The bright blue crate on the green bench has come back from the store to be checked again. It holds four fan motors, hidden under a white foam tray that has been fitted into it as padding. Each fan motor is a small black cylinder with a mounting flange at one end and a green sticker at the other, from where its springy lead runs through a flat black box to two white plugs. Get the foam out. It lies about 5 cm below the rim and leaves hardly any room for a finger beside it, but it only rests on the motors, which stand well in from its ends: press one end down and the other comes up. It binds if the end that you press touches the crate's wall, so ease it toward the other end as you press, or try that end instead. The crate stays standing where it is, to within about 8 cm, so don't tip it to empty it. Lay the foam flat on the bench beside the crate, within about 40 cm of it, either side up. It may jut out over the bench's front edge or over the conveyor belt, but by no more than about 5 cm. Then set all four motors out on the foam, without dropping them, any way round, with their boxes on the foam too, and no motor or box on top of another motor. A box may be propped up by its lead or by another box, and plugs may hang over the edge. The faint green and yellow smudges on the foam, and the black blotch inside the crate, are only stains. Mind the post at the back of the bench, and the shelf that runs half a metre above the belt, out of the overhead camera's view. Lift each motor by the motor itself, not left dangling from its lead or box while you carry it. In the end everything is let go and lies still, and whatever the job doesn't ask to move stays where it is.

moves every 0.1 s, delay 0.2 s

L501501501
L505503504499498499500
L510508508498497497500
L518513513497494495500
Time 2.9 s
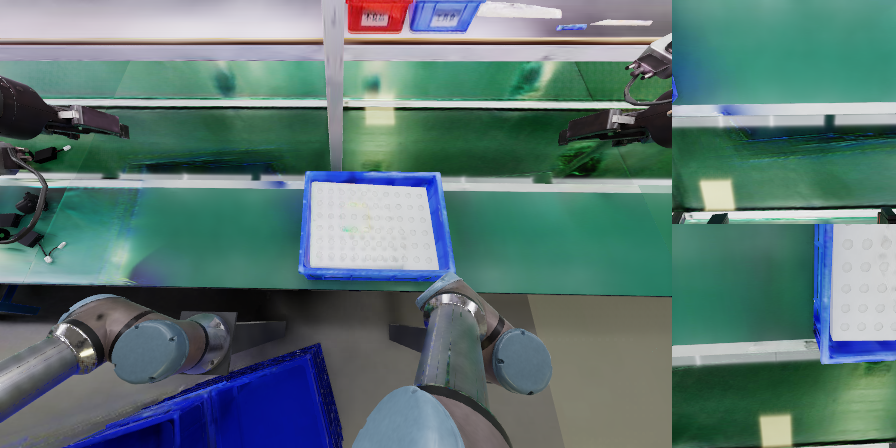C569 R608593325501589546400498505088 L393594330501589546400501502087

L525519518496492494500
L534525522495489492500
L541532526494487491500
L549538528492485489500
L556544529491482489500
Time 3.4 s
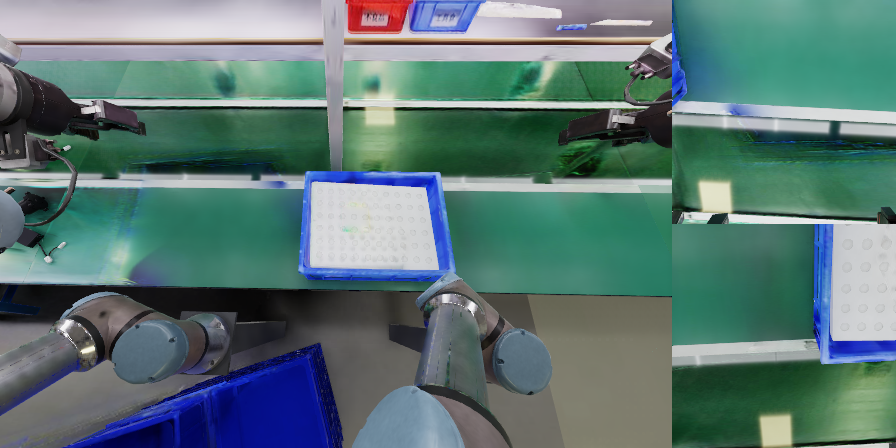C569 R608593325501589546400498505088 L398598334503590544400506495087

L562550529490480488500
L568555527489478488500
L572560524488476488500
L576564520487475489500
L579569516486474490500
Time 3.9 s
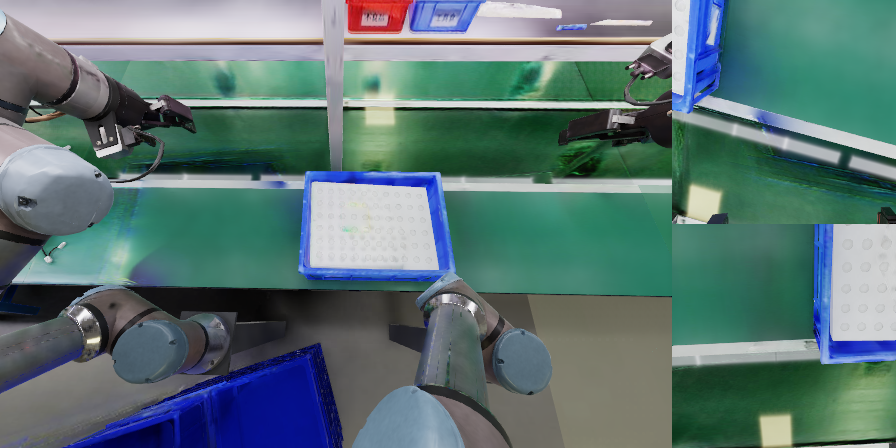C569 R608593325501589546400498505088 L415612343506593536404516475087

L580572511486473491500
L581575505486472492500
L580577499486471493500
L578578493486471495500
L576578488486471496500
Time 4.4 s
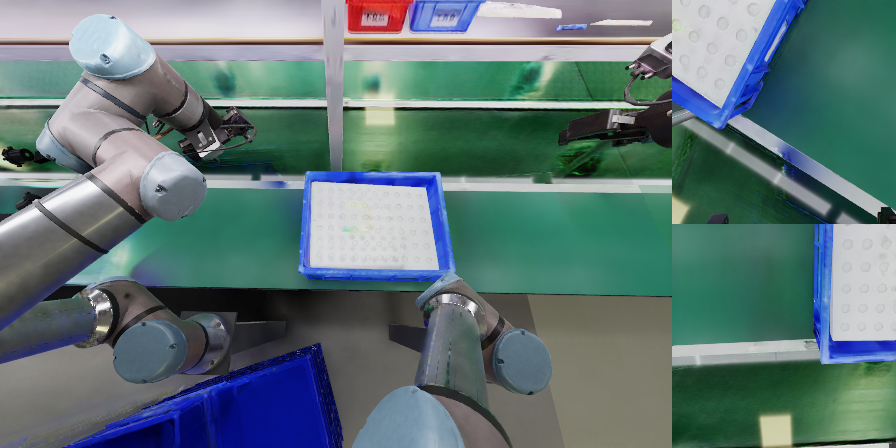C569 R608593325501589546400498505088 L438632348508597525417520448087

L572578483487471498500
L567576479487472499500
L562574475488473500500
L556570473489474501500
L550566471490476502500
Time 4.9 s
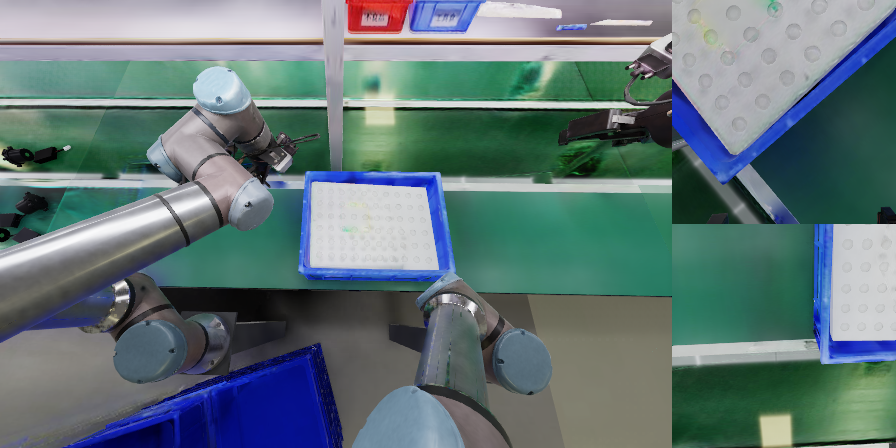C569 R608593325501589546400498505088 L461655344506599513437514424087

L544561471492478502500
L538555472493480503500
L532548474494482503500
L526541477495485503500
L520532481496488502500
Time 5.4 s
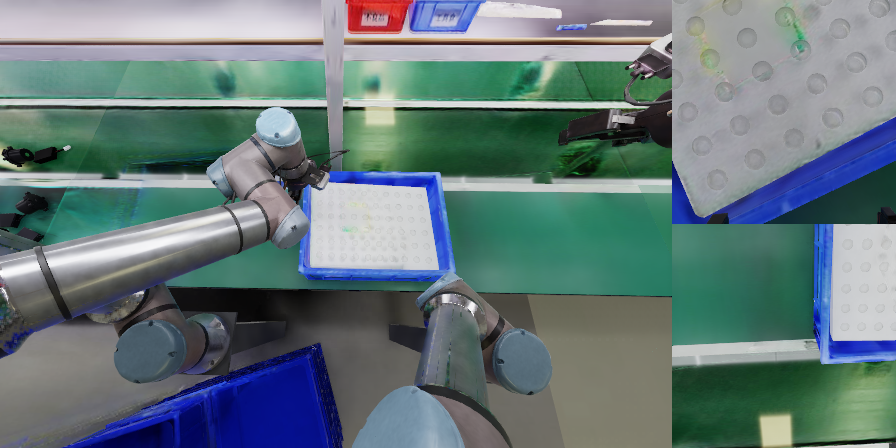C569 R608593325501589546400498505088 L475674336502600504458505410087

L514523486497491501500
L509515491498494501500
L505509495499497501500
L503505497
L501503498
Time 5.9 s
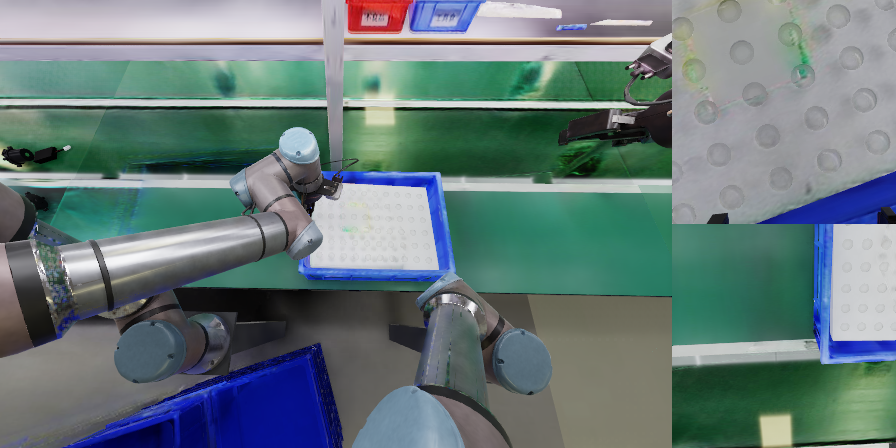C569 R608593325501589546400498505088 L481683331500600500469500405087

hold
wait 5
R499510502498499503500
R497535508493495511500
R490570514486490523500
R479606517479485536500
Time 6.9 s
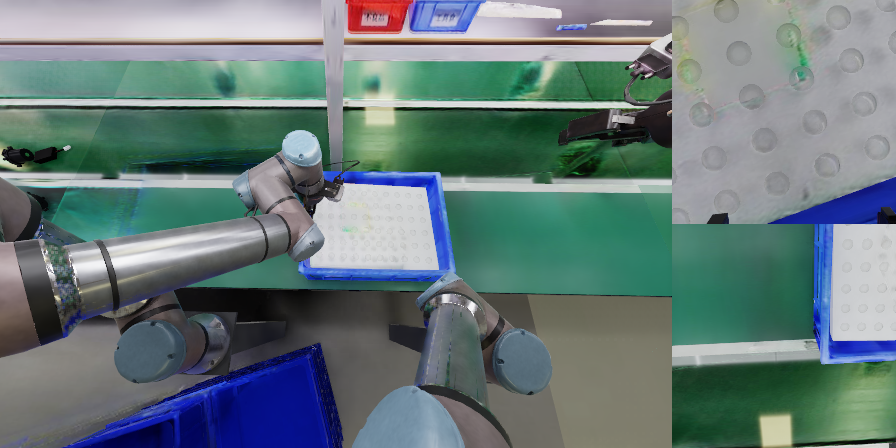C569 R608594325500589546400498505088 L481684330499600500469500405087

R465631515475481549500
R468608510479485542500
R456610502479486548500
R447603495479488552500
R440597490479491555500
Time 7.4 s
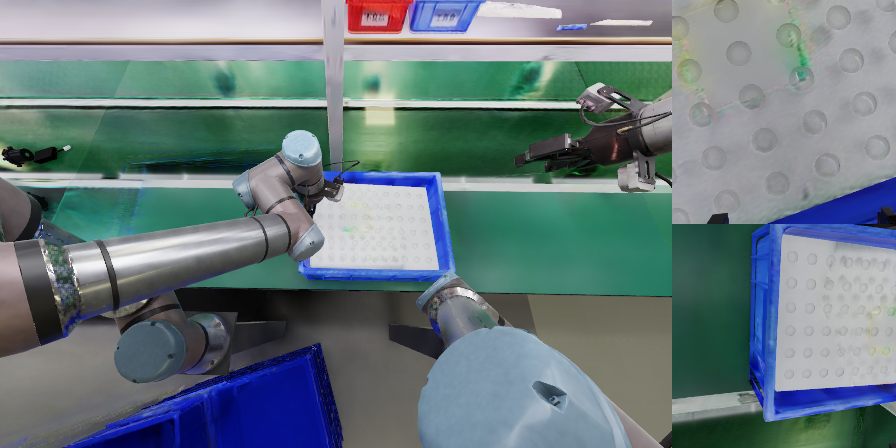C569 R602623329463589525407463494088 L481684330499600500469500405087

R440583488481494552500
R450561489485497542500
R465538492490499528500
R479521495494499517500
R489511497497500509500
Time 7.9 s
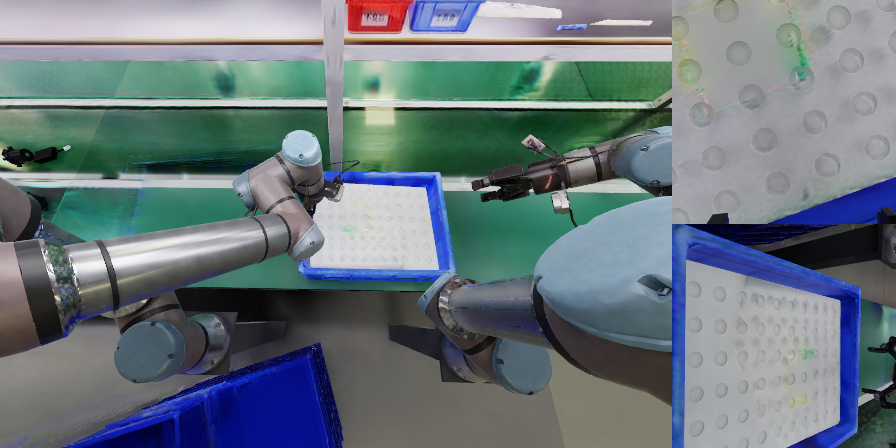C569 R586650327422562505438422498088 L481684330499600500469500405087

R495505498499500504500
R497503499
R499501499
R499501500
hold
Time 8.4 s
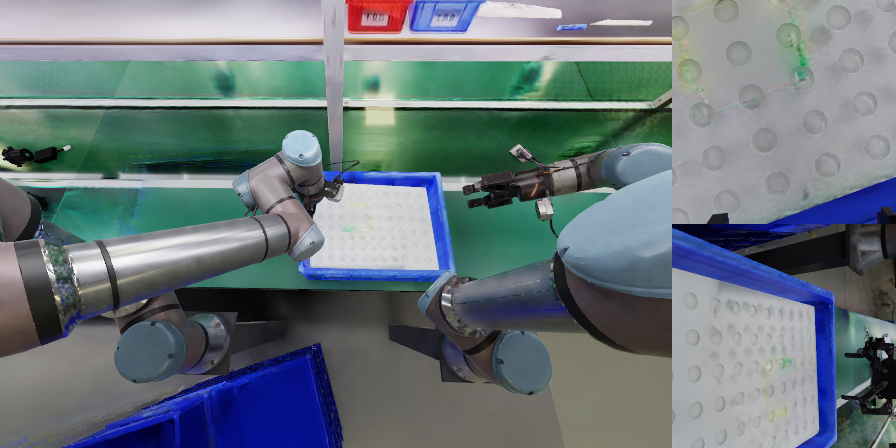C569 R582653326415553502447415501088 L481684330499600500469500405087

hold
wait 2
L501506500500500500460
L502511499500500500460
L503517499500500500460
L503522498
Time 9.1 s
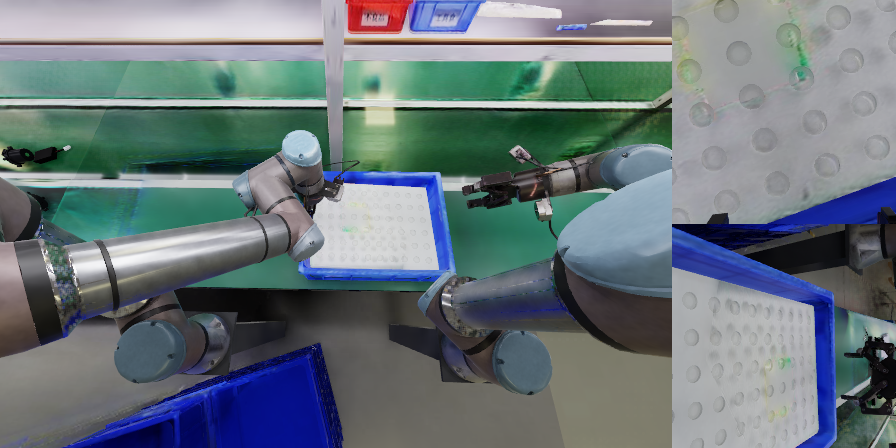C569 R582654326415553503447415501088 L482684330500600500469500405087

L503524497500500500460
L503526497500500500460
L502524497500500500460
L502524497500500500460
L501524498500500500466
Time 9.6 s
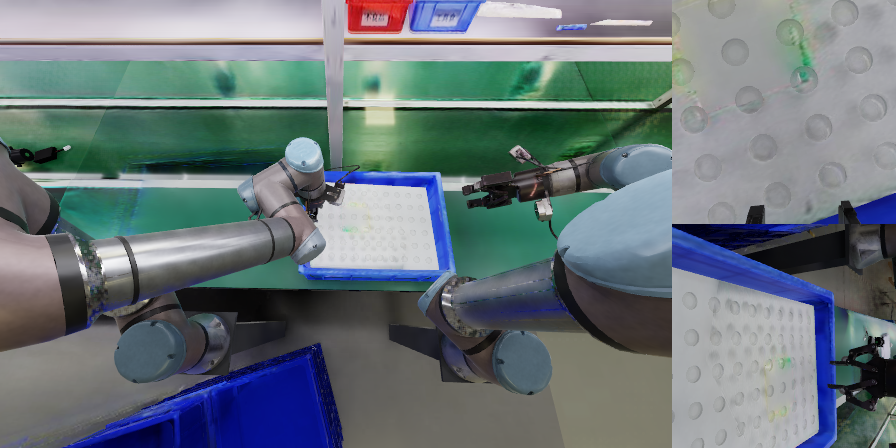C569 R582654326415553503447415501088 L482690330500600500469500405040

L501523498500500500480
L500523499500500500492
L500521499500500500493
L500520499
L500518499
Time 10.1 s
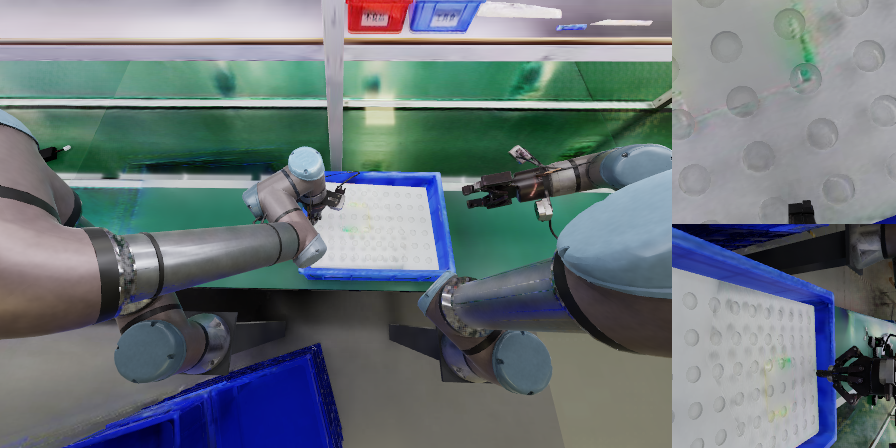C569 R582654326415553503447415501088 L483697330500600500469500405000

L500516499
L500515499
L500511499
L501510499
L502509499
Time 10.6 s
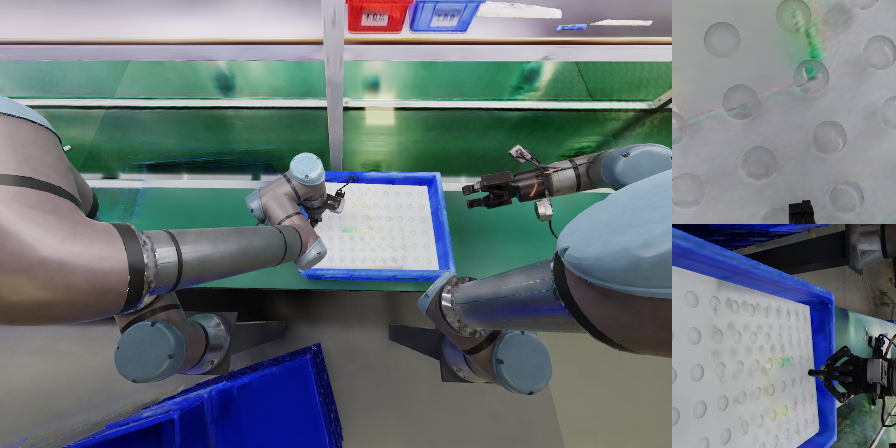C569 R582654326415553503447415501088 L483702330500600500469500405000

L503509499
L503509499
L503508499
L503508499
L503507499
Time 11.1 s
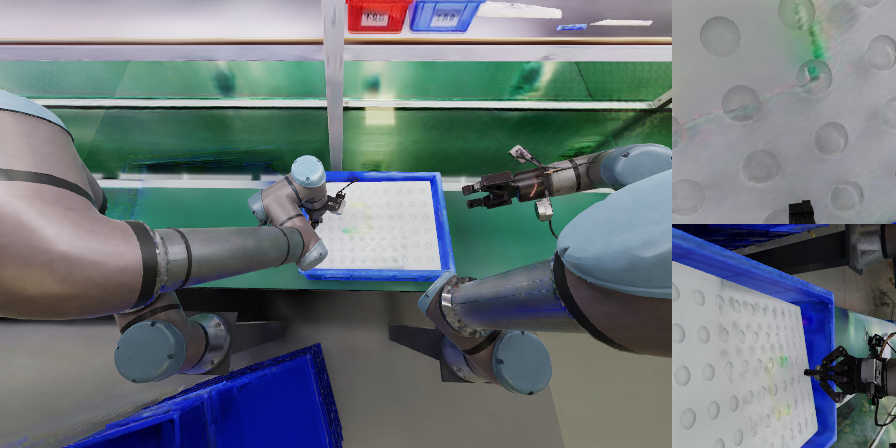C569 R582654326415553503447415501088 L483704330500600500470500405000

L503506499
L503506499
L503505499
L503505499
L503505499
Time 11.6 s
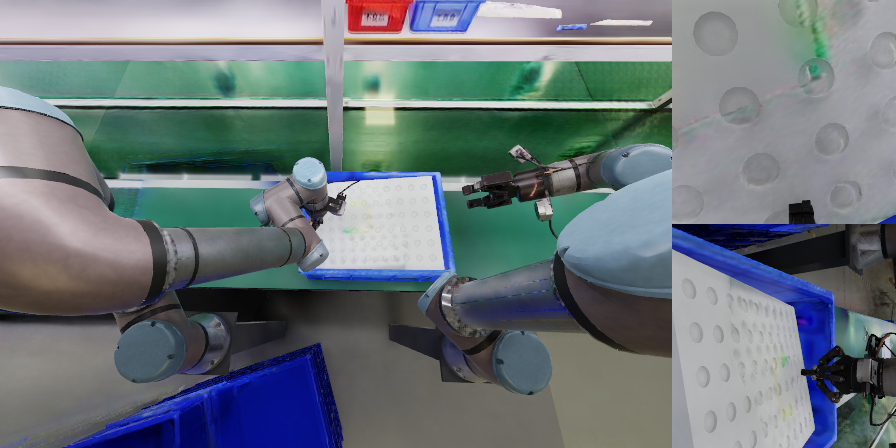C569 R582654326415553503447415501088 L484706330500600500470500405000

L503505499
L504505500
L504505500
L504504500
L504504500
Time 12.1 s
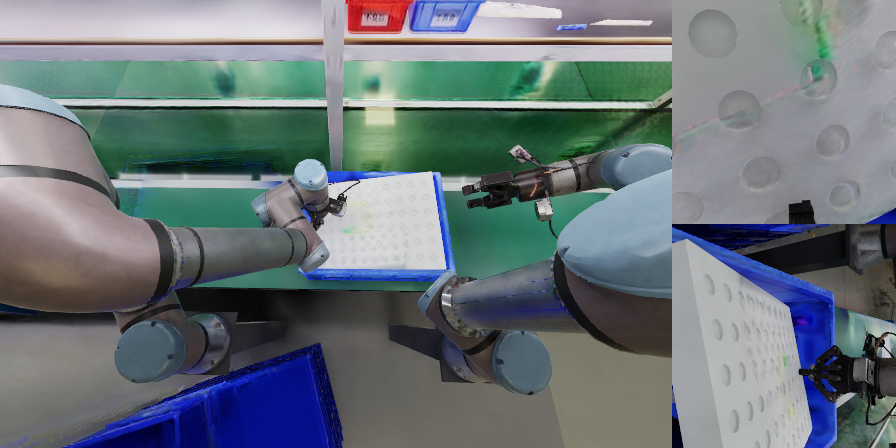C569 R582654326415553503447415501088 L484707329500600500469500405000

L504504500
L503503500
L503503500
L502502499
L502501499
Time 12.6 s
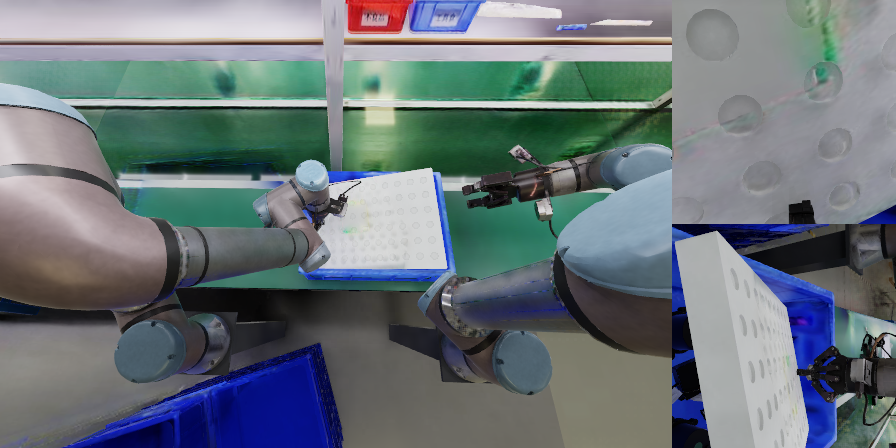C569 R582654326415553503447415501088 L485708330500600500470500405000

L502501499
L502501499
hold
hold
hold
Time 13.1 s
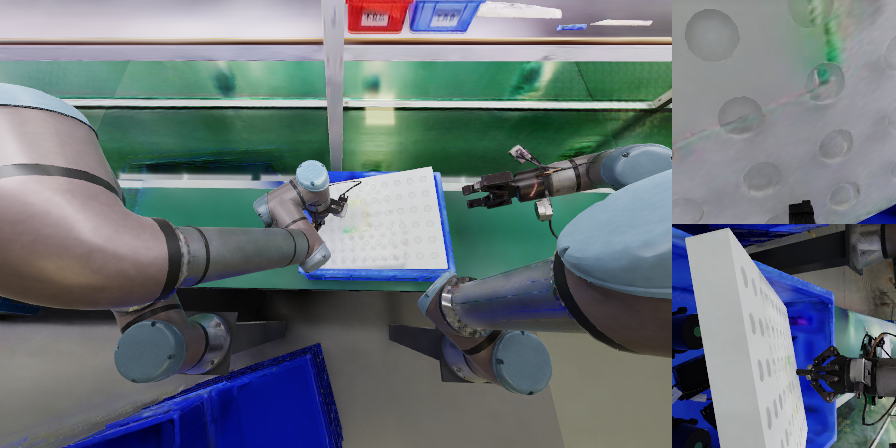C569 R582654326415553503447415501088 L485708329500600500470500405000

hold
L501502500
L502503500
L502504500
L503504500
L503504500
L503504499
L503504499
L503504499
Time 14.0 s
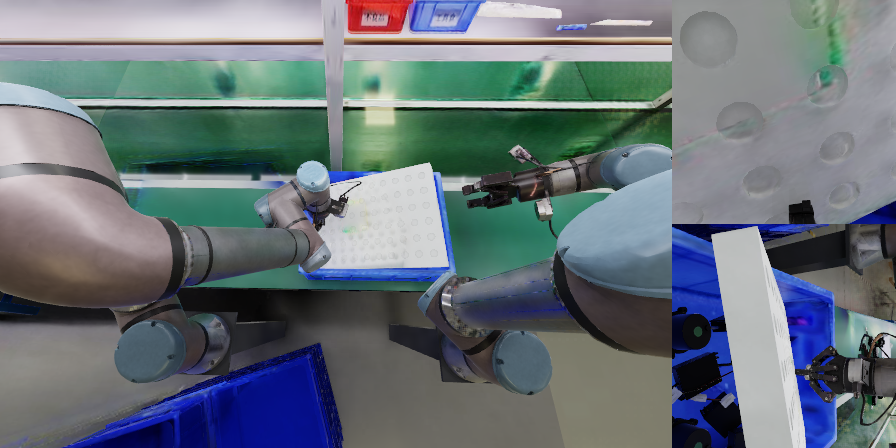C569 R582654326415553503447415501088 L485709330500600500469500405000

L503503499
L502502500
L502502500
hold
hold
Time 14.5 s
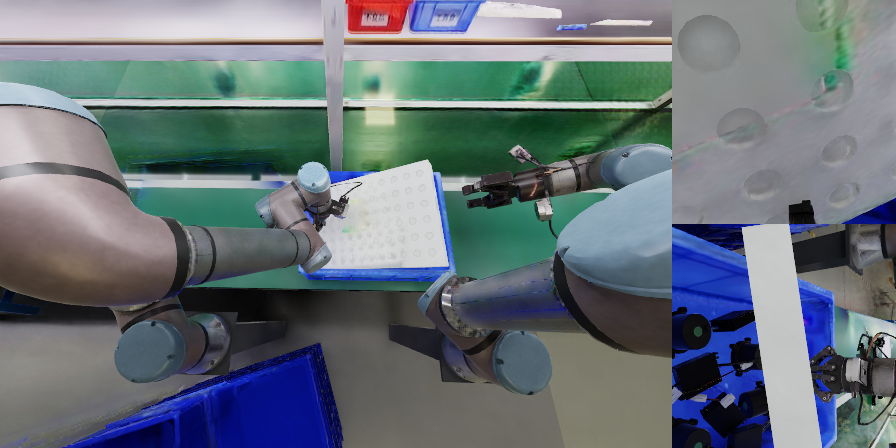C569 R582654326415553503447415501088 L486710329500600500469500405000

hold
hold
hold
R495503498501499500491
R491506496503499500491
R486508494505499499491
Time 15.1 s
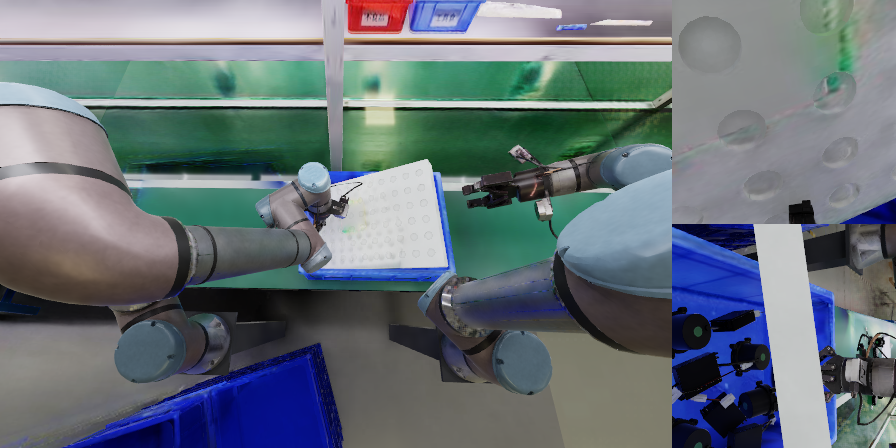C569 R582654326415553503447415501088 L486710329500600500469500405000

R483510493506498498490
R482510493506499498500
R481510492506498498500
R481511492506498498500
R480511492507498498500
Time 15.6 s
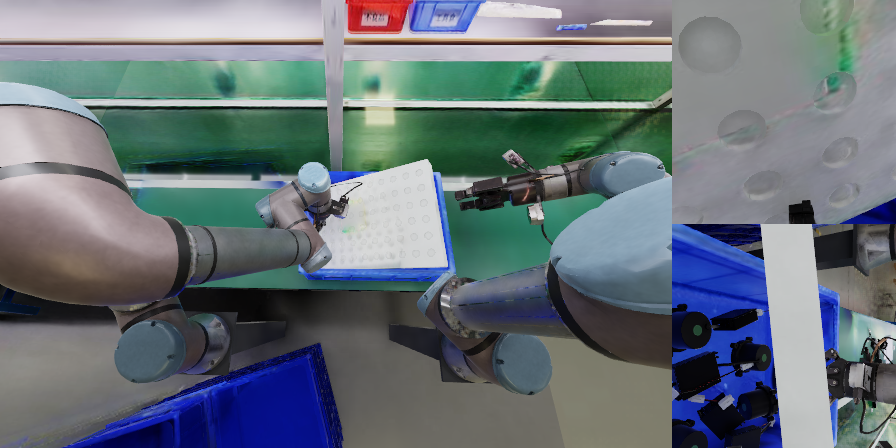C569 R578656325416554504446416497078 L486710329500600500469500405000

R480511492507498498500
R481511493507499498500
R481511495505499499500
R481512497503500499500
R480513499
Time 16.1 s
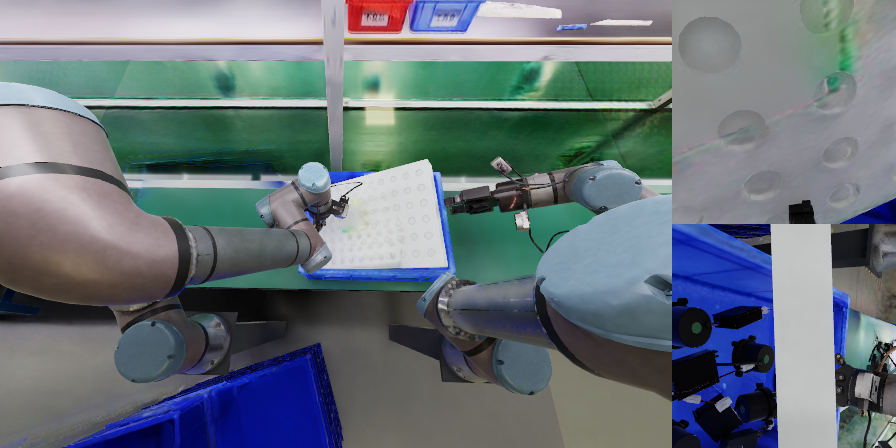C569 R573659322417555506445417491078 L486710329500600500469500405000

R480513500
R479513501
R479513501
R479514501
R480514501
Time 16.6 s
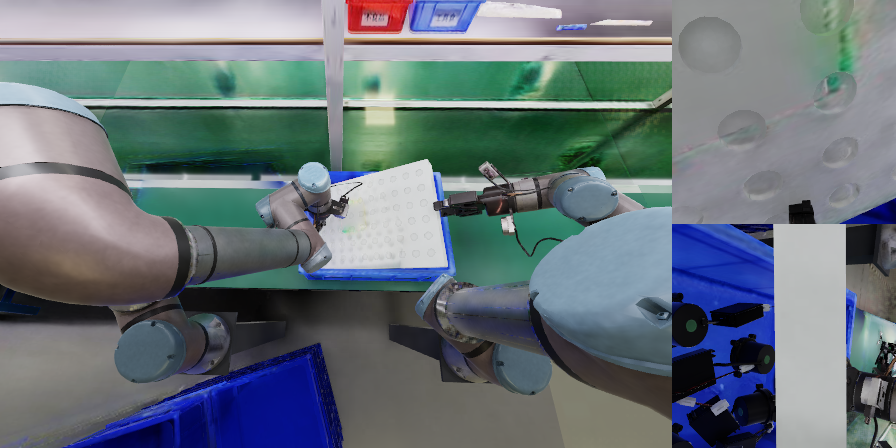C569 R567663322417556507444418489078 L486710329500600500469500405000

R485510501
R490507501
R494504501500500500460
R497502500500500500460
R498501500500500500460
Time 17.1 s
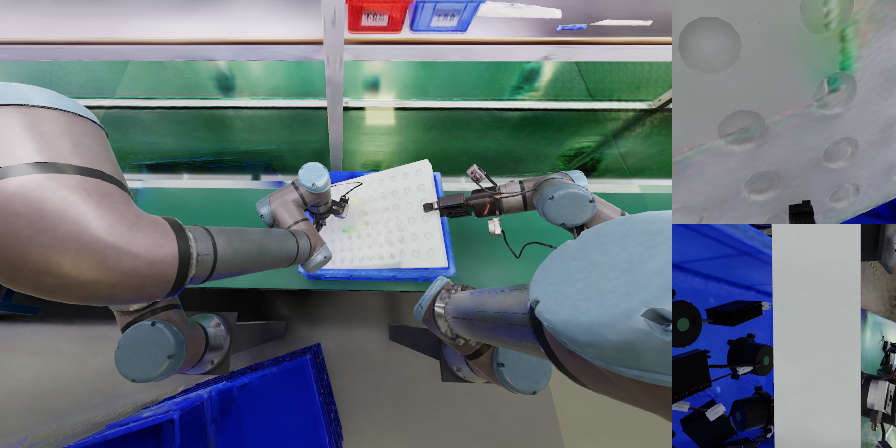C569 R562666322417556507444418489078 L486710329500600500469500405000

hold
R499500500500500500460
R500500500500500500460
R500500500500500500460
R500500500500500500460
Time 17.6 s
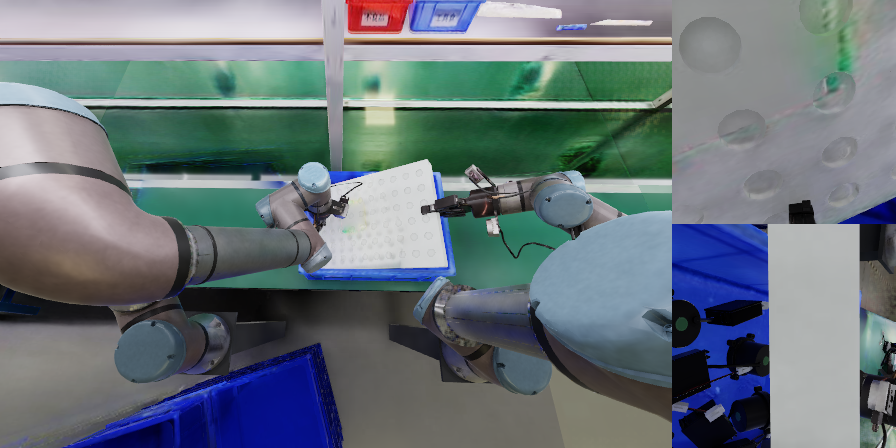C569 R561667322417556507444418489040 L486710329500600500469500405000

R500500500500500500460
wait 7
R500499500
L500494500
L500488500
L499482500
L499477500
L498475500
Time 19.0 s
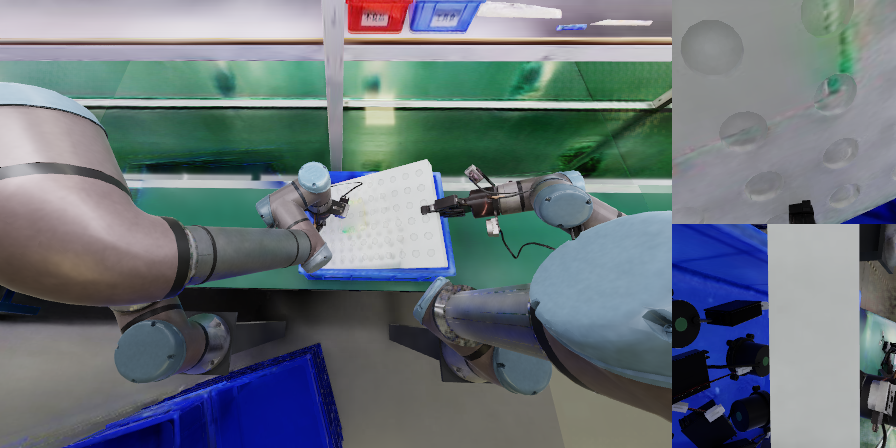C569 R561667322417556507444418489040 L486709329500600500469500405000

L498474500
L498478500
R518484501500500502490 L494465501
R535468502499500504490 L490452501
R553454501498499506490 L483440501
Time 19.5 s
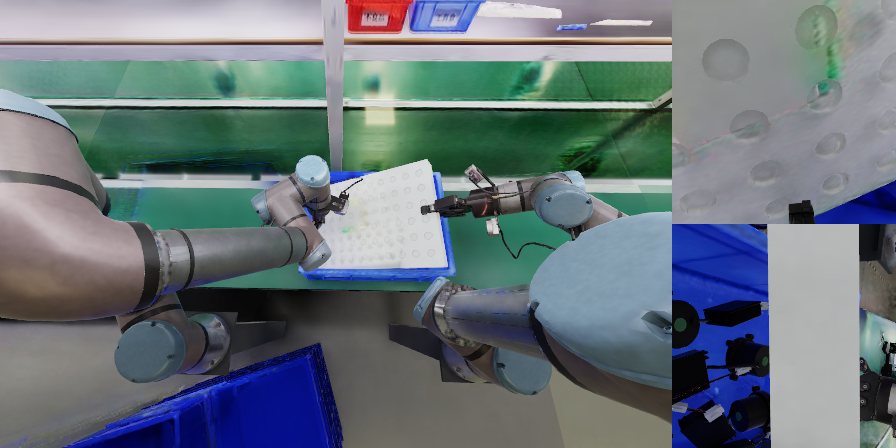C569 R561667322417555507444418489040 L485702329500600500469500405000

R564444500498499508490 L478432501
R571440499497500509490 L471429501500506500540
R555453498498500507490 L476445501500506500540
R557452498498500507490 L473445500500513500540
R560452497498500508490 L469446500500517500540
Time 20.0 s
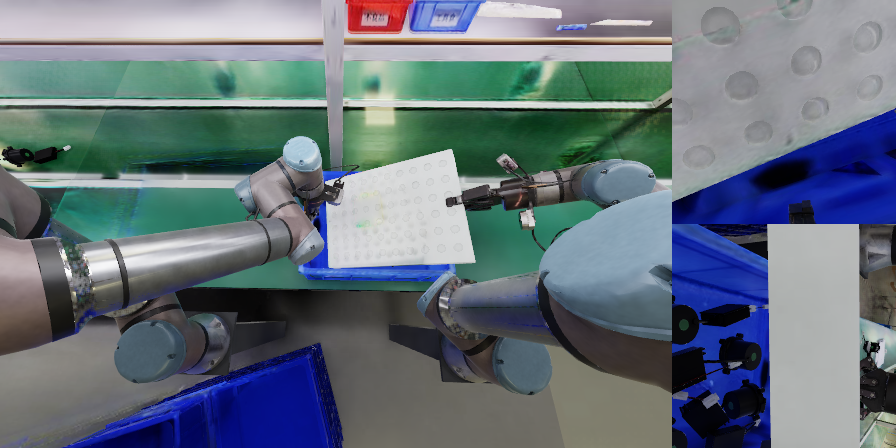C569 R576654323414551506449414491040 L481686330500600500468500405000

R567448496497500508490 L463442501500522500540
R573445495497500509490 L457439501500525500540
R557457496498500507490 L465452501500520500540
R559456495498500507490 L463452500499521500540
R561455494498500507490 L459452500499521500534
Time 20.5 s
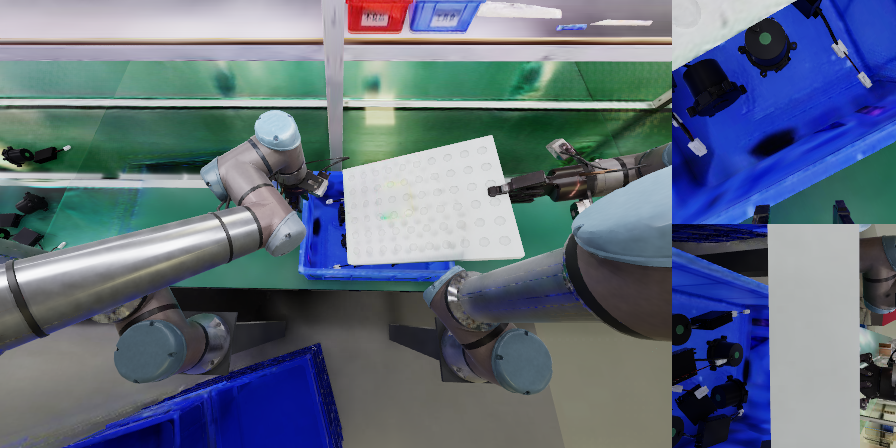C569 R594639322410544504456410493040 L471669330500600500452500412047

R568451494497500508490 L454449500500523500520
R575447493497500509490 L448447501500525500508
R559459494498500507490 L458459500500520500507
R561458494498500507490 L456458500500521500500
R563458493498500508490 L453458500500522500500
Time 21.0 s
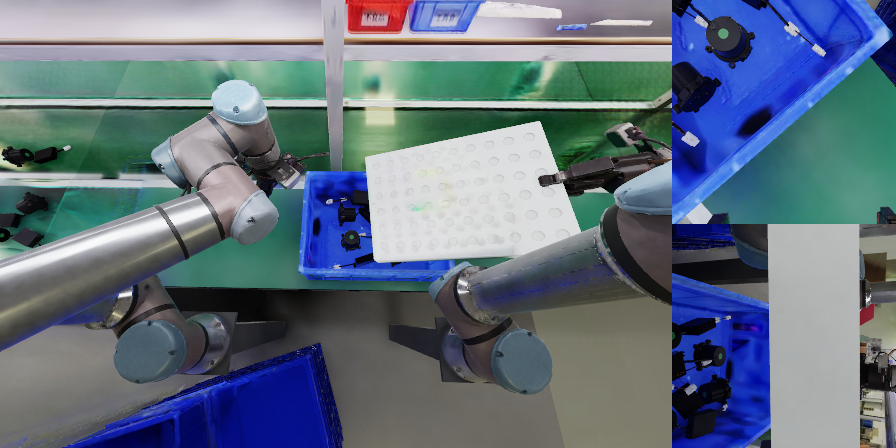C569 R613624321407537503463407495040 L459654330500600500433500426087

R569453493497500508490 L447455501500524500500
R561460493498500507490 L453461501500521500500
R550467494498500506490 L461469500500517500500
R538476495499500505490 L470477500500512500500
R530482496499500504490 L477482500500509500500
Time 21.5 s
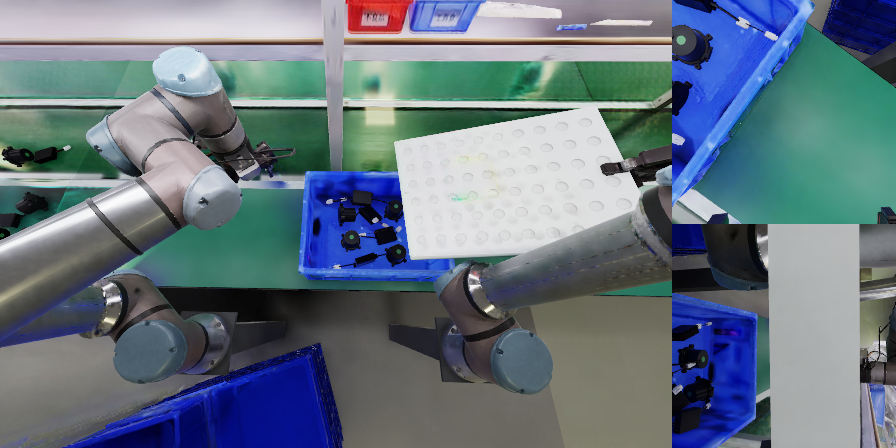C569 R632611319405530503470405498040 L445642330500600500418499443087

R525485497499500503490 L480485500500508500500
R523486497 L482486500500507500500
R522487497499500503490 L482487500500507500500
R521487497 L483487500500507500500
R517491498 L487490500500505500500
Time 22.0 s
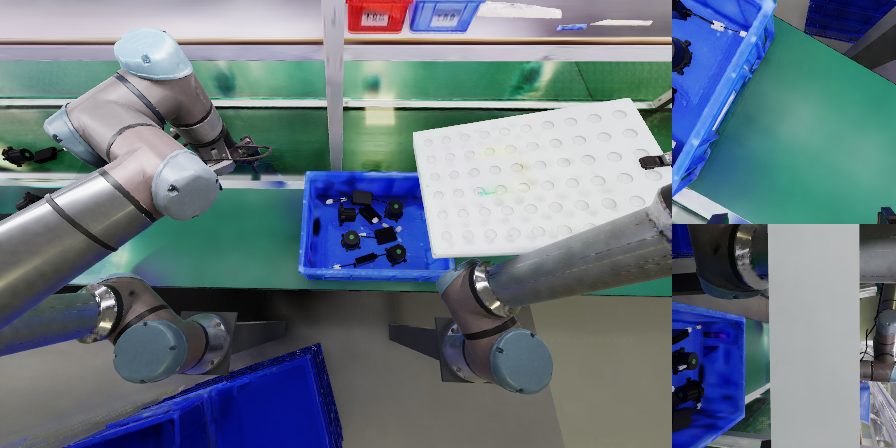C569 R641605318404526502474403499040 L438637330500600499412499452087

R515491498 L487491500500505500500
R515492498499499502490 L488492500500505500500
R514492498 L488492500500505500500
R514492498 L488492500500505500500
R514493498 L489492500500504500500
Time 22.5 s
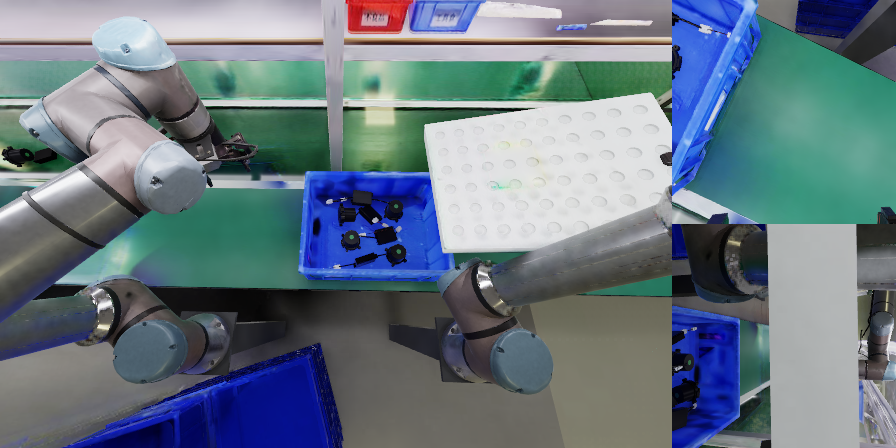C569 R646602317403524502476403499040 L434634331500600499410499457087

R513493498500500502490 L490493500500504500500
R512494498 L491493500500503500500
R511495498 L491494500500503500500
R510495499 L492494500
R509496499 L493495500500503500500
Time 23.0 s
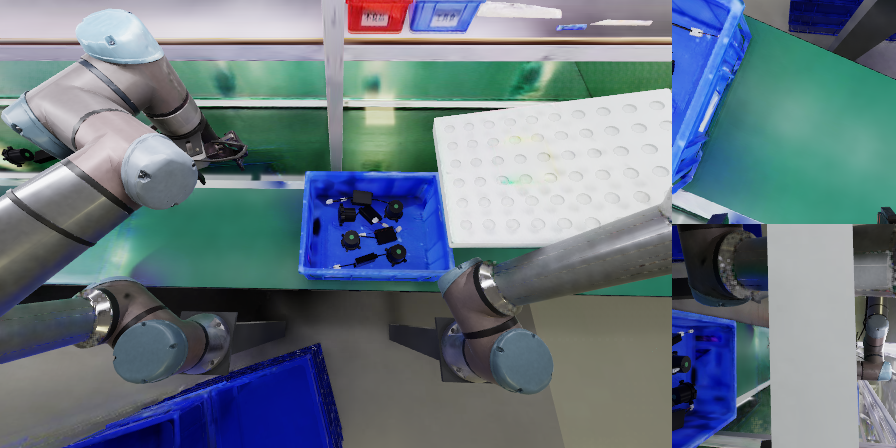C569 R650599317403523502477403500040 L431632331500600499408499461087

R508496499499500501490 L493495500
R507497499 L494496500
R506497499 L494496500500502500500
R506498498 L495496500
R506498498 L495497500
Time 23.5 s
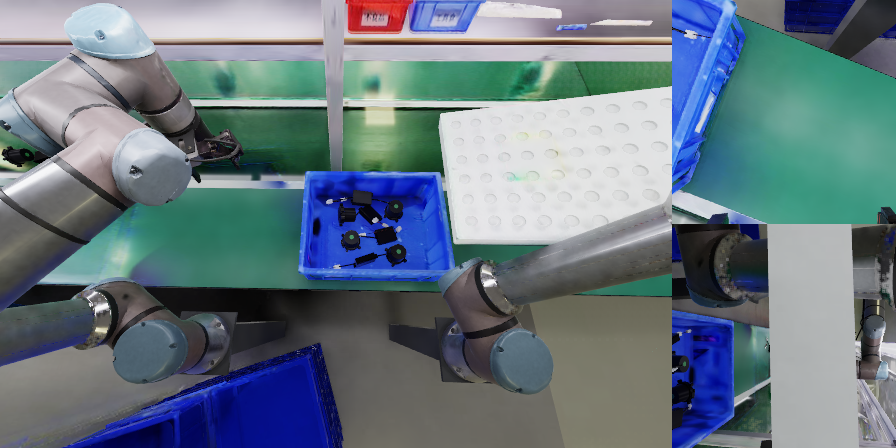C569 R652598317403522502478403500040 L429631331500600499407499464087

R505498499500500502490 L496497500501502500500
R505499499 L496497500
R505499499 L496497500
R504499499 L496497500
R504499499 L496498500
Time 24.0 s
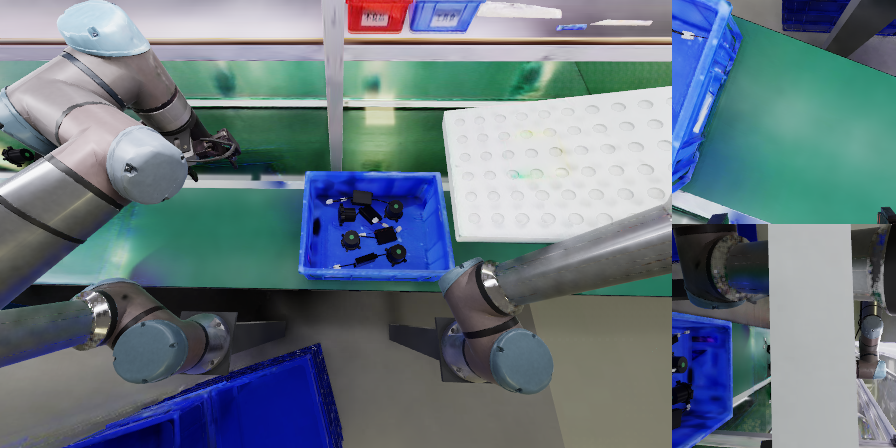C569 R654597316402522502478402500040 L428630331500600499406500465087

R504498499 L496498500500501500500
R504498499 L496498499
R505498499 L496497500
R505499499 L496497500500502500500
R504499499 L497497500
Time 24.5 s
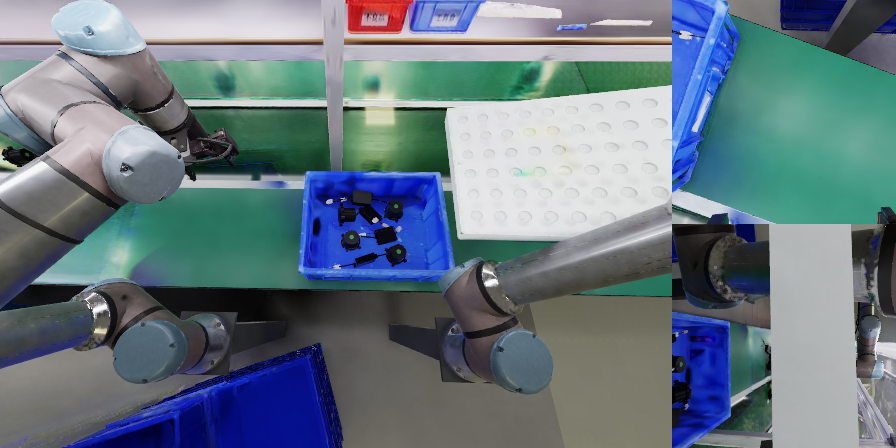C569 R655596316402521502479402500040 L427629331500600500406500466087

R503500499 L497498500
R503500499 L498498499
R502500499 L498499499
R502500499
hold
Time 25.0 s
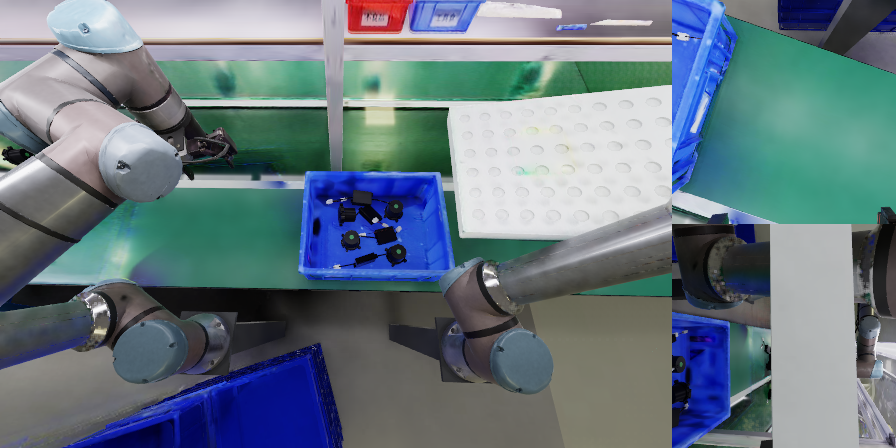C569 R655596316402521502479402500041 L426629331500600500405500467087

hold
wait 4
R504507501
R519526505
R539556510
R561593516
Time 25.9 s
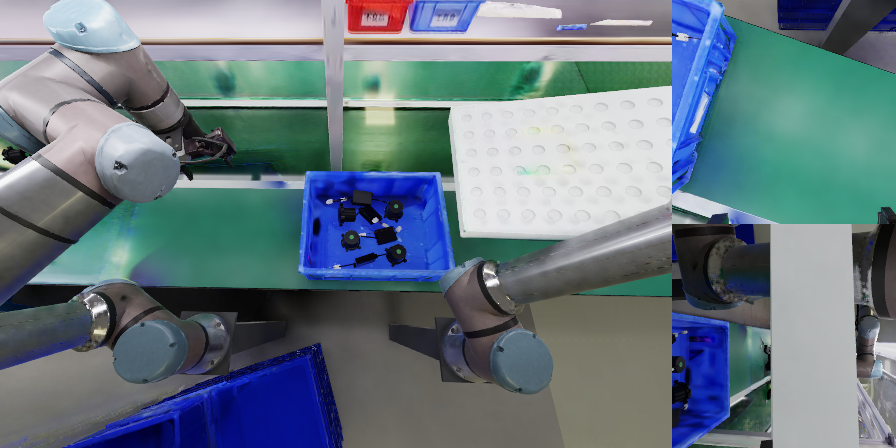C569 R656596316402520502480402500041 L426628331500600500405500468087

R554583514
R565612516
R548587512
R557617513
R543592510
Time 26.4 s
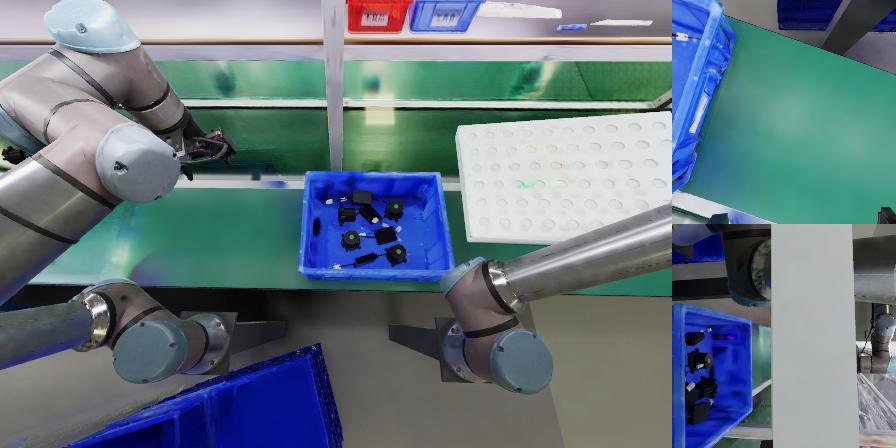C569 R671618319402520501480402500041 L426629331500600500405500467087

R549624510
R536597507
R540626506
R529598504
R529620503
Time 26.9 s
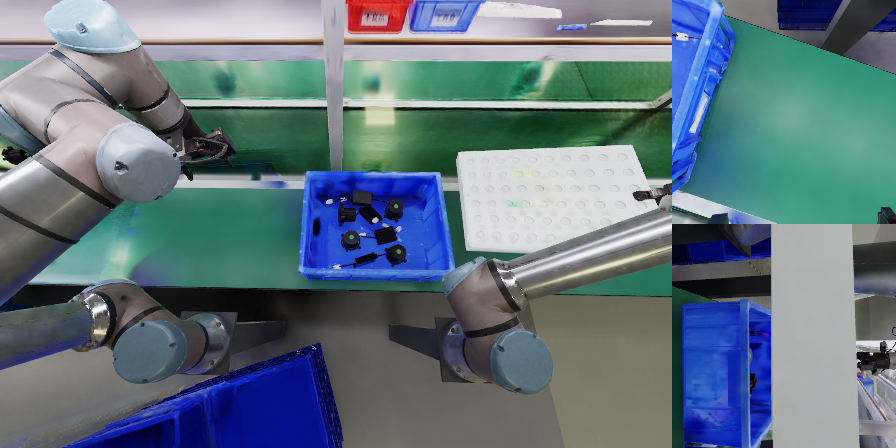C569 R685650322402520501480402500041 L426629331500600500405500468087

R525630501
R519605500
R515602499
R510580499
R506556499
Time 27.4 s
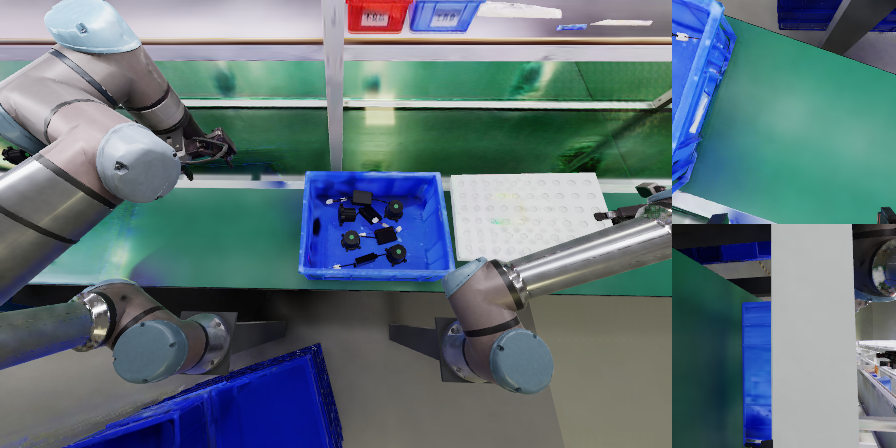C569 R694684323402520501480402500041 L426629331500600500405500468087

R503536500
R502520500
R501510501
R501505501
R501502501
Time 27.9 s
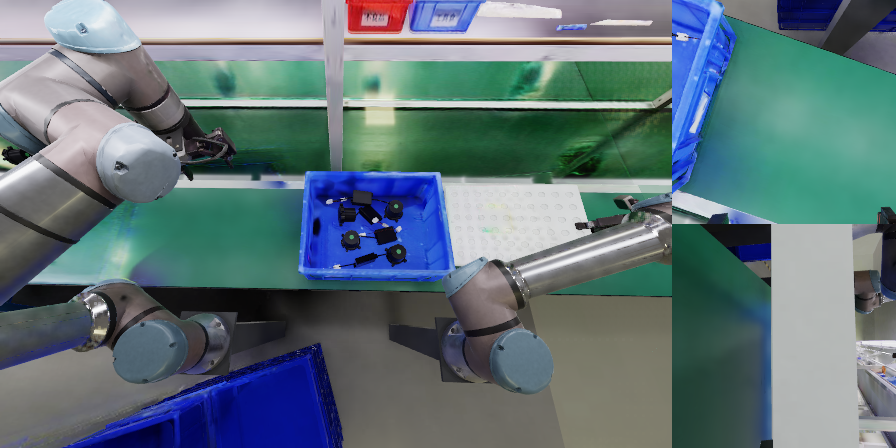C569 R695700322402520501480402500041 L426629331500600500405500468087

hold
hold
hold
hold
hold
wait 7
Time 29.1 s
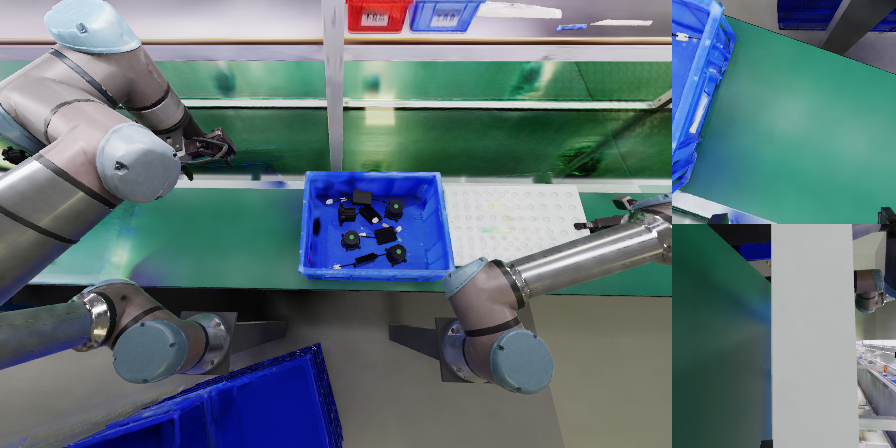C569 R696701322402521502479402500041 L426629331500600500405500468087

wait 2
R500507500
R501513500500500502490
R501518500
R502524500500500503490
R502525500500500503490
R502526500500500503490
R502523500500501503490
R501521500500501497540
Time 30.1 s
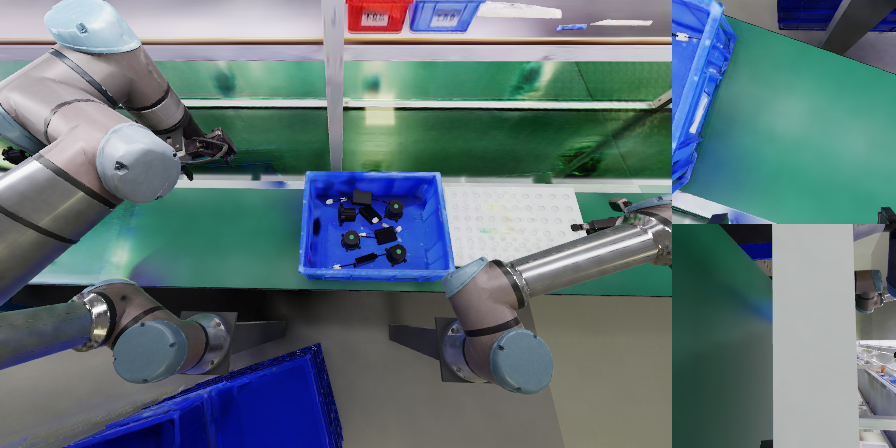C569 R696705322402519502481402500041 L426629331500600500405500468087

R501519500499501491540
R501519500499500486540
R501517500499500482540
R501516500499500480540
R501516500500500479529
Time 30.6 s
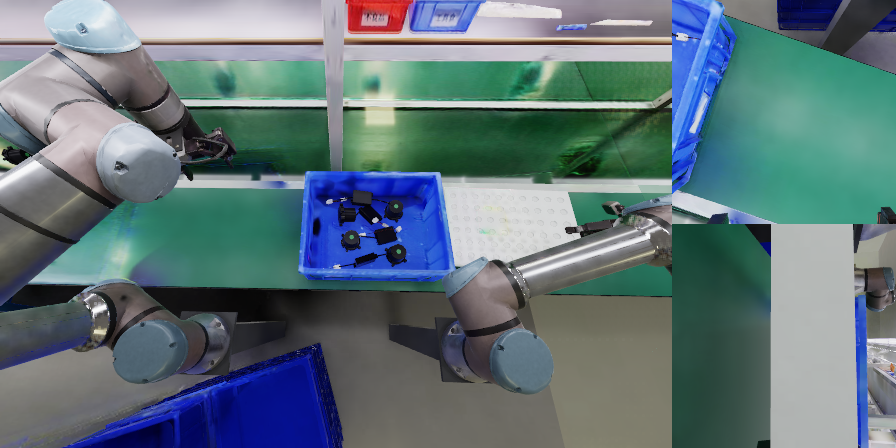C569 R697711322403523502477403501051 L426629331500600500405500468087

R501516500500500479515
R501516500500500479507
R505514500500500479500
R509512501499500479500
R513511501499500479500
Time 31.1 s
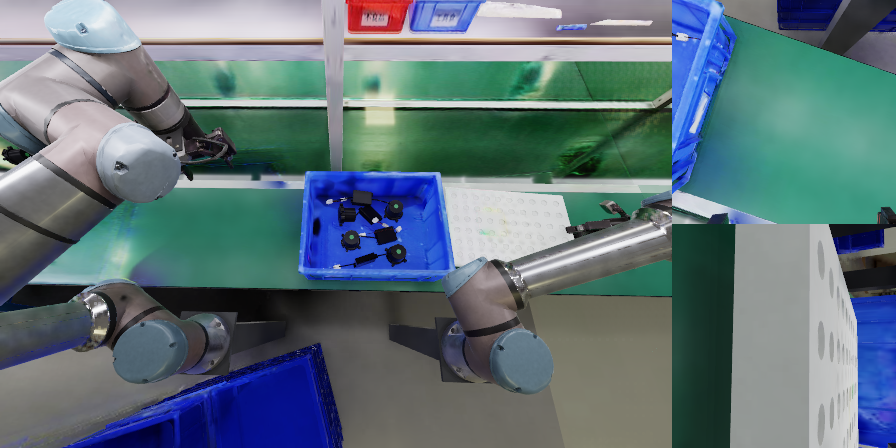C569 R697716322410544502456410501087 L426629331500600500405500468087

R515510500499500479500
R517509500499500479500
R517509500500500479500
R519492500500500484500
R520476500500500489500
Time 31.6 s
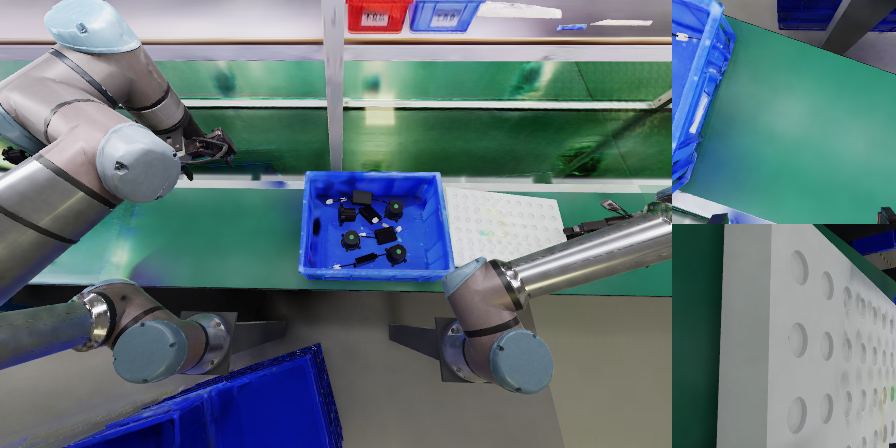C569 R701719322422562501438422501088 L426629331500600500405500468087

R521461500500500494500
R521451500
R512436500500500499491
R502424500500500499491
R486417500503493496491
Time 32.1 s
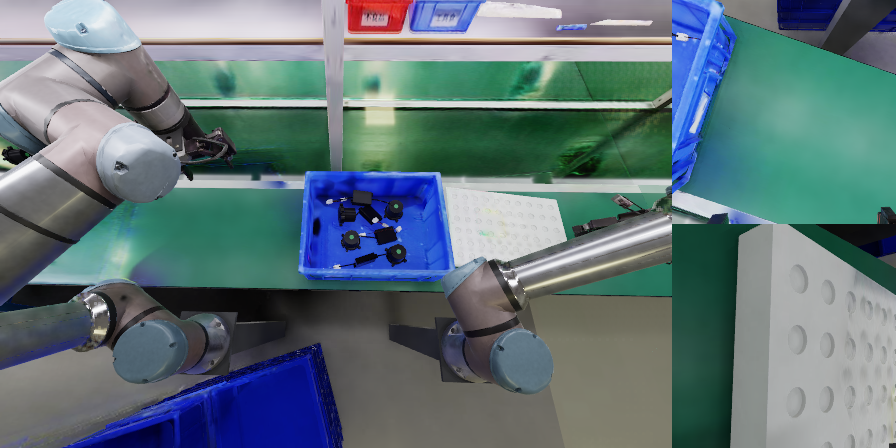C569 R706712322429570501430429501088 L426629331500600500405500468087

R474414499506486493490
R474434499506486493500
R464437499507482491500
R458438499508479490500
R448435499510475489500
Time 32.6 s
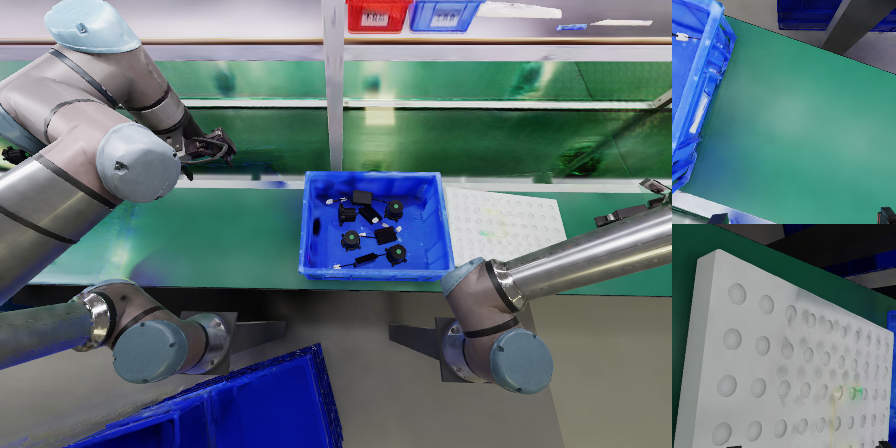C569 R703689322432573498427432493078 L426629331500600500405500468087

R441432499511473487500
R452448499509478490500
R448449499509478490500
R445449498509477489500
R437446498510475488500
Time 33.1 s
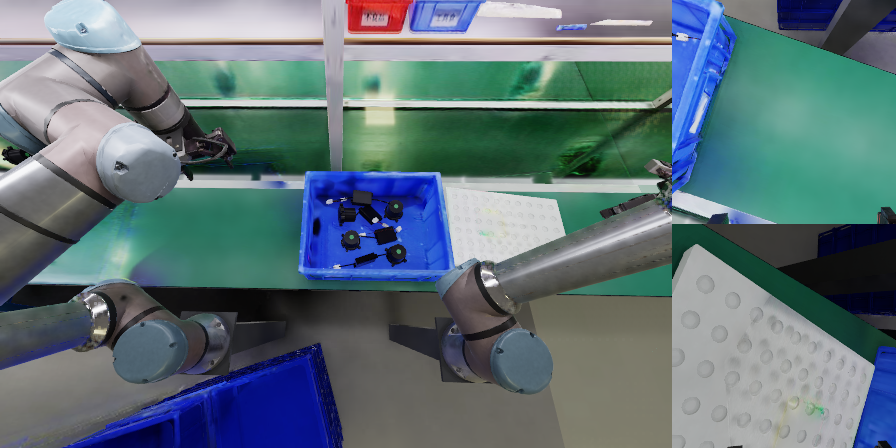C569 R689670322442581491424443469078 L426629331500600500405500468087

R431442498511473487500
R445456499509478490500
R443456499509478490500
R440455499509477489500
R433451499510475488500
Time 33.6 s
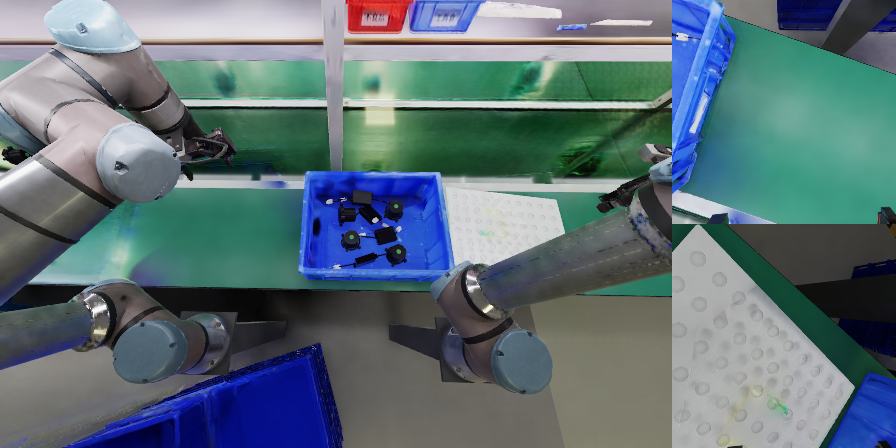C569 R671654321455588487429456446078 L426629331500600500405500468087

R426448499511472487500
R442460499508478490500
R439460499509477490500
R437459499509477489500
R450468499507482492500
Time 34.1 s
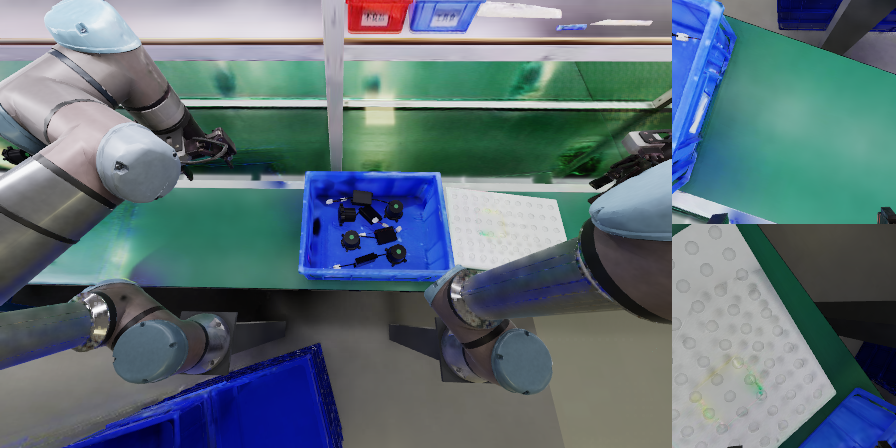C569 R652640321470594486440470426078 L426629331500600500405500468087

R464477499505487494500
R479487499503492496500
R490494500502496498500
R495498500
R498500500
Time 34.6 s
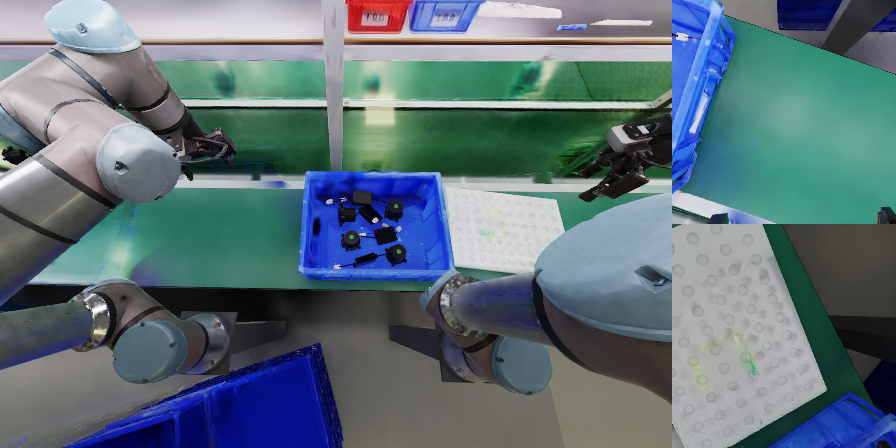C569 R639631321479597488452479415078 L426629331500600500405500468087

hold
hold
hold
hold
R498502503
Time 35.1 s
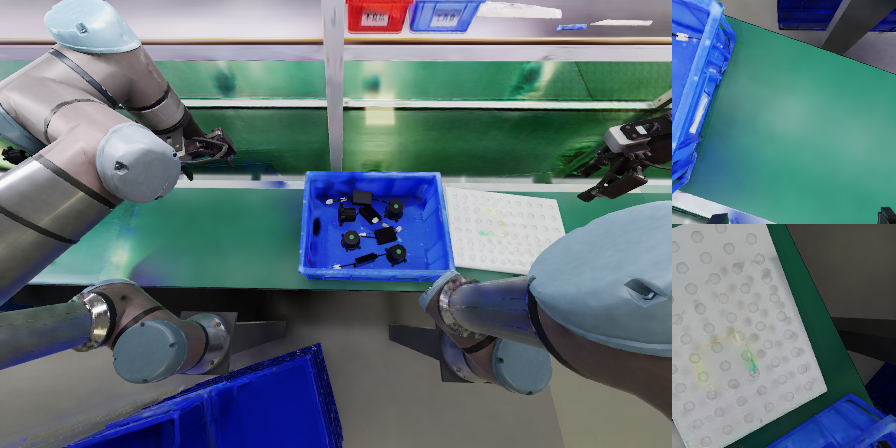C569 R638631321480597489453481414078 L426629331500600500405500468087

R492507510499499500500
R481516520499498498500
R467526532499496497500
R450537543499494495500
R432547552500492494500
R412556557500491493500
R393564557501490493500
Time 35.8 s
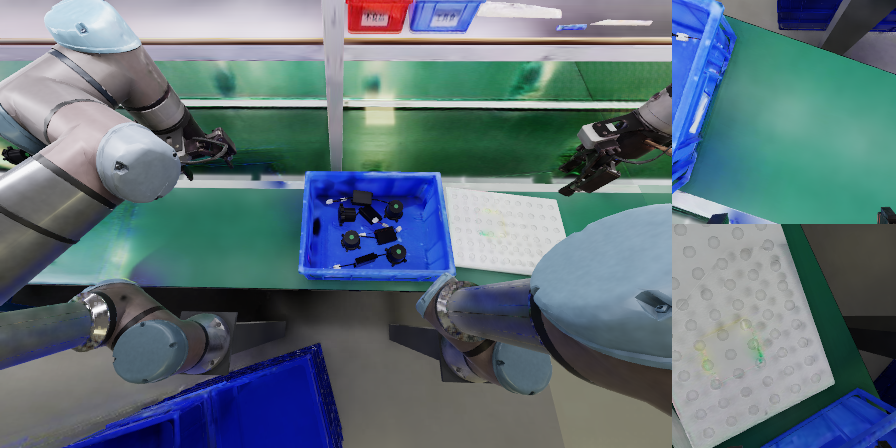C569 R631636328483598488455481413078 L426629331500600500405500468087

R412551543501492494500
R398556538502491494500
R383560529503491494500
R404548521502493495500
R387554513503492495500
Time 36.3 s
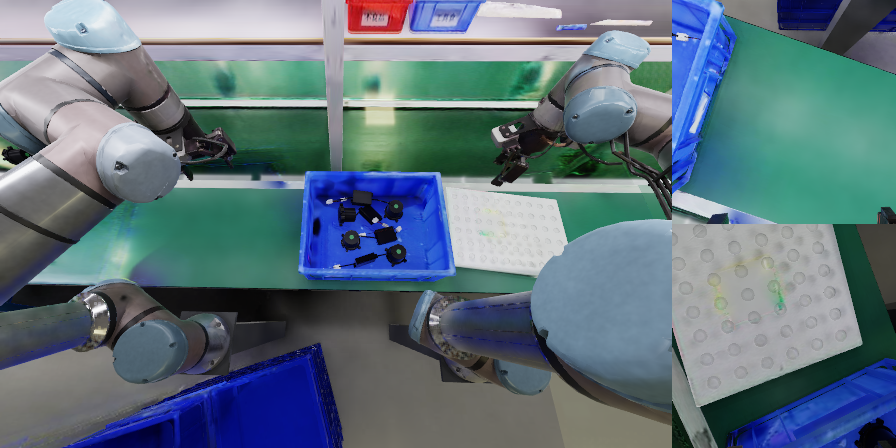C569 R604653344491599488462485409078 L426629331500600500405500468087

R374558502504491495500
R397547498503492496500
R384552487504491497500
R377555474505491497500
R402544476504493498500
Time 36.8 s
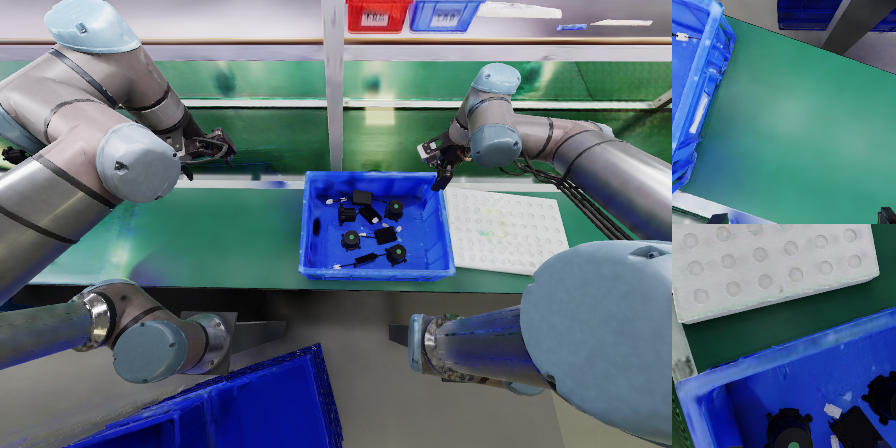C569 R570669348497599490470490405078 L426629331500600500405500468087

R395546464504492498500
R395546454505492498500
R393547444505492499500
R417537454504494499500
R424535450504494500500
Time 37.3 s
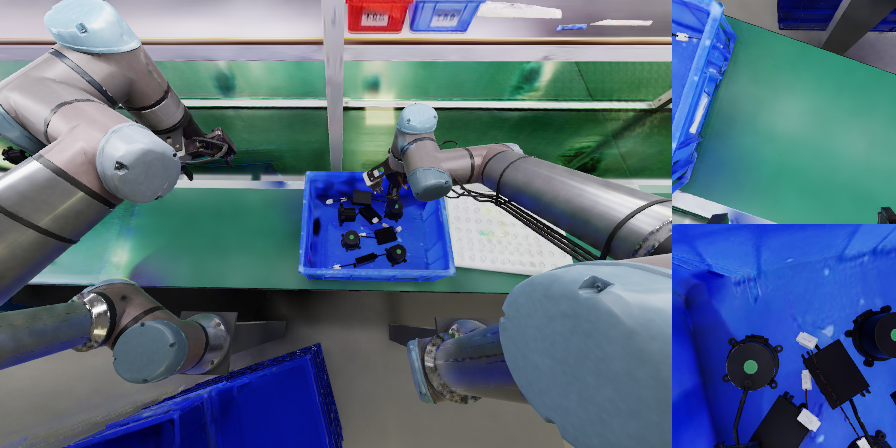C569 R538683340500600495478495403078 L426629331500600500405500468087

R435530452503494500500
R444527455503495500500
R457521463502496500500
R472514474
R484509484
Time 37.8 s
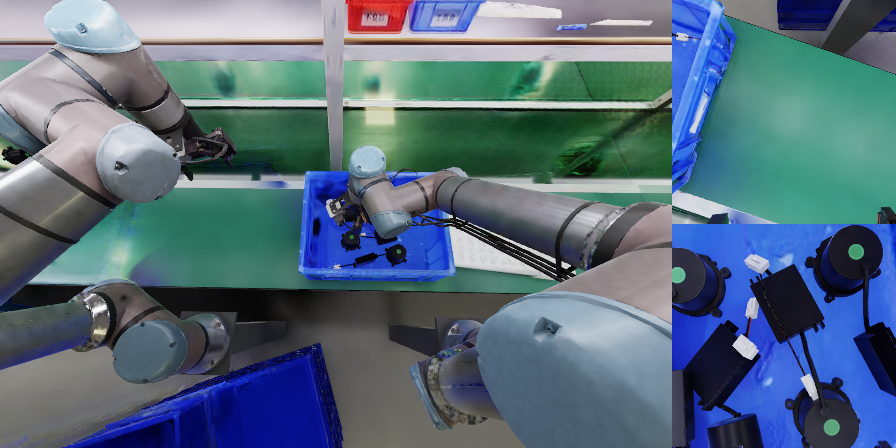C569 R514693325500600499485499401078 L426629331500600500405500468087

R492505492
R496503496
R498501498
R500501499
hold
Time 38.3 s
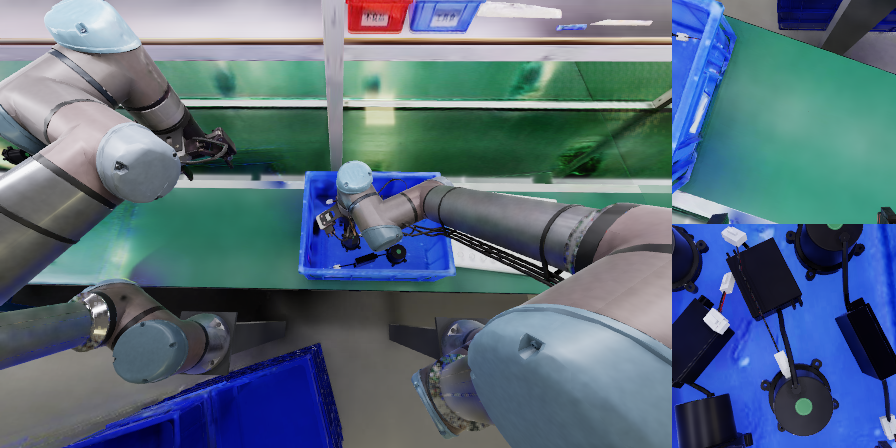C569 R509696320500600500487500401078 L426629331500600500405500468087

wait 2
R502506500
R503511499
R504517499
R505520499
R505521499
R505522499
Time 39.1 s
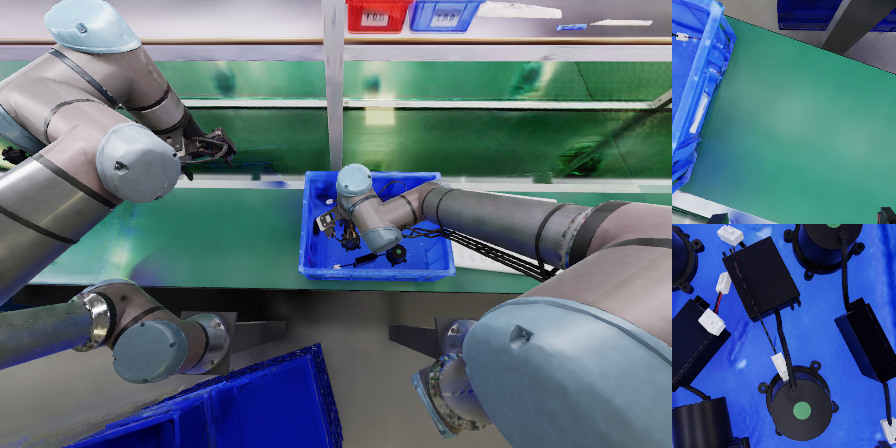C569 R509698320500600500486500401078 L426629331500600500405500468087

R506523498
R506523498
R506524498
R506522498
R504523499
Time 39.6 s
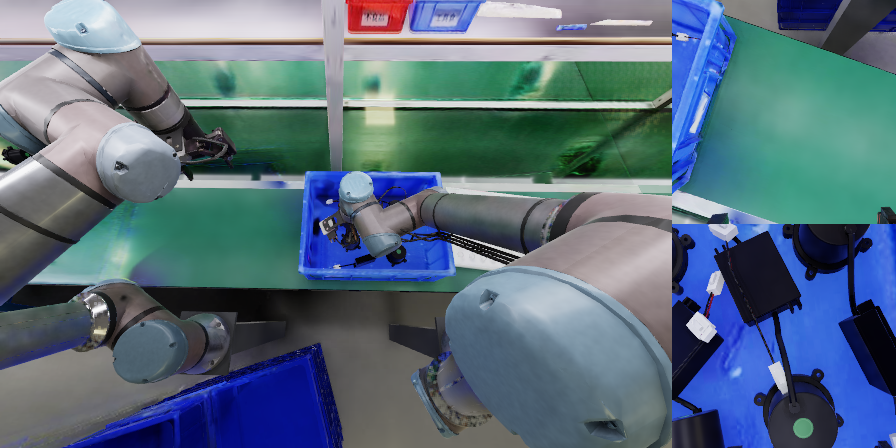C569 R511705319500600500486500401078 L426629331500600500405500468087

R503523500
R502524500
R501524500
R501524500
R501525500
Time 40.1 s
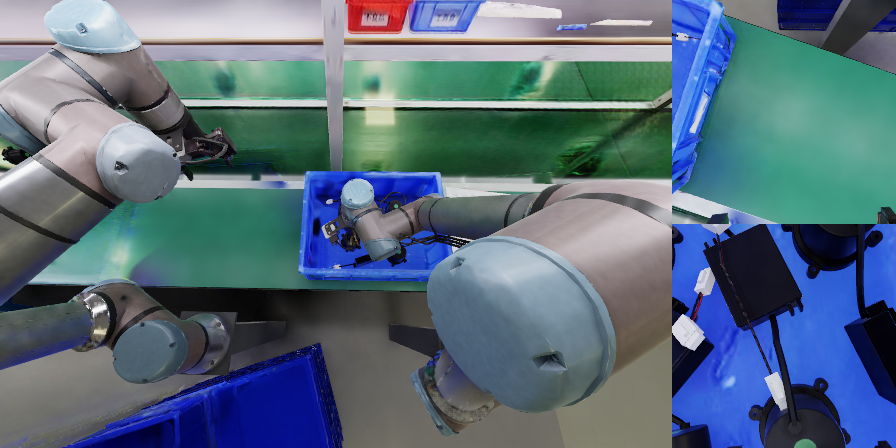C569 R512712319500600500486500401078 L426629331500600500405500468087

R501525501
R500524501
R500517501
R500510500
R500503500500500500460
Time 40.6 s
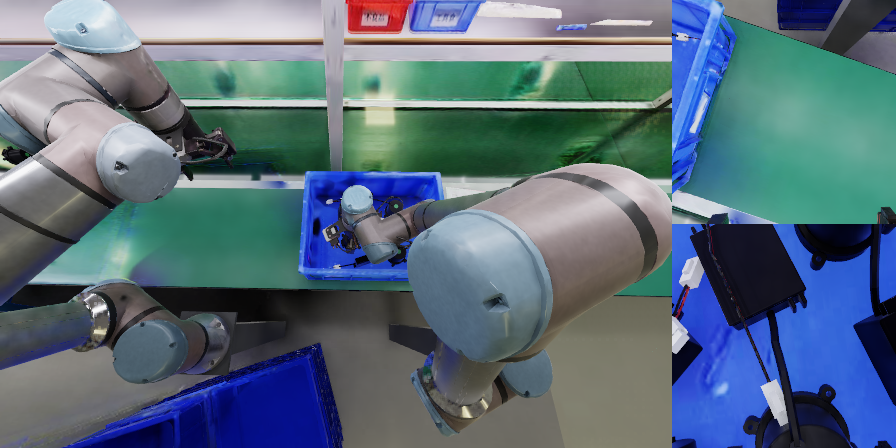C569 R512719319500600500486500401078 L426629331500600500405500468087

R500499500500500500460
R500497500500500500460
R500496500
R500495501500500500460
R500495501500500500460
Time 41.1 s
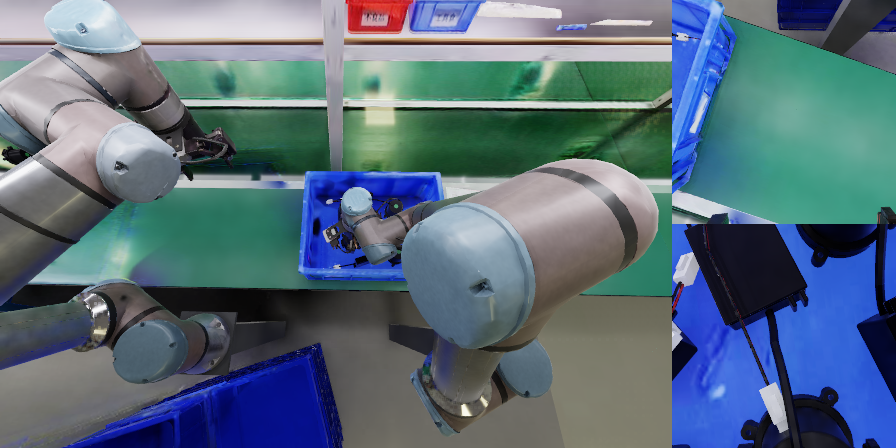C569 R512721318500600500486500401061 L426629331500600500405500468087

R502471501500500500460
R504448501500500500460
R509427501
R515414501
R513430501
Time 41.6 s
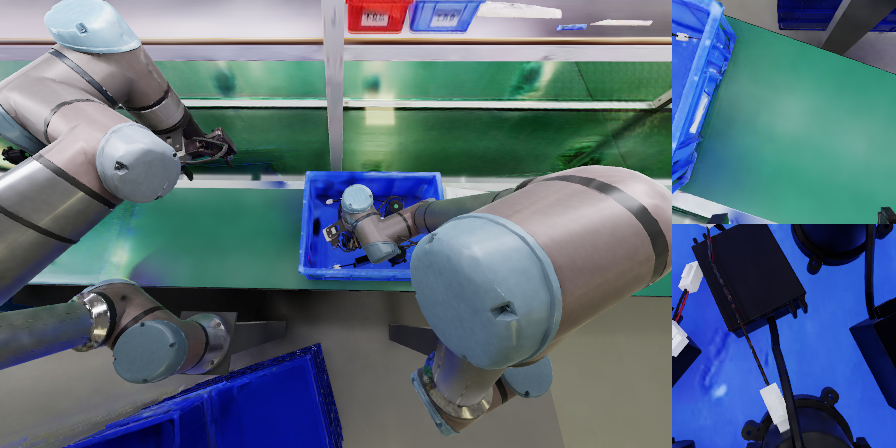C569 R513716318501600499486499401057 L426629331500600500405500468087

R520428500501508500490
R526426500501517500490
R535421500501525500490
R542416499501530500490
R534435499501525501490
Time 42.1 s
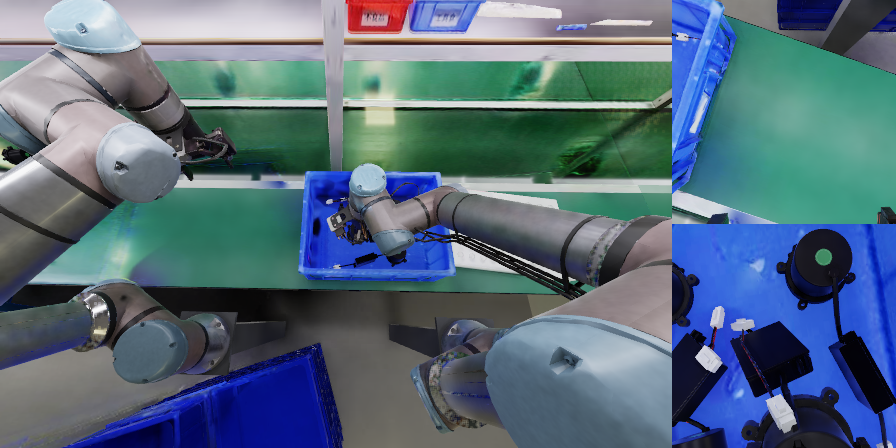C569 R518694318501600499481499402057 L426629331500600500405500468087

R539436498501526501490
R544436498501527501490
R552432497501530500490
R560428497501532500490
R548444498500525500490
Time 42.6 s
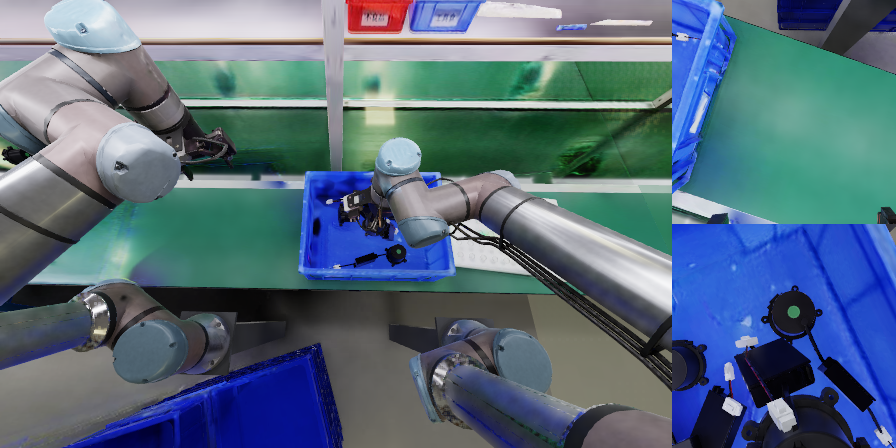C569 R530673317500600500454500411057 L426629331500600500405500468087

R552445497500526500490
R555445497500527500490
R563442496501530500490
R570439496501532500490
R556452496501525500490
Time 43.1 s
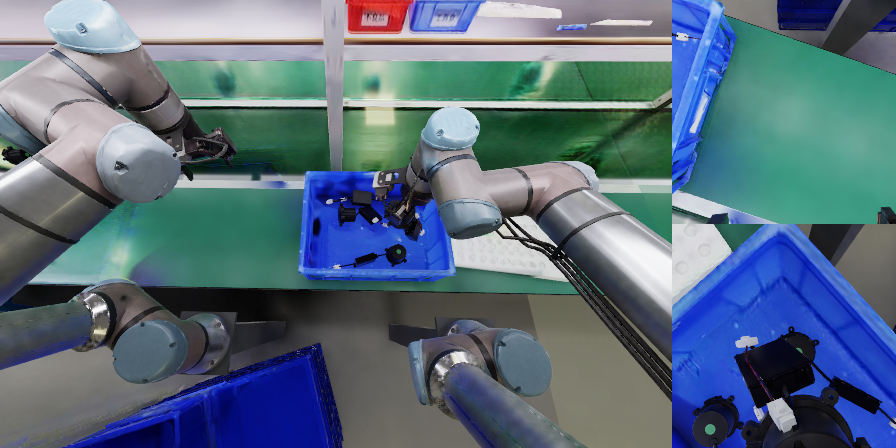C569 R546655316501600499431500428057 L426629331500600500405500468087

R559453496501526500490
R562453496501527500490
R549462497501522500490
R536472498501516500490
R521483498500509500490
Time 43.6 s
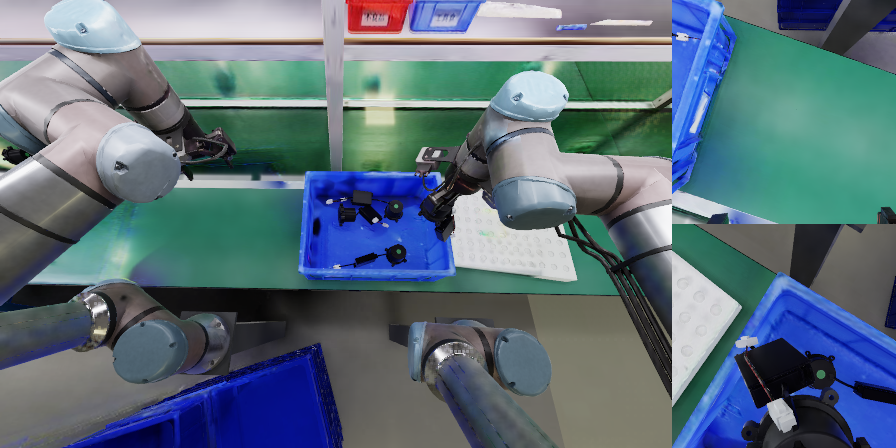C569 R564641315500600500413500451057 L426629331500600500405500468087

R511490499500504500490
R505494500
R502496500
R501497501
hold
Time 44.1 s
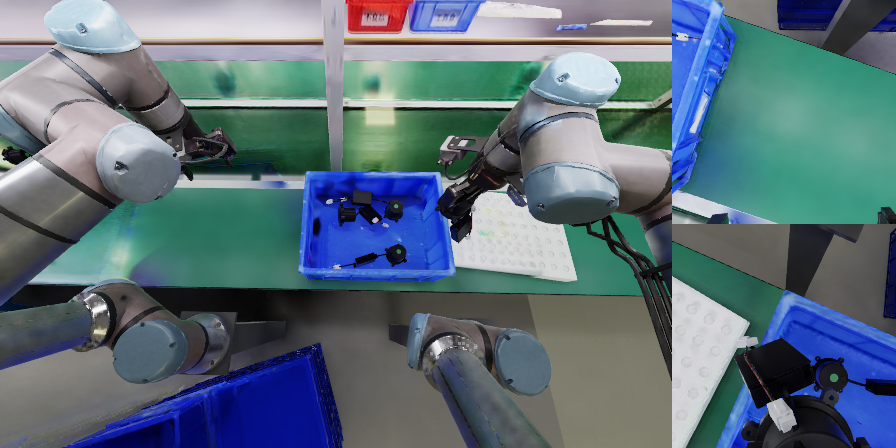C569 R571636315500600499408500460057 L426629331500600500405500468087

hold
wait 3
R504502504500502500490
R517506514500505500490
R538513529500511500490
R566521545500518500490
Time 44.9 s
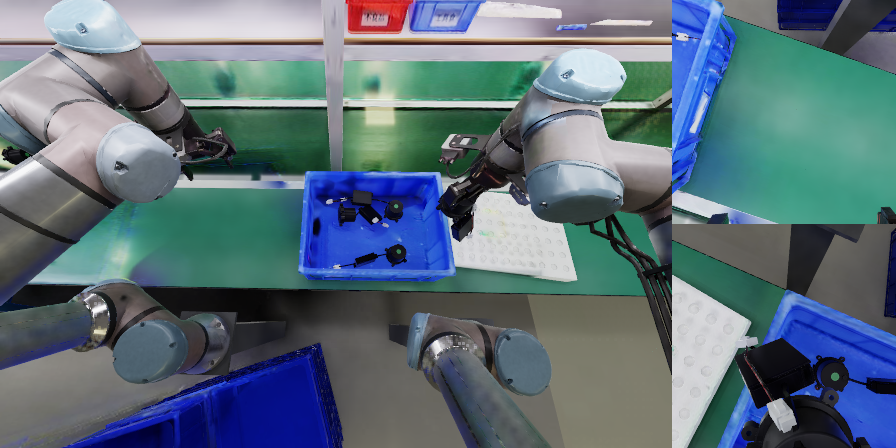C569 R572635315500600500408500460057 L426629331500600500405500468087

R596531557500524500490
R627542561500530500490
R608535547500525500490
R629544540500528500490
R597533525500520500490
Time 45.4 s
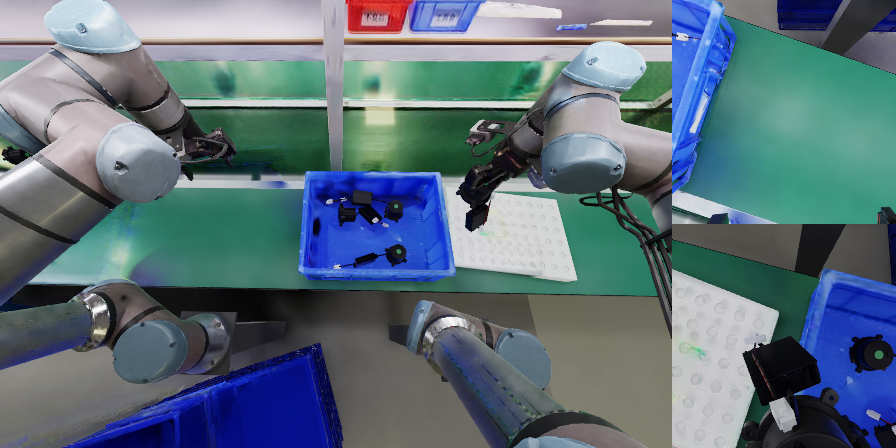C569 R592642328500600500402500478057 L426629331500600500405500468087

R622543519500525500490
R644554507500528500490
R620545502500524500490
R638555489500527500490
R601541487500520500490
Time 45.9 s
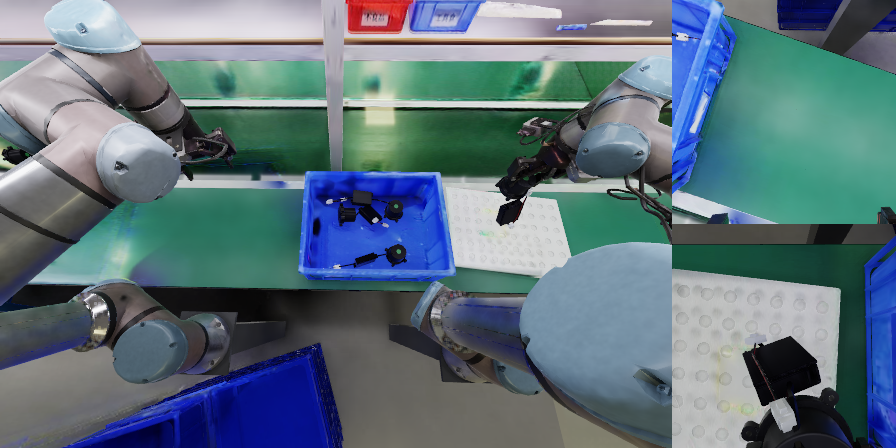C569 R628654337500600500400500504057 L426629331500600500405500468087

R614549474500523500490
R620554462500524500490
R596545467500519500490
R596547459500520500490
R583542459500518501490
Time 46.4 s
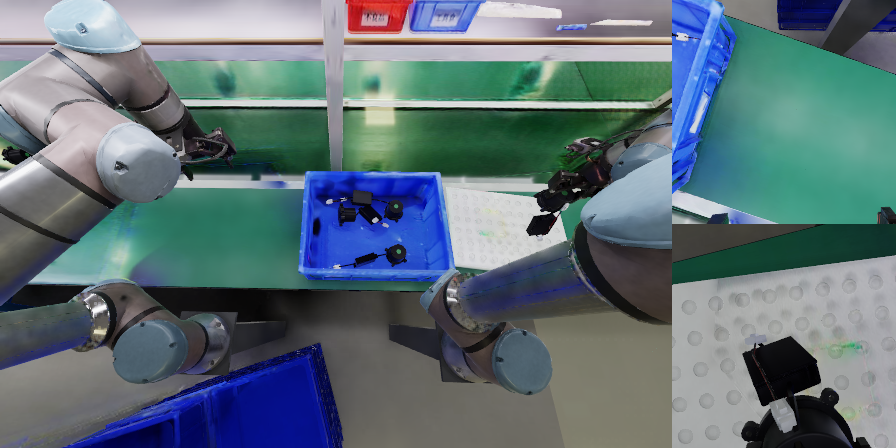C569 R664668332500600500404501528057 L426629331500600500405500468087

R567535464500515501490
R547525473500510501490
R528516483501506500490
R515509490500503500490
R507505495
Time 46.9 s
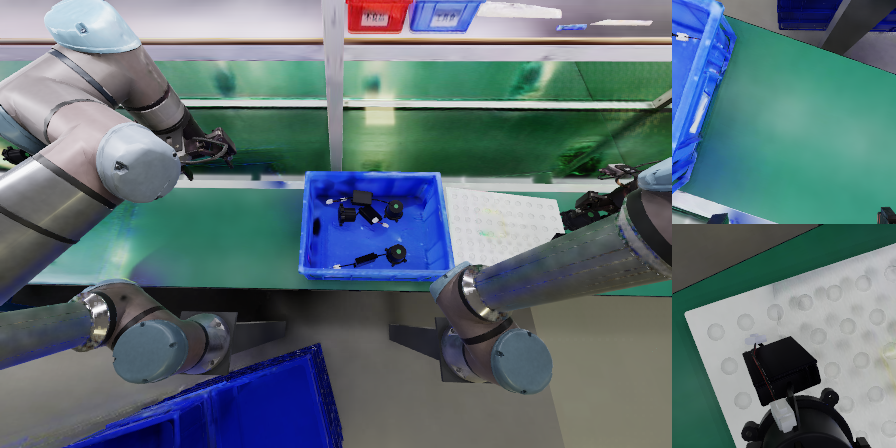C569 R687680322500600500410500544057 L426629331500600500405500468087

R503503497
R501502498
hold
hold
hold
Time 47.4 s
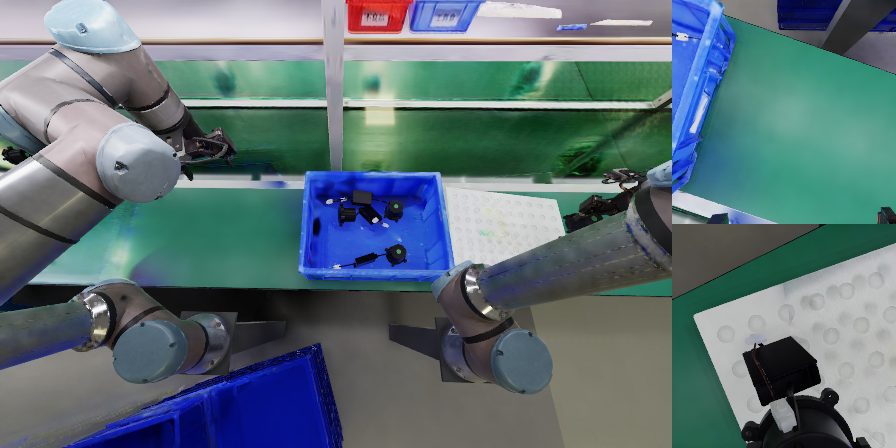C569 R689681320500600500411500545057 L426629331500600500405500468087

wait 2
R500504504
R501509508
R502514511
R503516514
R503518515
R503518516
R503516514
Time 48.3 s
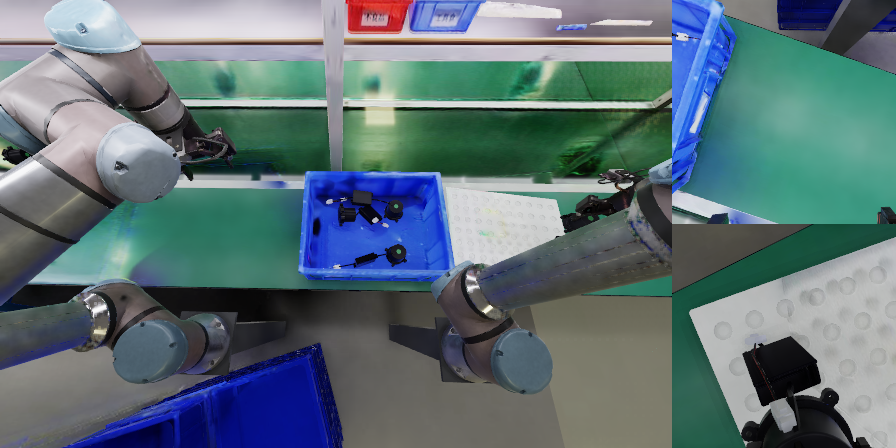C569 R690684322500600499411500546057 L426629331500600500405500468087

R503516514
R503516514
R503517515
R503518516
R503519516
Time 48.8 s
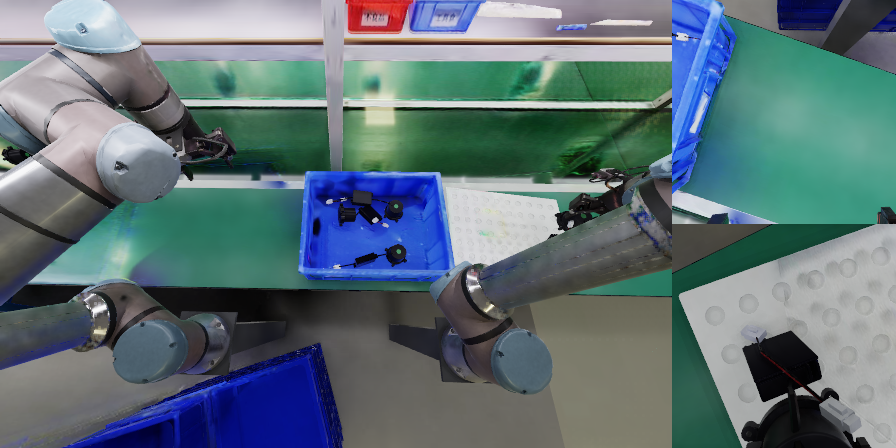C569 R691690326500600499411500546057 L426629331500600500405500468087

R503519516
R503517514
R503517514
R503517514
R503518515
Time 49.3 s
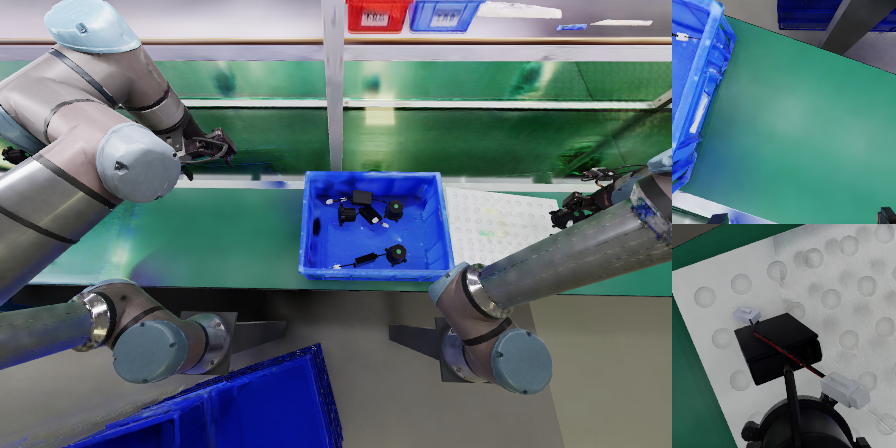C569 R691695330500600499411500546057 L426629331500600500405500468087

R503518516
R503519516
R503519516
R502517514
R503516515
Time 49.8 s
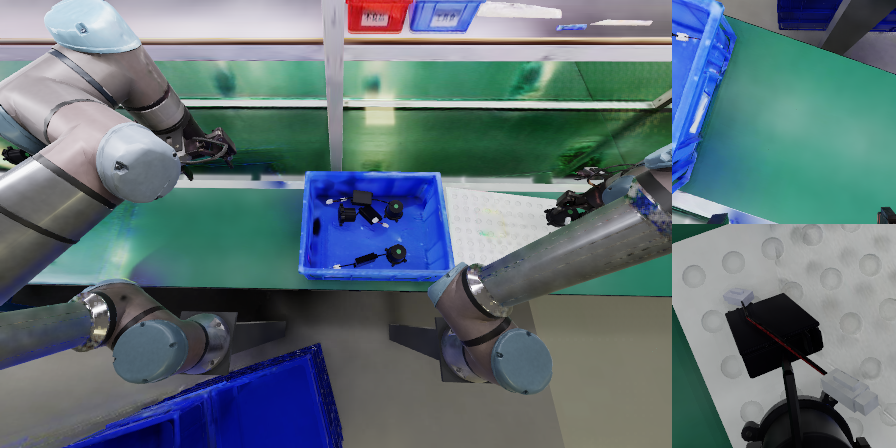C569 R692701334500600499411500546057 L426629331500600500405500468087

R503516516
R503516517
R503517518
R503517518
R503517518
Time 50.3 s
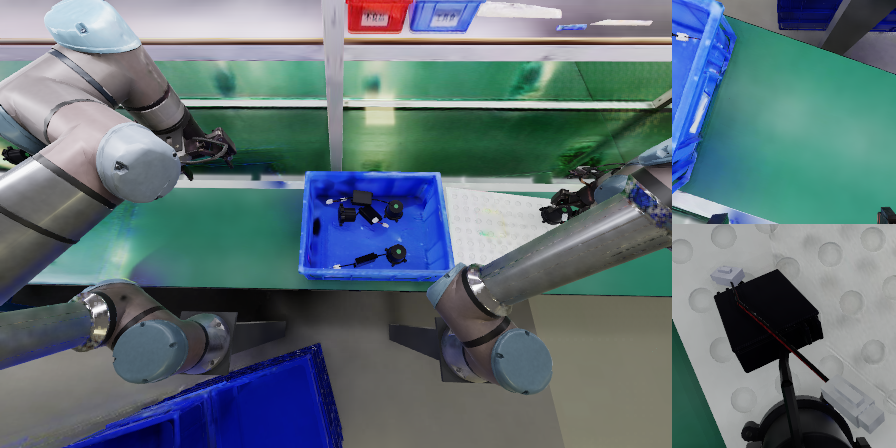C569 R693706338500600499411500546057 L426629331500600500405500468087

R503516517
R502512513
R502508509
R501504505501500500515
R501502503501500500515
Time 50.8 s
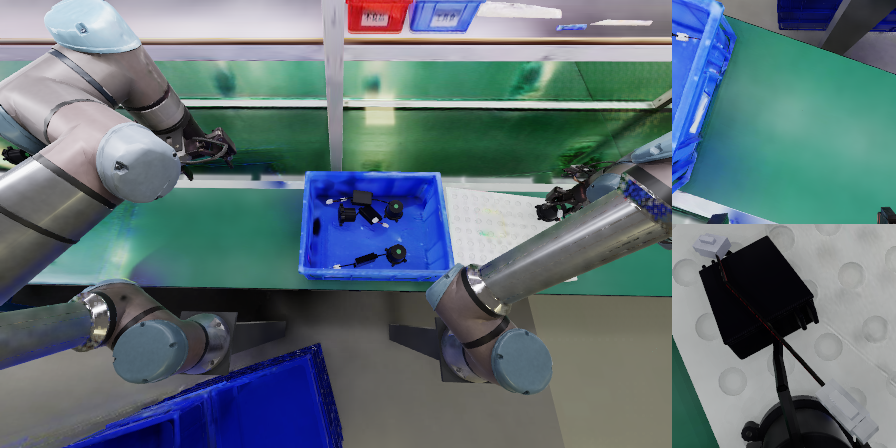C569 R694710343500600499411500546057 L426629331500600500405500468087

R500500502501500500515
R500500501501500500515
R500500501501500500515
hold
hold
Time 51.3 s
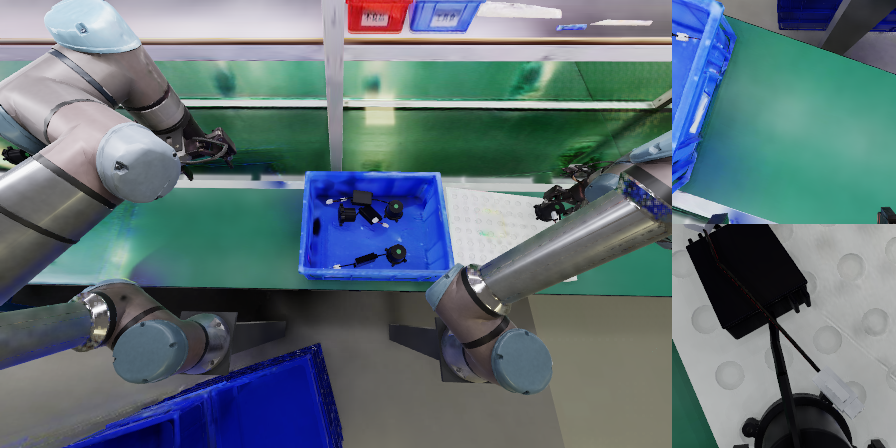C569 R694711344500600500411500546071 L426629331500600500405500468087

hold
hold
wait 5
R500475500
R500451500
R492429499500500500507
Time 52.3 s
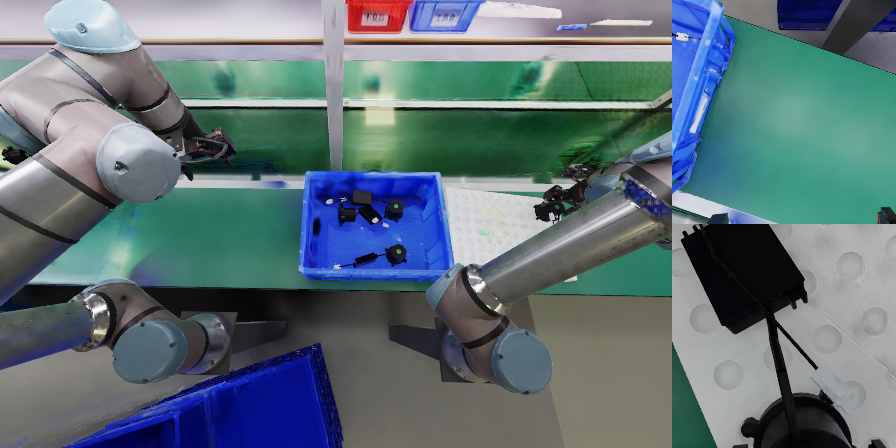C569 R694711344500600501411499546072 L426629331500600500405500468087

R485415498500500500507
R470413496500509500507
R472433497500509500507
R463436496500517500500
R453440494500522500500
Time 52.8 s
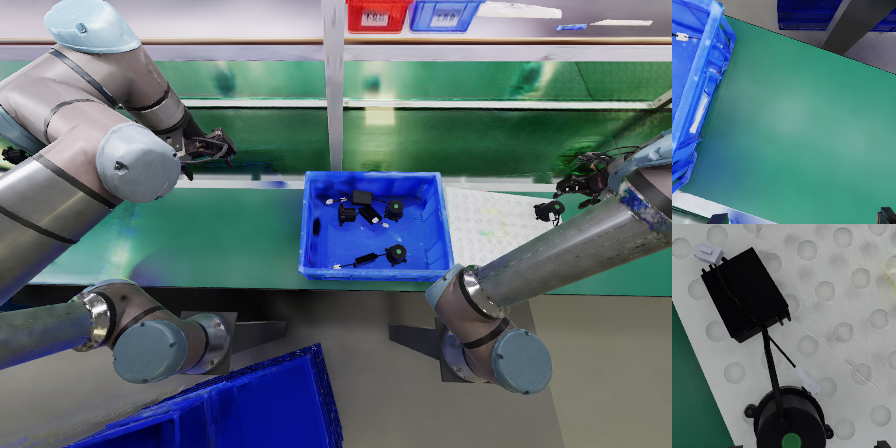C569 R691692344500600500412499547078 L426629331500600500405500468087

R444437493500527500500
R435435492500531500500
R447450493500525500500
R444450493500526500500
R441450492500527500500
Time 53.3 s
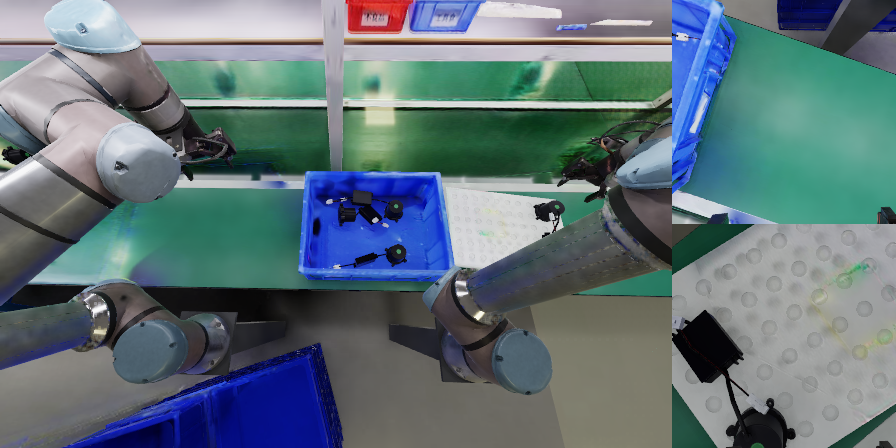C569 R677673342500600500425500566079 L426629331500600500405500468087

R434446491500530500500
R427443490500532500500
R442456492500525500500
R440456492500526500500
R438455492500527500500
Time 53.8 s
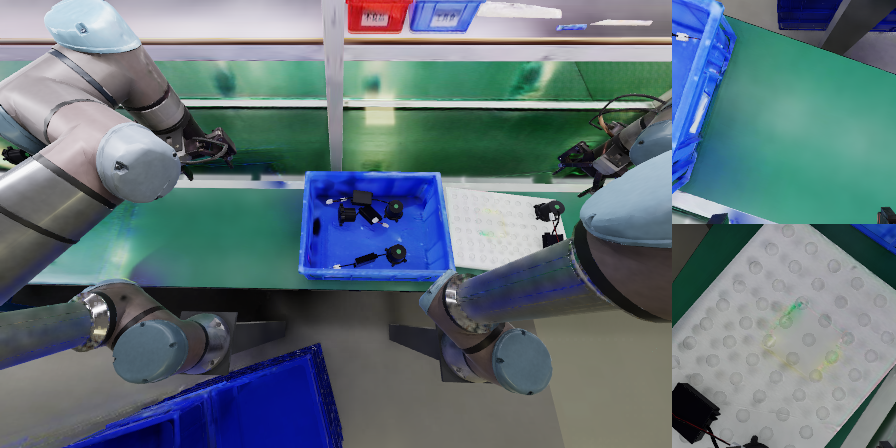C569 R659657340500600500447500585079 L426629331500600500405500468087

R431451491500530500500
R425447490500532500500
R440459492500525500500
R438458492500526500500
R437456492501527500500
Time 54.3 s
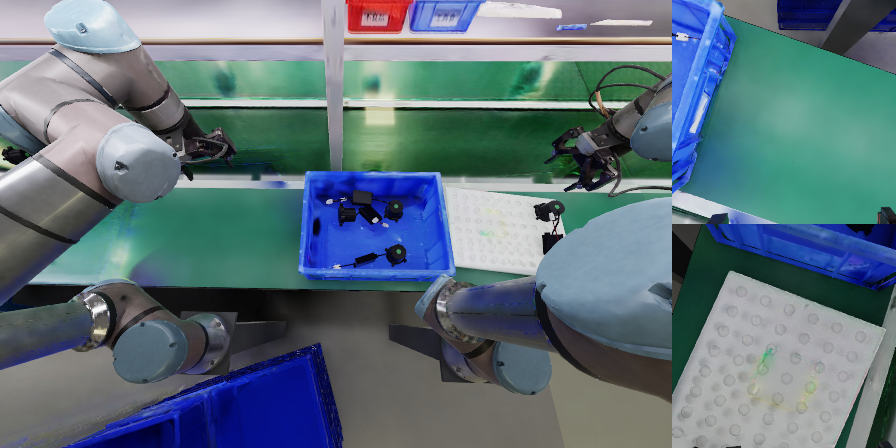C569 R640643337500600500474500597079 L426629331500600500405500468087

R430452491501530500500
R444461493501524500500
R460472495500517500500
R477483497500510500500
R488491499500505500500
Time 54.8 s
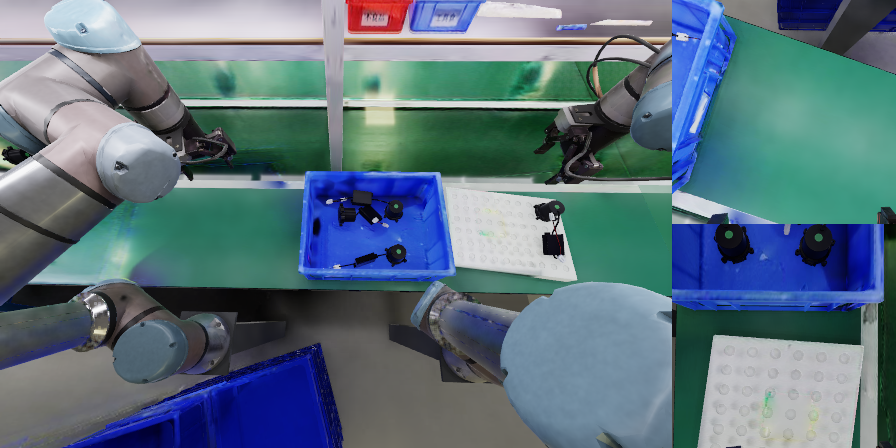C569 R621631335500600500501500600079 L426629331500600500405500468087

R494495500
R497497500
R499498501
hold
hold
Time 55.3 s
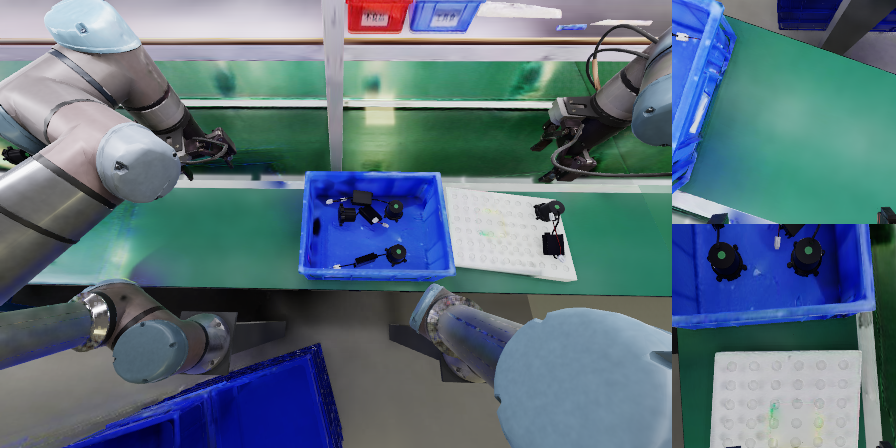C569 R617628334500600500508500600079 L426629331500600500405500468087

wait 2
R499504502
R494513508500502500500
R486526518500505500500
R474543527500509500500
R461559536500513500500
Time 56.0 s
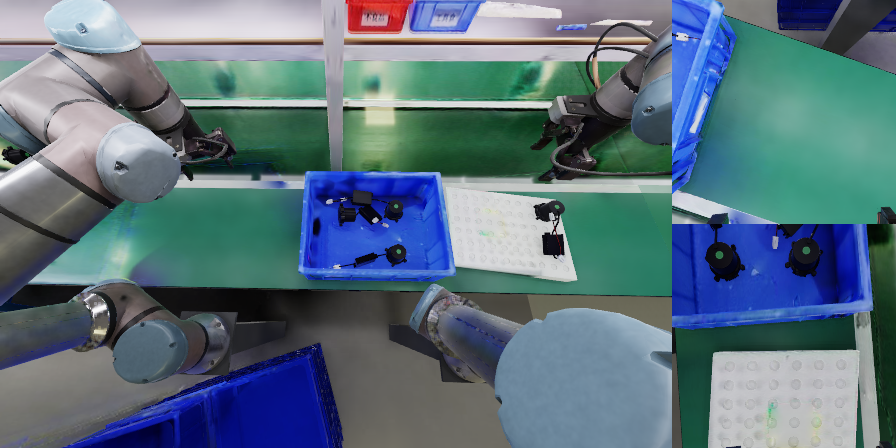C569 R616628335500600501508499600079 L426629331500600500405500468087

R447575540500516500500
R433588541499518501500
R421598537499520501500
R435578526499516501500
R427581520499517500500
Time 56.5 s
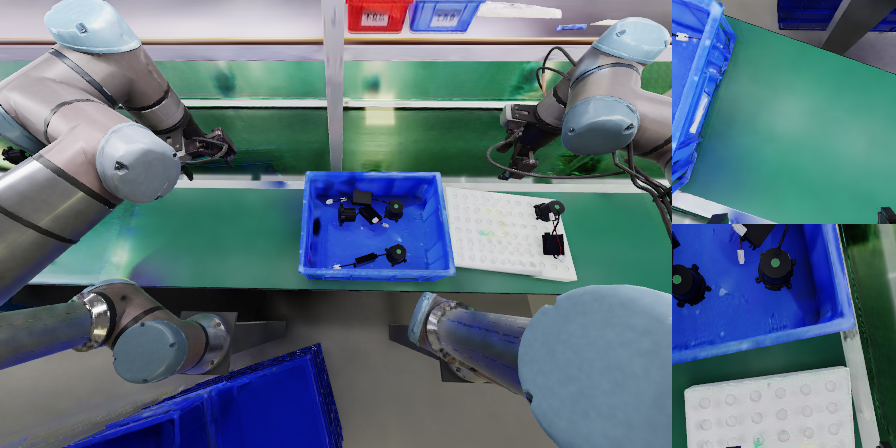C569 R604646346500600501521499598079 L426629331500600500405500468087

R422583512500517500500
R413589504500519500500
R409592496500519500500
R429571493500515500500
R434565487499514500500
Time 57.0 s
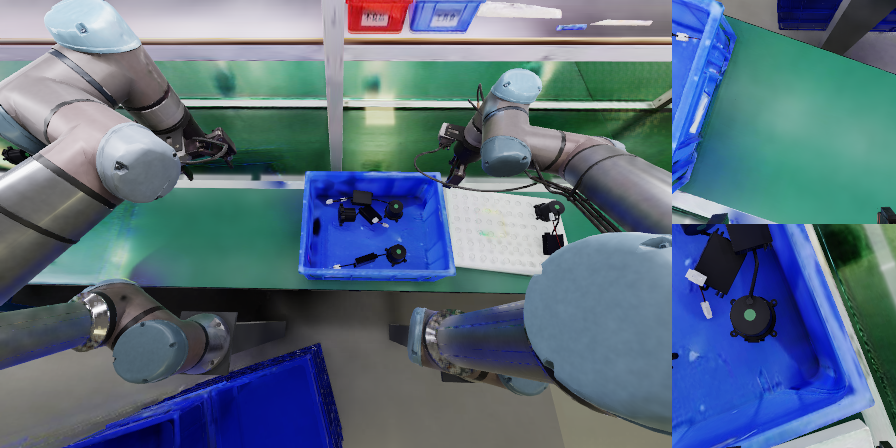C569 R582671353500600500539500592079 L426629331500600500405500468087

R441557483499512500500
R448551482499511500500
R458541483500509500500
R472528487500506500500
R483517491500504500500
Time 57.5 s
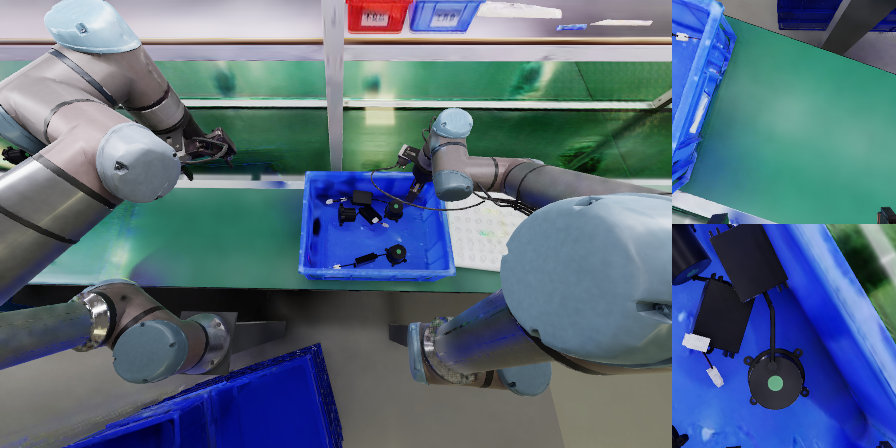C569 R562690350500600500552500586079 L426629331500600500405500468087

R491510494
R496505496
R498503497
R499502498
R500502498
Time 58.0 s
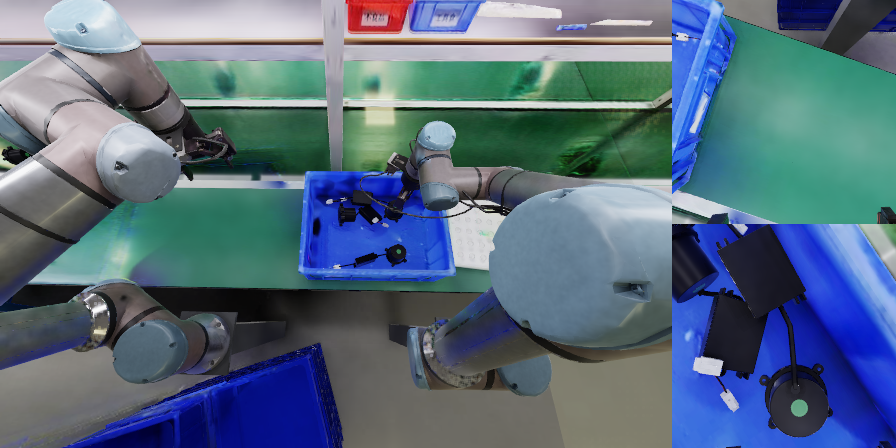C569 R556695348500600500555499583079 L426629331500600500405500468087

hold
hold
hold
hold
hold
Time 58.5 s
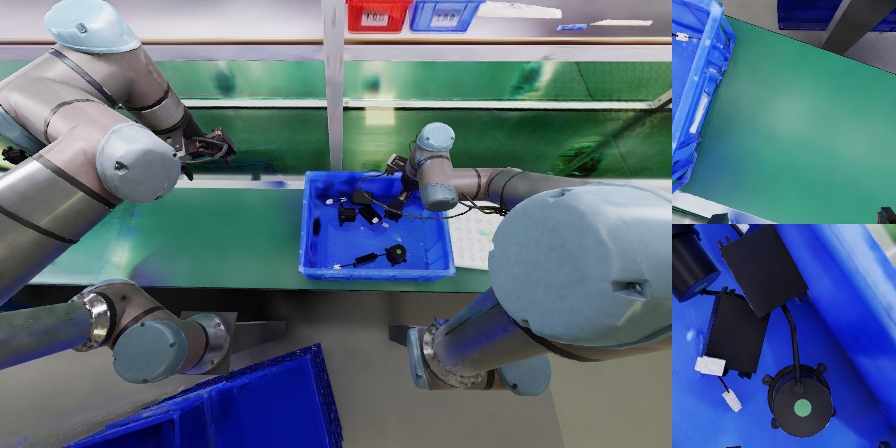C569 R556696347500600500555500583079 L426629331500600500405500468087

hold
R499505502500502500500
R498511503500504500500
R497517504500506500500
R496520504500508500500
R496520504500508500500
R496521504500508500500
R496522504500508500500
R496523504500508500500
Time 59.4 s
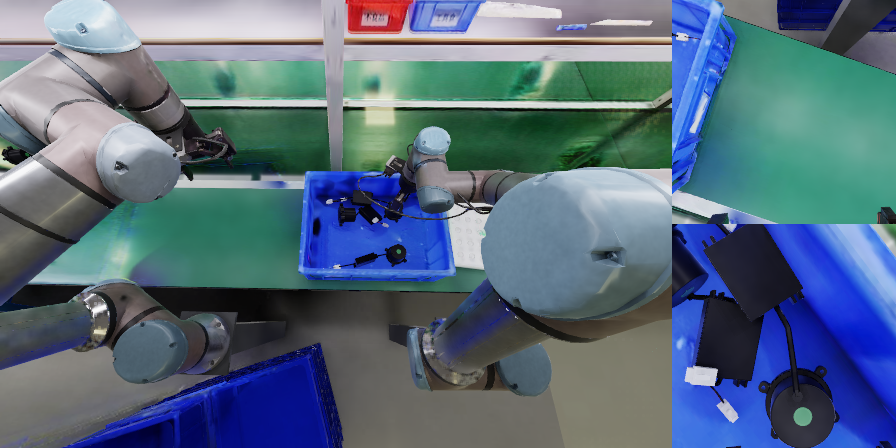C569 R555701348500600500560500580079 L426629331500600500405500468087

R496524505500508500500
R496522505500508500500
R497522504500506500500
R498522503500504500500
R498523502
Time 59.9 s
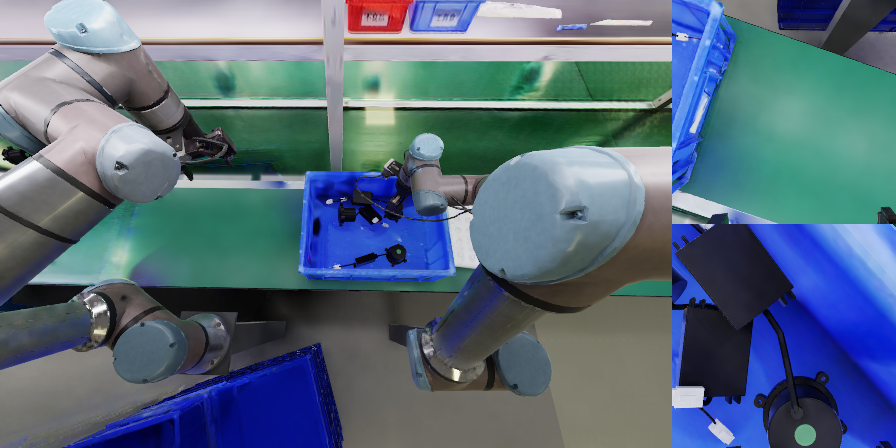C569 R554708349500600499567500574079 L426629331500600500405500468087

R499524502
R499524501
R499525500
R499525500
R499524500
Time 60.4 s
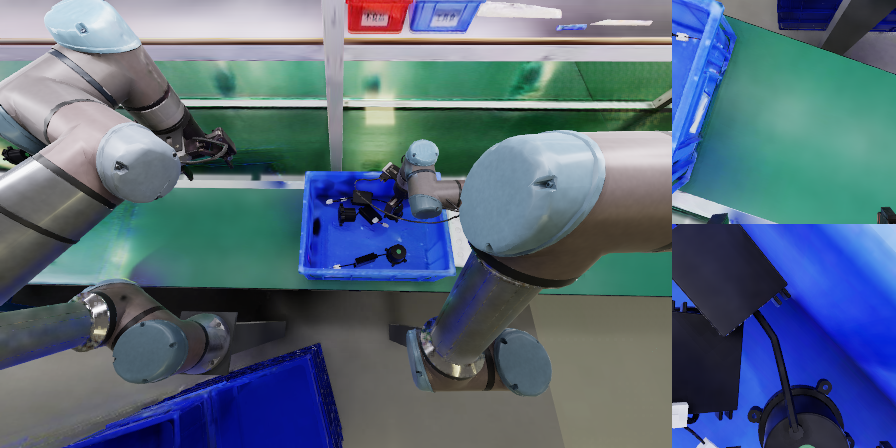C569 R554715349500600500569500573079 L426629331500600500405500468087

R499517500
R499510500
R499504499500500500460
R499500499500500500460
R499498499500500500460
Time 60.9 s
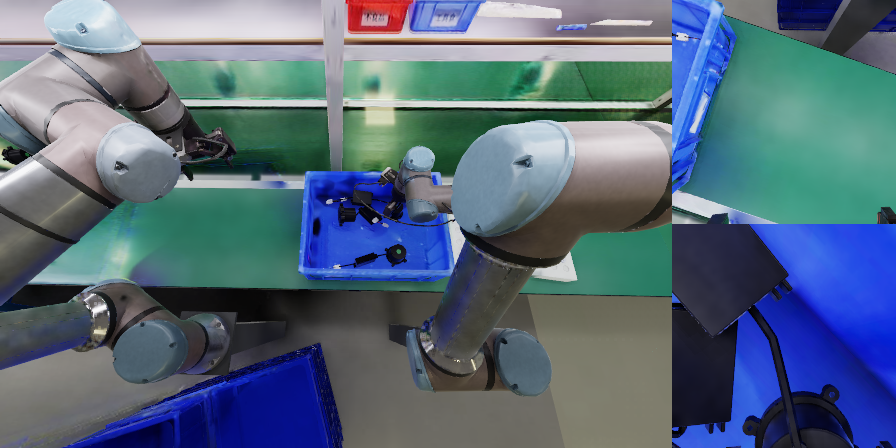C569 R554720349500600500569500573079 L426629331500600500405500468087

R499497500
R500496500500500500460
R500495500500500500460
R501471500500500500460
R502447499500500500460
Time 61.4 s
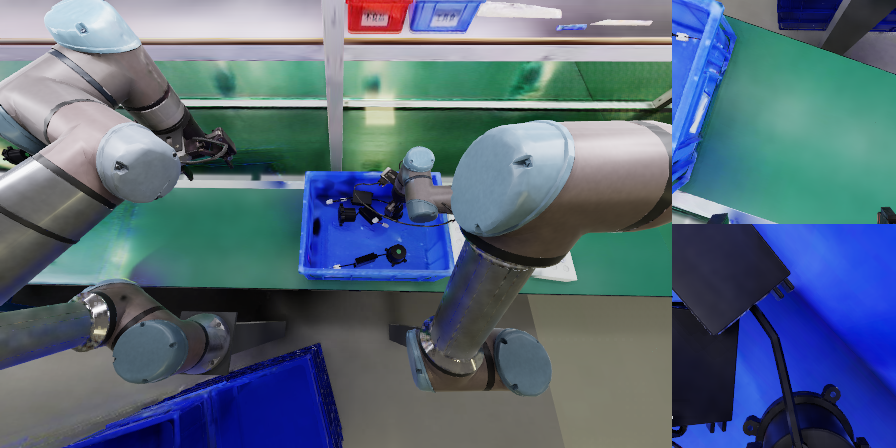C569 R554720349500600499569500573056 L426629331500600500405500468087

R505425497
R508410496
R507427497
R511424493501492501490
R515422490501483501490
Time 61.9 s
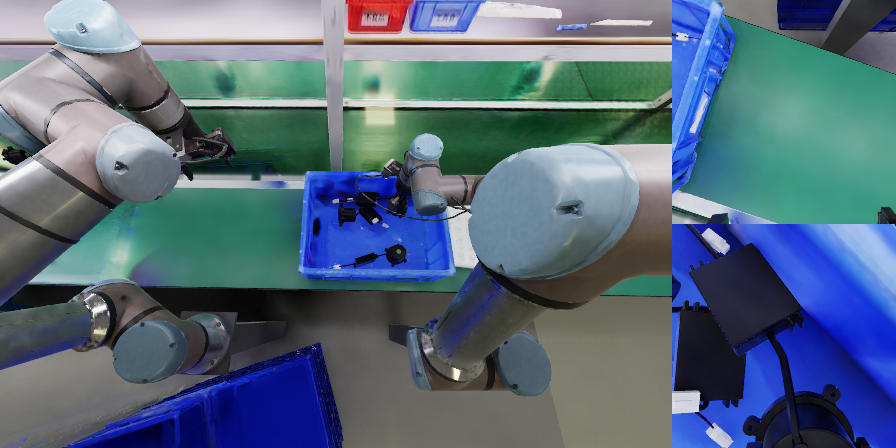C569 R555705348500600499569501573056 L426629331500600500405500468087

R520415486501475501490
R517431488501478500490
R521428486501476500490
R525427482501474500490
R531420479501471500490
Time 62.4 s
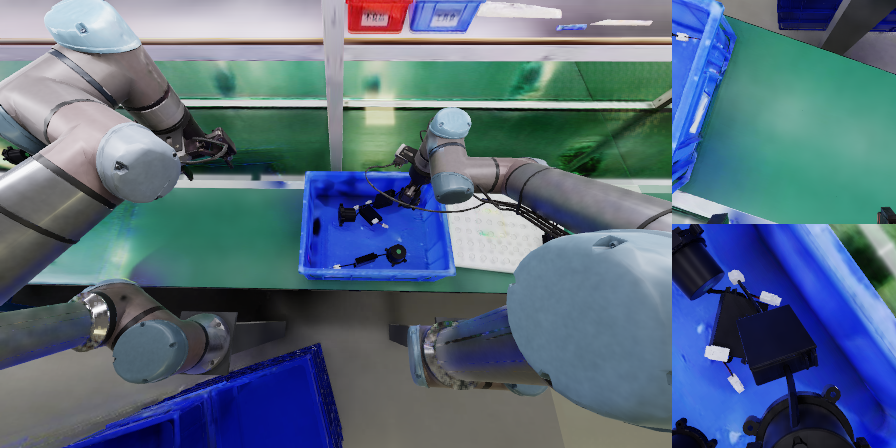C569 R560683345500600499556501583056 L426629331500600500405500468087

R526436482500476500490
R531434478500475500490
R534433475500473500490
R542428470501470500490
R534443476501476500490
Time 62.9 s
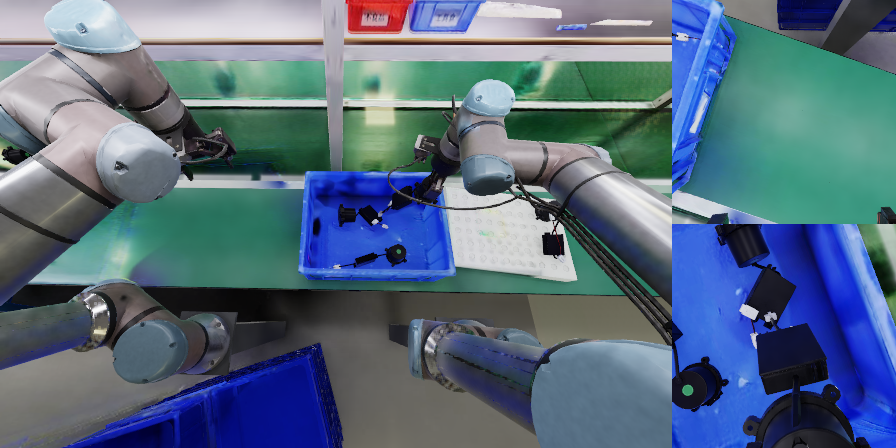C569 R568663339500600499533501595057 L426629331500600500405500468087

R538441473501475500490
R542441469501474500490
R548436465500471500490
R539448471500476500490
R543448468500475500490
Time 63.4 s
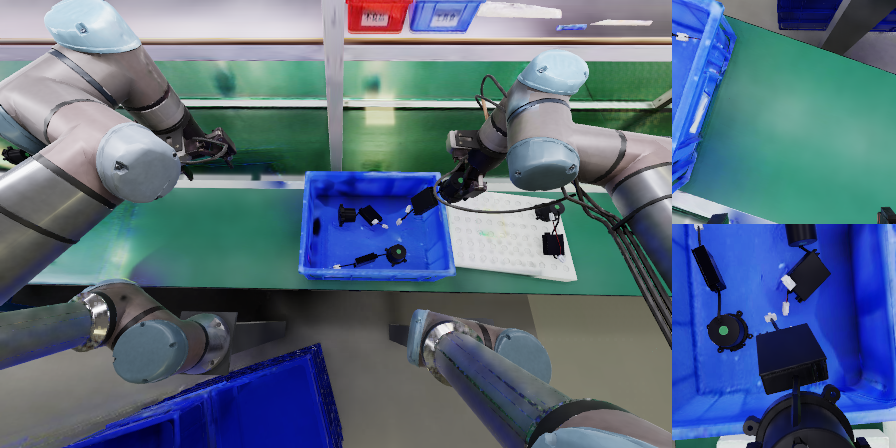C569 R579645331500600499506501600057 L426629331500600500405500468087

R547447465500473500490
R555444460501470500490
R544455467501476500490
R548454464501475500490
R534467474501482500490
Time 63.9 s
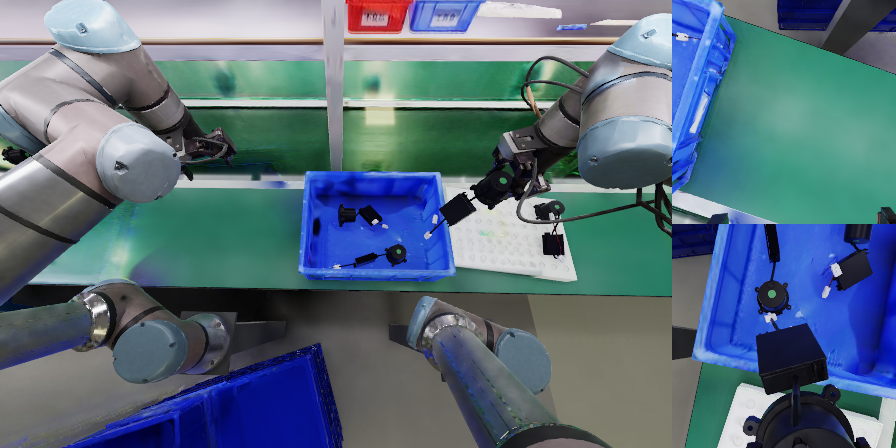C569 R593629321500600499478501597057 L426629331500600500405500468087

R524476482500487500490
R513485489500492500490
R506491495500496500490
R503495498
R501497499
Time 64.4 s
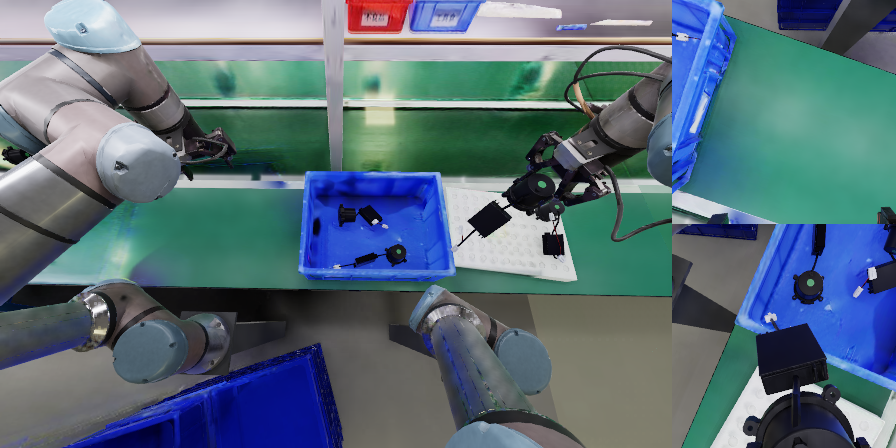C569 R603620314500600499461501592057 L426629331500600500405500468087

R501498500
hold
hold
hold
hold
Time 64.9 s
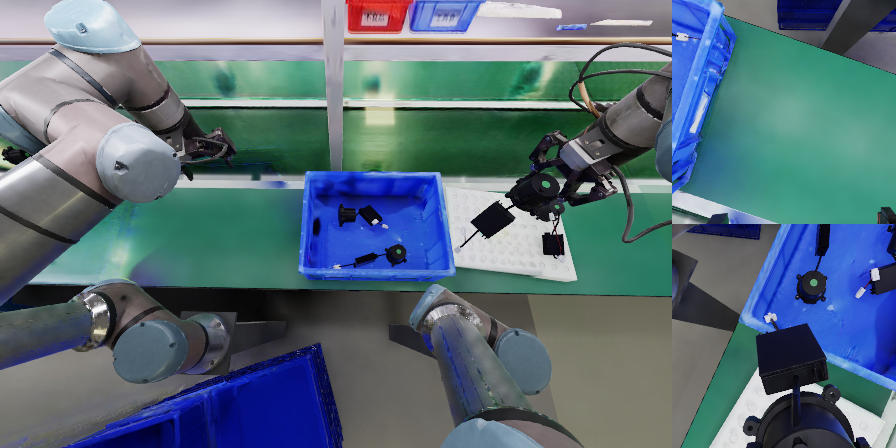C569 R604619313500600499459500591057 L426629331500600500405500468087

hold
R501501501
R506505504500498500490
R514510508500494500490
R524517514500490500490
R535524518500486500490
R545531521500483500490
R554538523500479500490
R562544523500476500490
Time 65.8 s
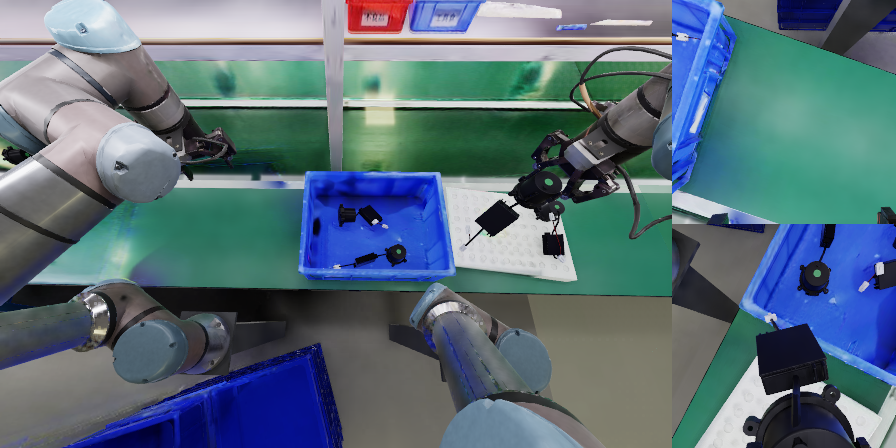C569 R609622316500600500453500588057 L426629331500600500405500468087

R568550521500474500490
R573555518500472500490
R576559514499471500490
R578562509499470500490
R577564504499470501490
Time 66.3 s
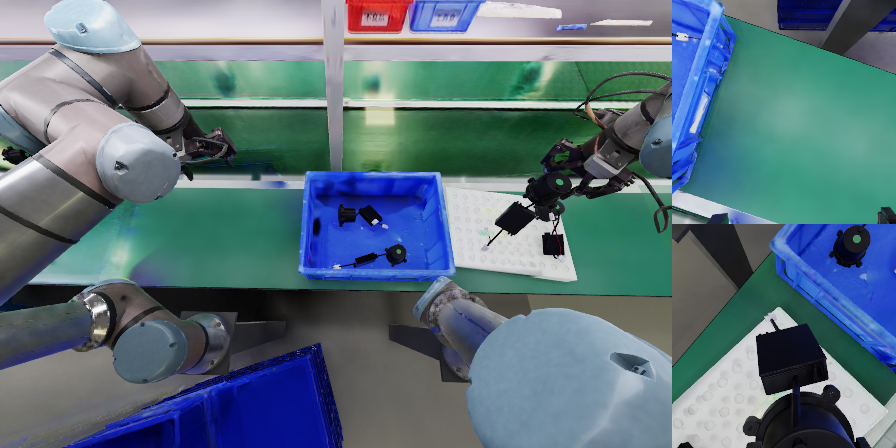C569 R627634323501600500433500575057 L426629331500600500405500468087

R575564499499470501490
R571563495500471501490
R565561491500473500490
R559557488500475500490
R551552487500477500490
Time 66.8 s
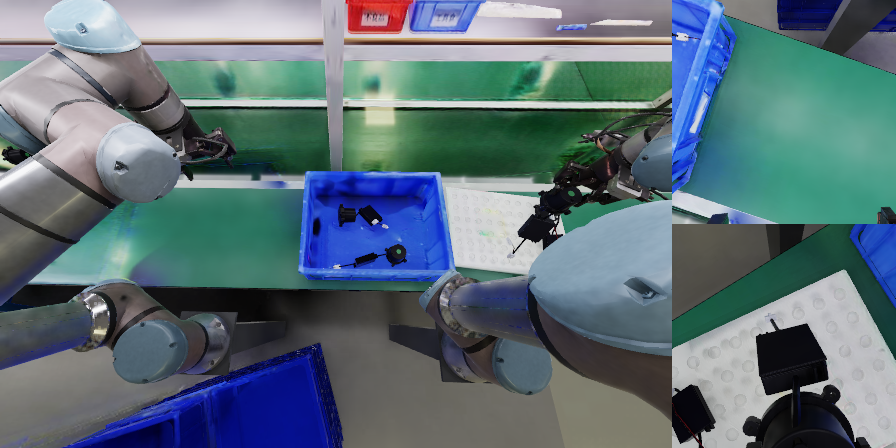C569 R650653325500600500414500551057 L426629331500600500405500468087

R543545486500480500490
R534537487500484501490
R524528490500488501490
R515518493499493501490
R508512495499496501490
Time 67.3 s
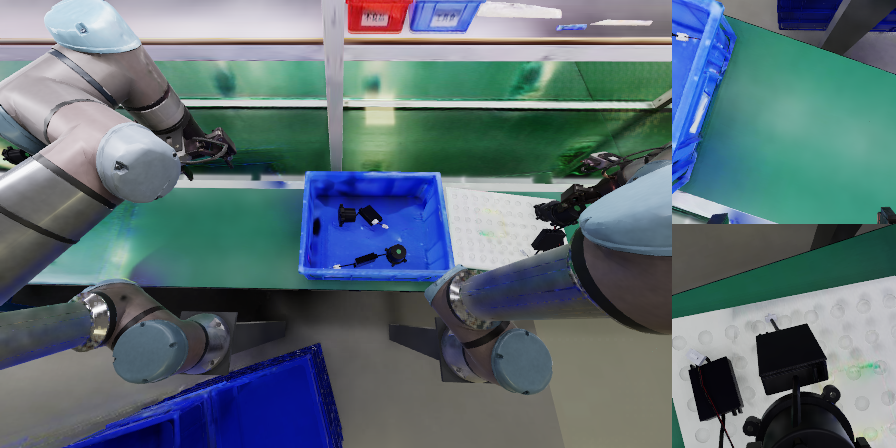C569 R665667322501600500405500530057 L426629331500600500405500468087

R503507497
R501504498
R500502498
hold
hold
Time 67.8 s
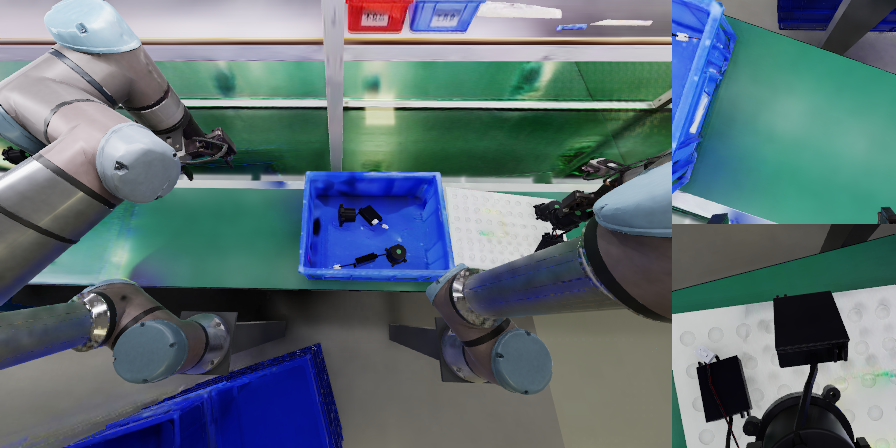C569 R668670321500600500403500526057 L426629331500600500405500468087

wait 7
R503508507
R507531523
R510562543
R510590560
R505606565
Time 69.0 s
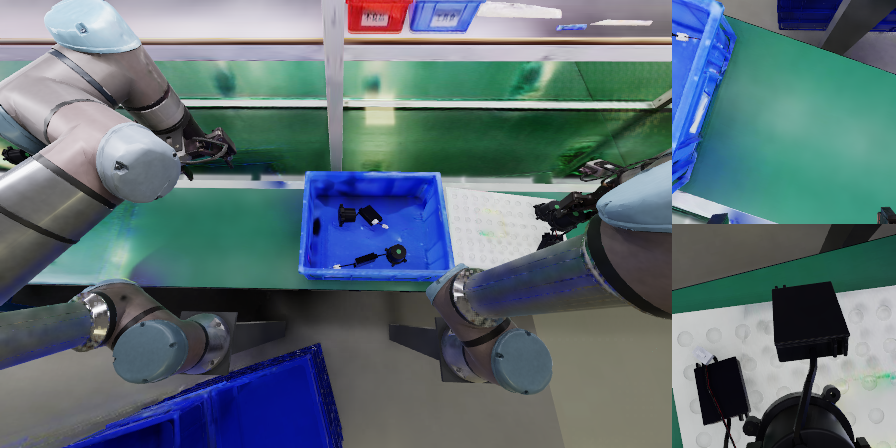C569 R668674322499600499403499526057 L426629331500600500405500468087

R502586552
R498572541
R497546526
R498527516
R499514509
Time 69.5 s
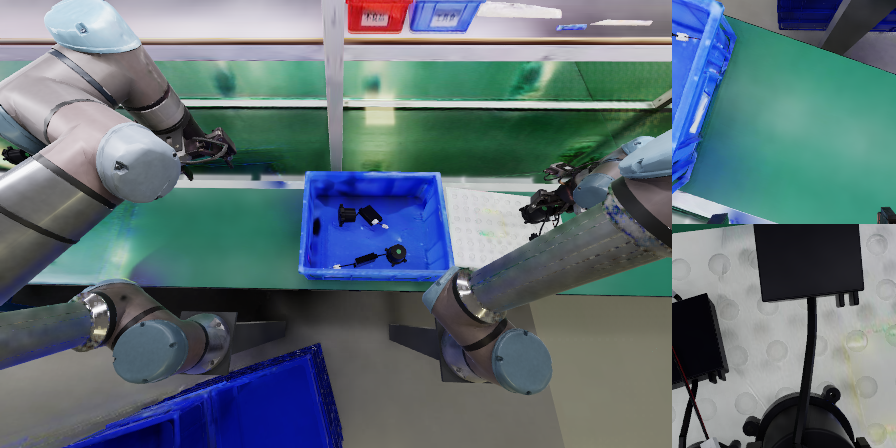C569 R670699337499600499403500526057 L426629331500600500405500468087

R500506505
R501503503
R501501502
R501500502
hold
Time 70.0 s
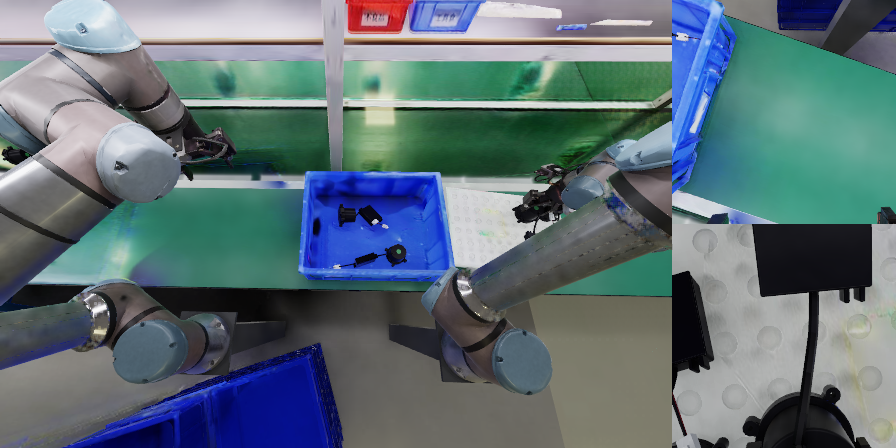C569 R669704340499600499403500526057 L426629331500600500405500468087

hold
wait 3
R500504504
R500508508
R501512512501500499490
R501515515
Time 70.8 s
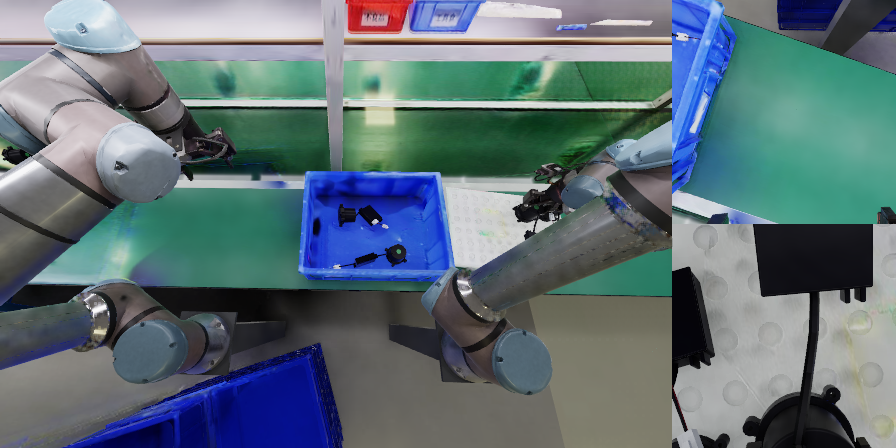C569 R670704341500600500403500526057 L426629331500600500405500468087

R502516517
R502517518
R501516517
R501512512
R500508508
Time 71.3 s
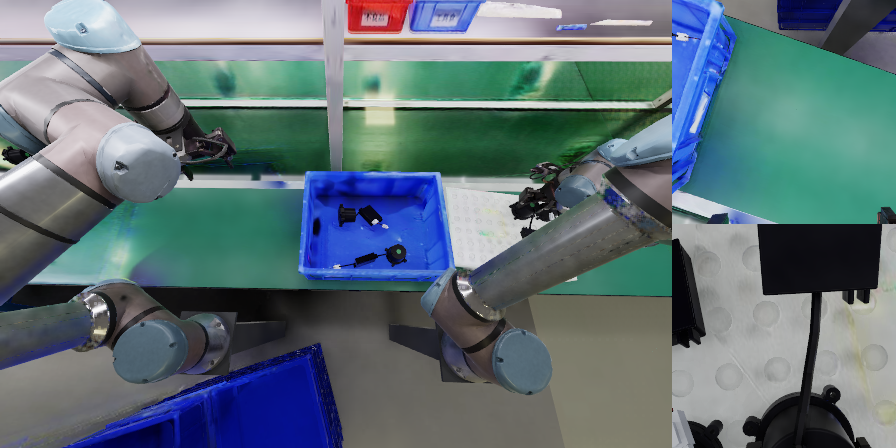C569 R670709345500600500403500526057 L426629331500600500405500468087

R500504504500499500515
R500502502500499500515
R500501501500499500515
R500501500500500500515
R500500500500500500515
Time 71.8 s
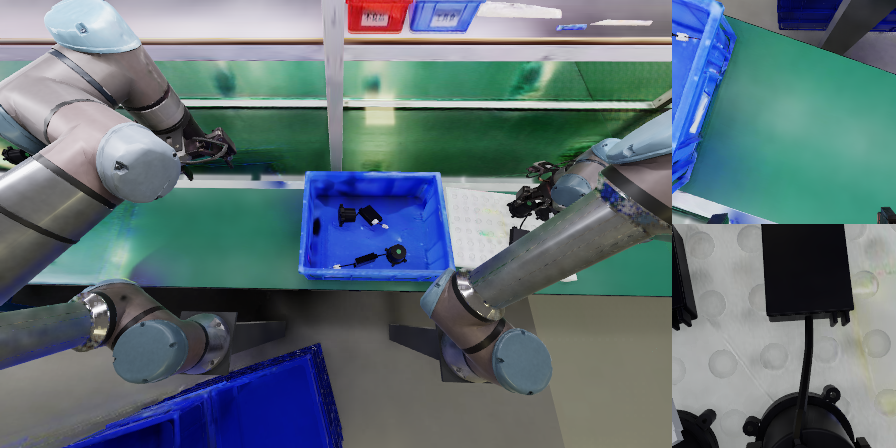C569 R670711347501600501403500525057 L426629331500600500405500468087

hold
hold
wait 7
R500475500
R500451500
R495430497500500500507
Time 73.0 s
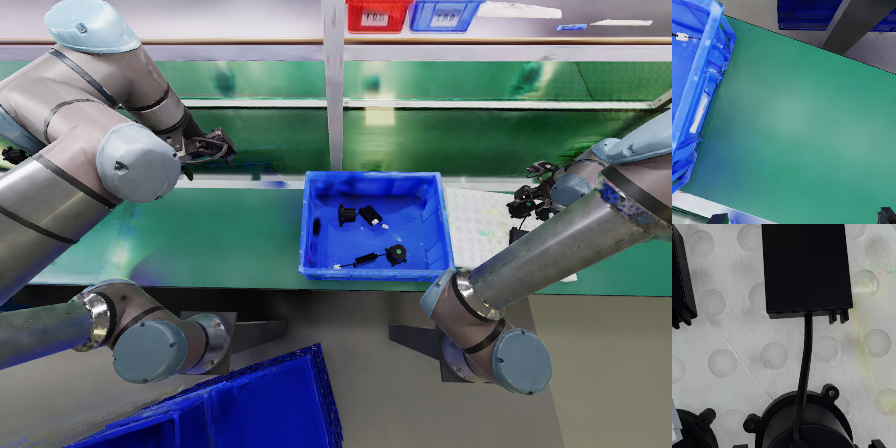C569 R670711347500600500403500525072 L426629331500600500405500468087

R492417496500500500507
R481414490500508500507
R471414486500517500507
R474435488500516500500
R465439484501521500500
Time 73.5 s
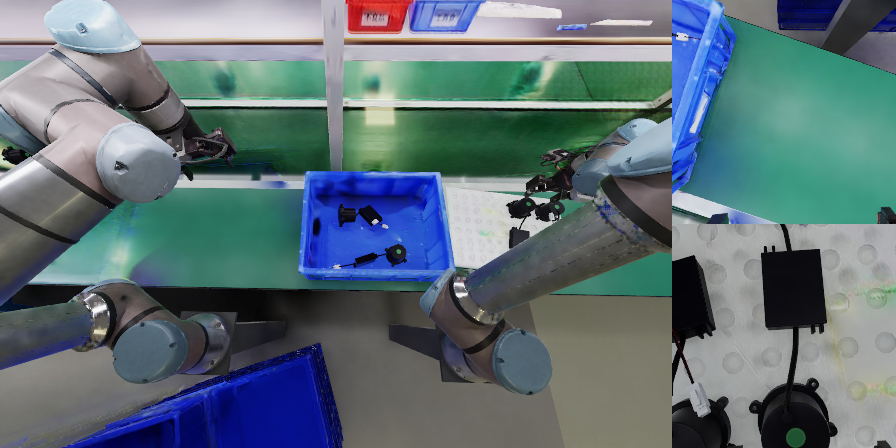C569 R668692346500600500404500527078 L426629331500600500405500468087

R458443480500525500500
R449442475500529500500
R442440472500532500500
R436442469500533500500
R450456475500526500500
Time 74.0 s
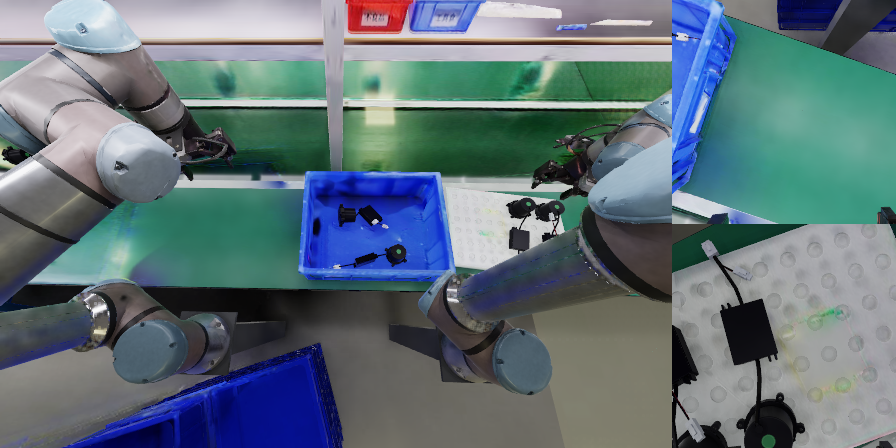C569 R657672341500600500413500549079 L426629331500600500405500468087

R448458474500526500500
R463471481500518500500
R474481487500513500500
R484489493500507500500
R492495496500504500500
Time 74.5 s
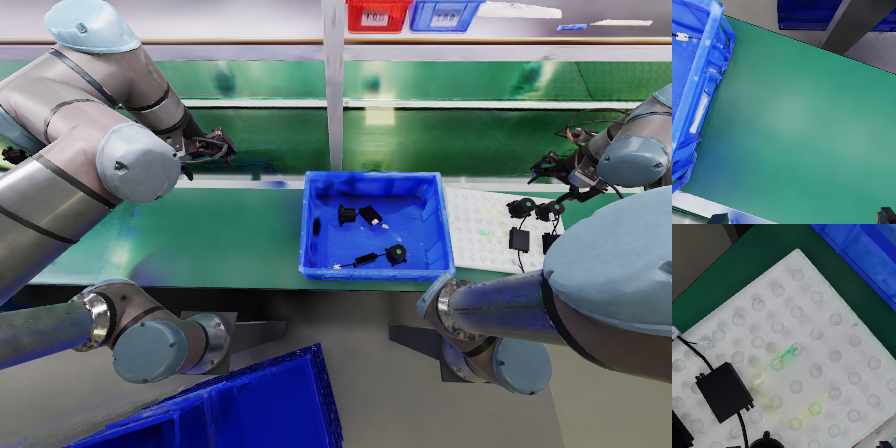C569 R642658333501600500430500571079 L426629331500600500405500468087

R496498499
R498499499
hold
hold
hold
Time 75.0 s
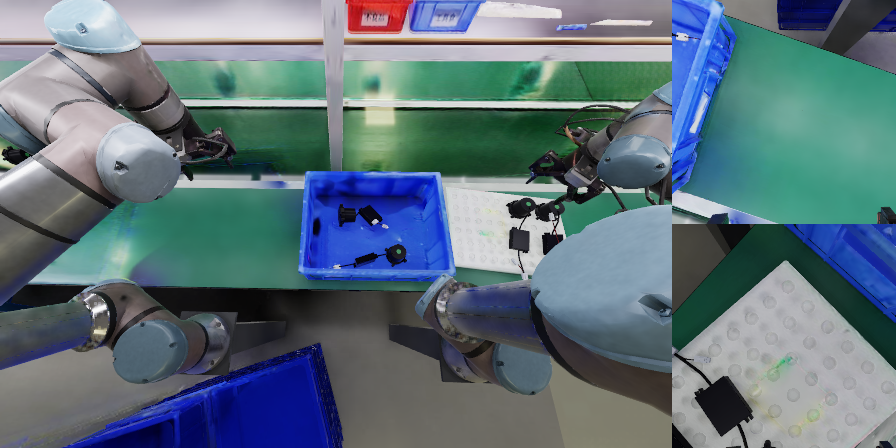C569 R639656332501600500434500575079 L426629331500600500405500468087

R494504502
R477513506
R451526510
R420541511500502500500
R390555507
R406546503
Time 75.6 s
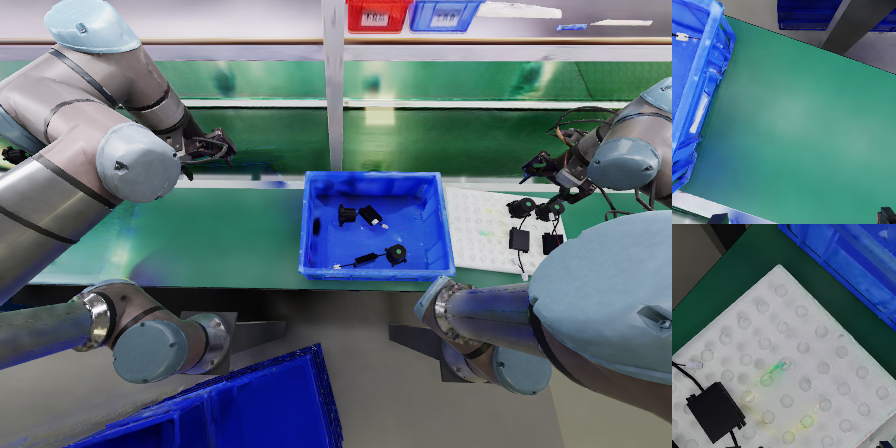C569 R633658333501600500434500575079 L426629331500600500405500468087

R389553493500503500500
R377557479500503500500
R400547479
R390551465500503500500
R388552451500503501500
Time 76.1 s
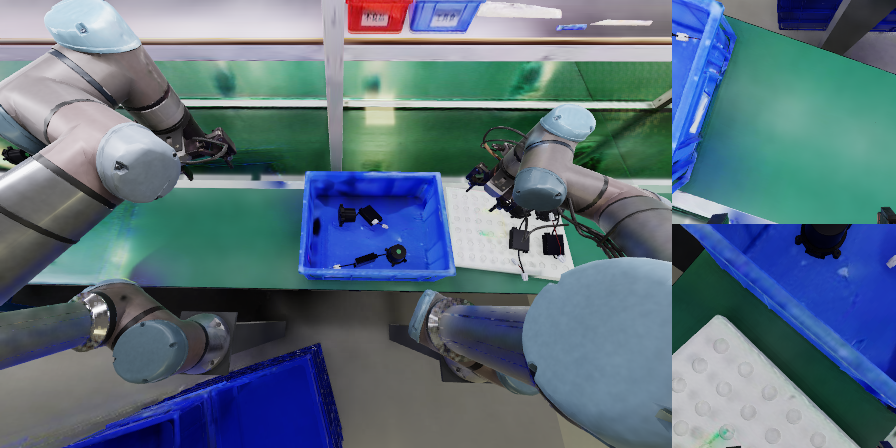C569 R602674333501600500436500576079 L426629331500600500405500468087

R412541457
R411542446500503501500
R420539441
R428536440500503500500
R443529449
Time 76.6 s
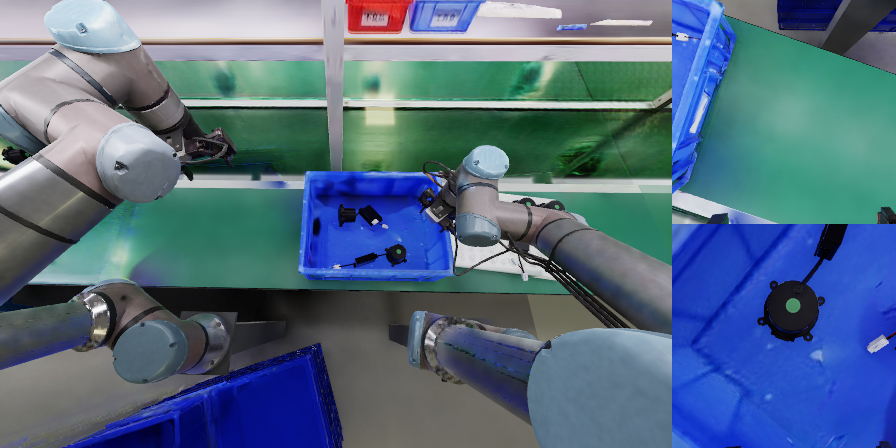C569 R571688321500600500438500578079 L426629331500600500405500468087

R463519463
R479511478
R490506488
R495503495
R498502498
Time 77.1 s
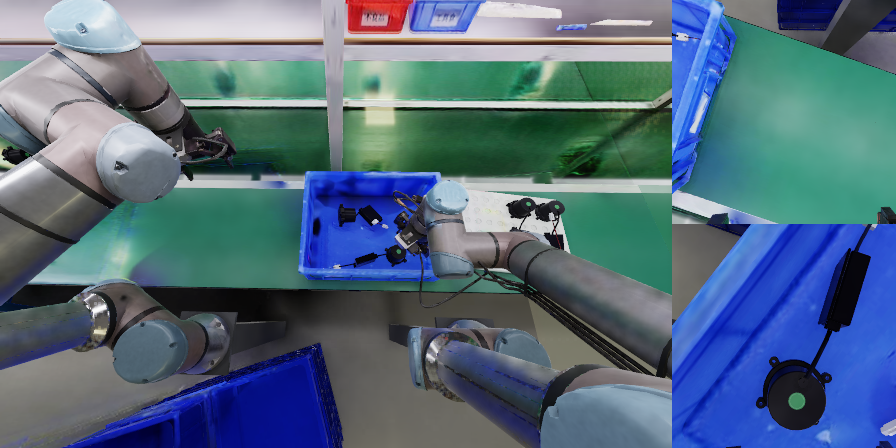C569 R556695308500600500440500580079 L426629331500600500405500468087

hold
hold
hold
hold
hold
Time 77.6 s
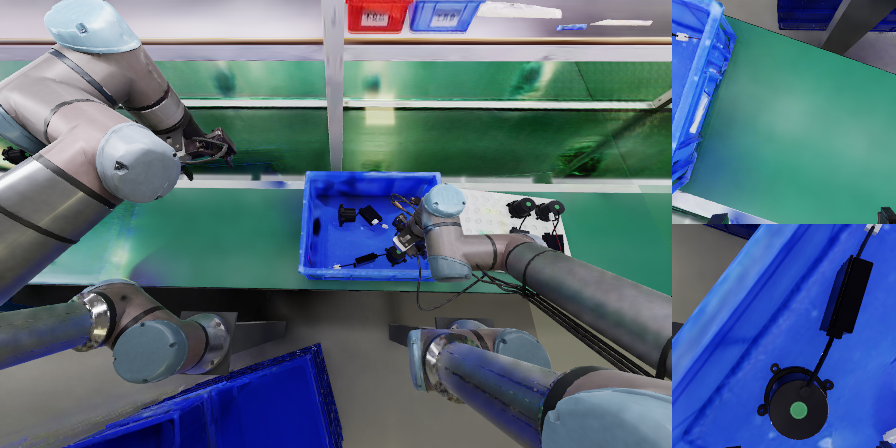C569 R555696307500600500440500580079 L426629331500600500405500468087

R500505500
R499511499
R498517498
R497521497
R497521497
R497522497
R496522497
R496523497
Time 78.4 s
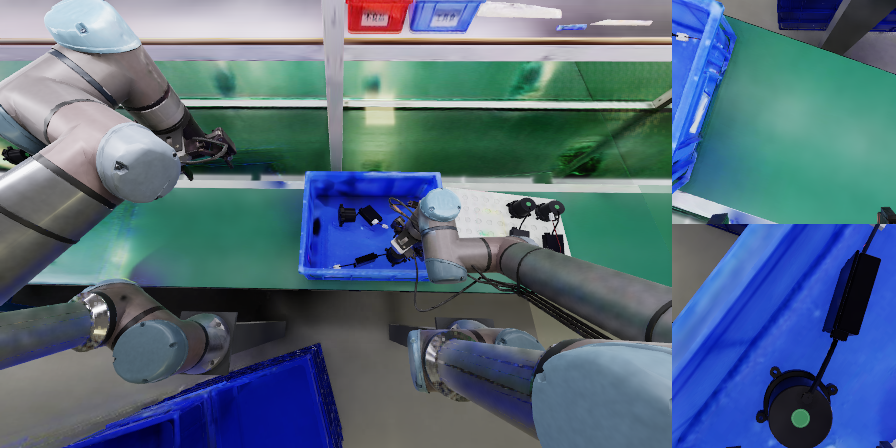C569 R554701306500600500440500580079 L426629331500600500405500468087

R496524497
R497522497
R498522498
R498523498
R499524499
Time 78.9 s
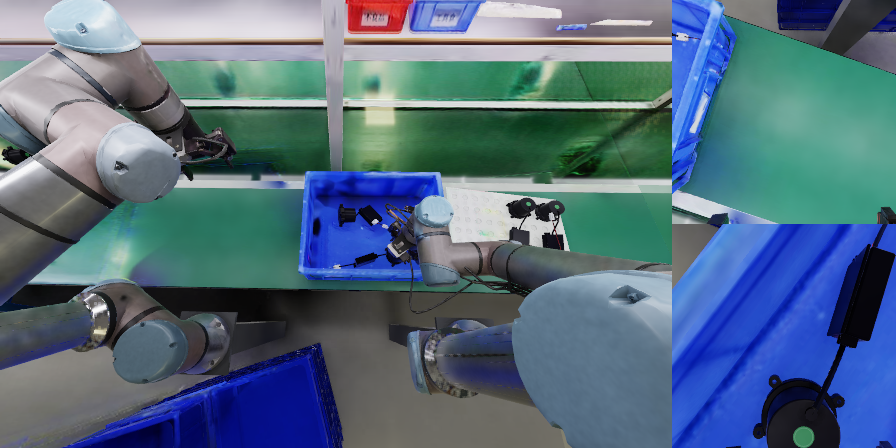C569 R553708306500600500440500580079 L426629331500600500405500468087

R499524499
R500525499
R500525499
R500525500
R500524500
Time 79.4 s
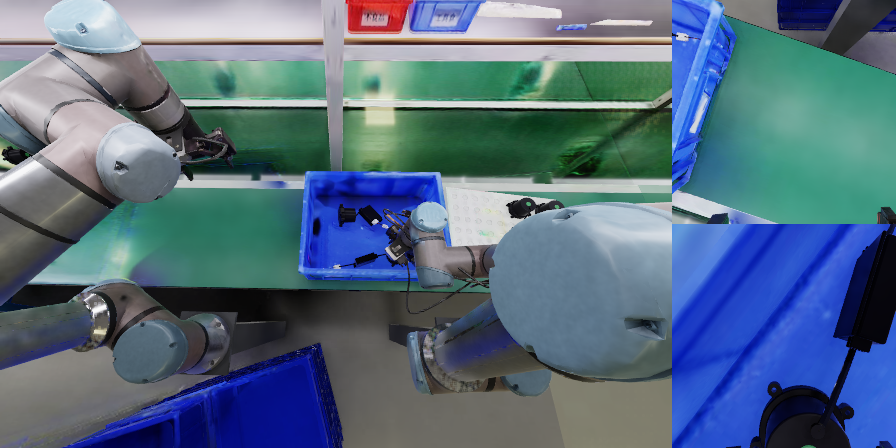C569 R553715305500600500440500580079 L426629331500600500405500468087

R500517500
R500510500
R500503500499500500460
R500499500499500500460
R500497500499500500460
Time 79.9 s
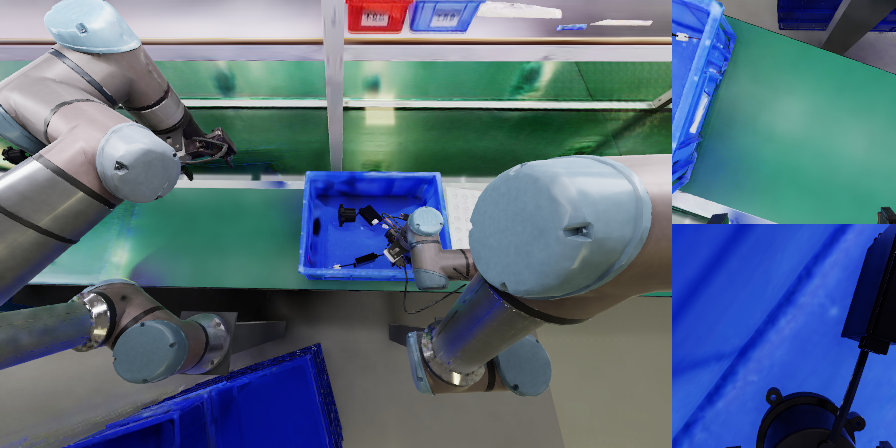C569 R553721305500600500440500580079 L426629331500600500405500468087

R500496501
R500495502500500500460
R500495501500500500460
R501472502501500500460
R502449503501500500460
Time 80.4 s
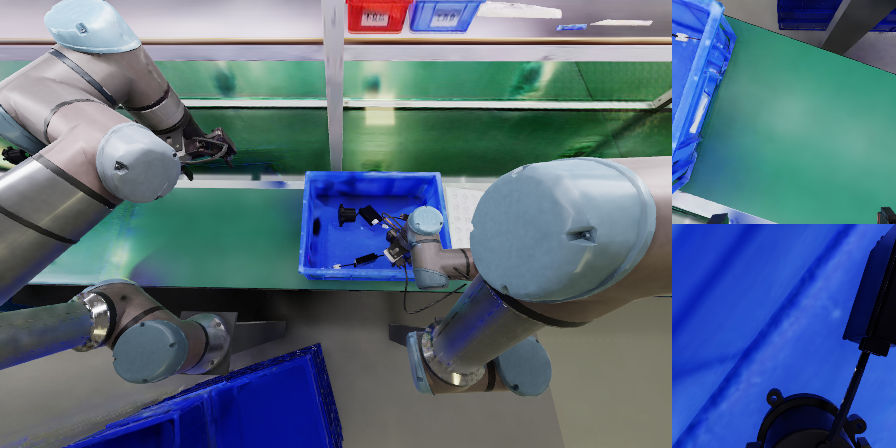C569 R553720305500600499440501580057 L426629331500600500405500468087

R504428504
R507413505
R506429504
R510426504500491500490
R513423505500483500490
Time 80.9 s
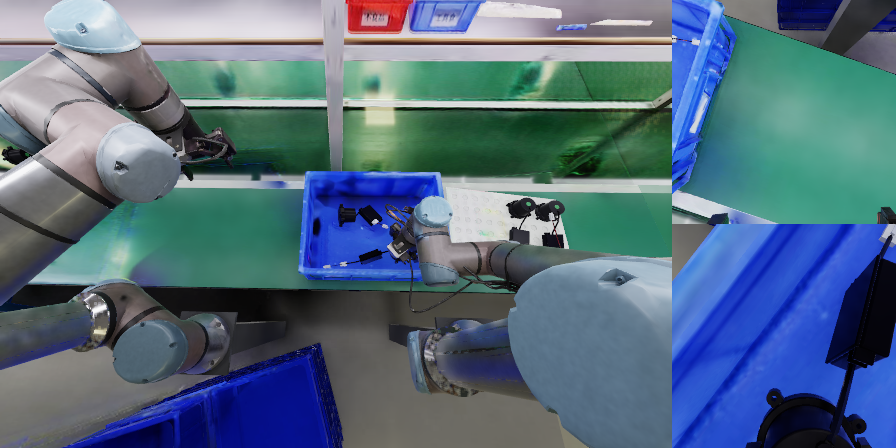C569 R554706306500600499440501580057 L426629331500600500405500468087

R519416507500475500490
R524410509500470500490
R520429507500476500490
R524428508500474500490
R528427509500473500490
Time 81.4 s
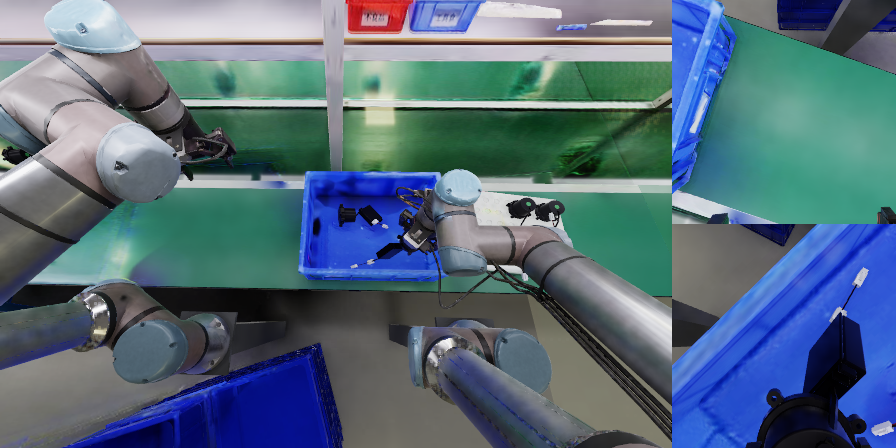C569 R558683307500600499427501568057 L426629331500600500405500468087

R535422512501470500490
R541417514501468501490
R533435511501475501490
R537435512500474501490
R541435514500473500490
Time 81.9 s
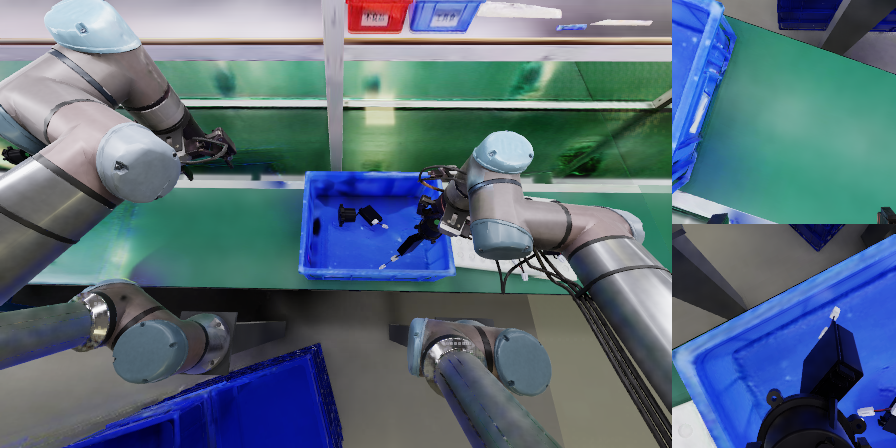C569 R567661311500600499410501544057 L426629331500600500405500468087

R549431517500470500490
R556428520501468500490
R545443515501475500490
R549445516501474500490
R552445518500473500490
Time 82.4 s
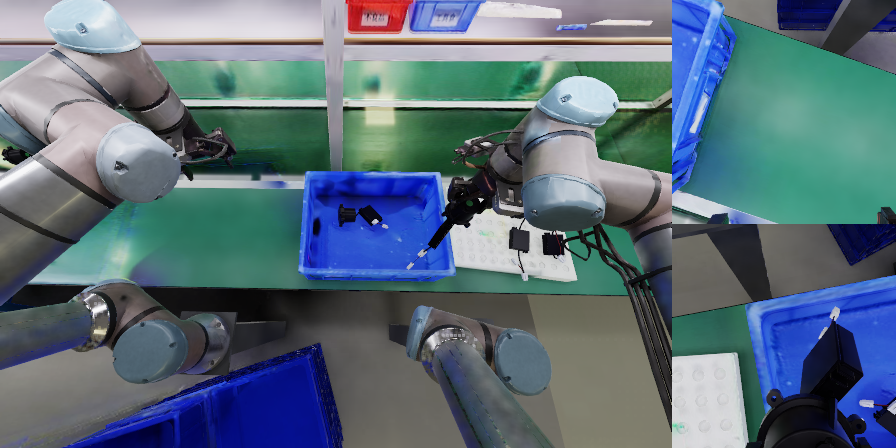C569 R580641315500600499401500516057 L426629331500600500405500468087

R560443521500470500490
R567440523500468500490
R553453518500475500490
R538467512500482500490
R522481507500490500490
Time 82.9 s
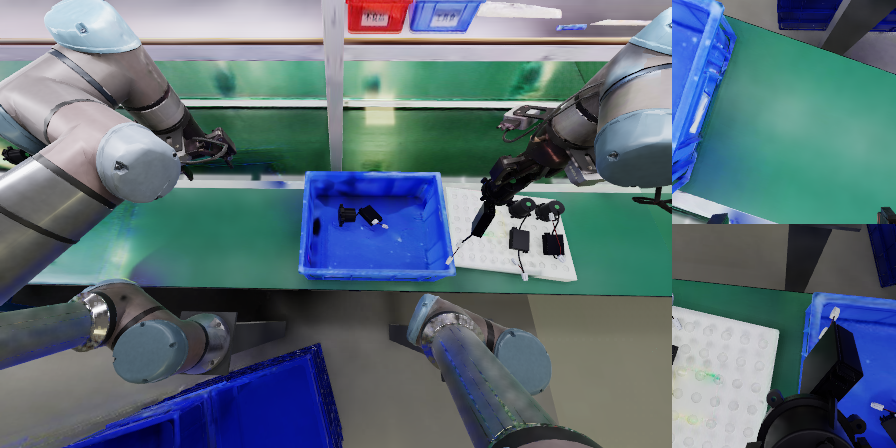C569 R596625321500600499401500487057 L426629331500600500405500468087

R511490503500495500490
R505494502
R503497501
R501498501
hold
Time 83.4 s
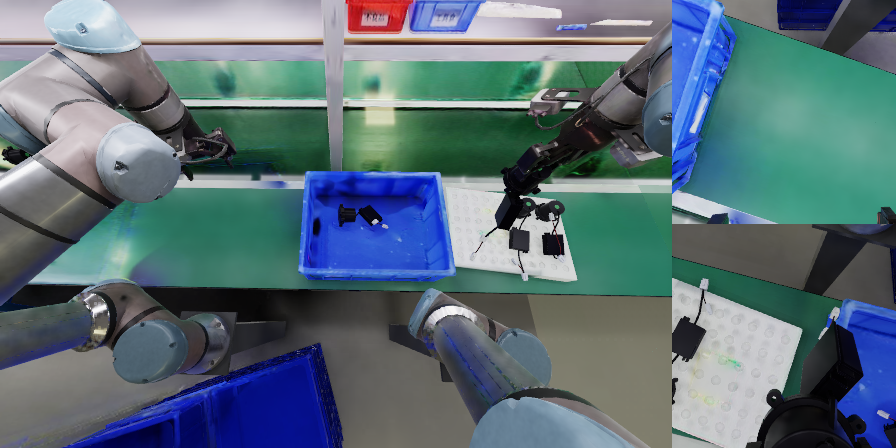C569 R603619323500600499403500475057 L426629331500600500405500468087

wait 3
R505506501
R521522506500498500490
R544544510500496500490
R568569511500494500490
R587589506500493500490
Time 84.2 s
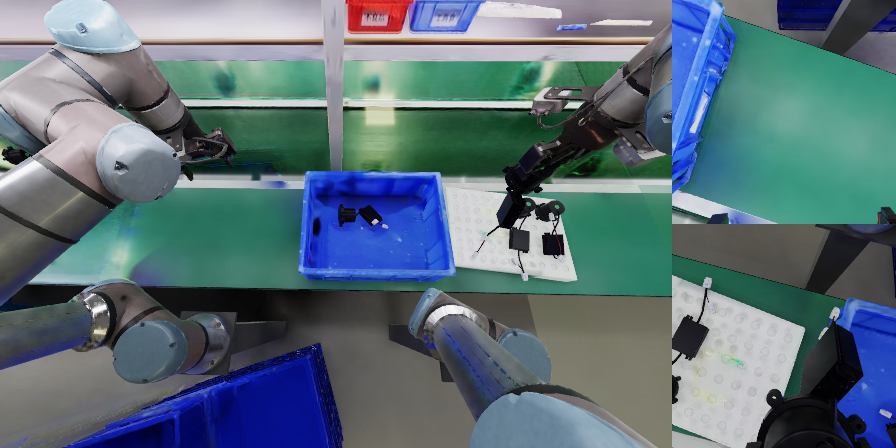C569 R605620324500600500403500475057 L426629331500600500405500468087

R572575502500494500490
R576582493500493500490
R573582485500493500490
R569580479500493500490
R556567479500494500490
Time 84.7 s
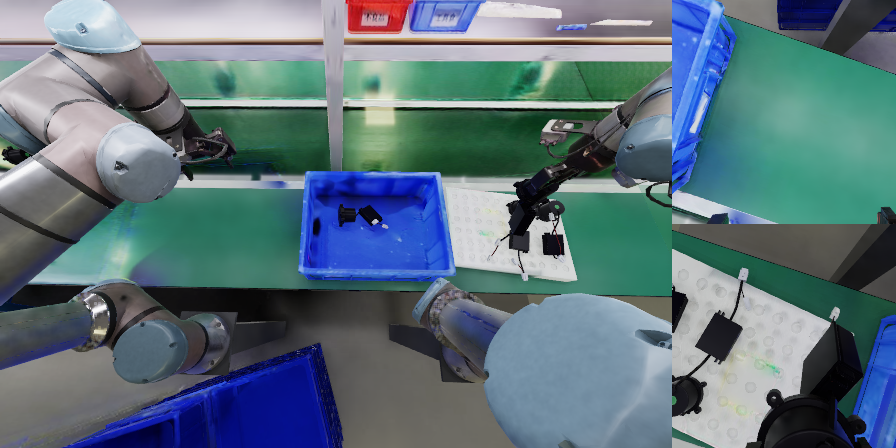C569 R627642326500600500405500469057 L426629331500600500405500468087

R538547483500496501490
R522529488
R511516493
R504508497
R502504498
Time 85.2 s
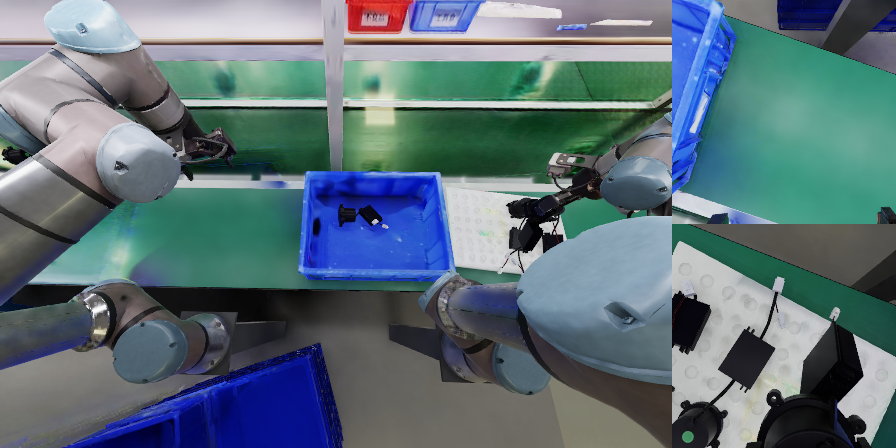C569 R642659321500600500407500464057 L426629331500600500405500468087

R500503499
hold
hold
hold
hold
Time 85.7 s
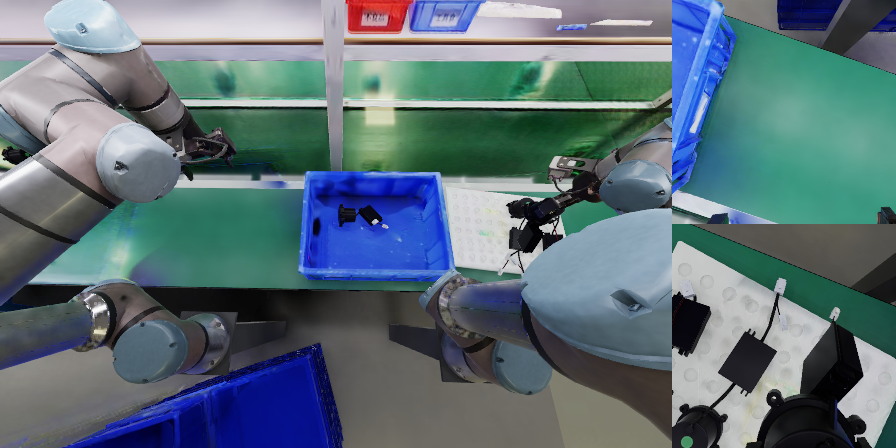C569 R643661320500600500407500463057 L426629331500600500405500468087

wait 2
R502504504
R506518514
R510539529
R513563543
R513584554
R509600558
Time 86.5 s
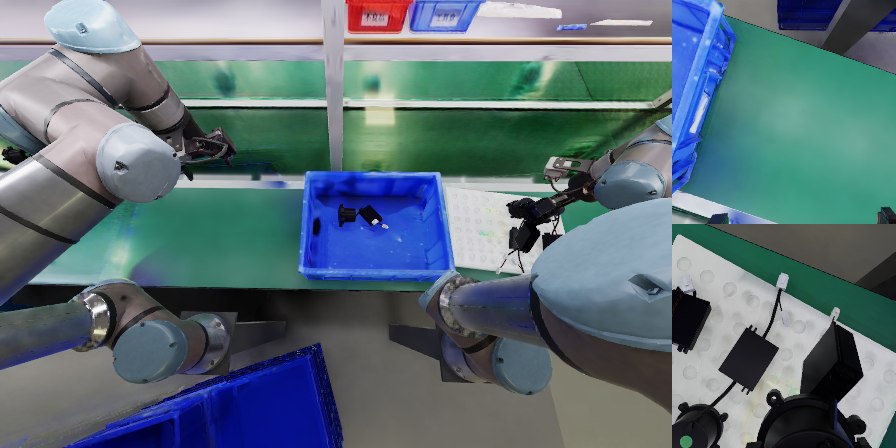C569 R644665323499600500407499463057 L426629331500600500405500468087

R503607556
R497602547
R495582535
R495556523
R496533513
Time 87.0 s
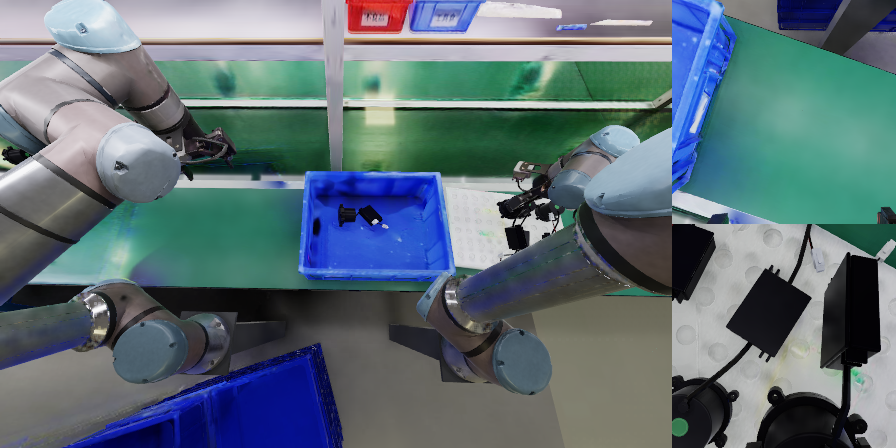C569 R646693339499600500407499463057 L426629331500600500405500468087

R498517507
R499508504
R500503502
R501501502
hold
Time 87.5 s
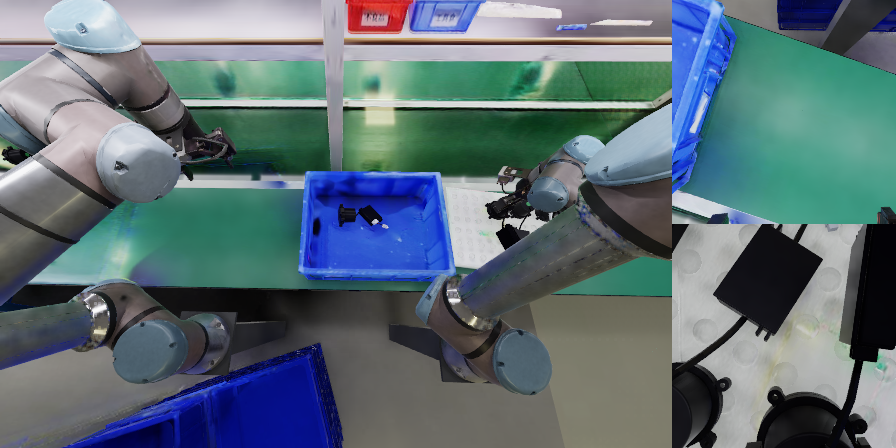C569 R645704343499600500407499463057 L426629331500600500405500468087

hold
hold
hold
hold
hold
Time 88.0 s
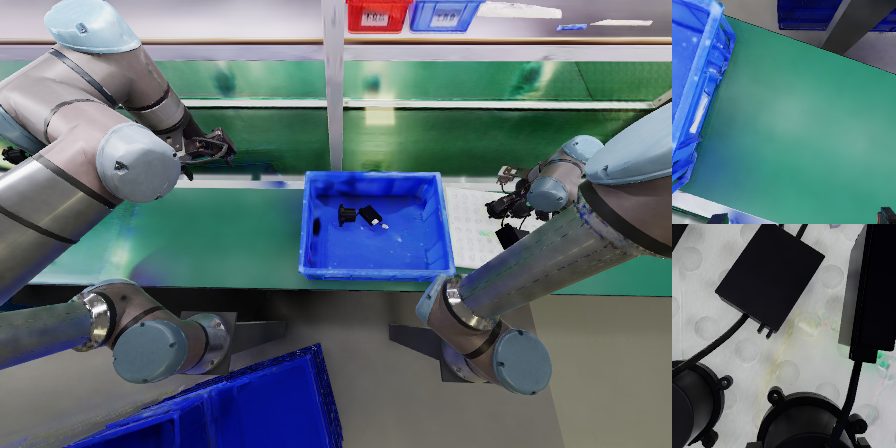C569 R645704344500600500407500463057 L426629331500600500405500468087

R500504503
R501508508
R501512512
R502515515
R502517517500500499490
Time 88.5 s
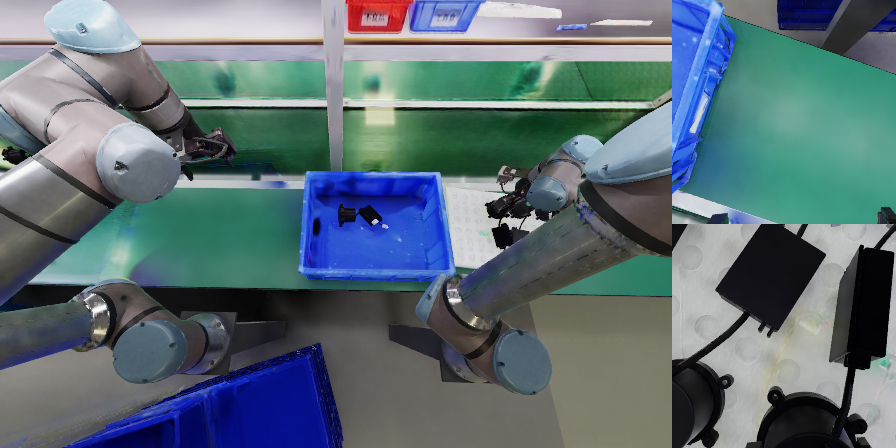C569 R645705344499600500407499463057 L426629331500600500405500468087

R502517518
R502516517
R502512512
R501508508
R501505504500500500515
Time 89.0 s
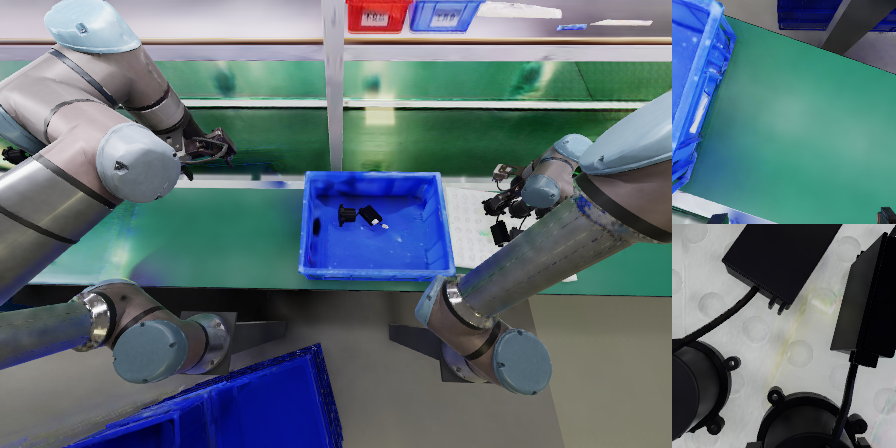C569 R646709349500600500407500463057 L426629331500600500405500468087

R500503502500500500515
R500501501500500500515
R500501501500500500515
R500500500500500500514
hold
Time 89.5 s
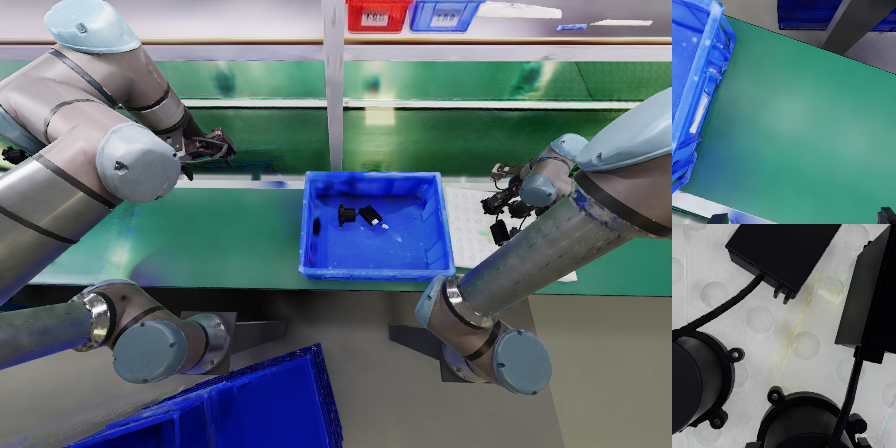C569 R646711351500600500407500463065 L426629331500600500405500468087

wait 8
R500475500
R500451500
R495431497500500500507
R492417496501500499507
R481414489501492500507
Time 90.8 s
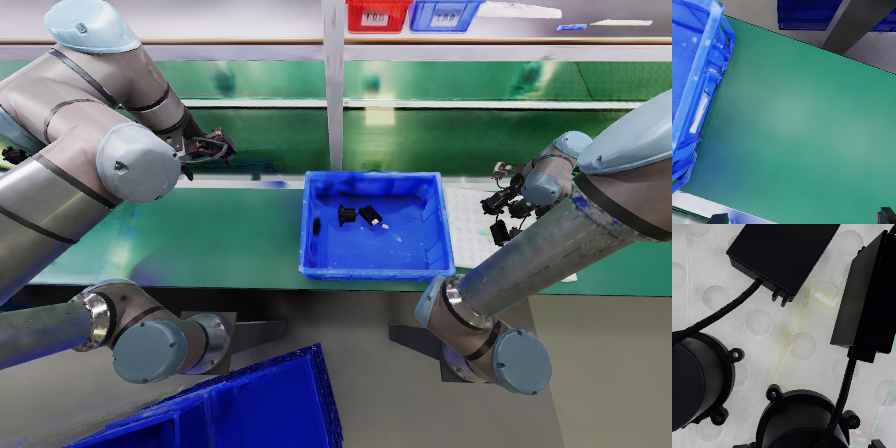C569 R646707350500600500407500463072 L426629331500600500405500468087

R472414484501484500507
R475435486500484500500
R467440482500479500500
R460443477500475500500
R452442472500471500500
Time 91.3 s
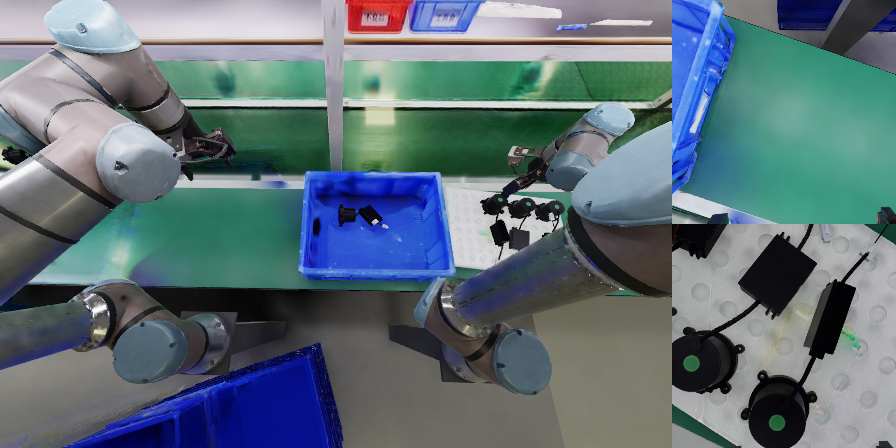C569 R641682347500600500411500455079 L426629331500600500405500468087

R445441467500468500500
R440442464500466500500
R453457471500474500500
R451458470500473500500
R465471478500481500500
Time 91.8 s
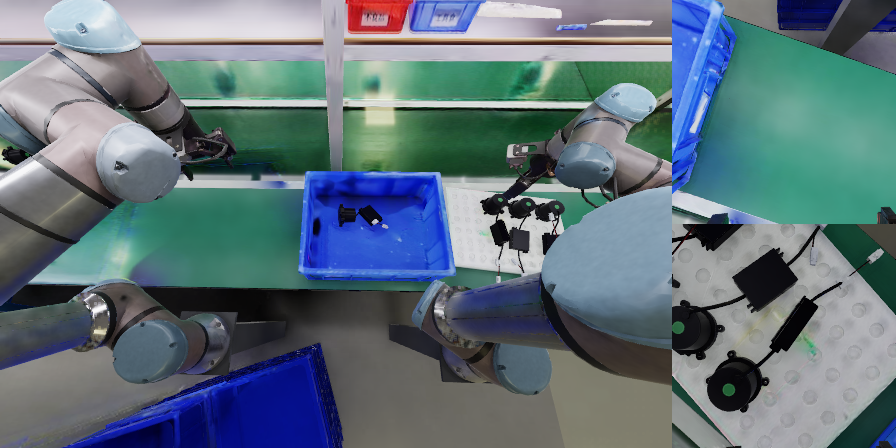C569 R627665339500600500427500431079 L426629331500600500405500468087

R475480485500487500500
R485489491500492500500
R492495496500496500500
R496498498
R498499499
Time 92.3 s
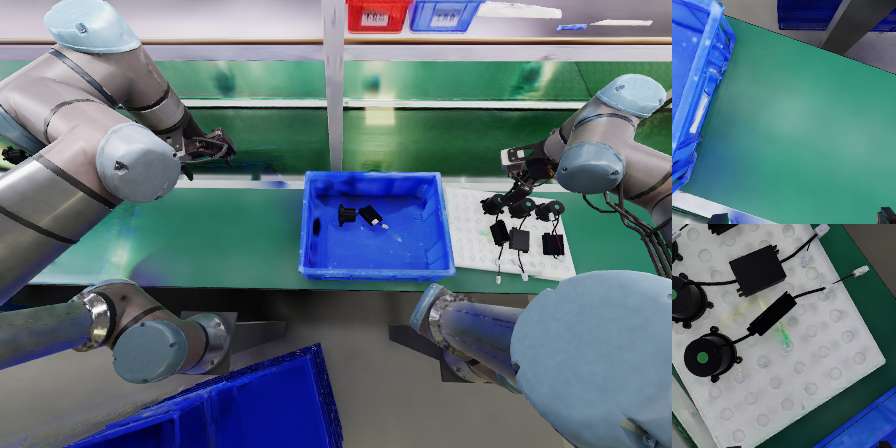C569 R617656333500600500441501419079 L426629331500600500405500468087

hold
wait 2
R496502504
R485506512500497500500
R467513525500493500500
R444521538500489500500
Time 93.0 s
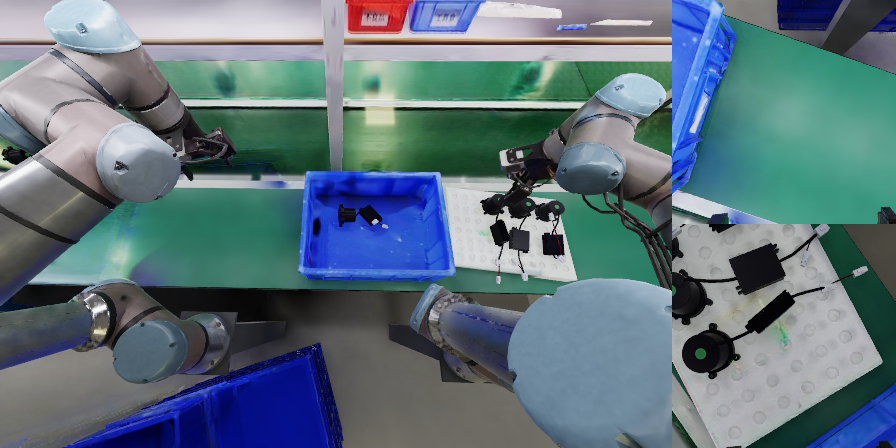C569 R616656333500600500443500418079 L426629331500600500405500468087

R418529549500484500500
R392538554500480500500
R409532543500484500500
R390538539500482500500
R371545532500480500500
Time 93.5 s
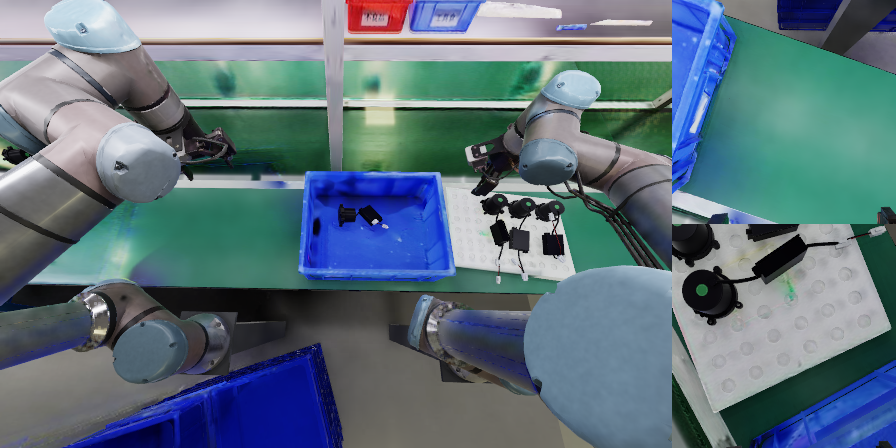C569 R598663344500600500454500411079 L426629331500600500405500468087

R394537523500484500500
R374544515500481500500
R361549503500480500500
R387540500500484500500
R377545489500483500500
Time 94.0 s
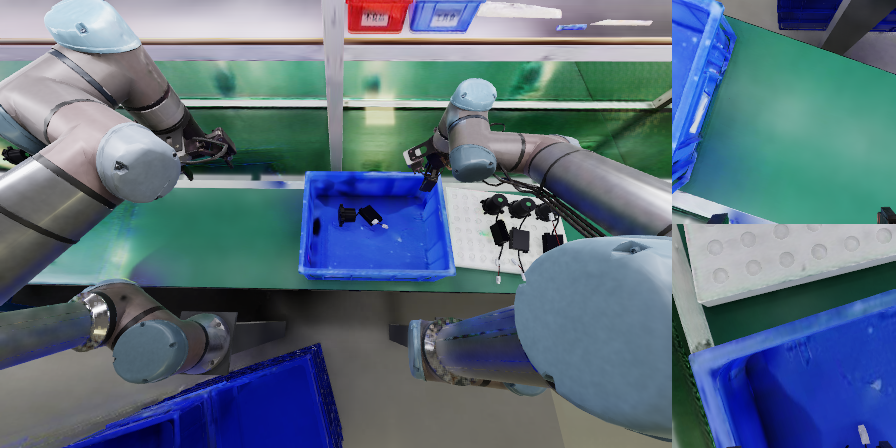C569 R564675353500600500471500404079 L426629331500600500405500468087

R376547479500483500500
R403537481501487500500
R404538475501487500500
R417534473501488500500
R432528476500491500500
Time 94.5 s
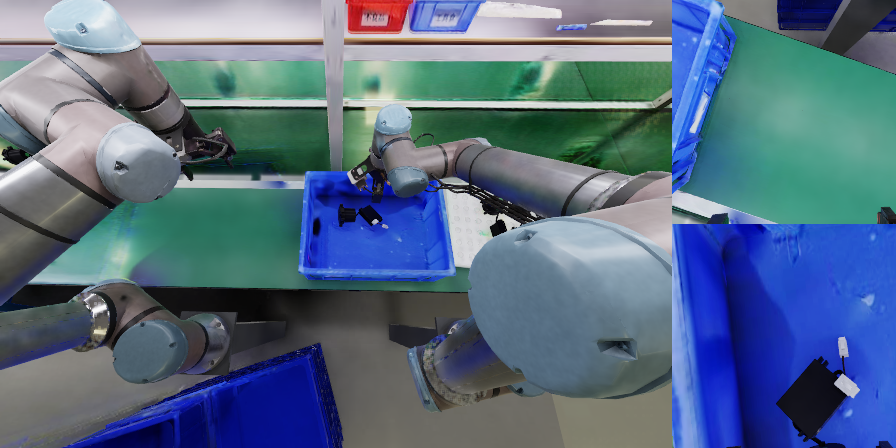C569 R528688349500600500489500401079 L426629331500600500405500468087

R452520482500493500500
R471512489500496500500
R485507495
R493503499
R496502500
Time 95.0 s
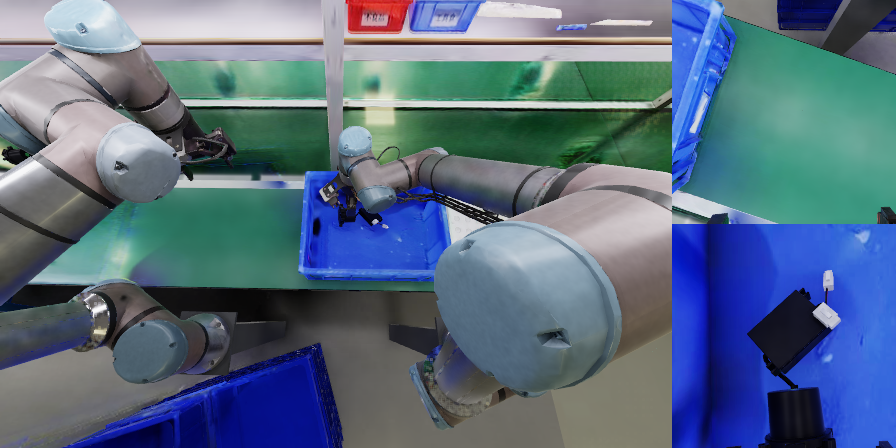C569 R510695343500600500498500400079 L426629331500600500405500468087

R498501501
hold
hold
hold
hold
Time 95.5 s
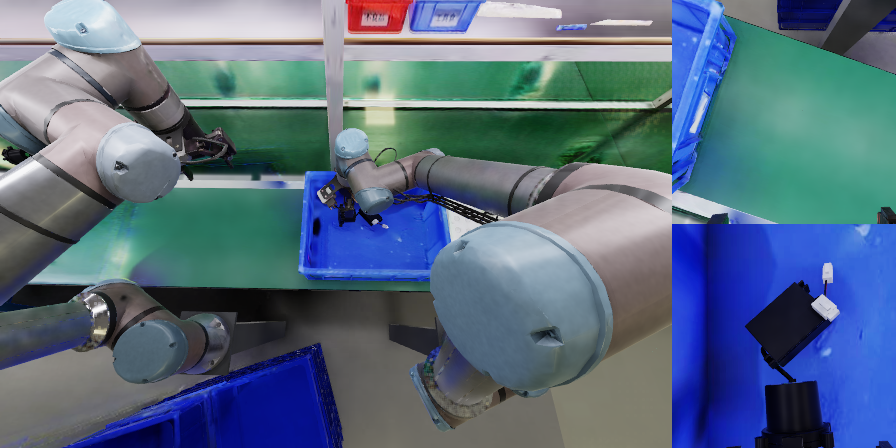C569 R508696343500600500499500400079 L426629331500600500405500468087

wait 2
R501505501
R502511501500499500500
R503517501500498500500
R503522501500497500500
R503524500500496500500
R503523500500496500500
R503523500500496500500
R503523500499496500500
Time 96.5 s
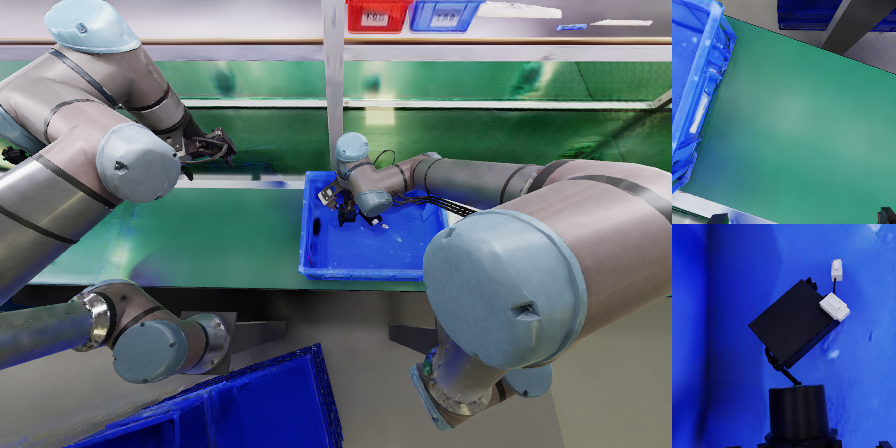C569 R508701343500600500500500400079 L426629331500600500405500468087

R504524500499497500500
R504525500499497500500
R504525500500496500500
R503523500500497500500
R502523500
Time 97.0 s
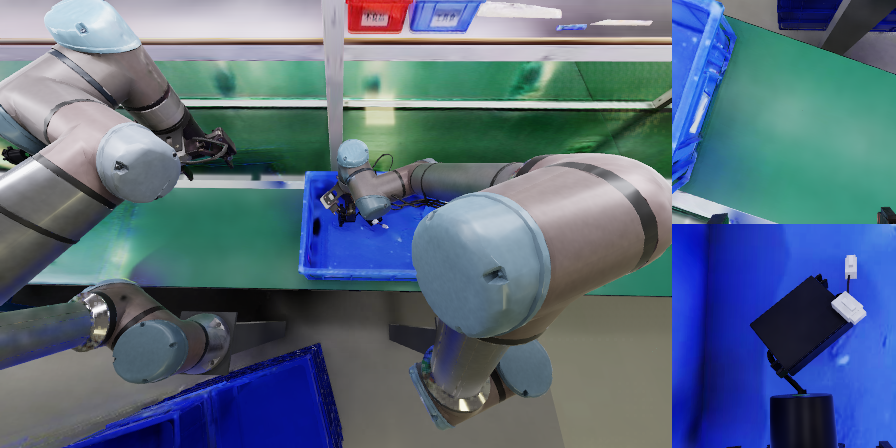C569 R509707344500600500504500400079 L426629331500600500405500468087

R502523500
R501524499
R501525499
R501526498
R501526498
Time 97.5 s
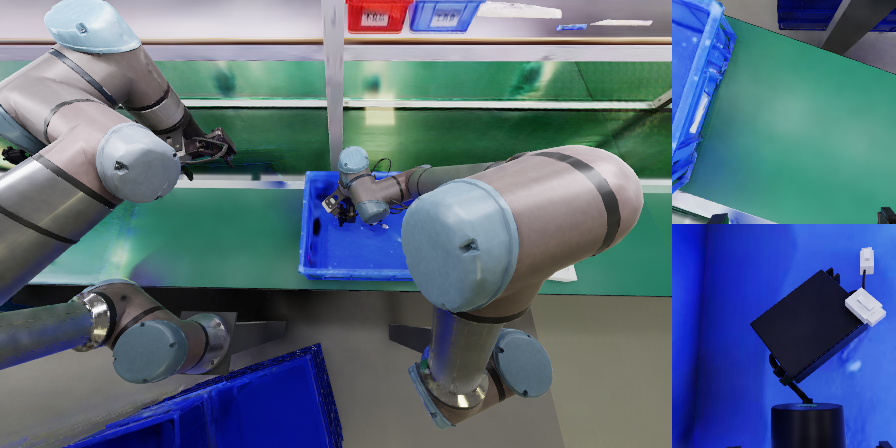C569 R510714344500600500506500400079 L426629331500600500405500468087

R501526498
R501526498
R501519498
R501512499
R501505499499499500460
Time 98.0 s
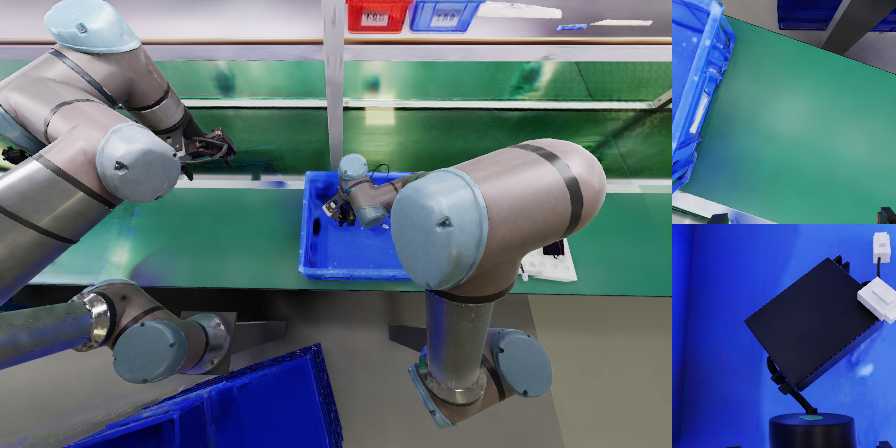C569 R510722344500600500506500400079 L426629331500600500405500468087

R501501499499499500460
R501499499500499500460
R500497499
R500496499500500500460
R500495500500500500460
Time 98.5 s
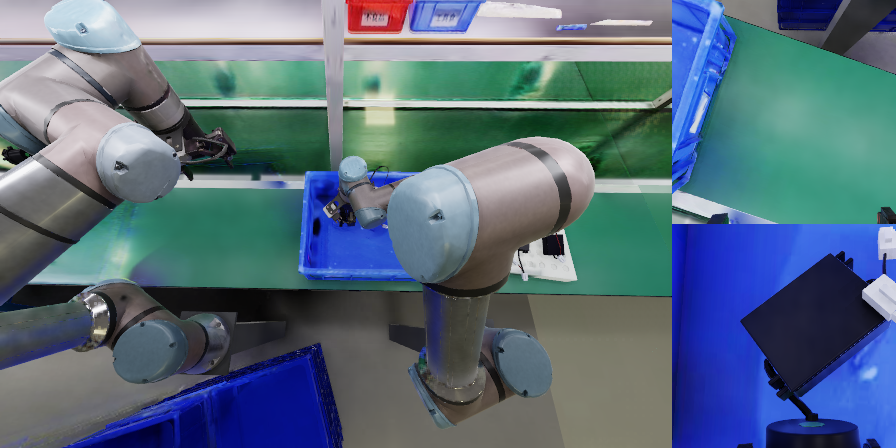C569 R510724344500600500507500400062 L426629331500600500405500468087

R503472499500500500460
R506449497500500500460
R513428495
R520415492
R518432493
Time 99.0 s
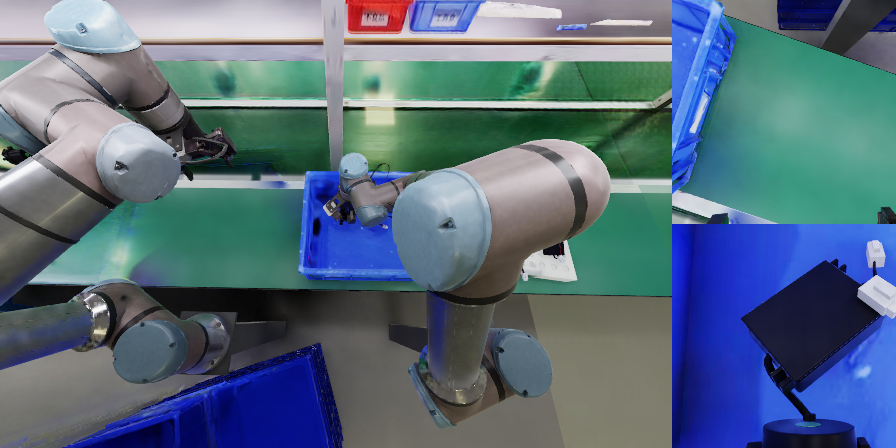C569 R510718344500600500507500400057 L426629331500600500405500468087

R525431490500508500490
R531430488500517500490
R540426485500525500490
R548421483500530500490
R539439485500524500490
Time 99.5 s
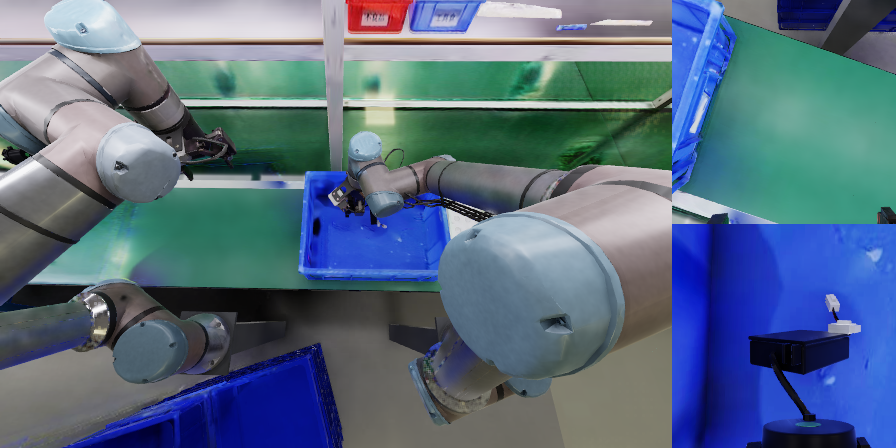C569 R517696342500600500501500400057 L426629331500600500405500468087

R544440484500526500490
R547441482500527500490
R555437480500530500490
R562434477500532500490
R549449481500525500490
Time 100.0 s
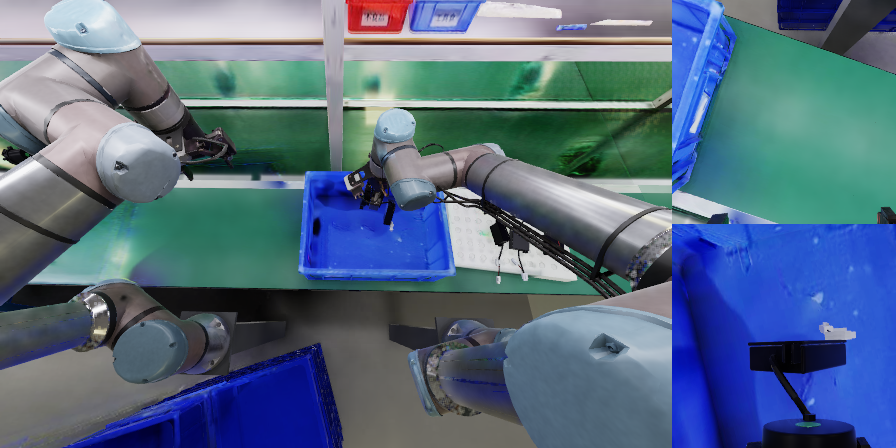C569 R530676338500600500473500404057 L426629331500600500405500468087

R552450480500526500490
R555450479499527500490
R563446477499530500490
R569443475499532500490
R554455480500525500490
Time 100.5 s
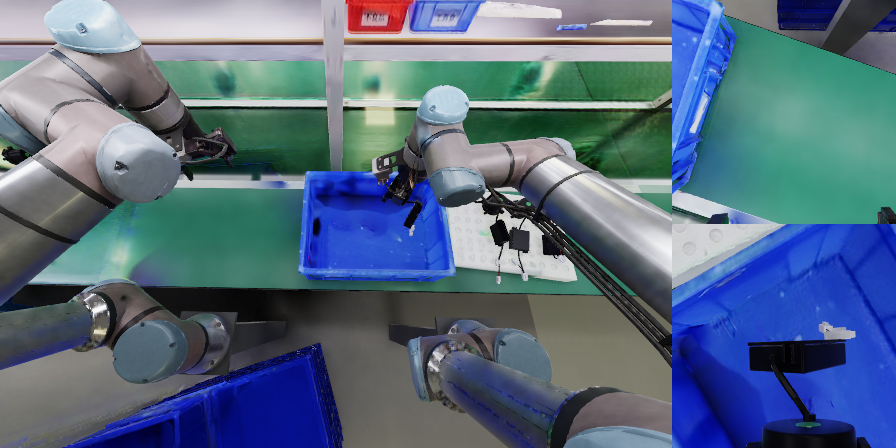C569 R546659332500600500447500415057 L426629331500600500405500468087

R556455479500526500490
R559454478500527500490
R547464483500521500490
R534474487500515500490
R520484492501509500490
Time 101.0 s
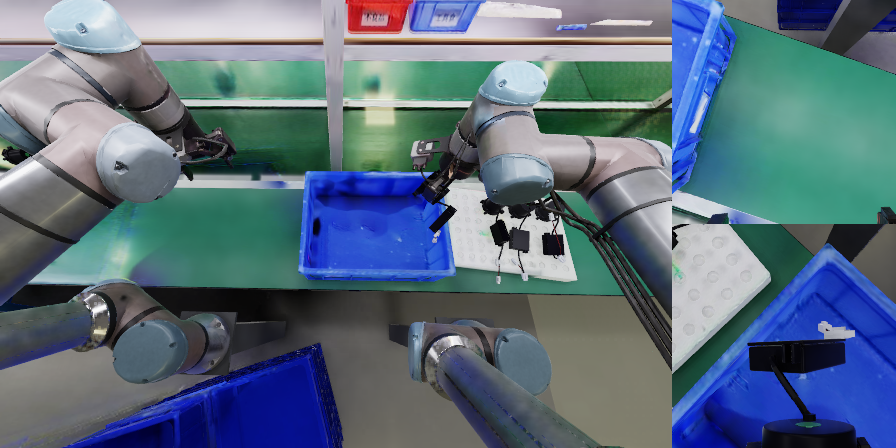C569 R564645326500600500425500434057 L426629331500600500405500468087

R510492496501505500490
R505495498
R502498499
hold
hold
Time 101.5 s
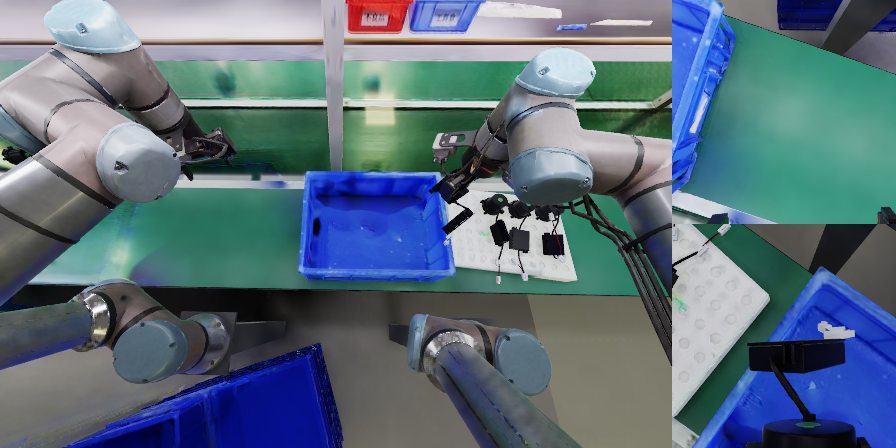C569 R571640324500600500418500443057 L426629331500600500405500468087

hold
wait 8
R506505504500502500490
R521519514500507500490
R543540525500515500490
R569564533500524500490
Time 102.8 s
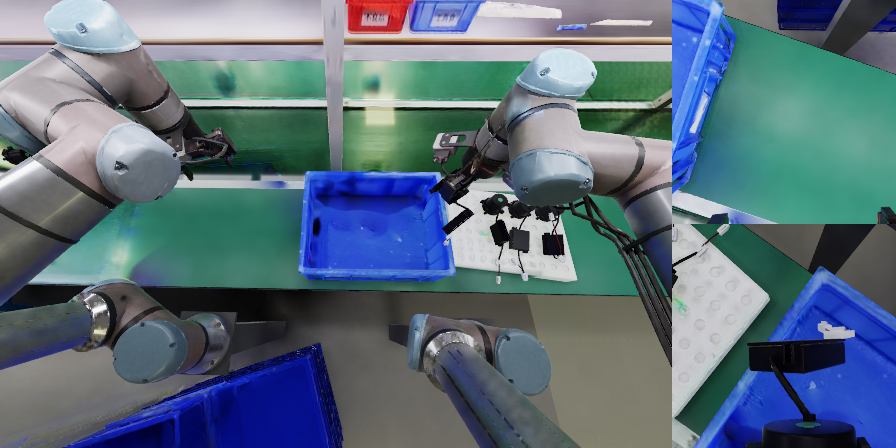C569 R572640324500600500418500443057 L426629331500600500405500468087

R593585535500533500490
R579572526500528500490
R589581518500531500490
R593585506500533500490
R574568501500526500490
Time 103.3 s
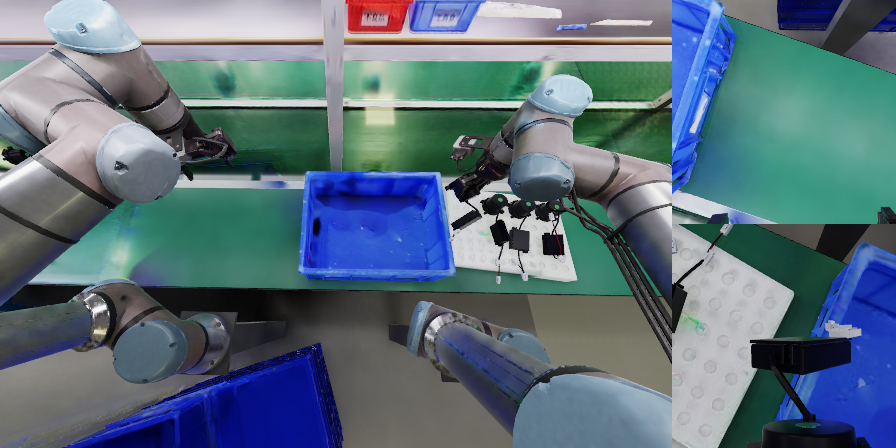C569 R591658333500600500407500464057 L426629331500600500405500468087

R575569493500527500490
R567563488500525500490
R555552487500521500490
R539537489500515500490
R524523492500510500490
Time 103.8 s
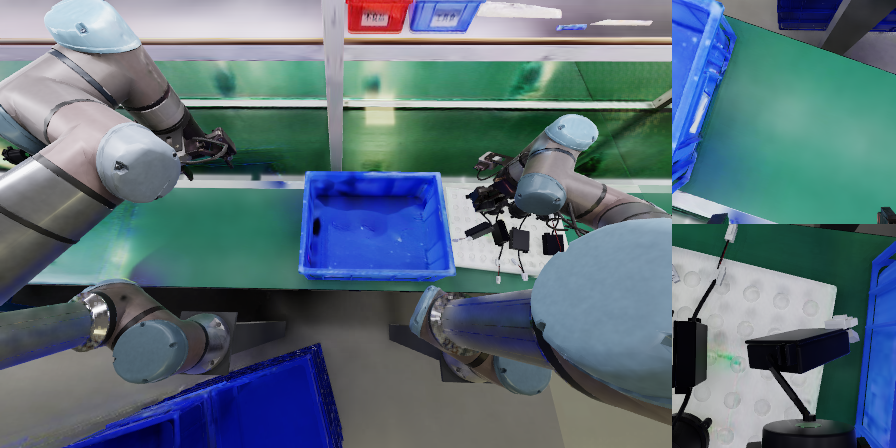C569 R614680333500600500400500491057 L426629331500600500405500468087

R513512495500505500490
R506506497
R503502499
hold
hold
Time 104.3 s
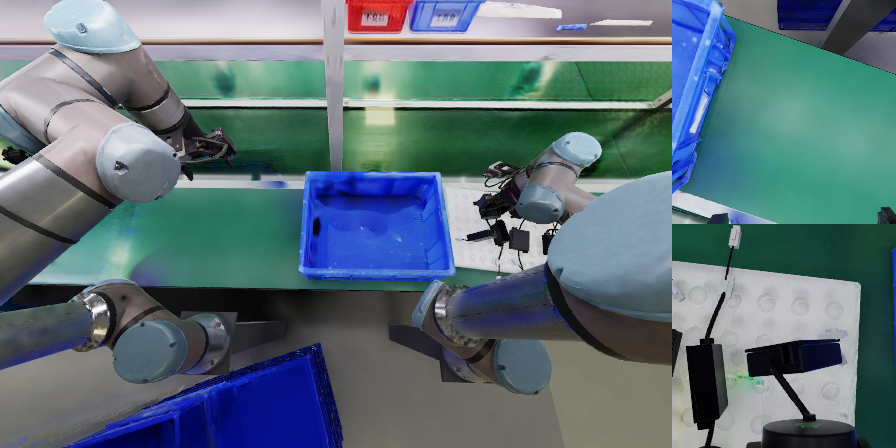C569 R622687331500600500400500501057 L426629331500600500405500468087

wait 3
R500505504
R500509507
R500514511
R500516514
R500518516
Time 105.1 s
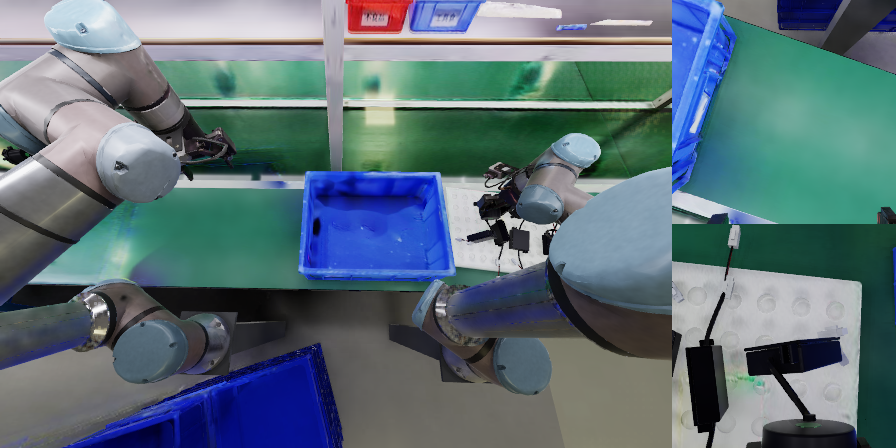C569 R622688331500600500400500502057 L426629331500600500405500468087

R500517515
R500517516
R500518516
R500518516
R500519516
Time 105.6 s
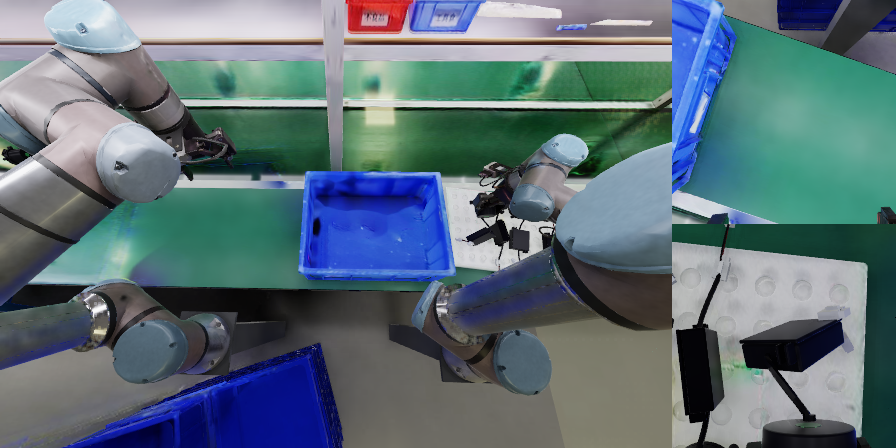C569 R622693335500600500400500502057 L426629331500600500405500468087

R500519517
R500518516
R500518516500500500490
R500518516
R500518516
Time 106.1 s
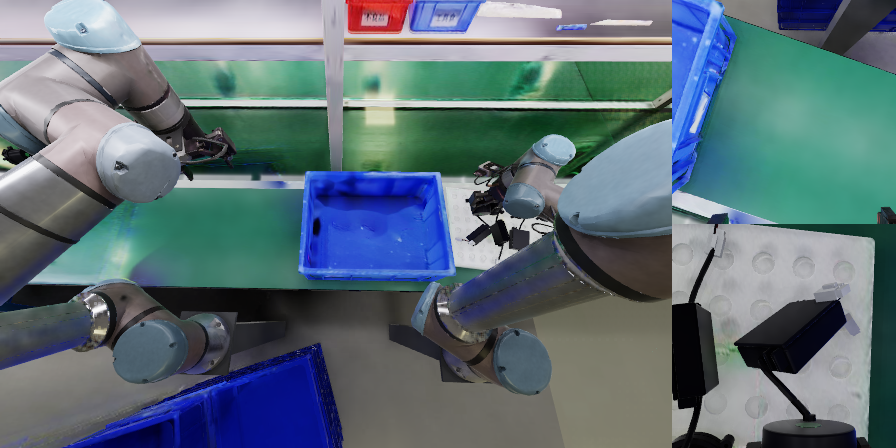C569 R622699340500600500400500502057 L426629331500600500405500468087

R500519516
R500519516
R500518515
R500517516
R500517517
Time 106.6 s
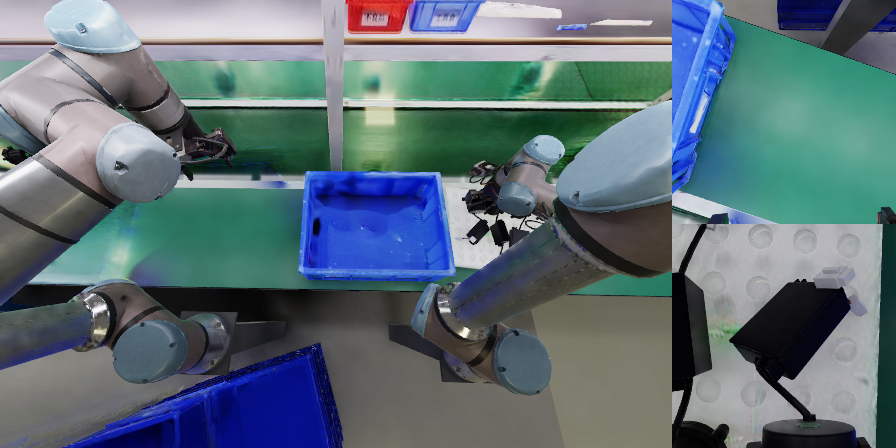C569 R622705344500600500400500502057 L426629331500600500405500468087

R500517518
R500517519
R500518519
R499518519
R499516517
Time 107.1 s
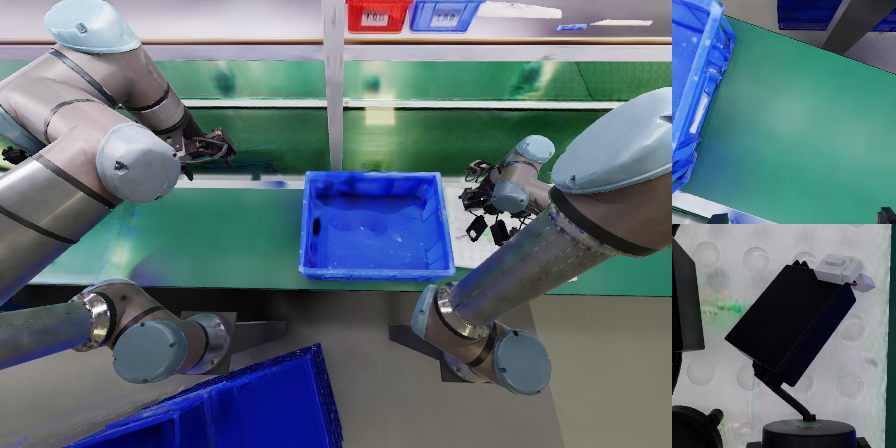C569 R622710349500600500400500502057 L426629331500600500405500468087

R499512513
R500507509
R500504505500500500515
R500502503500500500515
R500501502500500500515
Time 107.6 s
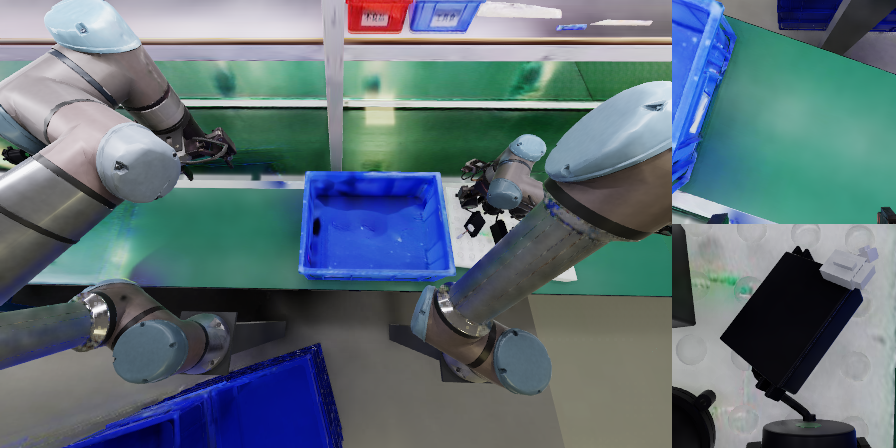C569 R622714353500600500400500502057 L426629331500600500405500468087

R500500502500500500515
R500500501500500500515
hold
hold
hold
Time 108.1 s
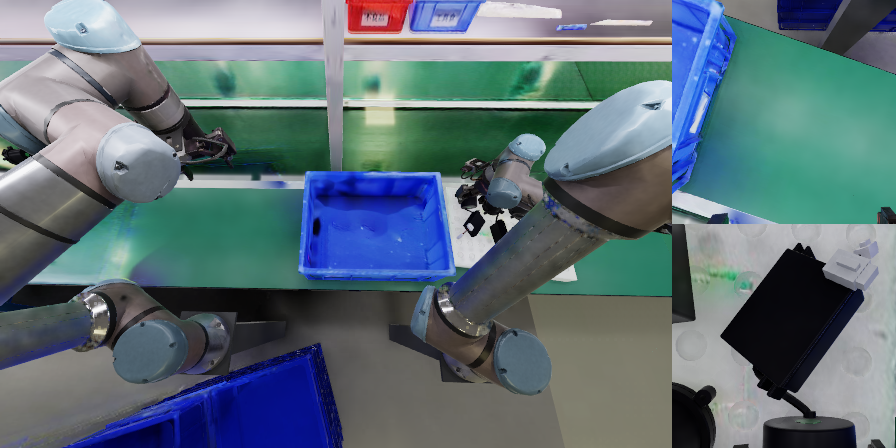C569 R622714354500600500400500502071 L426629331500600500405500468087

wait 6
R500475500
R500451500
R506431499500500500515
R512418499500500500516
R523416495500500500516
R533418492500500500516
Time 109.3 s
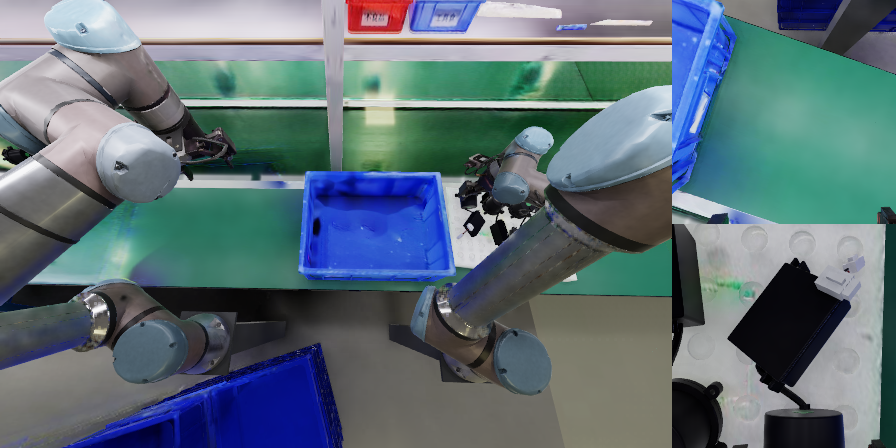C569 R622706353500600499400500502072 L426629331500600500405500468087

R544422489500500500505
R551426487
R542444489
R546447488
R550449487
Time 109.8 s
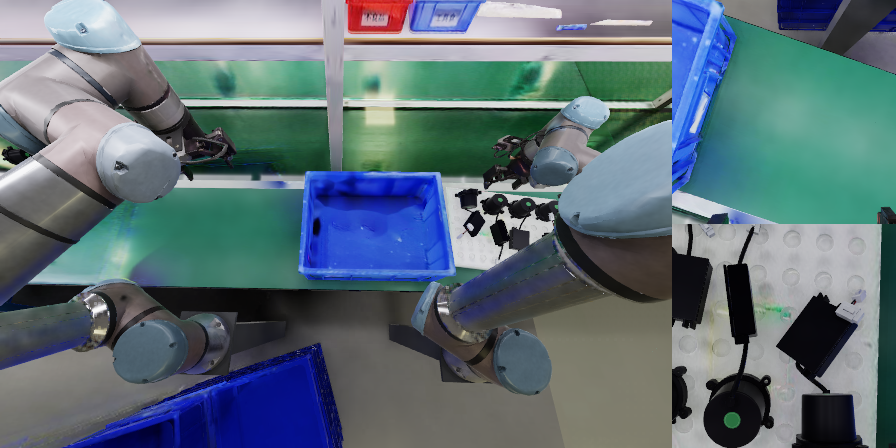C569 R632682351499600499400499502087 L426629331500600500405500468087

R557447485
R563444483
R567443482
R553456486
R554457485
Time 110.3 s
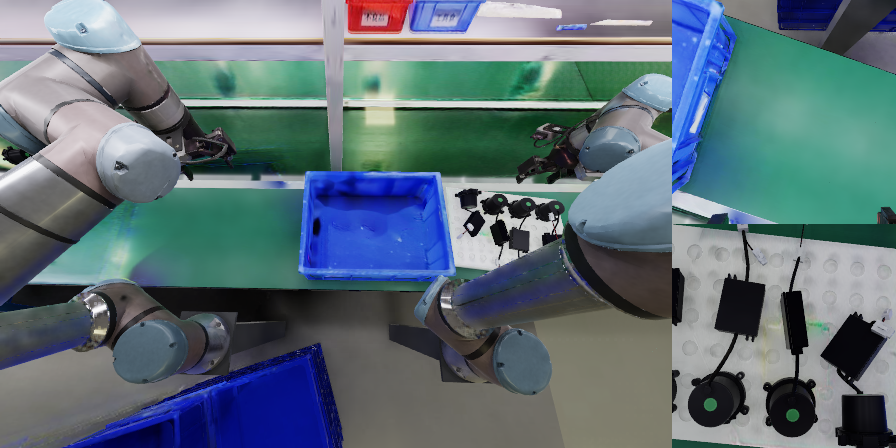C569 R647667347499600499400499503087 L426629331500600500405500468087

R557457485
R563454483
R551463486
R536473490
R521485494
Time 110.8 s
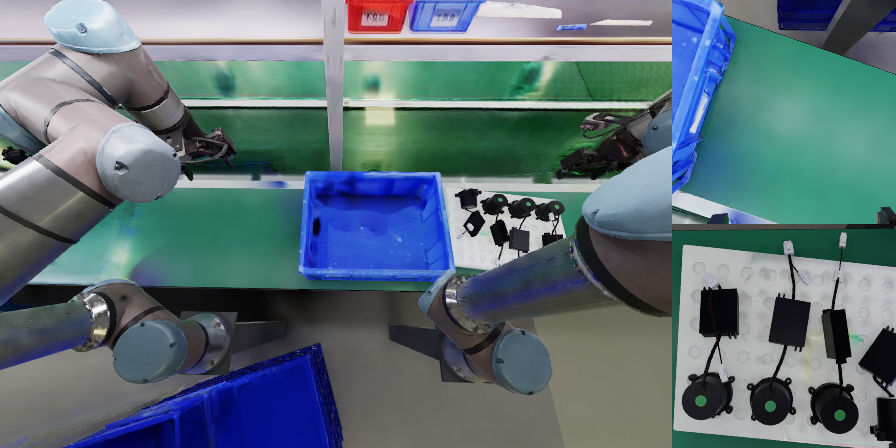C569 R665654342499600499400499503087 L426629331500600500405500468087

R511492497
R506496498
R503498499
R502499500
hold
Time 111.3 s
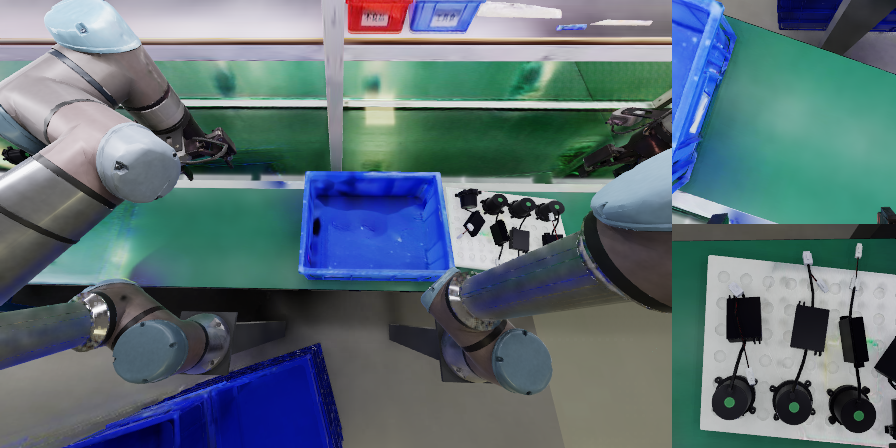C569 R671648340499600499400499502087 L426629331500600500405500468087

hold
hold
hold
hold
hold
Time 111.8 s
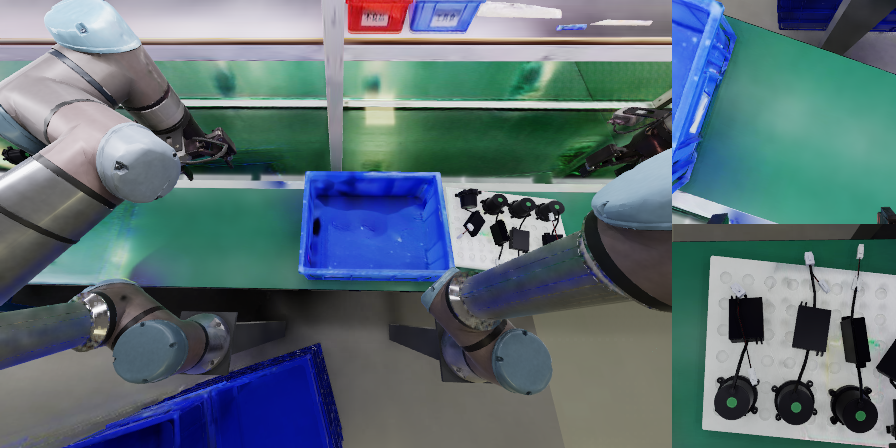C569 R672648340500600499400500502087 L426629331500600500405500468087

hold
hold
hold
hold
hold
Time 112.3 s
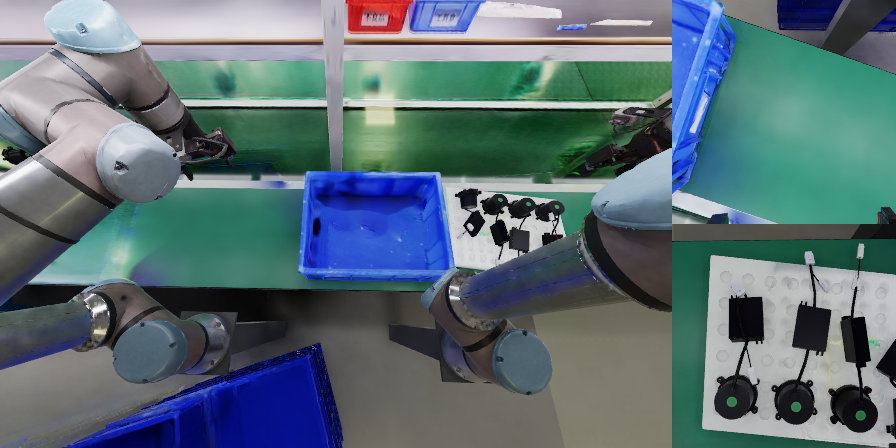C569 R672648340500600499400500502087 L426629331500600500405500468087

hold
hold
hold
hold
hold
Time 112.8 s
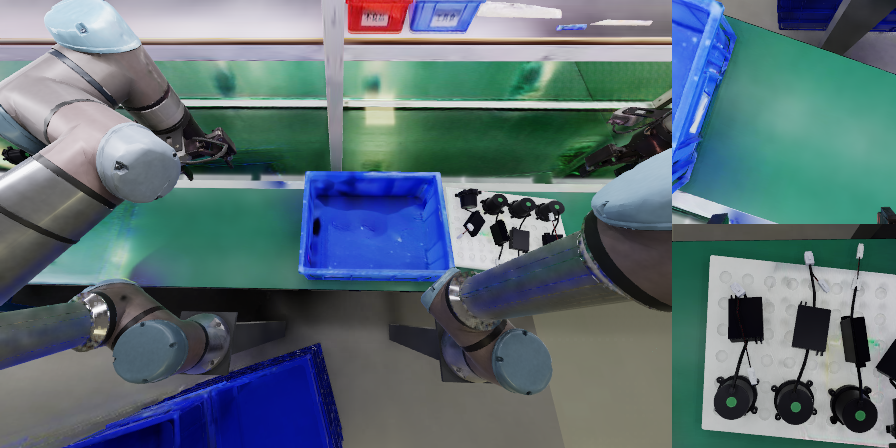C569 R672648340500600499400500502087 L426629331500600500405500468087

done
